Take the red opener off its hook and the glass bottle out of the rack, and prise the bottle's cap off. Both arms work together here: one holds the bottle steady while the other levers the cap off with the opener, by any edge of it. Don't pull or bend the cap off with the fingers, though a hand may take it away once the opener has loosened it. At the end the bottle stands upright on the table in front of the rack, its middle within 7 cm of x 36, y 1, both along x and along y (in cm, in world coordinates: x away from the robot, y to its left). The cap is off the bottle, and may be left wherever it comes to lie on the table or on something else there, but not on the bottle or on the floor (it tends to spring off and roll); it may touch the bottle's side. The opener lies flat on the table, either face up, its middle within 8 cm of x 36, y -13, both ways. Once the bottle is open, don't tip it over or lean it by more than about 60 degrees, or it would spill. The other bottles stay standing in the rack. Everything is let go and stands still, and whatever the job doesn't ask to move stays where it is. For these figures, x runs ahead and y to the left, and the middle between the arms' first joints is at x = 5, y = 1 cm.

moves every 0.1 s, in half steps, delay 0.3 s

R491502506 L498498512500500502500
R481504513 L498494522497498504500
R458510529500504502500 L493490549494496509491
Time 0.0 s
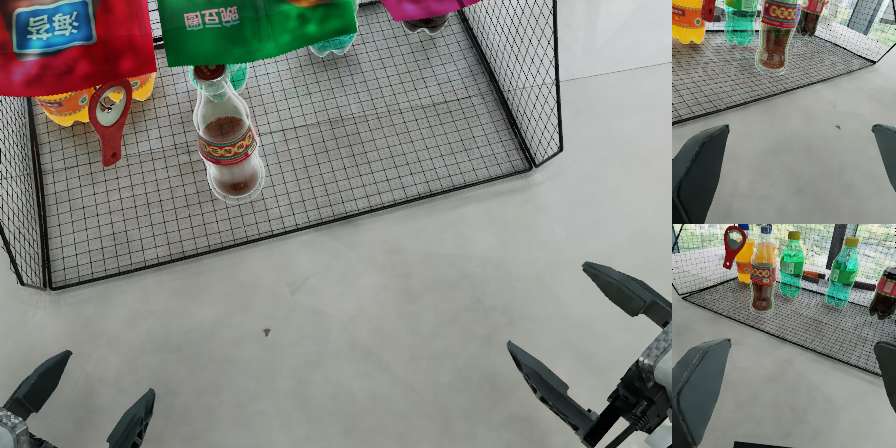C564 R537630297433511574573493568082e574631217 L453647290547511588588480456083e448641206

R437514541498506502500 L491486570491494513491
R415522553498506502500 L488480593491494517486
R403530559496508501500 L484486605486490518490
R396534564494508501500 L481486612484490519485
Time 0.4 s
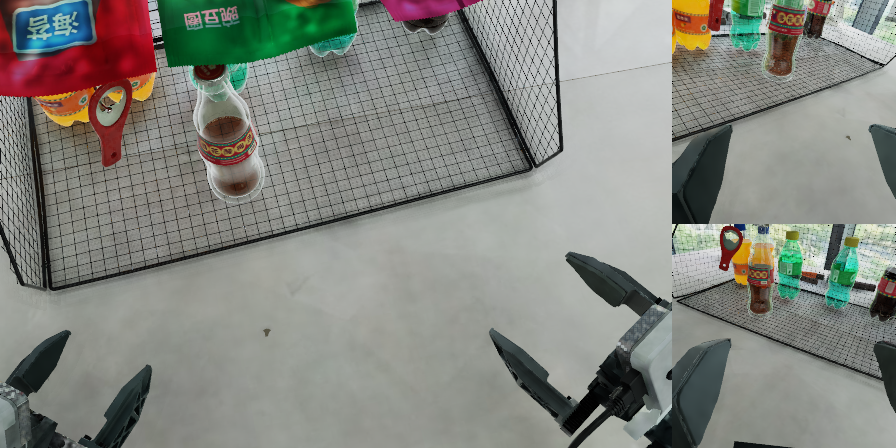C564 R533631301435510575575494566082e573634221 L453644296545513588589483458077e446641211

R396538566494508501500e444532591 L479490612482488519489
R396540566494508499500 L478492604482488519487
R396540566494508499500 L480496596484490517492
R394532565496508499500 L480498572487492516493
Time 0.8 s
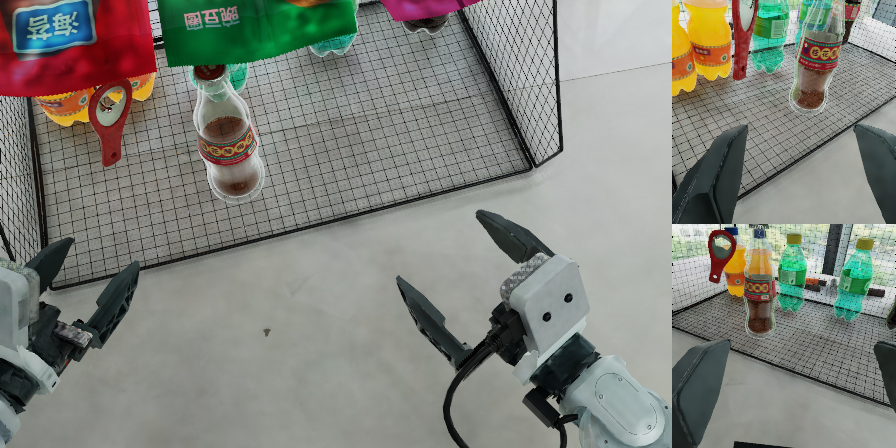C564 R516633313438509578578497562082e565641236 L451638316540521589592491461059e441638230

R394532565498508500500 L484500554491494513500
R405526559500508500500 L492498529497496507500
R417522553500506500500 L497494516
R438512537 L499488506
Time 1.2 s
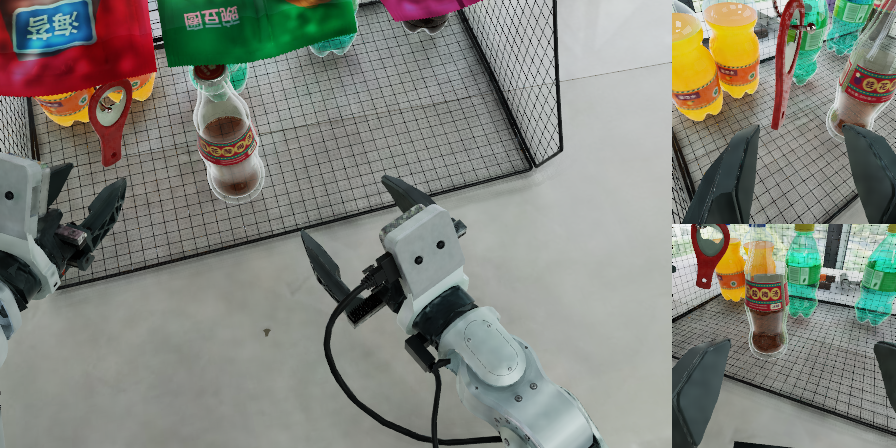C564 R498640325442511581582500558082e552644250 L448637332533532589594496467047e441630246

R454504526502502498500 L501484506
R471494511 L501484506
R481486504 L501482506
R487480502506496501500 L501482506
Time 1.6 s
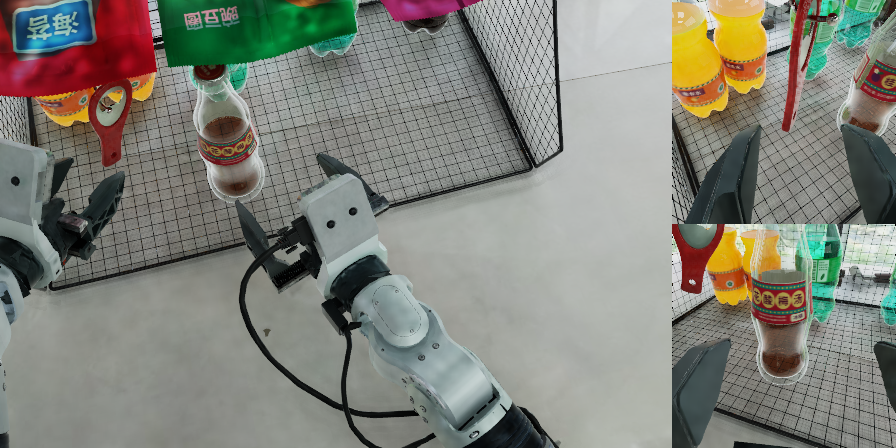C564 R486645333446513583584502554082e540643257 L447639333531535589595497468046e442629248

R486478499508496502500 L501484506
R486478499508496502500 L501484506
R486476499508498502500 L501482506
R486478499506496501500 L501482506
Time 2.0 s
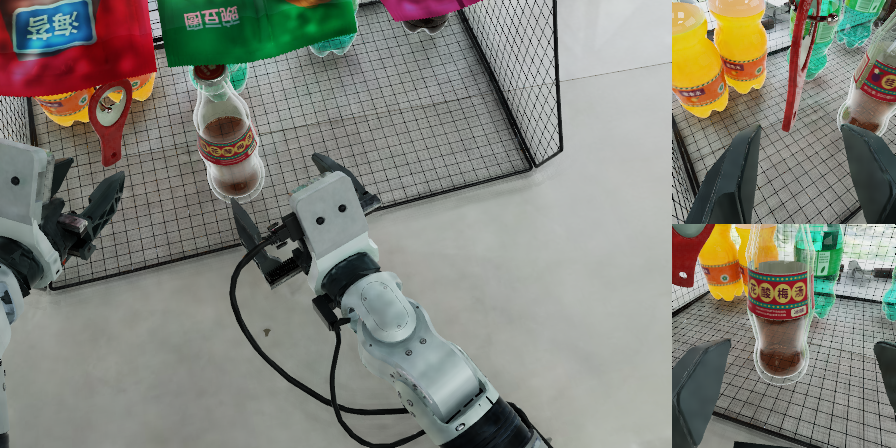C564 R485647335448515584585501553082e539643258 L447639333531535589595497468046e442629248

R486478499506496501500 L501484506
R486480499506496501500 L501482506
R486478499506496501500 L501484506
R486478499506496501500 L501484506
R486478499506496501500 L501482506
R486478499506496501500 L501482506
R478476510506496501500 L503486515
R470480519504496501500 L506488522
R463490532 L510492534
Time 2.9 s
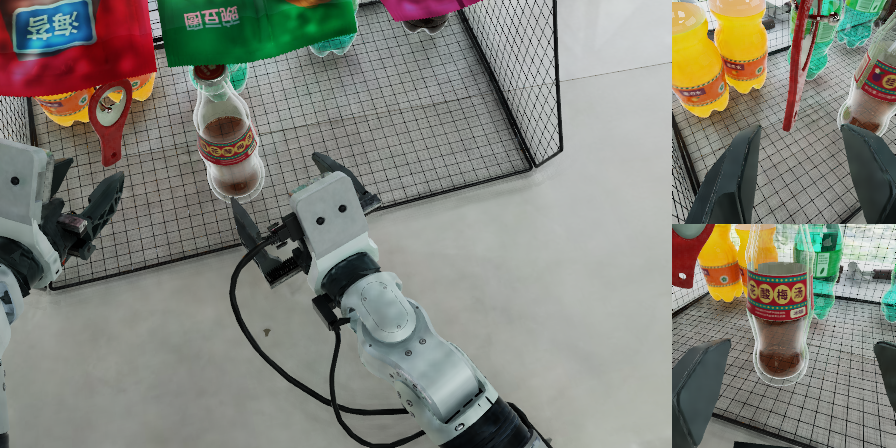C564 R485646335448514584585501553082e538642258 L447639334531535589595497468046e442629248

R464494538 L511496539506500501500
R473498536 L510496534506500501500
R480500531 L508496530
R483500527 L508492530
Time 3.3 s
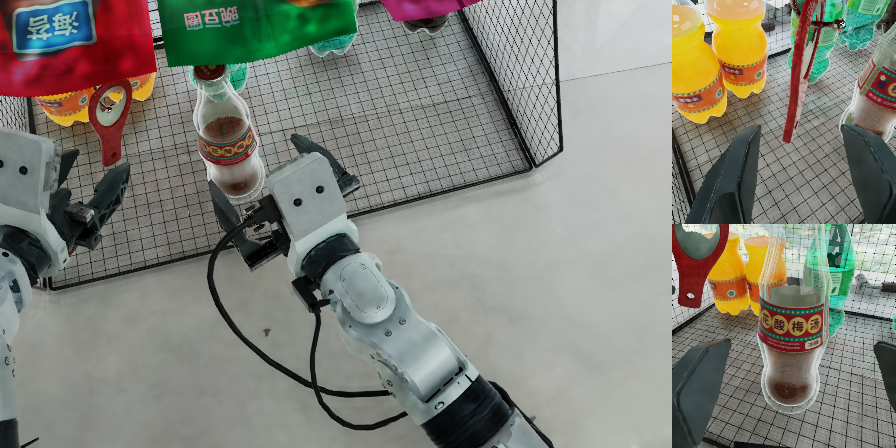C564 R480644339446512583584500555082e535640262 L448640337531534589595497468046e443628251

R483498523 L509490528
R486498520 L506490523
R489496516 L506490520
R489494514 L507486518
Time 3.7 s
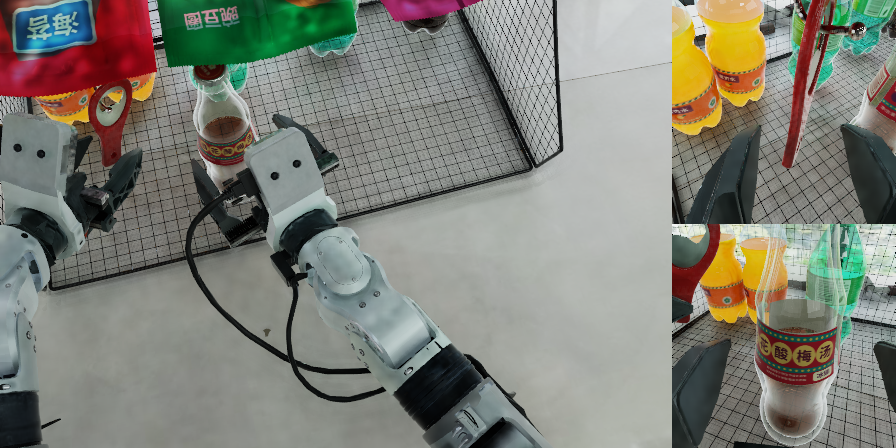C564 R476644344446513583584500554082e530635267 L450642342531534589595497469046e446627255

R487492514 L507484516
R487492514 L507482516506502503500
R490492512 L508482514506502503500
R493492507 L506482511506502503500
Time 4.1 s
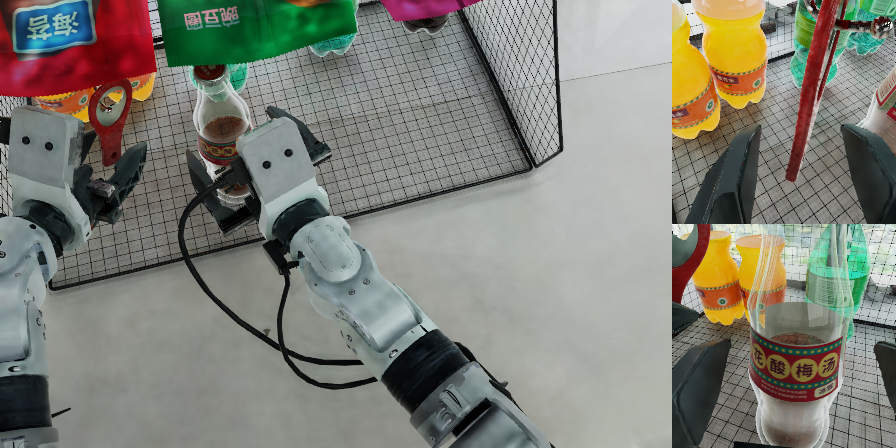C564 R474645347447513584584500554082e528632269 L450643344530534589595497469046e448625257

R493490503 L507480507
R494488501504496501460 L507478507506504501460
R494486501504496501460 L509476508506504501460
R492484500504498503460 L507478507504502501470
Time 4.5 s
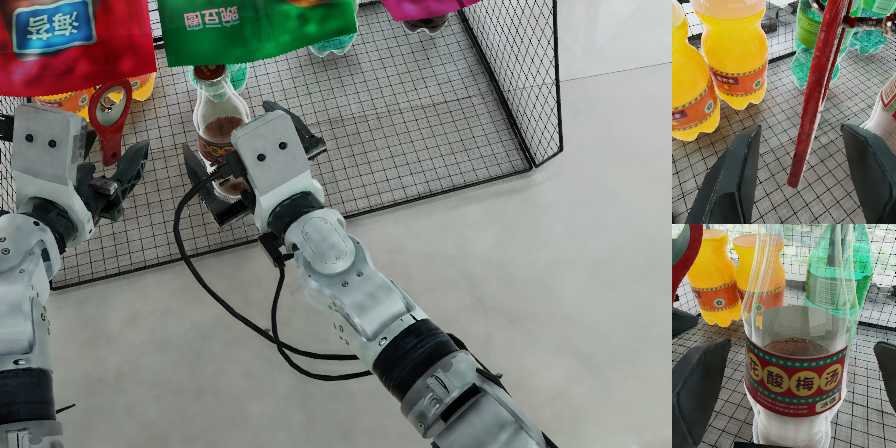C564 R474646348447513584584500554082e526630271 L450644345530534589595497469046e448625258

R494486501504500503460 L504478509504502503490
R494486501504500503460 L505478507504502503495
R494486501504498501460 L505478507506502503495
R496486501 L505478507506502503495
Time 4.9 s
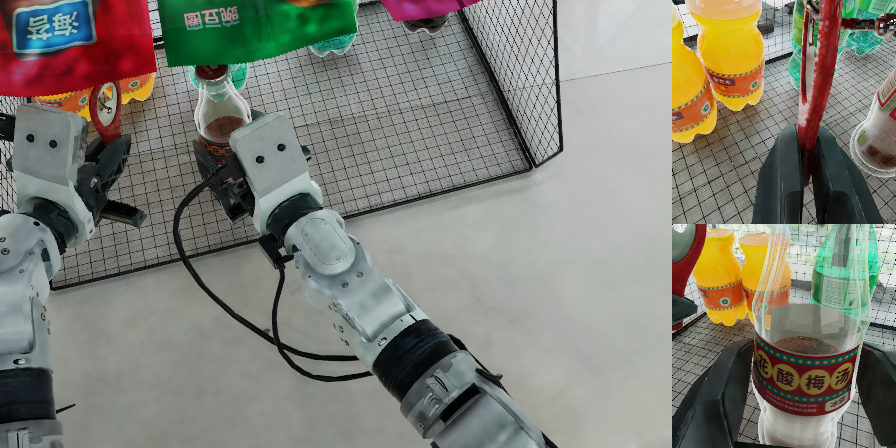C564 R473646348445513583583501555055e526630271 L451644344531534589595497468006e448625258

R494486501 L505478507506502503495
R494486501 L505480507
R496486501 L505480507
R496486501 L505480507
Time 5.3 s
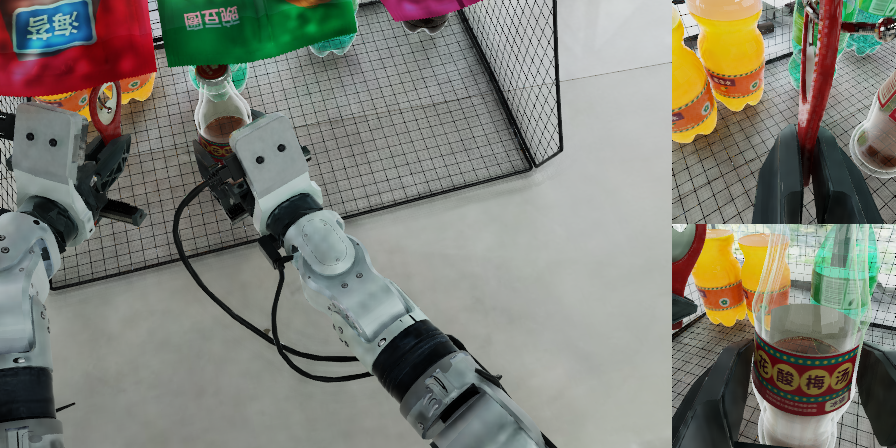C564 R473646348445513583583501555055e526630271 L451644345531534589595497468006e448625258

R494486501 L505480507
R496486501 L505480507
R496486501 L505480507
R494486501 L503482507
R496486501 L503486505
R496486501 L501488504
R496486501 L501490504
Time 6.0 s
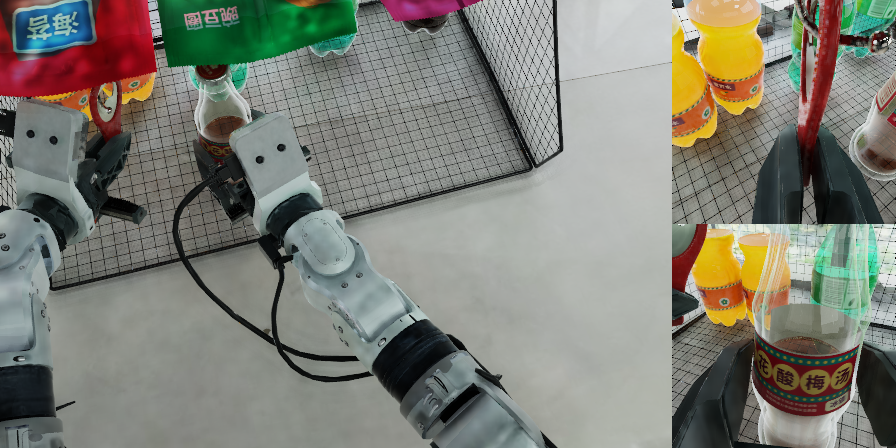C564 R473646348445513583583501555055e526630271 L451643345531533589595497468006e448624258

R496486501 L502490502
R496486501 L501490504
R496486501 L502490502
R496486501 L502490502
R496488501 L502490502
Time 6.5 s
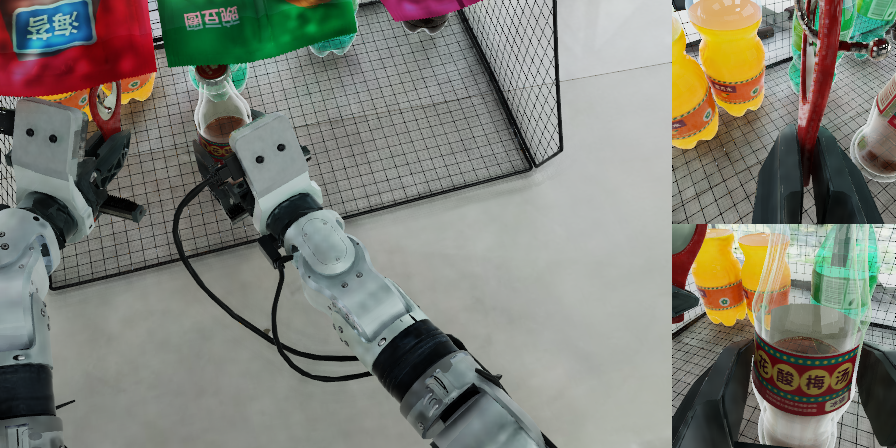C564 R473646348445513583583501555055e526630271 L451642345531533589595498468006e448624258

R496488501 L502490502
R496488501 L502490502
R496488501 L502490502
R496488501 L502490502
R496488501 L502490502
R496488501 L502492502
R496488501 L502492502
R498492502 L502492502
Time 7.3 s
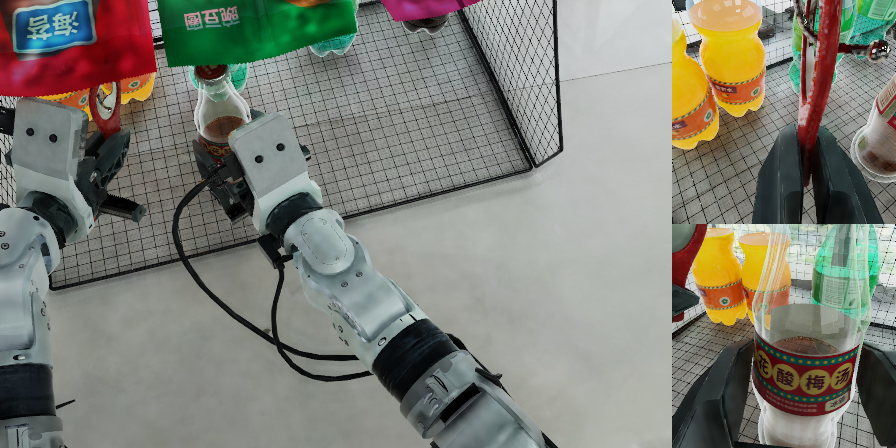C564 R473646348445514583583500555055e526630271 L451642345531533589595498468006e448624258

R498492500 L502492502
R498492500 L502492502
R498492500 L502492502
R498496500 L502494502
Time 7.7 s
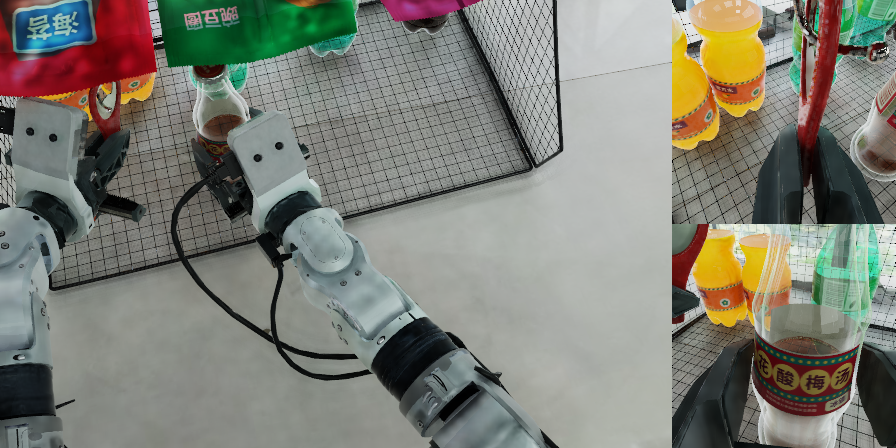C564 R473646348445513583583500555055e526629271 L451642345531533589595498468006e448624258

R498496500 L502494502
R500496500 L502494502
R498494500 L502494502
R498494500 L502494502
R498494500 L502494502
R498494500 L502496500
R498494500 L502496500
R498494500 L502496500
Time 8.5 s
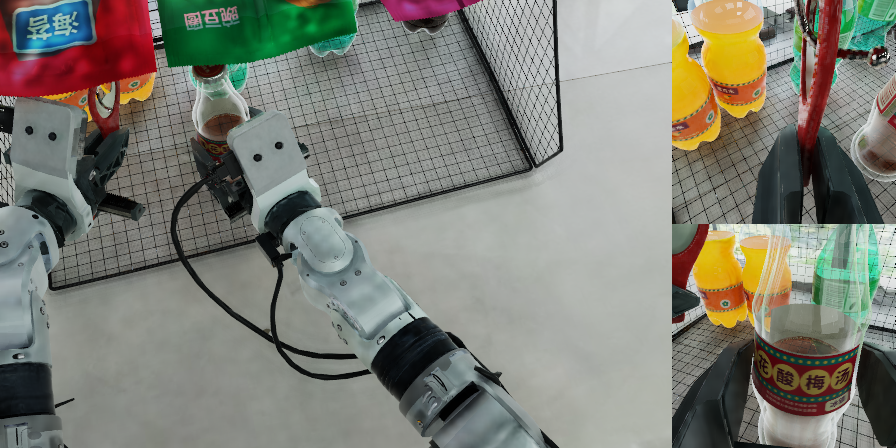C564 R472645348445513583583500555055e526629271 L451642345531533589595498468006e448624258

R498496500 L502498500
L502496500
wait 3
R502492498 L503498496
R503486494 L502500492
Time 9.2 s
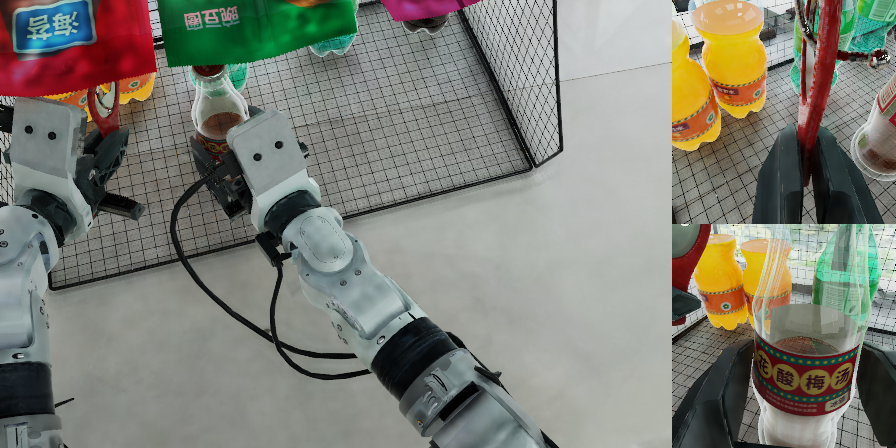C564 R472645348445512583583500555055e526630271 L451642345531533589595499468006e448624258

R512478480 L503502484
R524478470 L506504479
R528478459498496500490 L513502474
R522476451500488502490 L515502474
R516484450500474502490 L522498468497500493495
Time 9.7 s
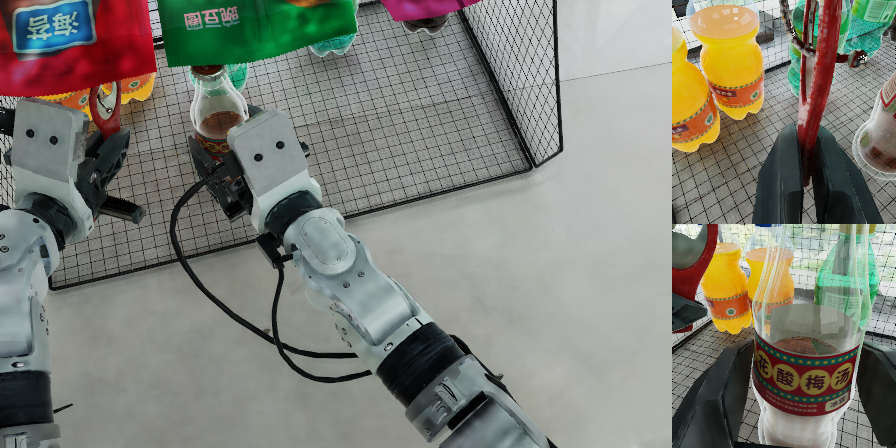C564 R473642346445512582583500556055e528632269 L452641344531532589594500467006e448626257

R512494449498464502490 L526494460498502491495
R509500451498458502490 L523488445497510481495
R508500449495456503490 L517480434499518473495
R509502451495456503490 L518476426498522467495
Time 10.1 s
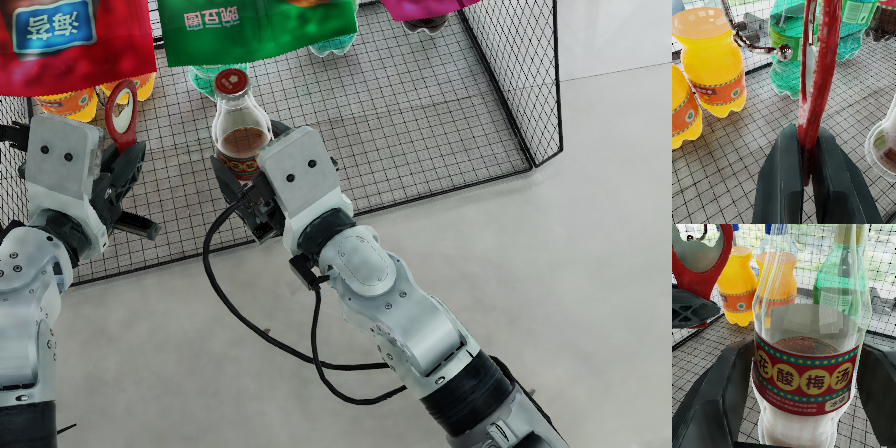C564 R478639339438512578578498562055e536638266 L456640339534531589594499465006e447630252

R511502451495456503490 L522476425499524465495
R513504456495458505490 L531480424494524466495
R514504460495458505490 L533484425490524466495
R511504474495472505490 L522492447490516476495
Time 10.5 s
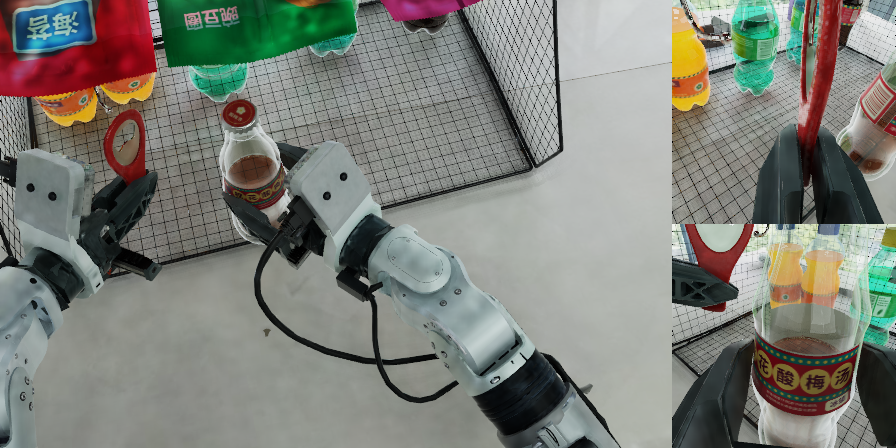C564 R480639330418513556556498583055e545638266 L462635327550523584587483453006e444634245

R514508478493474505490 L522494447488514475495
R515502474495470505490 L528494438486518475495
R516502483495478505490 L520500447488514479495
R516502481495476505490 L525496446488516477495
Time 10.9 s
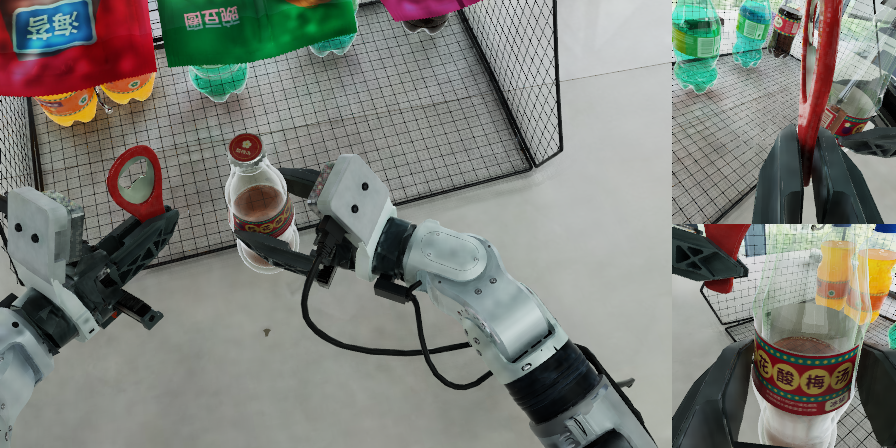C564 R480640323408512538538499592055e550637266 L467631318562517577577470444006e443636240

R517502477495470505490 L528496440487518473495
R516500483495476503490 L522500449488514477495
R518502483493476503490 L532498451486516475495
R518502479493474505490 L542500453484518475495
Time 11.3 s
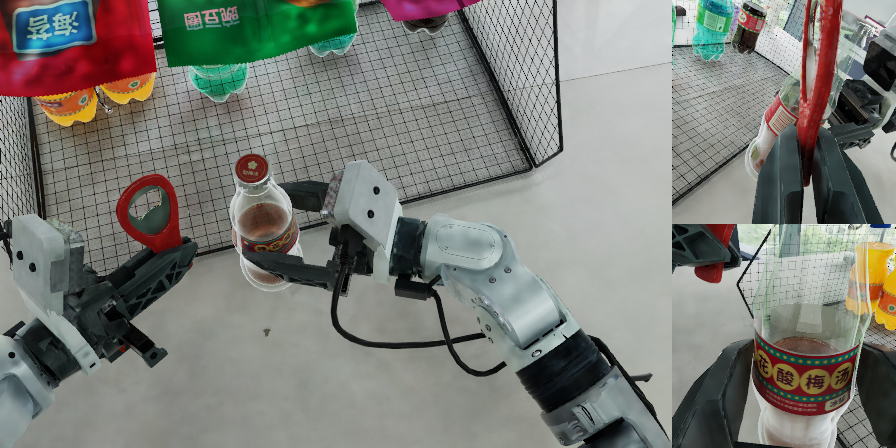C564 R481640318403512521521499598055e551635268 L473629309571512569567459438006e443637236

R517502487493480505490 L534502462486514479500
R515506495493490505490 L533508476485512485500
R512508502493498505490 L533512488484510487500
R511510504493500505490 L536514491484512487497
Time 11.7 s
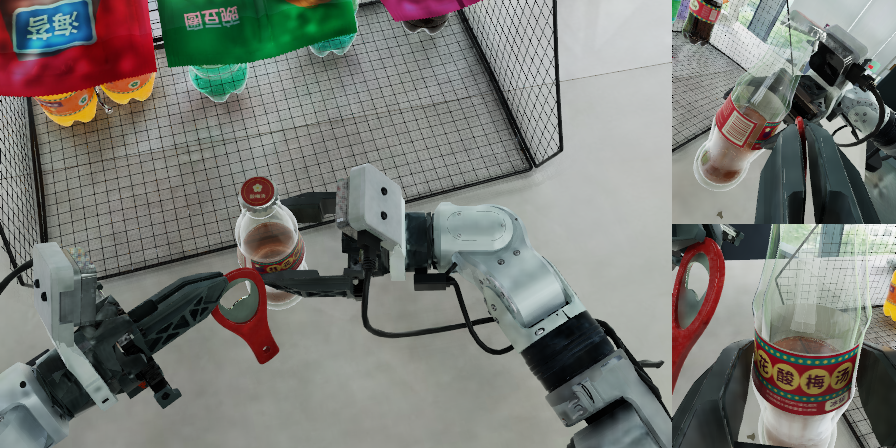C564 R482641314401512503503499600055e551633270 L480626301580504560553448433005e445640234

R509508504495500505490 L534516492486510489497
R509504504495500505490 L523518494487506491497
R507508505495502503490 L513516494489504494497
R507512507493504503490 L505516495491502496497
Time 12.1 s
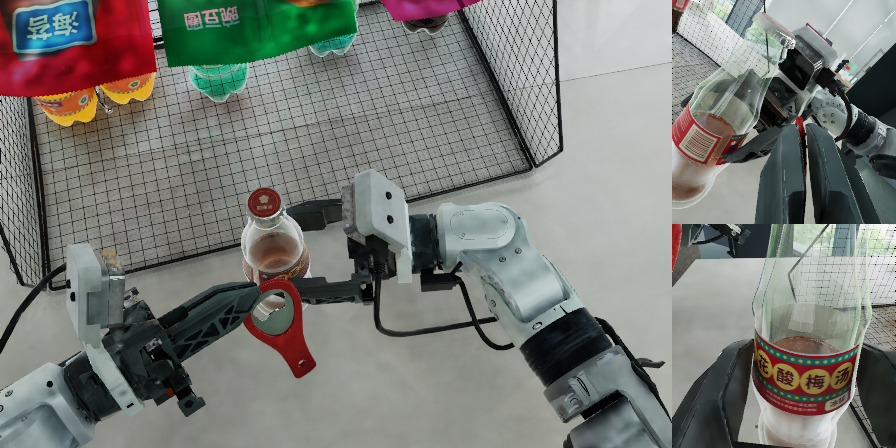C564 R483643312401512498498500600055e550633271 L486625299584501554545442432005e447641236

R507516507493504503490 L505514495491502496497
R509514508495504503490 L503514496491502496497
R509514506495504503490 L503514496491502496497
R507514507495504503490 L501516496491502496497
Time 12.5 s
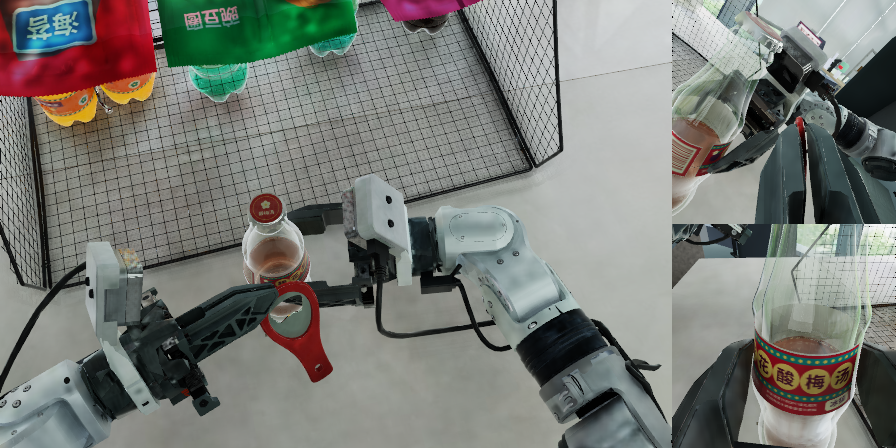C564 R483644312401511497497500600055e550633271 L488625299585500553542440432005e448641237

R507510507495504503490 L499516496491500496497
R509508508494504501490 L501516496493500497497
R509504506494506501490 L499514496493500497497e494500489
R509504506494506501490 L499514496493500497497e494500489
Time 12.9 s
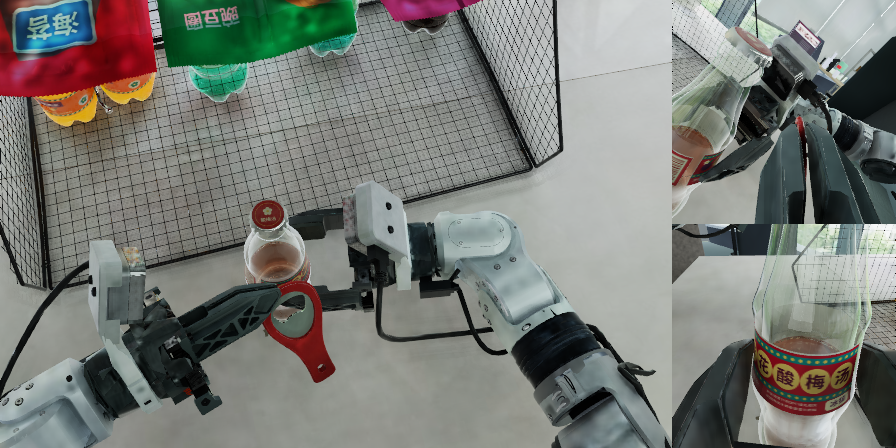C564 R483646312401511496496499600055e549633271 L489625299585500552541440432005e448641237

R509504506494504501490 L499514496493500497497
R511506508493504503490 L498516498491500496497
R511506508491506502490 L496518497490500498497
R511504508491506502490 L496516497490498498497
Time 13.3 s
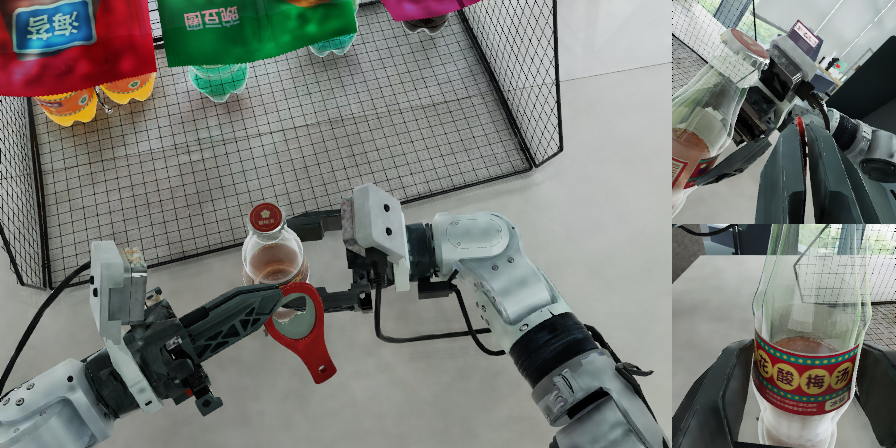C564 R483646312401511496496499600055e548633271 L489625299586500551541440431005e448641237

R509504508492506500490 L496516497492498498497
R511504506491506502490 L496514497493500497497
R511504506491506502490 L497514495493500497497
R511504506493506503490 L496514497492500498497
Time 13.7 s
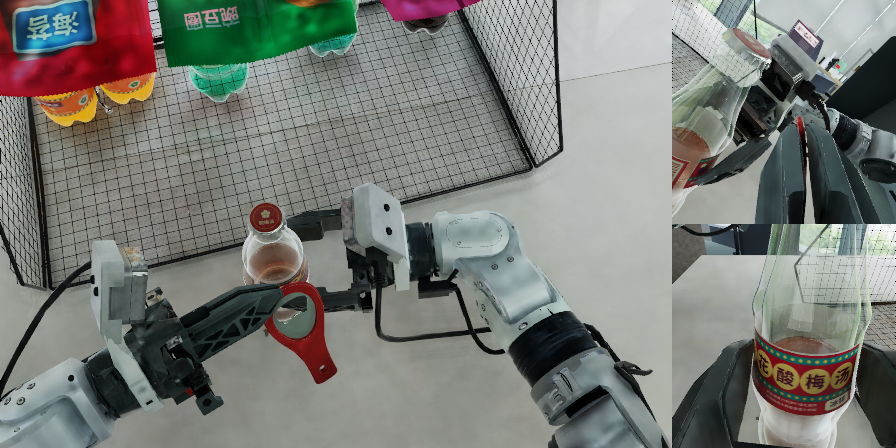C564 R483646312401511495495498600055e548633271 L489625299586500552541439432005e448641237

R511504508493506503490 L496516499492498498497
R511504508493506503490 L496516499492498498497
R511504508493506503490 L496516497492498498497
R511504506491506502490 L496516497492498498497
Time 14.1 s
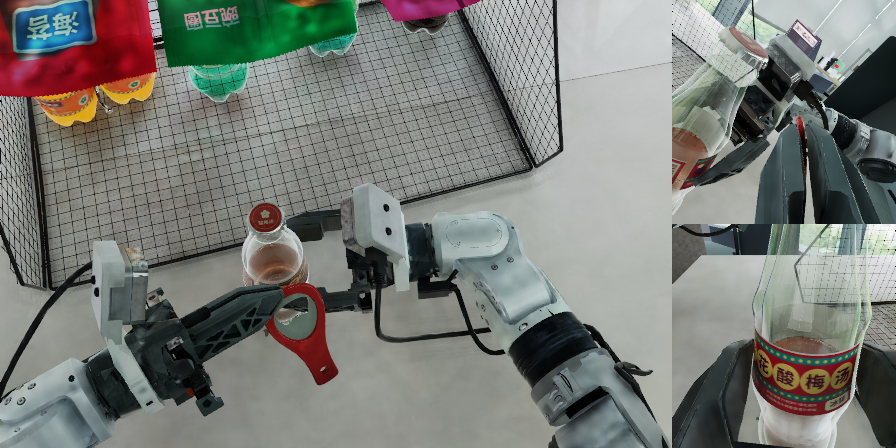C564 R483646312401511496495499600055e548633271 L489625299586500551540439432005e448641237

R511504506491506502490 L487522493486498497497
R509504506492506500490 L479526492478496498497
R509504506494504501490 L466534487468494498497
R509504506494504501490 L456540485460492498497
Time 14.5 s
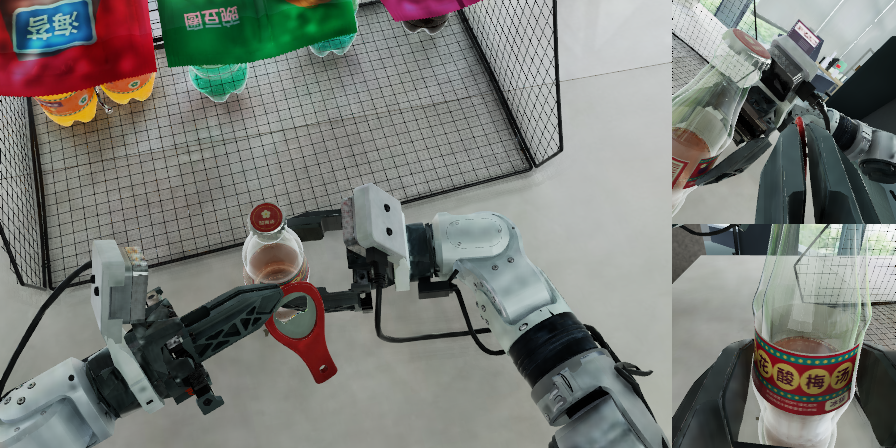C564 R483646312401511496496498600055e548633271 L489625299586500552541439432005e447641237

R509504506494504501490 L450542482457490500497
R509504506494504501490 L451542480455490500497e461476472
R509504506494504501490 L452544483458492498497e453470469
R509504506494504501490 L456548487456492496497
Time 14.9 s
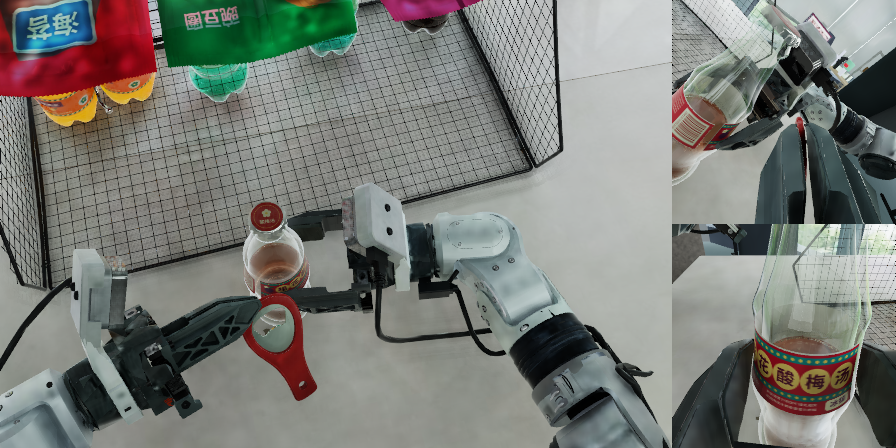C564 R483647312401511496496499600055e548633271 L484629298584509554544430443005e445640236

R509504506494504501490 L460554496458490494497
R509504506494504501490 L455560500458488498497
R509504506494504501490 L453564499457488500497e475472493
R507504505 L451564499457488500497e474468497
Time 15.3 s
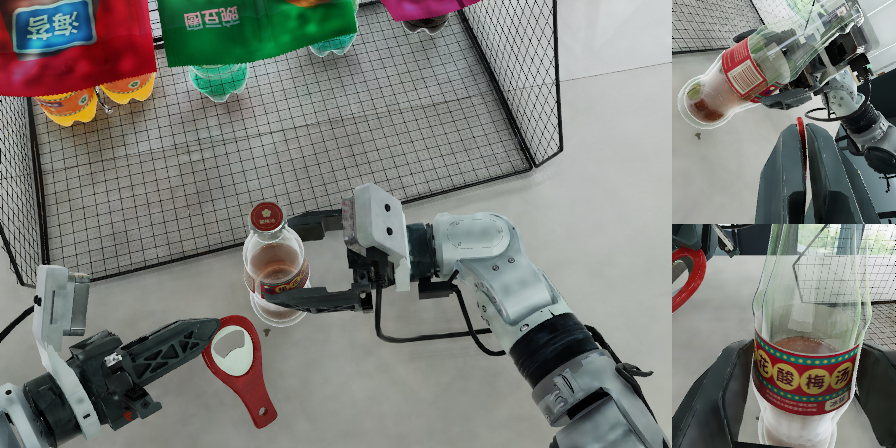C564 R483647312401511496496499600055e548633271 L476636296580523555549421463005e439635233

R504504503 L451566501457486500497
R502504500 L457564502460486498497
R502504500 L462562499465488500497
R502504500 L465562493471490501497
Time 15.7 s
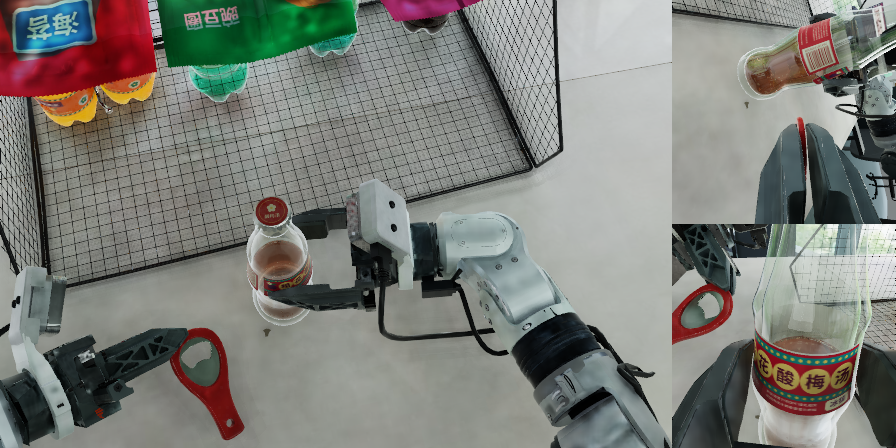C564 R484646312401510497497501600055e548633271 L468645297576537554553417484005e435630233

R502504500 L475558491482494499497
R502504500 L481554492488496498497
R502504500 L485544495492496498497e493492495
R502504500 L489538496494496499497e493492495
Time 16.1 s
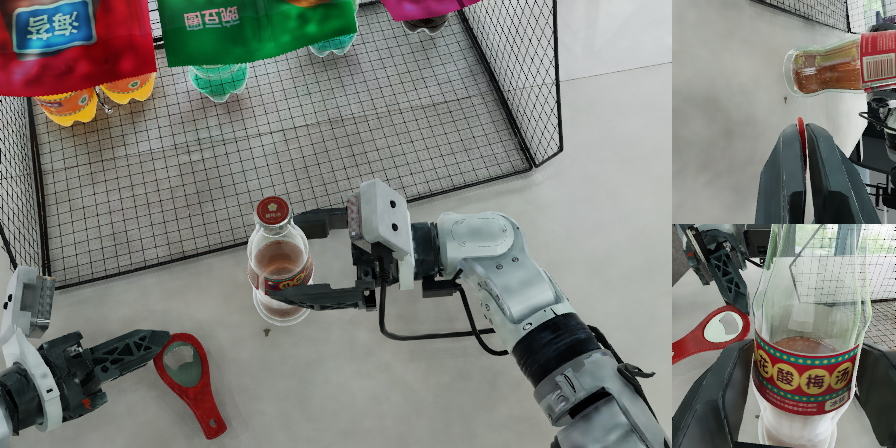C564 R484646313401510497497501600055e548633271 L463653298573546551553415499005e435628237

L491526492494496499514
L495516493494496497500
L491512492494496499500
L491508492494496497492
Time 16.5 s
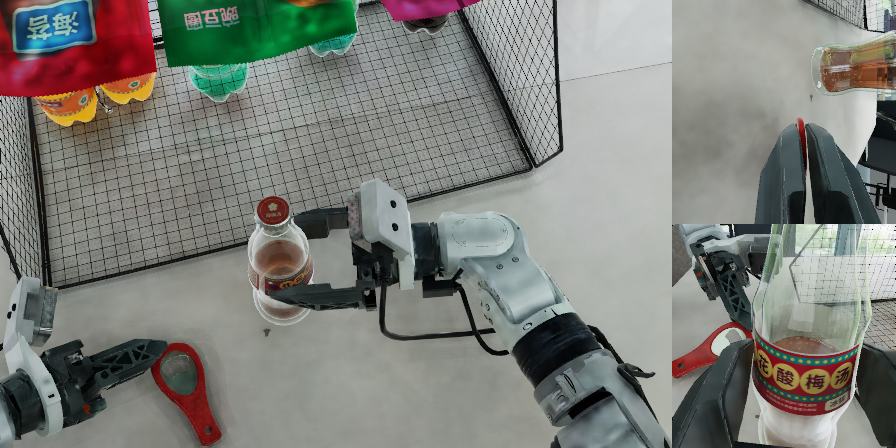C564 R484646313401510497497501600055e548633271 L461659299573547550554416501006e434627237

L491508492494496497491
L491508492496496497500
L489508492496496499500
L489508494494494499500
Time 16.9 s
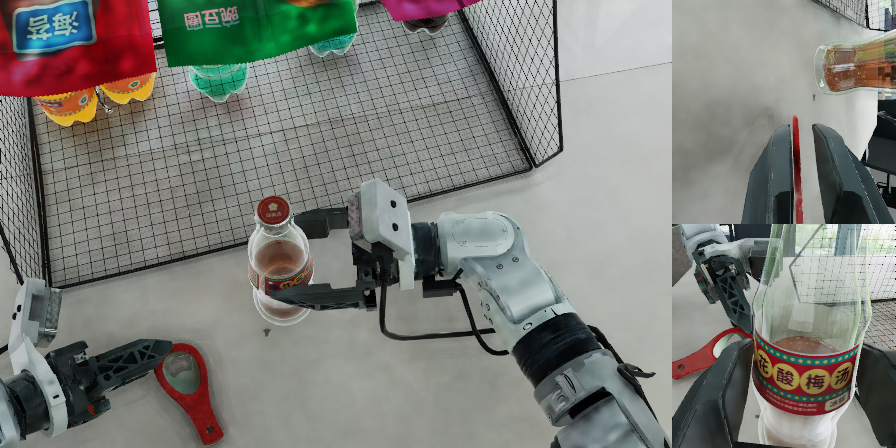C564 R484646313401510497497501600055e548633271 L462660298573547550554416501010e434627237

L489510492494496499500
L491508492494496497510
L493508493494496497510
L491510492494496499505
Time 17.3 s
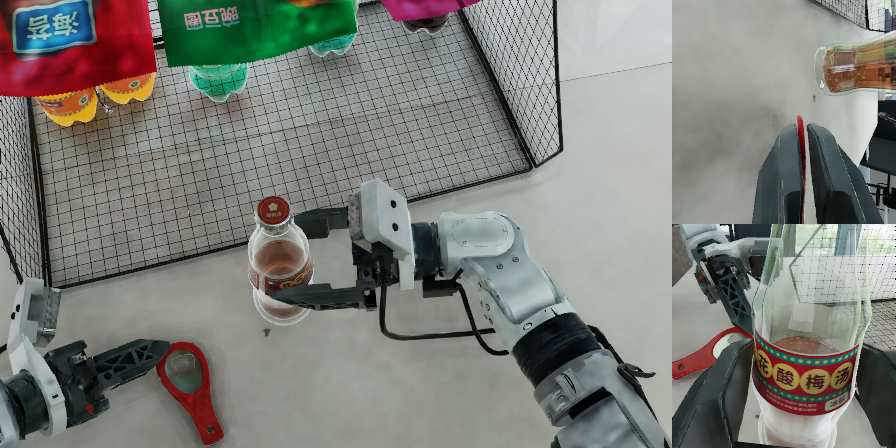C564 R484646313401510497497501600055e548633271 L462660299572547550554416501006e434627237

L492510490494496499500
L492508490494496497500
L494508491494496497500
L484502487494496497505
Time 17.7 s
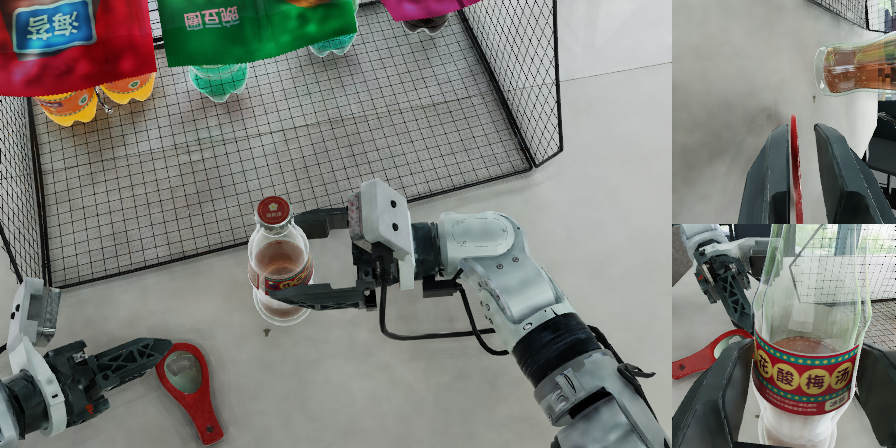C564 R484646313401510497497501600055e548633271 L462660299572547550554416501015e434626237

L477494481494496497505
L470486474498494498500
L467478471500492498500
L476474475509484504505
L485474483519476510505
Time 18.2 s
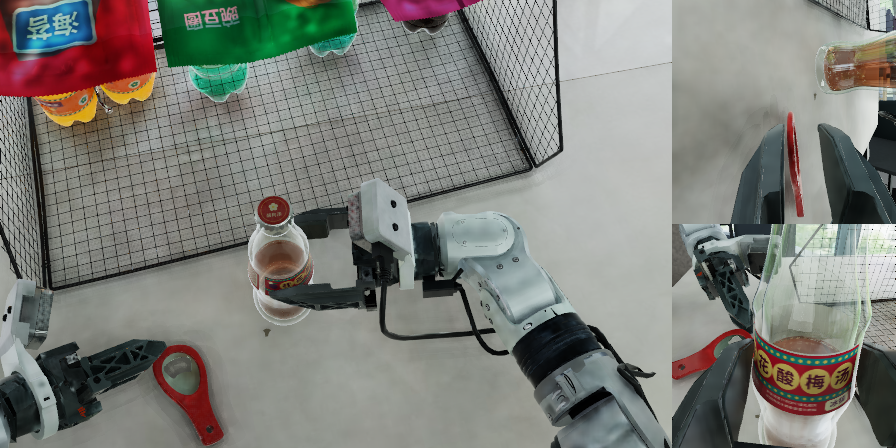C564 R484646313401510497497501600055e548633271 L460659297572548550555416502019e433626235

L494470491526470511506
L492462500532468514500
L492464500532468516505
L490468498529468518500e536540442
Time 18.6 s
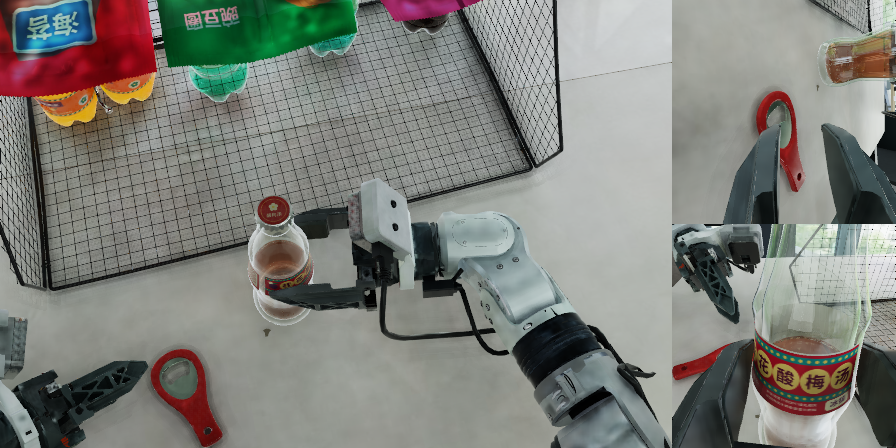C564 R484646313401510497497501600055e548633271 L457657293565548559559419502024e432627226

L498480491517474526500e537538456
L499496485507476536500
L504510478498480542500
L511518476494480542500
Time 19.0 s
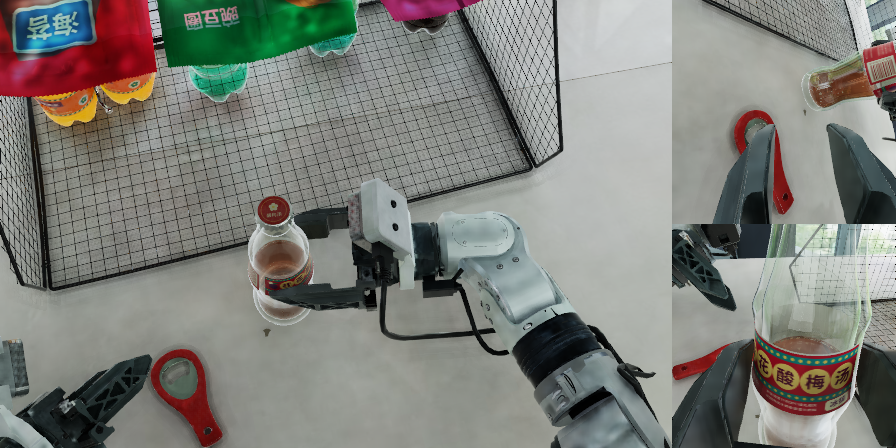C564 R484646313401510497497501600055e548633271 L458651293550541576566425497029e436633215

L513522476490482541505
L517526473488482541505
L516528470488482541505
L518528471488482541500
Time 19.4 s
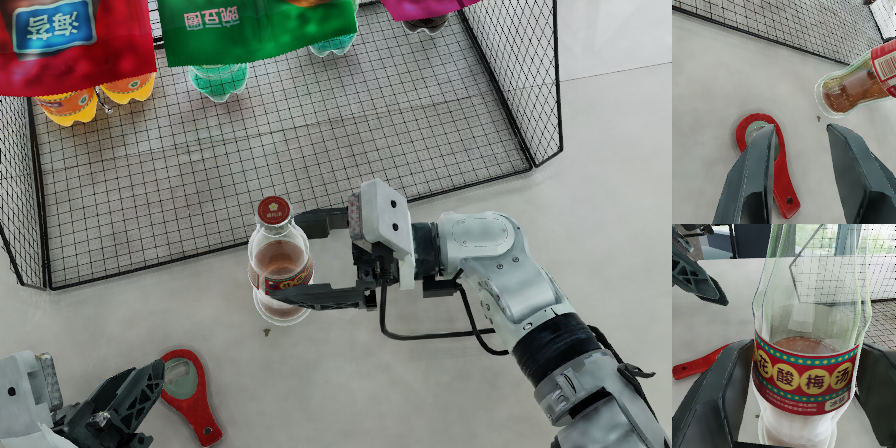C564 R484646313401510497497501600055e548633271 L461650291530548582582443503030e441637212

L518528471488482542500
L518526471488484541500
L511524476488488528500
L506526477489490524500
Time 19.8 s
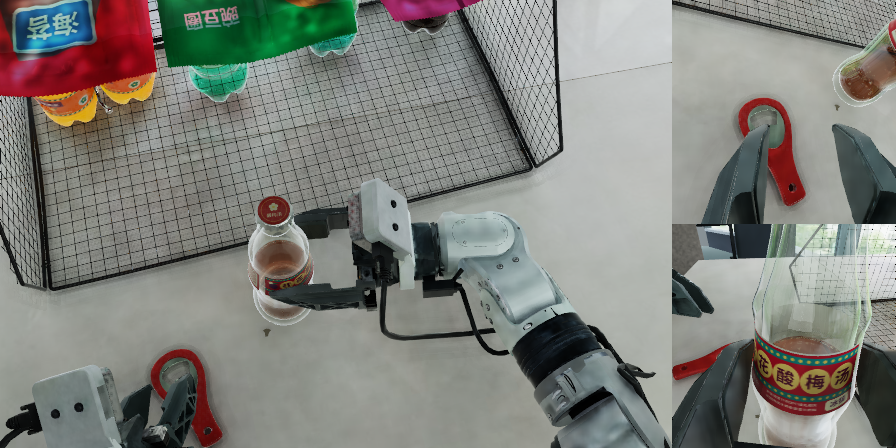C564 R484646313401510497497501600055e548633271 L465652289510556582593465513036e444640212

L506526477490492522500
L508526477490492522500
L508524479490492522500
L508524479490492522500
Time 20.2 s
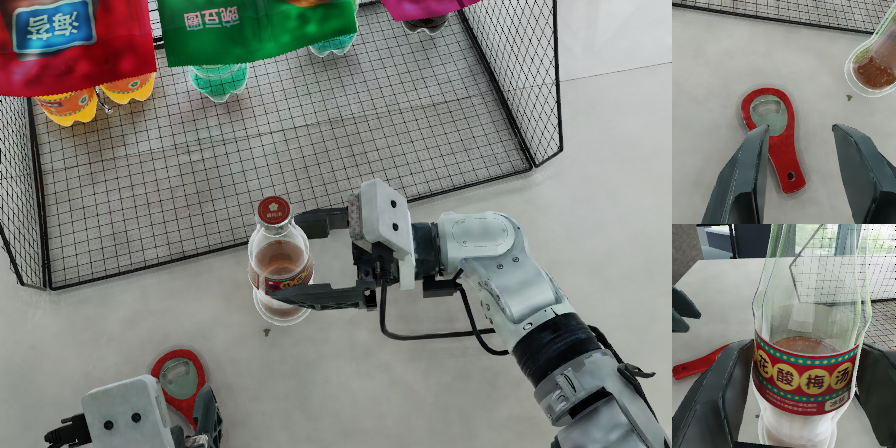C564 R484646313401510497497501600055e548633271 L468652286495558581596481519036e449644216

L508522477490492522500
L506520481491494517500
L503518484490496510500
L499518485491498504500
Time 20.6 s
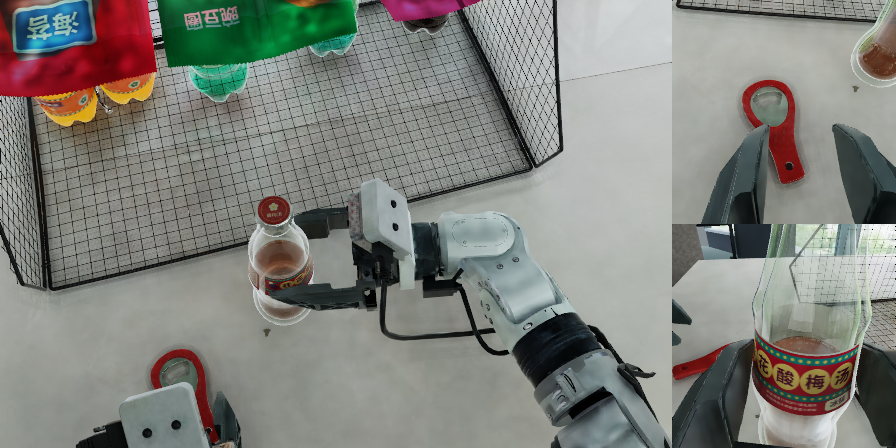C564 R484646313401510497497501600055e548633271 L470654285485558580597493523036e453646218

L498520487491498502500
L499520485492500500500
L498520487491498502500
L498520487492498500500
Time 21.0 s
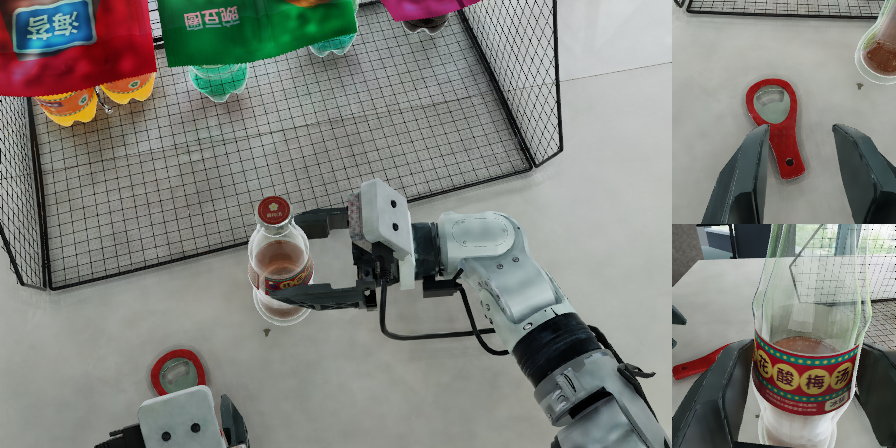C564 R484646313401510497497501600055e548633271 L470653284480557580597498525036e455647219

L498518487492498500500
L498518487492498500500
L498518487492498500500
L498518487492498500500
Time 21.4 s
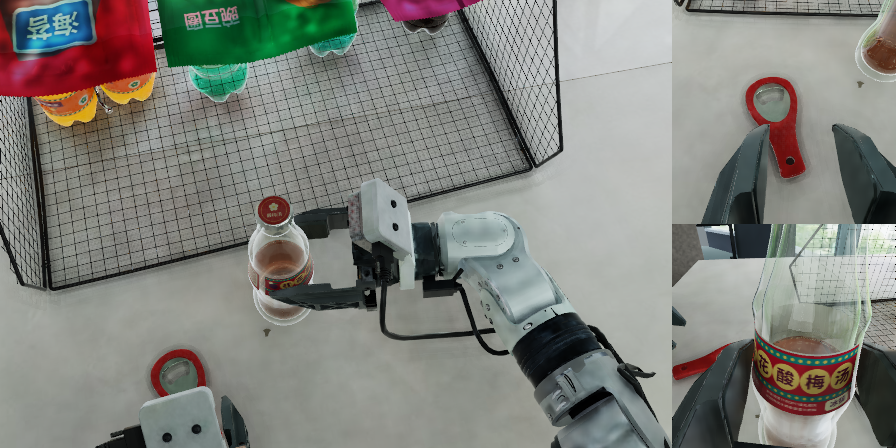C564 R484646313401510497497501600055e548633271 L470654284480557580597499525036e455647219

L498518487492498500500
L498518487492500500500
L500518488492500500500
L498518487492498500500
L498518487492498500500
L498518487492498500500
L498526489492492500500
L496534489492484500500
L492548490492472500500
L489554492492466500500
L492544490491474502500e549510477
L494542491491484502500e539506477
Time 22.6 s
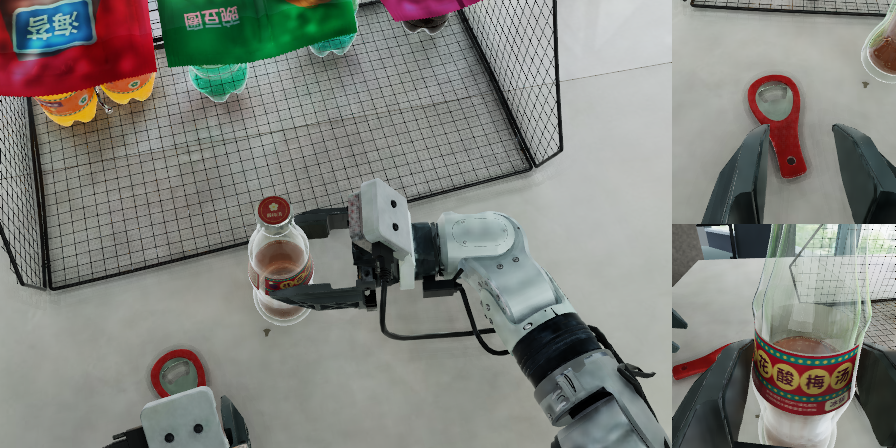C564 R484646313401510497497501600055e548633271 L470655284476557579595499530036e457648218

L494542489491490504500
L492540488491492504500
L498536489492494500500
L502536488492498500500
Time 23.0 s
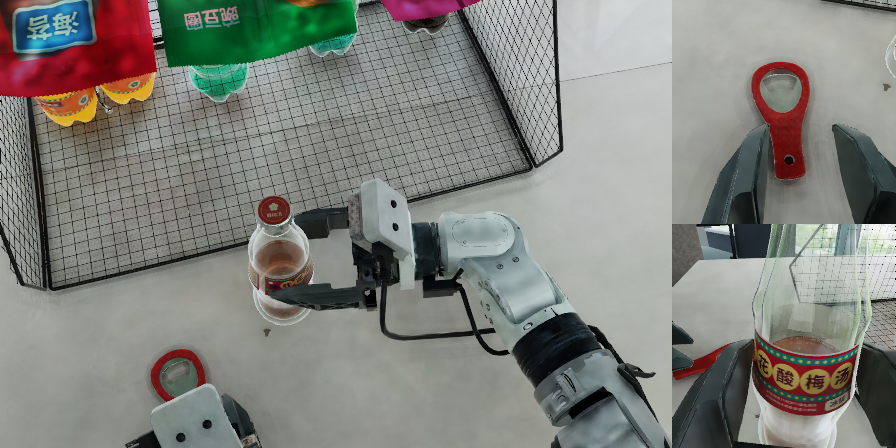C564 R484646313401510497497501600055e548633271 L469660285466557575590498543036e464649216

L501536486492498500500
L501534486492500500500e514500480
L501532486492500500500e516500481
L499534485489498502500
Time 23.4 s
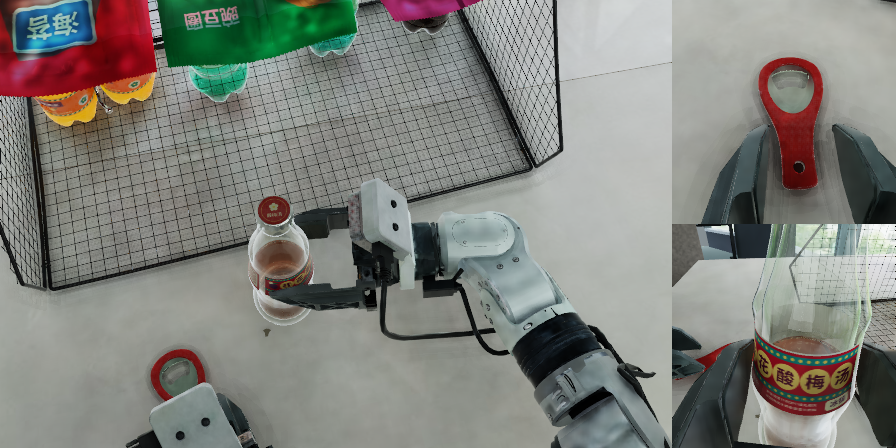C564 R484646313401510497497501600055e548633271 L468663286463557574589499545036e464649215

L499530485489498502500
L499524484490498500500
L499520484492498500500
L501518484492498500500
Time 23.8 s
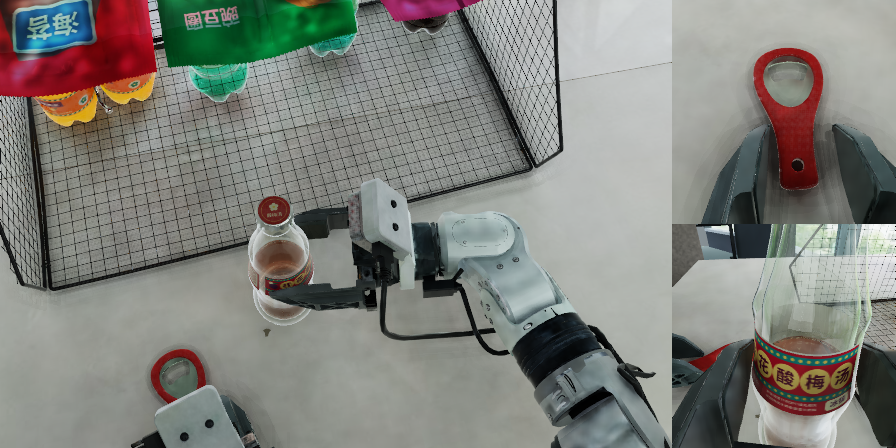C564 R484646313401510497497501600055e548633271 L468666286464557574590499545036e465649213

L501518484492500500500
L501520482492500500500
L501520482492500500500
L501518484492498500500
L503518484492498500500
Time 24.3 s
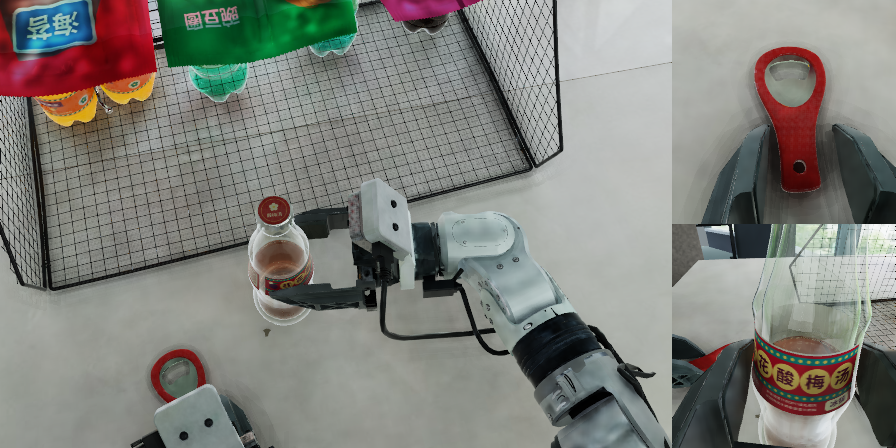C564 R484646313401510497497501600055e548633271 L468666286464557574589499545036e465649213

L501520484491500502500
L501520484491500502500
L503518482492500500500
L501518482492498500500
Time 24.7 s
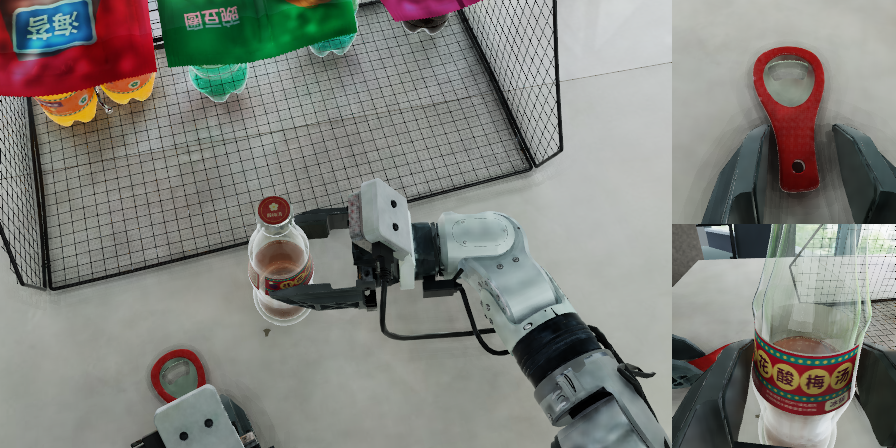C564 R484646313401510497497501600055e548633271 L468666286464557574589498545036e465649213

L501518482492498500500
L501518482492500500500
L503520482490500500500
L504520480490500500500
L506520479490500500500
L508518477492500500496
L506520477492500500500
L506520479492500500500
L506520481490500500500
L503520482490500500467
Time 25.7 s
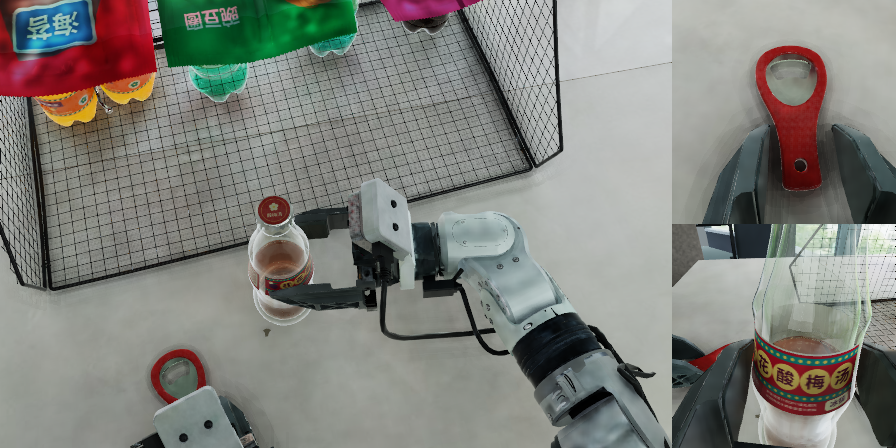C564 R484646313401510497497501600055e548633271 L468666286463557574589499545034e465649213

L503520482490500500467
L505520483490502500476
L505520483492502500476
L505518483492502500476
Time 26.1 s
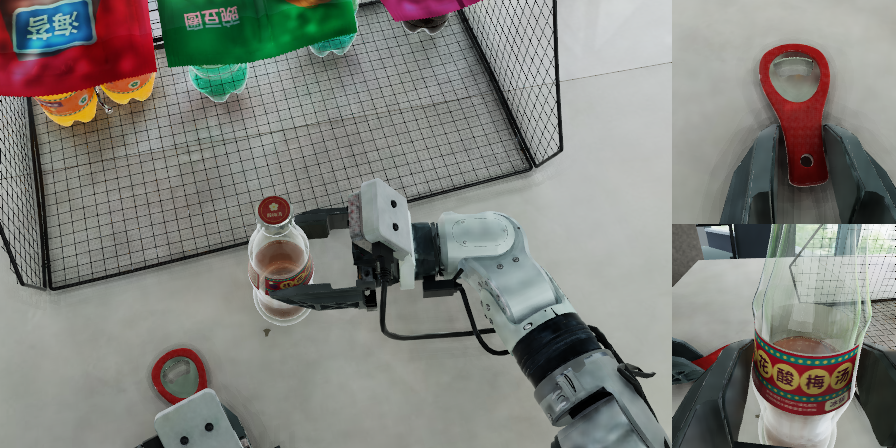C564 R484646313401510497497501600055e548633271 L468666286463557574589499546025e465649213

L505518483492500500490
L505520483490500500490
L503520482490500500490
L503520482490500500490
L505520483490500500490
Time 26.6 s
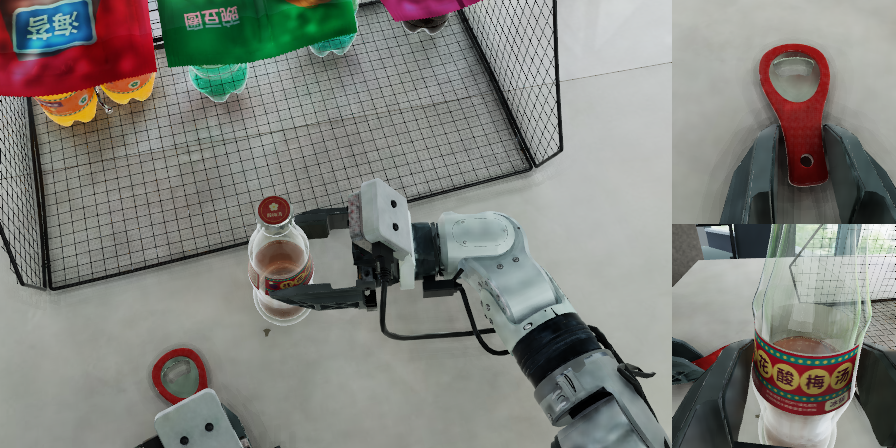C564 R484646313401510497497501600055e548633271 L468666286463557574589499546025e465649213

L505520483492502500490
L505520483492502500490
L505520483492500500490
L505518483490500500490
L503520482490500500490
L503520482490500500490
L505518483492500500490
L505518483492500500490
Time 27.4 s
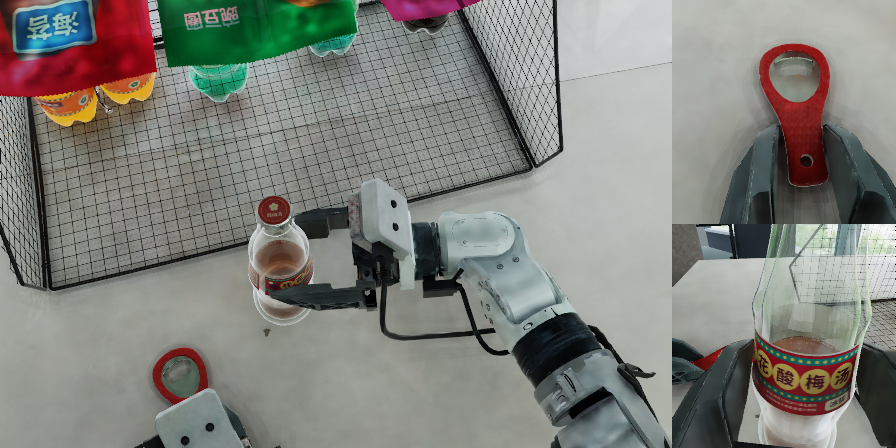C564 R484646313401510497497501600055e548633271 L468666286463556574589499545025e465649213

L505508483490500500490
L503496484490500498490
L505476487492502498490
L502464488494502499490
L503466493504510501490
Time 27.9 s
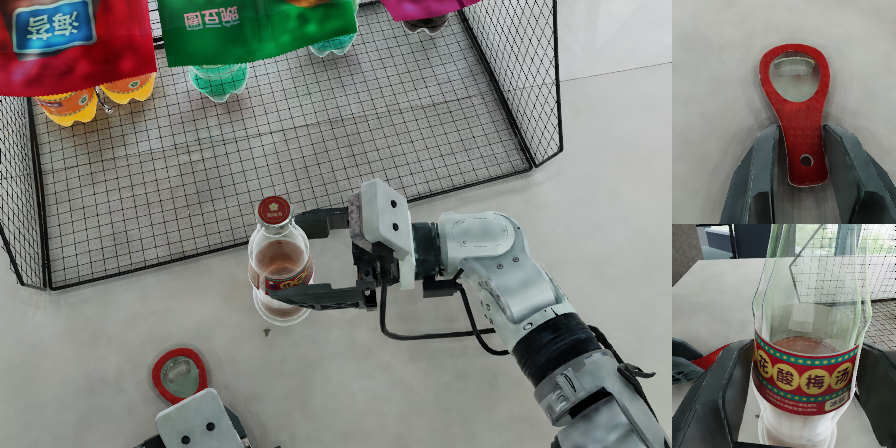C564 R484646313401510497497501600055e548633271 L468665286463557574589500545025e466649213

L503474494512518502490
L502478498518524503490e460488466
L503476505522526500490
L503476507524526501490
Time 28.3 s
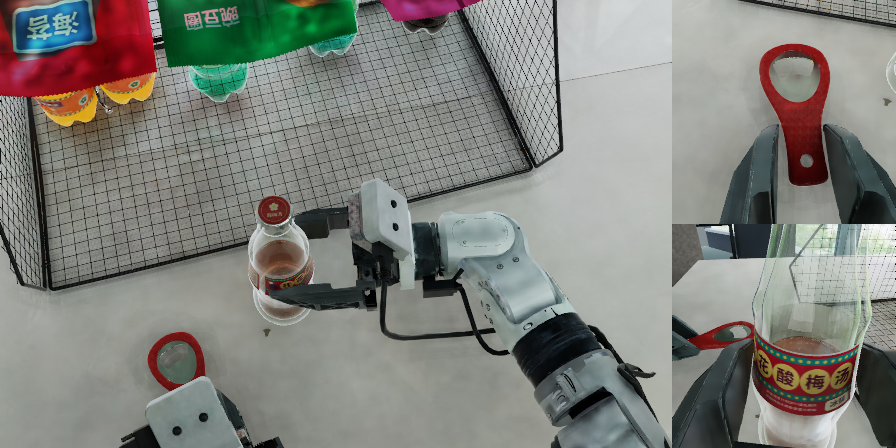C564 R484646313401510497497501600055e548633271 L468657287466554577591497542025e466650216

L499476506526526501490
L497476507529524499490
L497474507529524499490
L494476509528524501490
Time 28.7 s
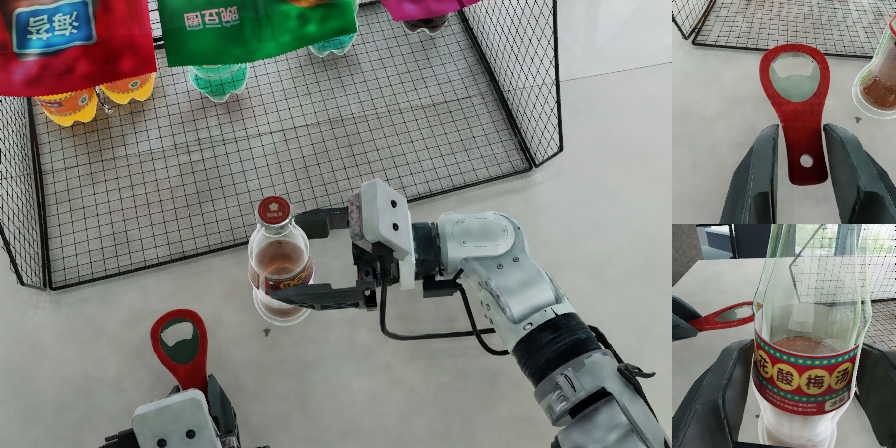C564 R484646313401510497497501600055e548633271 L469651289480540590597494524025e457647211

L492478509526524503490
L492478511526522503490
L492478511526522501490
L495480513526522503490e480484496
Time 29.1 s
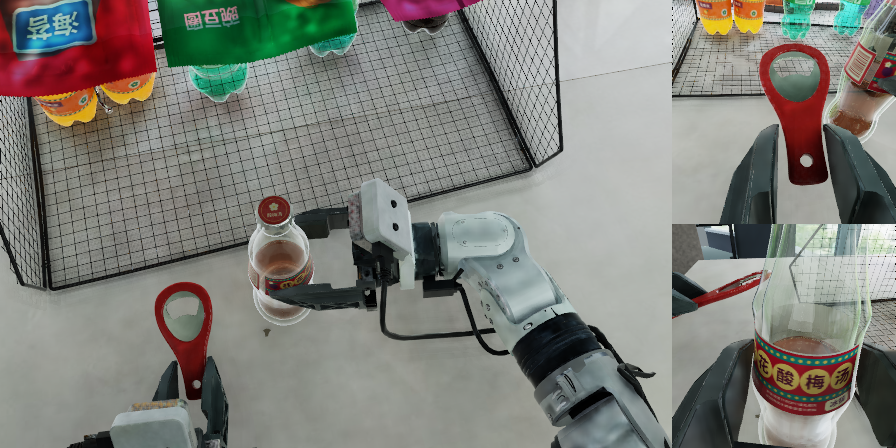C564 R484646313401510497497501600055e548633271 L470644292497521598599490505025e449642207

L497482514526522503490e483488505
L501482516526524503490
L501486516526524503490
L499486516526522503490
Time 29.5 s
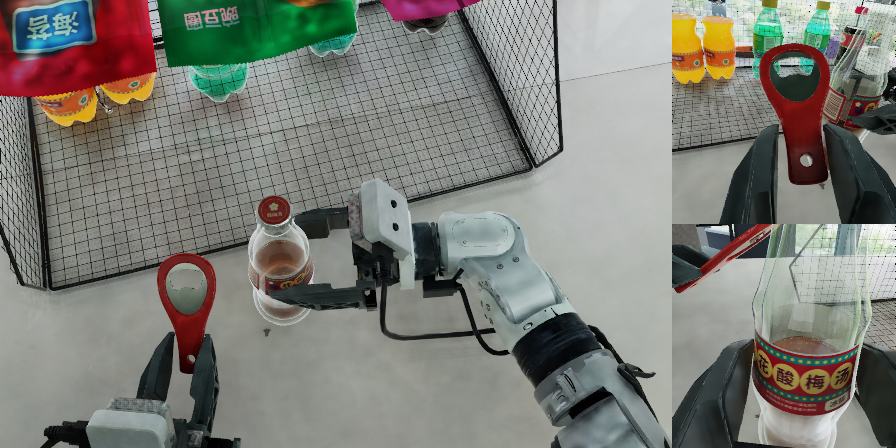C564 R484646313401510497497501600055e548633271 L470637296513501599599491487025e446639206

L499486516526522503490
L499486518526522503490
L499488518524522503490
L495496515518516501490
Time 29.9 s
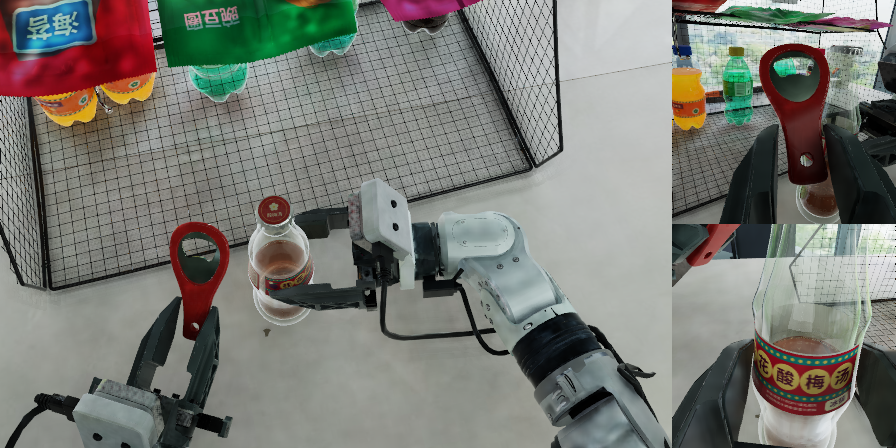C564 R484646313401510497497501600055e548633271 L473631299531482593595497468025e444639211

L491500513512512500490
L489510506504504499490
L487516502
L488518500494496499490
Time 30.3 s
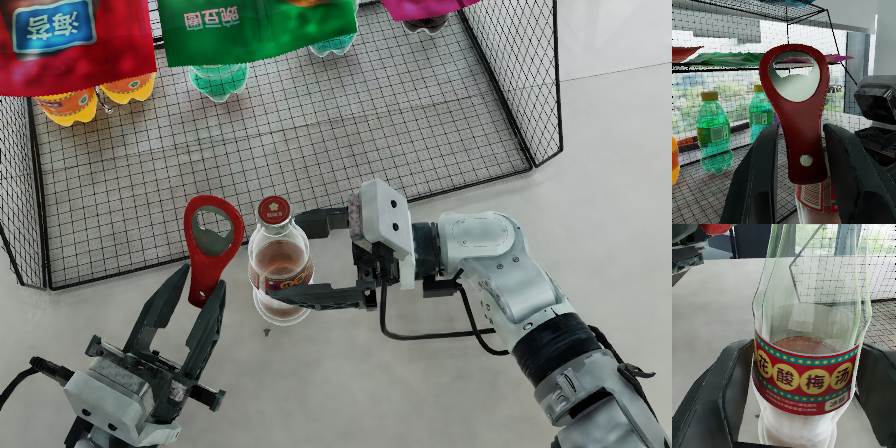C564 R484646313401510497497501600055e548633271 L475625303545466583589506454025e444641218

L488518500494496499490
L487518502492496498490
L487518502492496498490
L487518502494496499490
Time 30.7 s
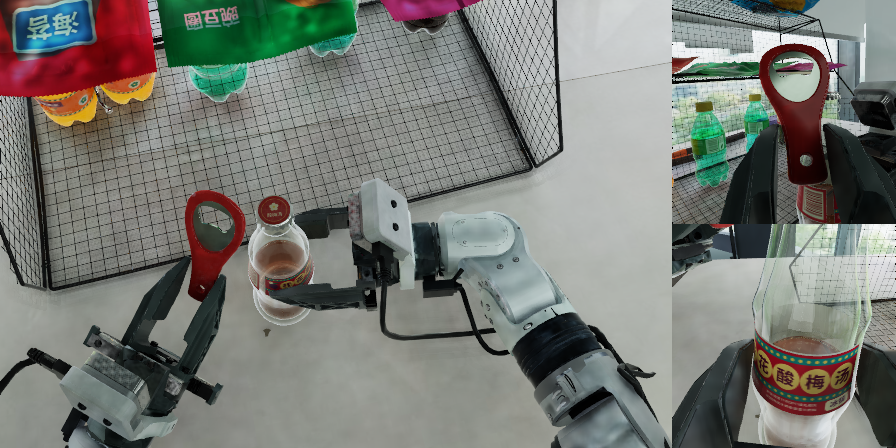C564 R484646313401510497497501600055e548633271 L475624303547463580587507452025e445641220

L488518500494494501490
L487518502494494501490
L490516500494494501490
L490516500494496499490
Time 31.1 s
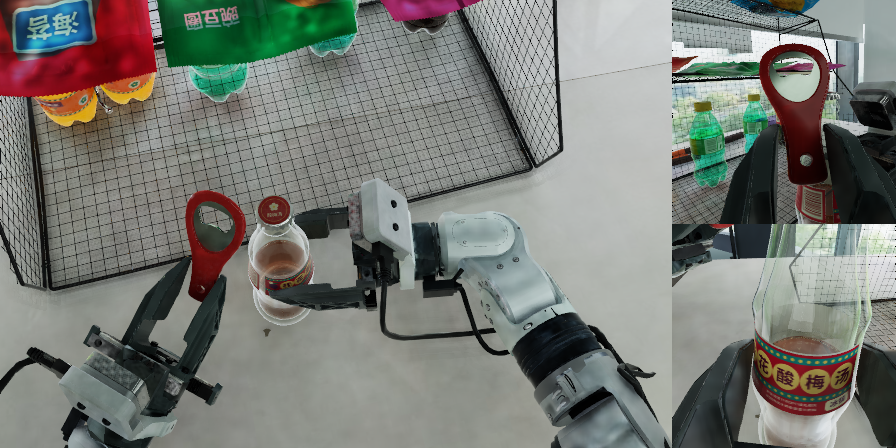C564 R484646313401510497497501600055e548633271 L475624303548463580587507451025e445641220

L490516500494496499490
L490518500494496501490
L490518500494496501490
L498522500492494500490
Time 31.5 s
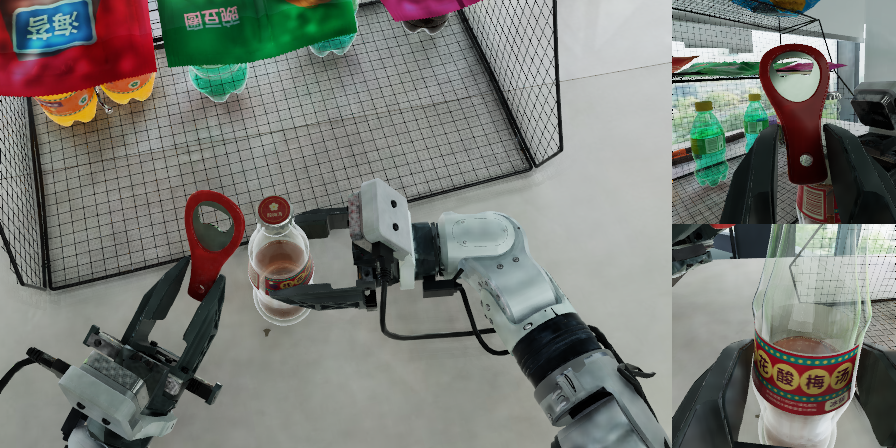C564 R484646313401510497497501600055e548633271 L475624303547463580587507452025e445642220

L507528497490494500490
L522534494487494502490
L528540493485496501490
L524536492487496502490
L519536496488496500490
L515534499490496500490
L512534500492496500490
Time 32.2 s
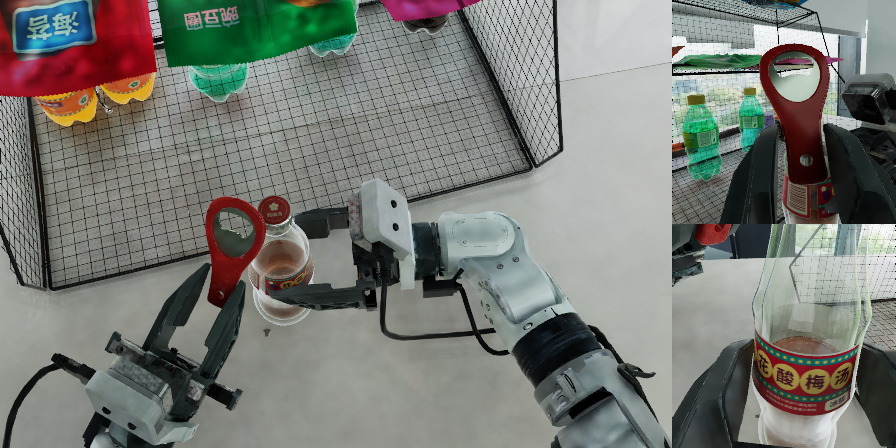C564 R484646313401510497497501600055e548633271 L480627303547466582588506452025e446643220

L506534503492496500490
L503534507492496500490
L500530508494498501490
L500530508494498501490
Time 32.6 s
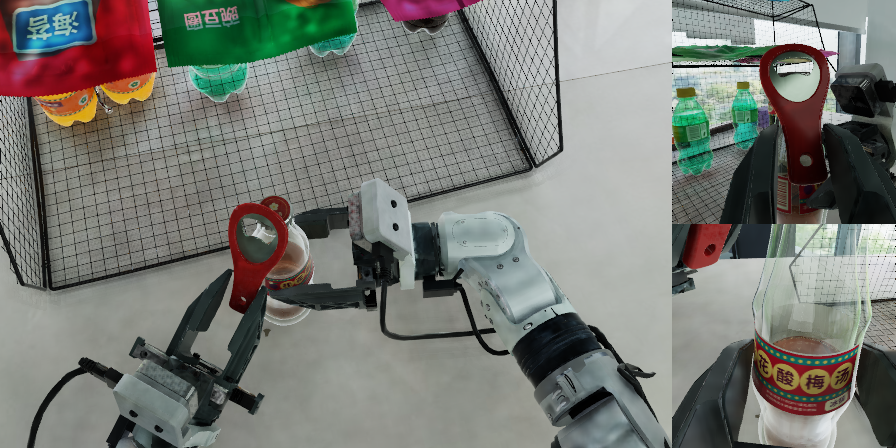C564 R484646313401510497497501600055e548633271 L483629303546467582588505453025e448644220

L499530506492498500490
L497528504492496500490
L498528502490496500490
L496528499490496500490
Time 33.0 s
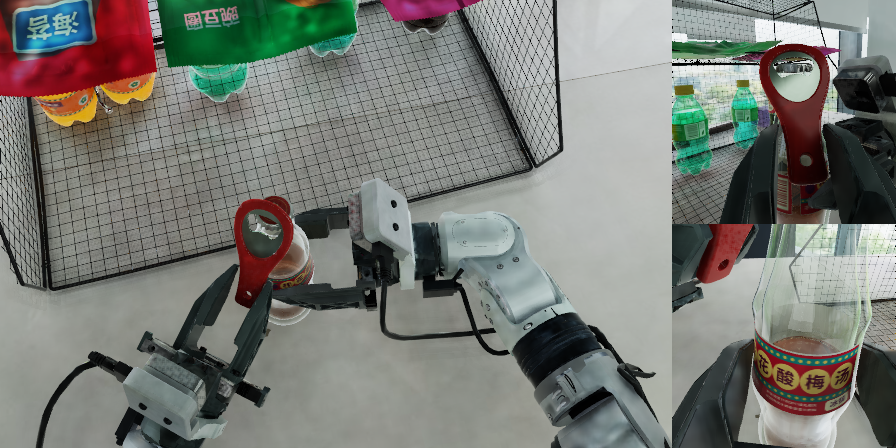C564 R484646313400510497497501600055e548633271 L483630304546466582588506453025e449645221

L496528499489498502490
L498528500489498502490
L498528500490498500490
L496528499490498500490
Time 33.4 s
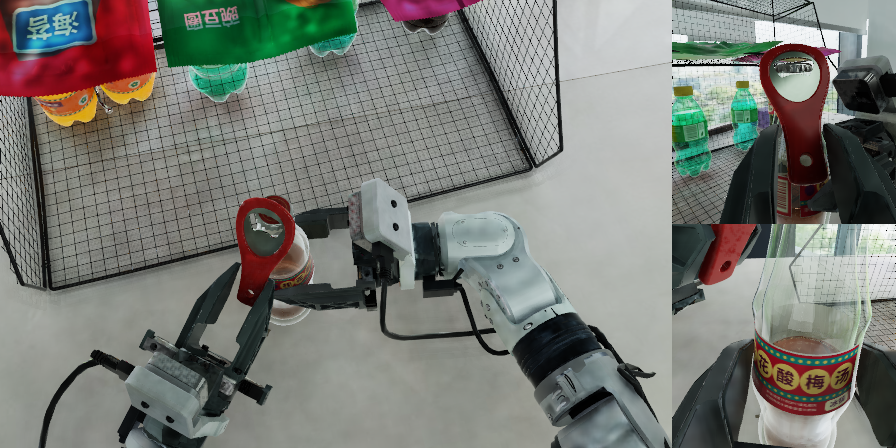C564 R484646313400510497497501600055e549633271 L484630305546466582588506453025e450645222

L496528499490498500490
L496528499490496500490
L496528499489496502490
L496528499489496502490
L496528499489498502490
L496528499490498500490
R498502498 L499528504490498500490
R499504496504500499490 L500530508490496500490
R497506493506500499490 L505528517489496502490
R494510491509498496490 L508528524489498502490
R494512489509496494490 L508520524487498502490
R491514484509494494490 L506514520485496501490
R490516480507492495490 L504504513485496501490
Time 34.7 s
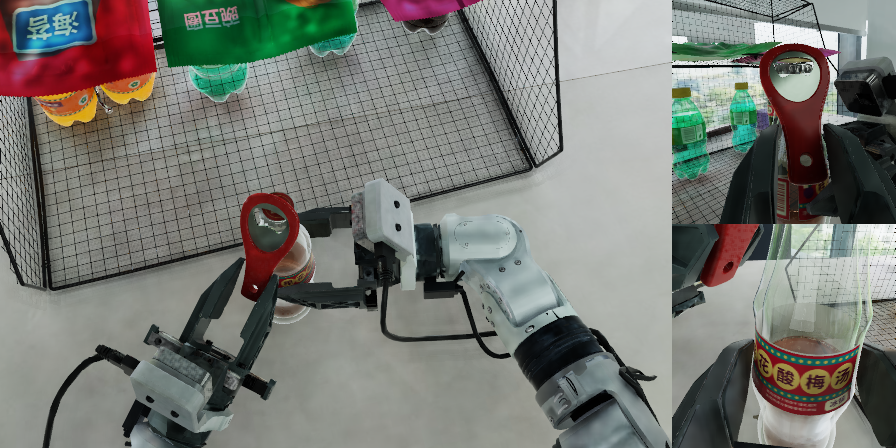C564 R484646313400508500500501600055e549633270 L485630306546465582588506453025e450645223

R490518478505490495490 L502496509487498504490
R488518475503488494490 L501488506487498502490
R487518473501488494490 L499480504490498500490
R487518473499488494490 L497476504490498500490
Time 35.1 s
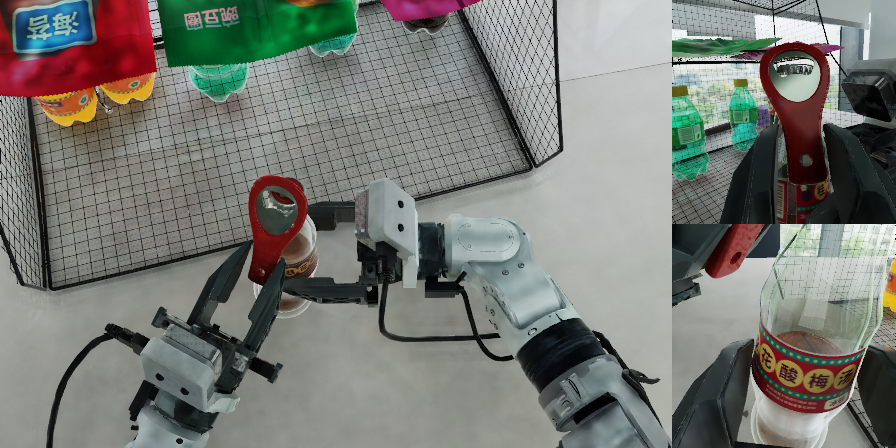C564 R485647315400509505504497600056e549634270 L486629309547469583588506453025e450645226

R485516473501488494490 L497468504492498500490
R485516471501486494490 L497460504494498499490
R486516469501486494490 L496454501498498498490
R486516469499486496490 L494464501
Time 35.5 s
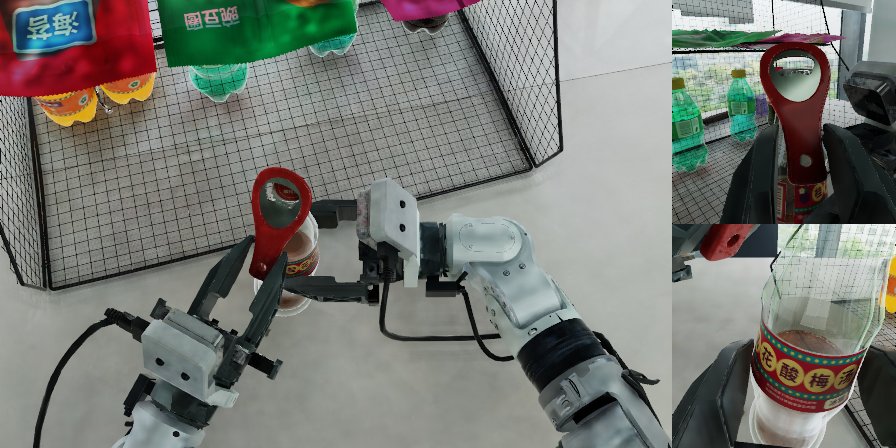C564 R485647316401509506506497600056e549634270 L486628310548479585588505452025e447643227

R490514478494490497490 L489504504487494502490
R490514478494490497490 L489504504489494502490
R490508480492490498490 L489506502492494500490
R492500480490490500490 L487514502492496500490
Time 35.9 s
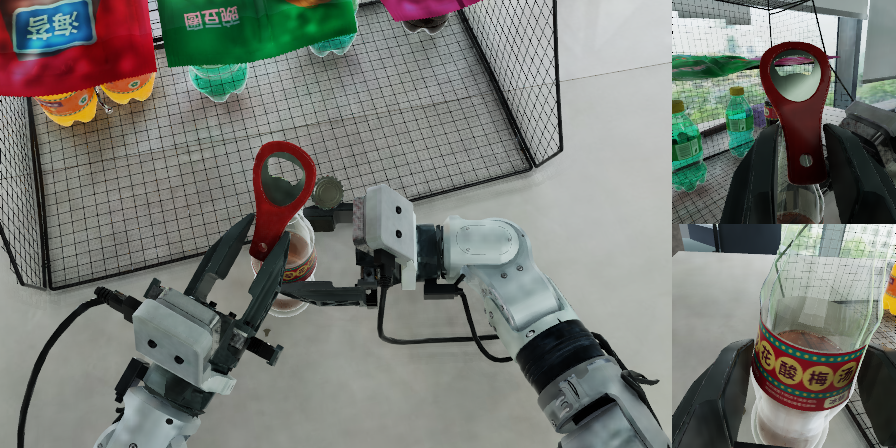C564 R485647315401510504503493600056e549634270 L487619310548476584587505451025e445641229

R492500480490490500490 L487516504494496499490
R492496480489490502490 L489516504494496501490
R493490482489490502490 L487516504494494499490
R491488482489490504490 L487516504494494499490
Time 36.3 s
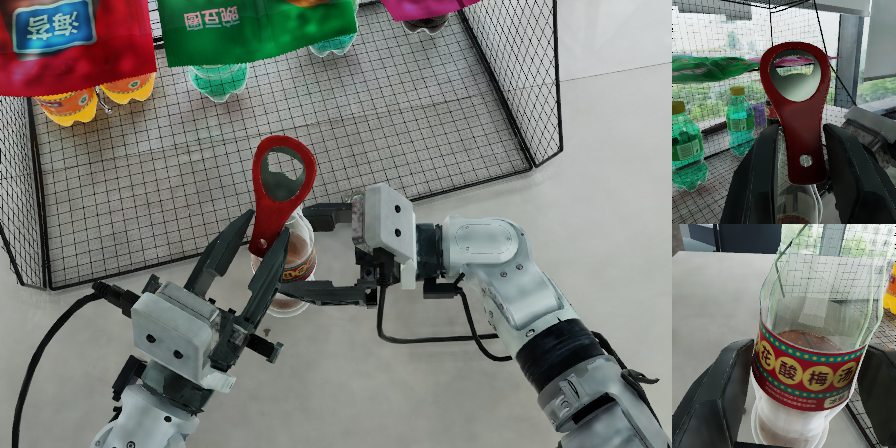C564 R485647315401510504503494600056e549634270 L487618310548478585587505452025e444640230

R491490484493490503490 L487518504494494501490
R490490486497492504490 L489518504494494501490
R491492484497492504490 L489518504494496501490
R491492484499492504490 L489516504494496499490
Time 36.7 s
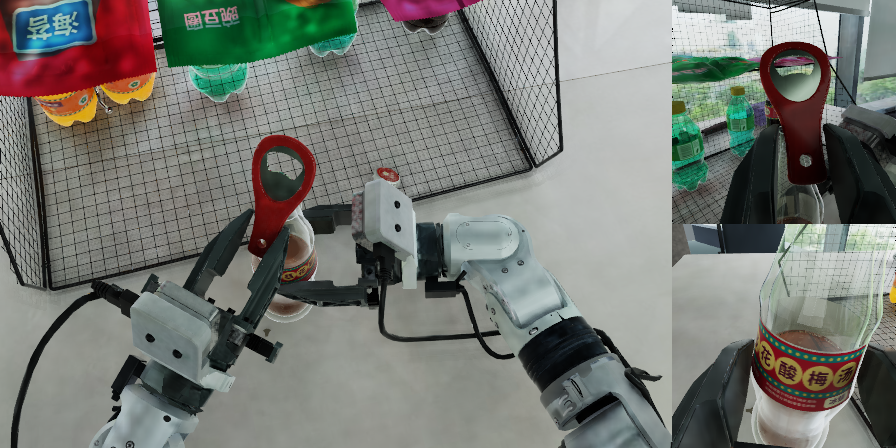C564 R485647314401511502502499600056e550634270 L487617310548478585587505451025e444640230

R490492486499492504490 L489516502494496499490
R490492486499492504490 L487516504494494499490
R490492486499492504490 L487516504494494499490
R490492486499492504490 L487516504494494501490
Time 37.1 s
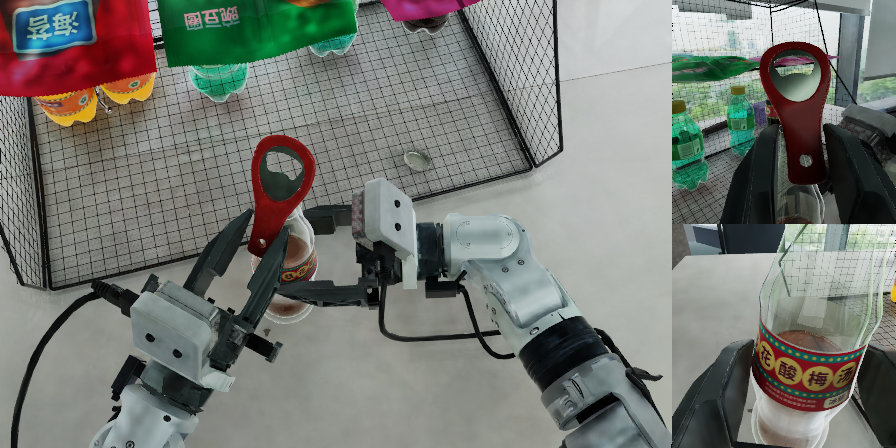C564 R485647314401512502502500600056e550634270 L487618310548478585587505452025e444640230

R490492486499492504490 L489516502494496501490
R490492486499492504490 L489516502494496499490
R490492486499492504490 L489516504494496499490
R490492488499492504490 L487516504494494499490
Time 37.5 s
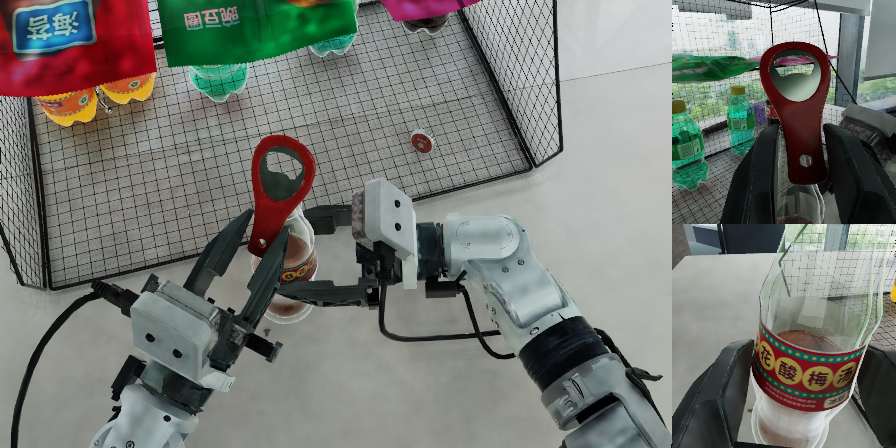C564 R485647314401511502502500600056e550634270 L487618310548478585587505452025e444640230

R492492490499496504490 L487516504494494499490
R493492495 L487516504494494499490
R494492497 L489516504494496499490
R496494499 L489516504494496499490
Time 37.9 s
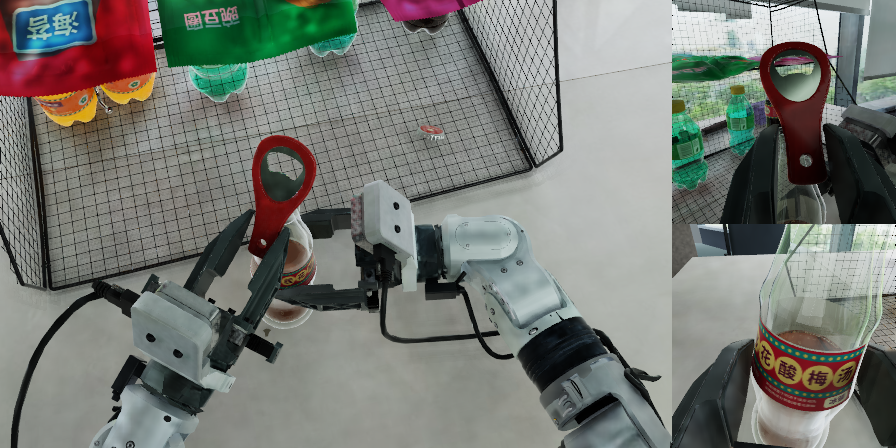C564 R485647313401511500500501600056e550634270 L487618310548478585587505451025e444640230

R496494499 L489516504494496499490
R496494499 L487516504494494499490
R494494499 L487516504494494499490
R494494499 L489514502496496501490
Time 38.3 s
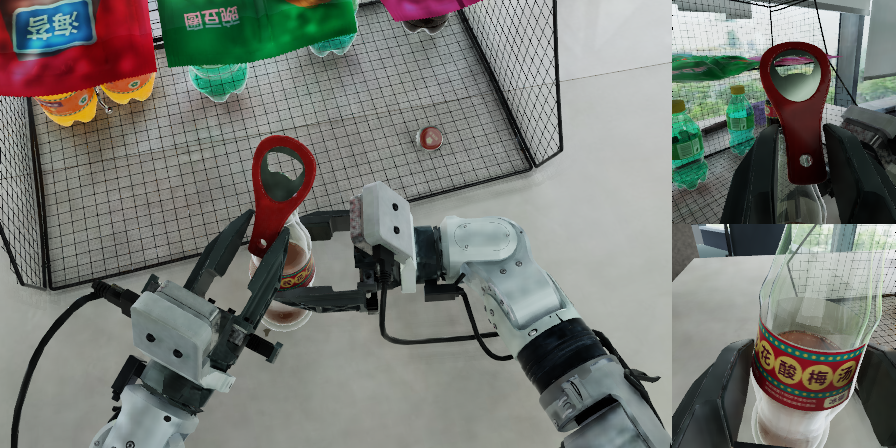C564 R484647312401511499499502600056e550634270 L487618310548478585587505452025e444640230

R496494499 L491512502
R496494499 L491512502
R496494499 L491514502
R496494499 L491512502
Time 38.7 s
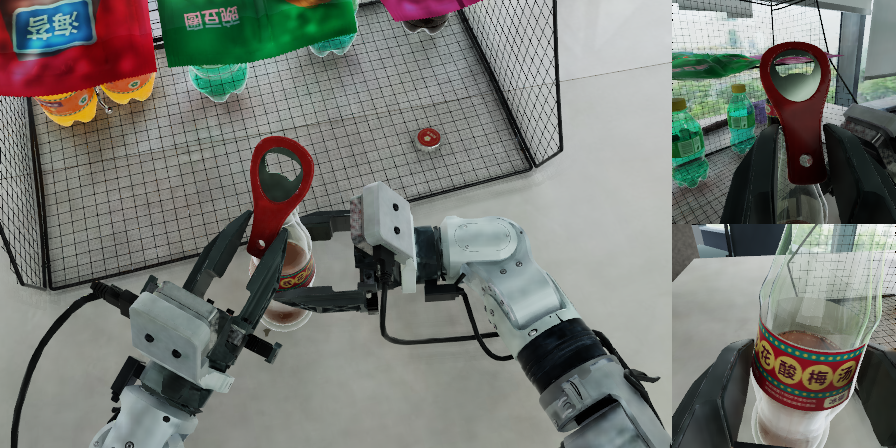C564 R484647312401511499499502600056e550634270 L487618310548478585588504452025e444640229

R496494499 L491512502
R496494499 L491514502
R496494499 L491514502
R498494500 L491512502
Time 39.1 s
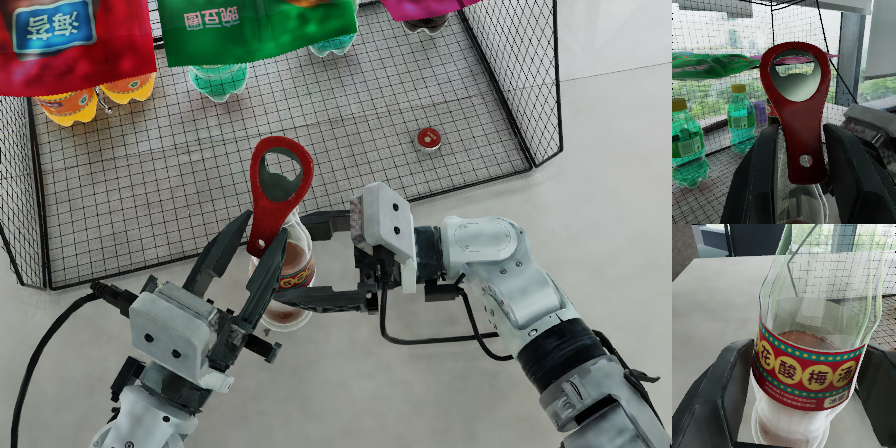C564 R484647312401511499499502600056e550634270 L487618310548478585588504452025e444640229

R498494502 L491512502
R498494502 L491512502
R500494502 L491512502
R500494502 L491512502
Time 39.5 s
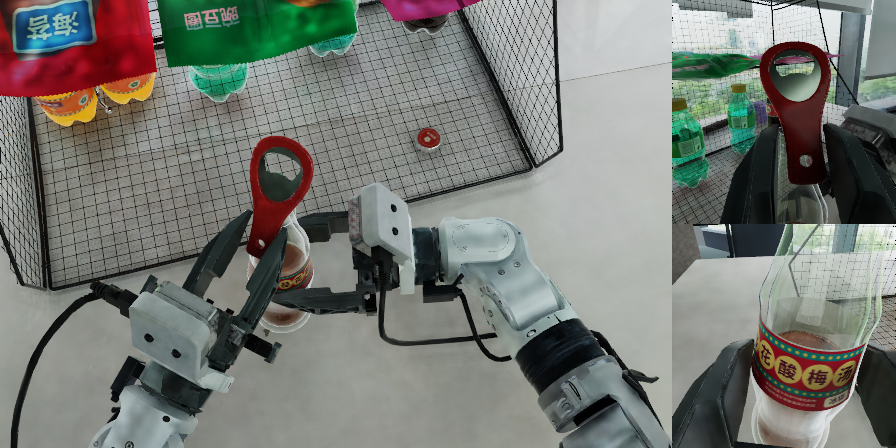C564 R484647312401510499499502600056e549634270 L487618310548478585588504452025e444640229

R500494502 L493510503
R499494504 L496508501
R499494504 L498506502
R499494504 L498504500
R499494504 L498504500
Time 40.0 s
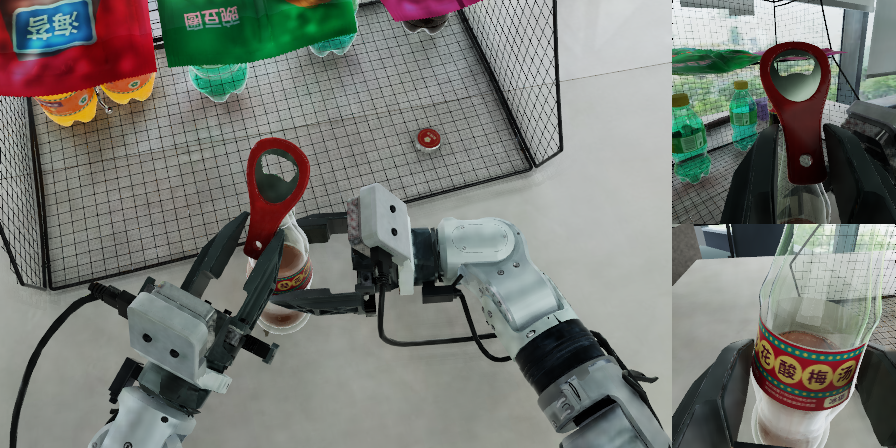C564 R484647312401510498499502600056e549634269 L486619310547480586588504453025e444640229

R500496502
R499496504
R500496502
R501496504
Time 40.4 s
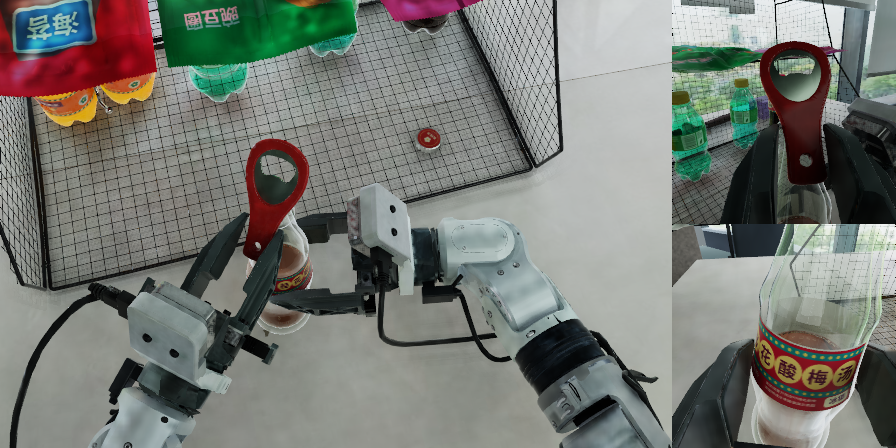C564 R484647312401510498499502600056e549634269 L486619310547480586588504453025e444640229

R501496504
R501496504
R501496504
R502496502504500501490 L497498493
R502498500506500499490 L492498486
R500500498510500500490 L489496471
R501500496514500501490 L486492465
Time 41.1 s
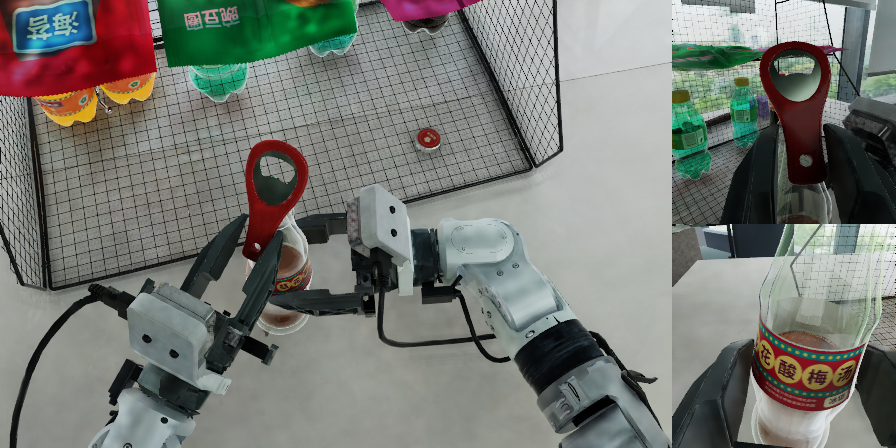C564 R484647312401510498498502600056e549634269 L486620310547480586588503453025e444640228

R500500498513502498490 L486488459
R500500498511502498490 L487486459
R500500500506500499514 L499490465500504498490
R502500502504500499511 L509492473496506501490
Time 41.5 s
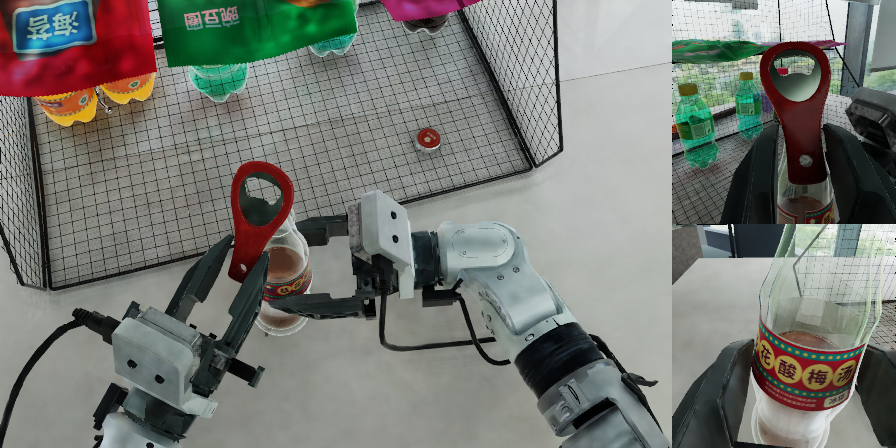C564 R484647311400509498498498600056e549634269 L483621305546482587589504454025e442639223

R506500503504500499525 L522500482489510504490
R507502503502502498517 L531508488484512507490
R529498506502502498510 L534512490482514509490
R552494506 L536516491480514508490
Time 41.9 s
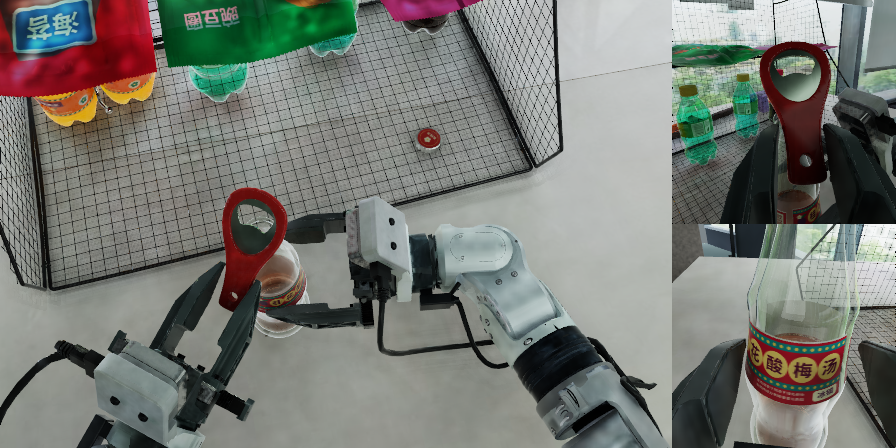C564 R483647310400509497497495600069e550635269 L483619300548483586588504452025e440637219

R574486506500504498500 L536520491478514508490
R580482505498506500500 L536520491480514508490
R560484505498506500500 L526516491485510505490
R560480505498516502500 L524516490485508505490
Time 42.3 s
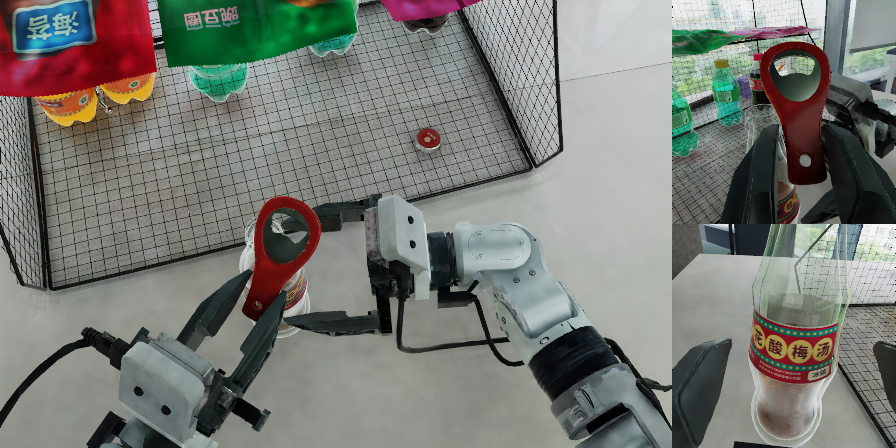C564 R488646311400509498497494600082e553634268 L488620298555493583584505446025e437635222

R570478505498524500500 L524516490485510505490
R570478505498526500500 L524514492487510506490
R568472507500528502500 L524516492484510507490e491484525
R575470510498532502500 L526516493484510507490e490482529
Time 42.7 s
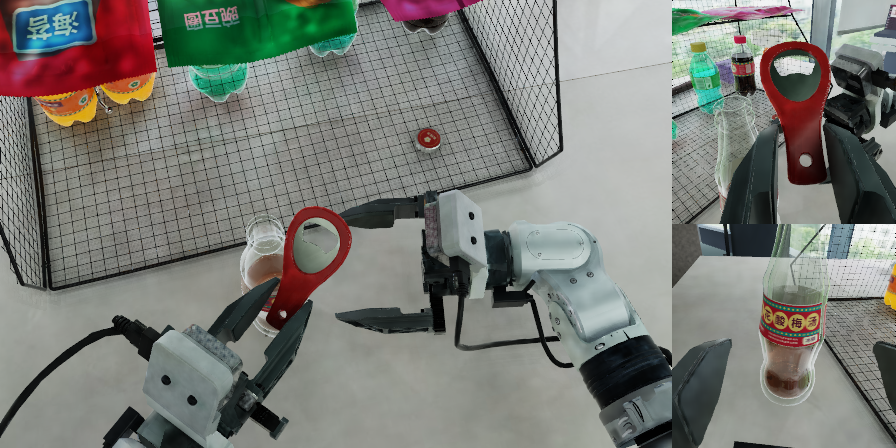C564 R500644310400510502502496600082e560634264 L492622297559502580580503441025e436633225

R575474510498530500500 L524516492484508507490
R573470510498530500500 L524518490483508505490
R580470509498534500500 L526518491482510507490
R576474508498532500500 L524516492485510505490
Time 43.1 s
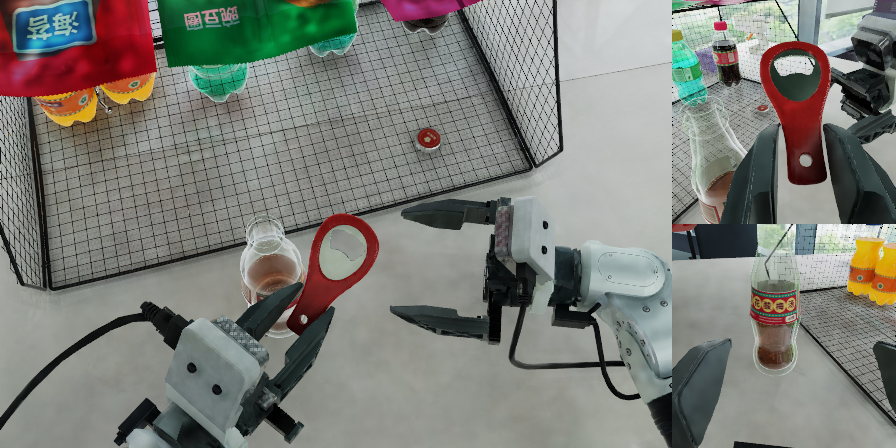C564 R512640311402509518518498598082e570633256 L496623297564510577577503436025e435631230

R578472507500532500500 L529532499482510509490
R584472508500534500500 L533548508479510512490
R577476504498532498500 L533550510481508513490
R569476499500530498500 L534562515481508517490
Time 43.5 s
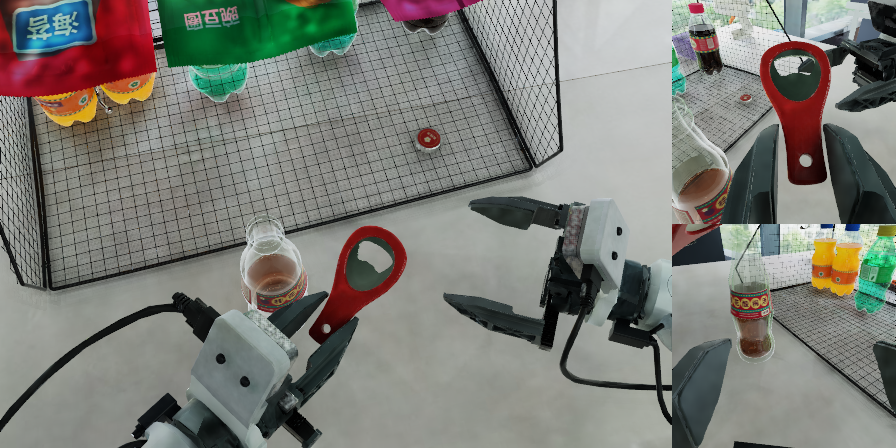C564 R524636311407509535535501594082e576631248 L501625295567518572573500432025e435630235

R567480492500530498500 L537570519480510519490
R569482489501532496500 L538576524480510521490
R569478489503532496500 L538580526479508523490
R568480486503532496500 L540580524479510523490
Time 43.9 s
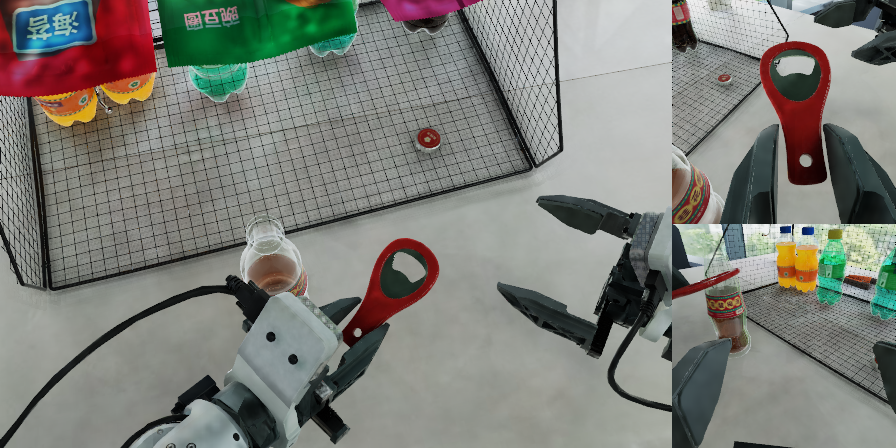C564 R536633311414509550551503586082e580628240 L507633297570530565569499427025e439630242

R568482486503532496500 L538578524479510523490
R555486488501526494500 L534580525482508521490
R544488492501520494500 L534580525484508519490
R531492496501514496500 L523558519489506514490
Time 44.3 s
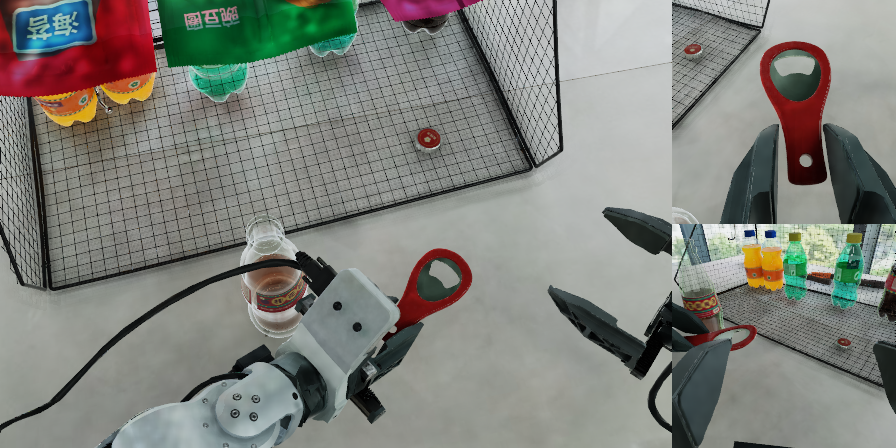C564 R546631308424509565565503576082e582626231 L515645301570544556564498423025e446631251

R523498498499508496500 L513546515495502507490
R516502499499506496500 L510540510
R514504501497504495500 L512542510
R514506501497504493500 L512542510
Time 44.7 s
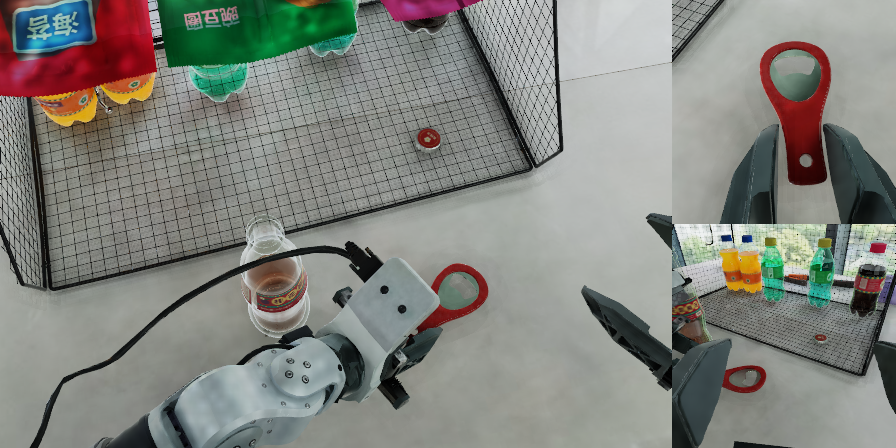C564 R552628307431508572572502570082e582625226 L520657304567556549561497421025e453631255

R512506500497504493500 L511532508
R514506501499504494500 L509520508
R514506501499504494500 L507508503
R514506501497504493500 L504506501
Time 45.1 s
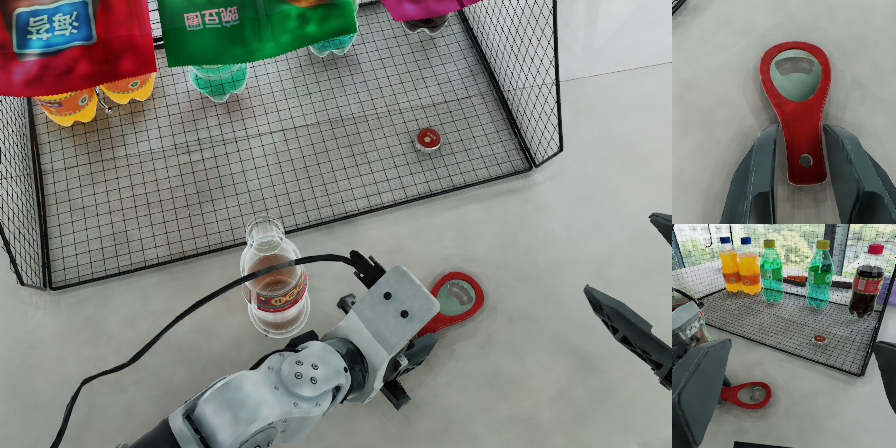C564 R552628307431508572572502569082e582625226 L521665305566557548561497421025e455633255

R512506500497504493500 L502506498
R512506500497504493500 L502506498
R512506500497504493500 L502506498
R512506500497504493500 L503506496500502502514
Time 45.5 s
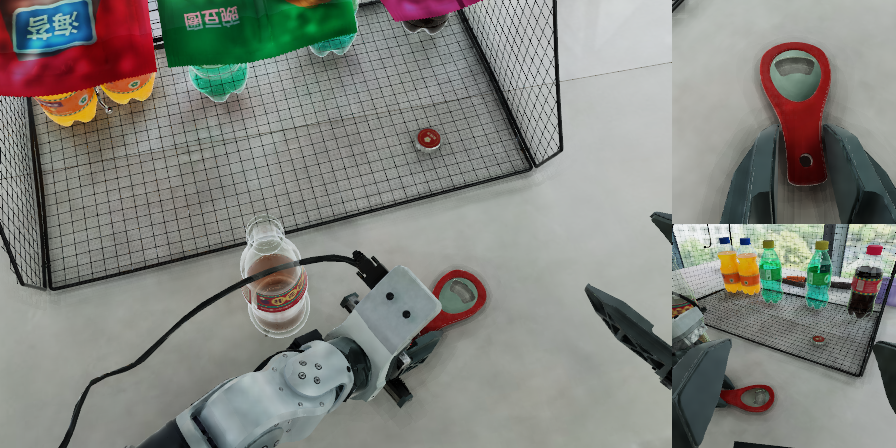C564 R552628307431508572572502569082e582625226 L522666306567556549561497421025e456634255

R512504500497504493500 L503504496499502504513
R512504500499504494500 L492492490498500502515
R512504500499504494500 L481482484497500504507
R512504500499504494500 L473460472
R512506500497504493500 L470444468
R512506500497504493500 L471438462
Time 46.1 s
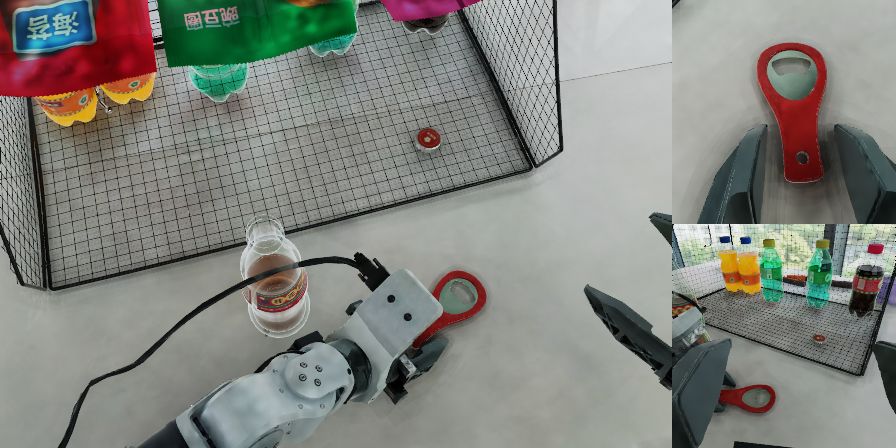C564 R552628307431508572572502569082e582625226 L521666305566557549560498420040e455633254

R512506500497504493500 L475442463
R513506498499504494500 L480448468
R513504498499504494500 L483458474
R510504500 L489468482
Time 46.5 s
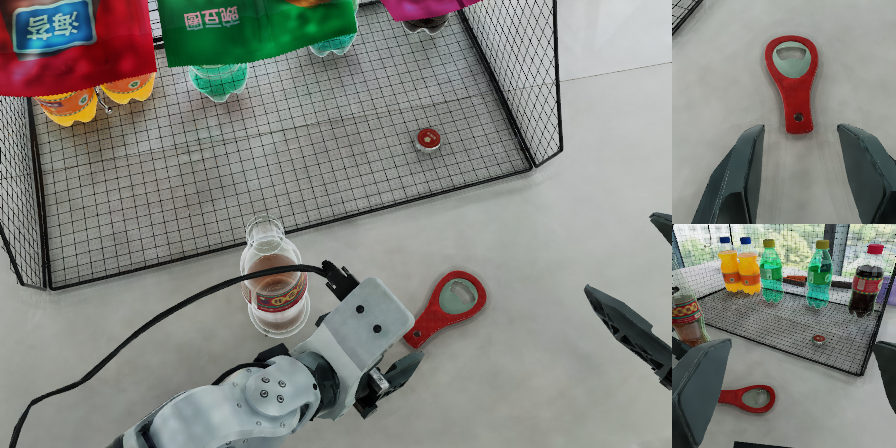C564 R552628307431508572572502569082e582625226 L514658300566558548561498420042e448631252

R510504500 L491474484
R510504500 L490480488
R510504500 L490482490
R510504500 L491484492
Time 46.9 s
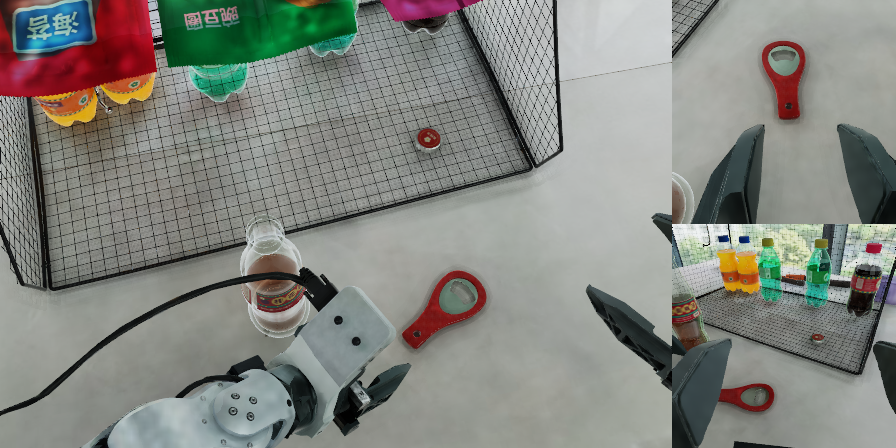C564 R552628307431508572573502569082e582625225 L511652296567557548560497420042e444629250

R510504500 L493484493
R506504501 L493484493
R506504501 L491486492
R506504501 L495490495
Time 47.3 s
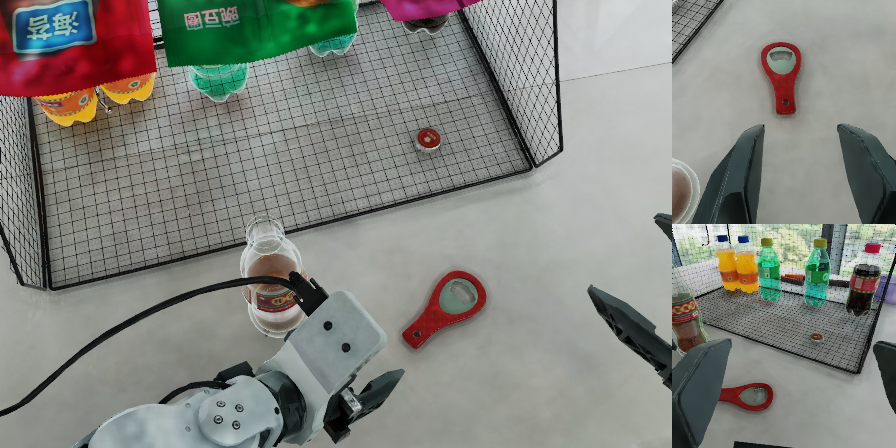C564 R553628307432509572573502569082e582625225 L509649294567557548560497420042e442628249

R506504501 L498494498
R506504501
R506504501
R504504501
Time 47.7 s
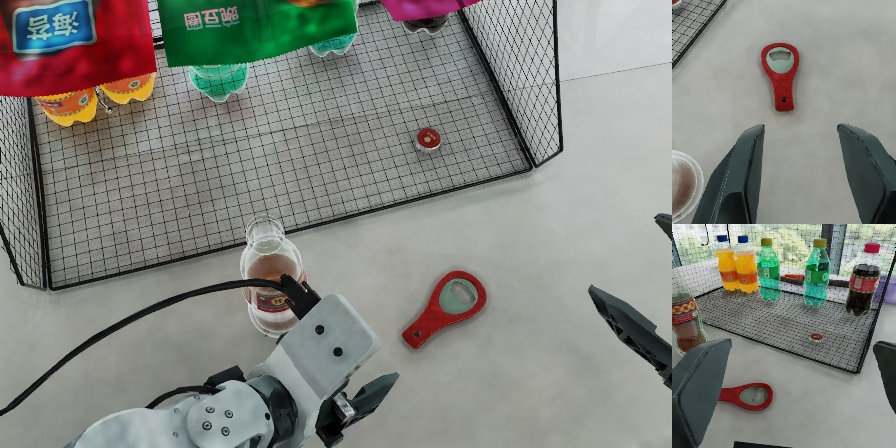C564 R553628307432509573573502568082e582625225 L508647293567557548560497420042e441627249

R504504501
R504504501
R504504501
R504502501
R504502501
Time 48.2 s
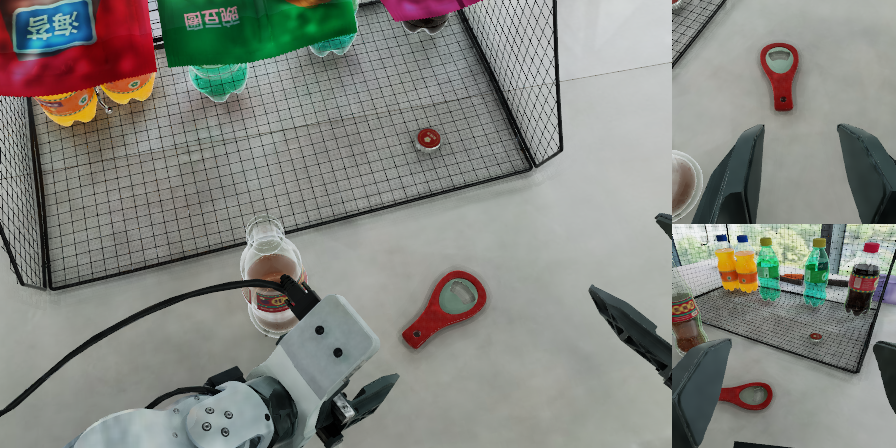C564 R553628307432509573573502568082e582625225 L508647293567557548560497420042e441627249

R504502501
R504504499
R504504501
R504502501
R504502501
R504502501
R504502501
R504502501
R504502499
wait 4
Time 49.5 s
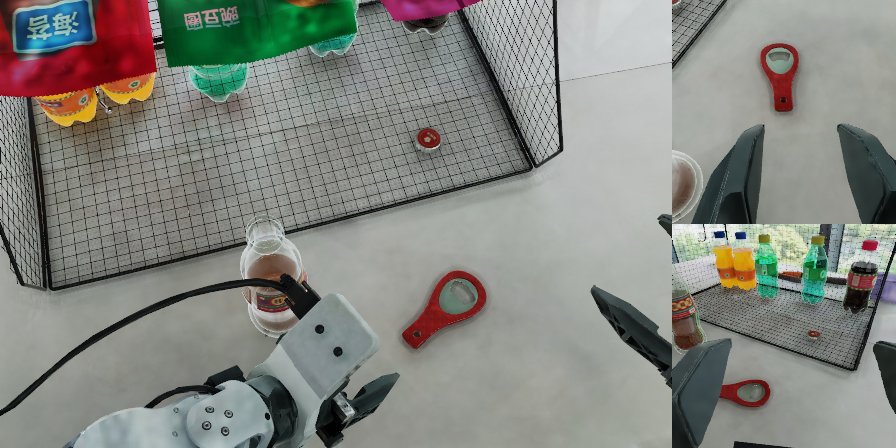C564 R553629307432510573573501568082e582625225 L508647293567557548560497420042e441627249

done
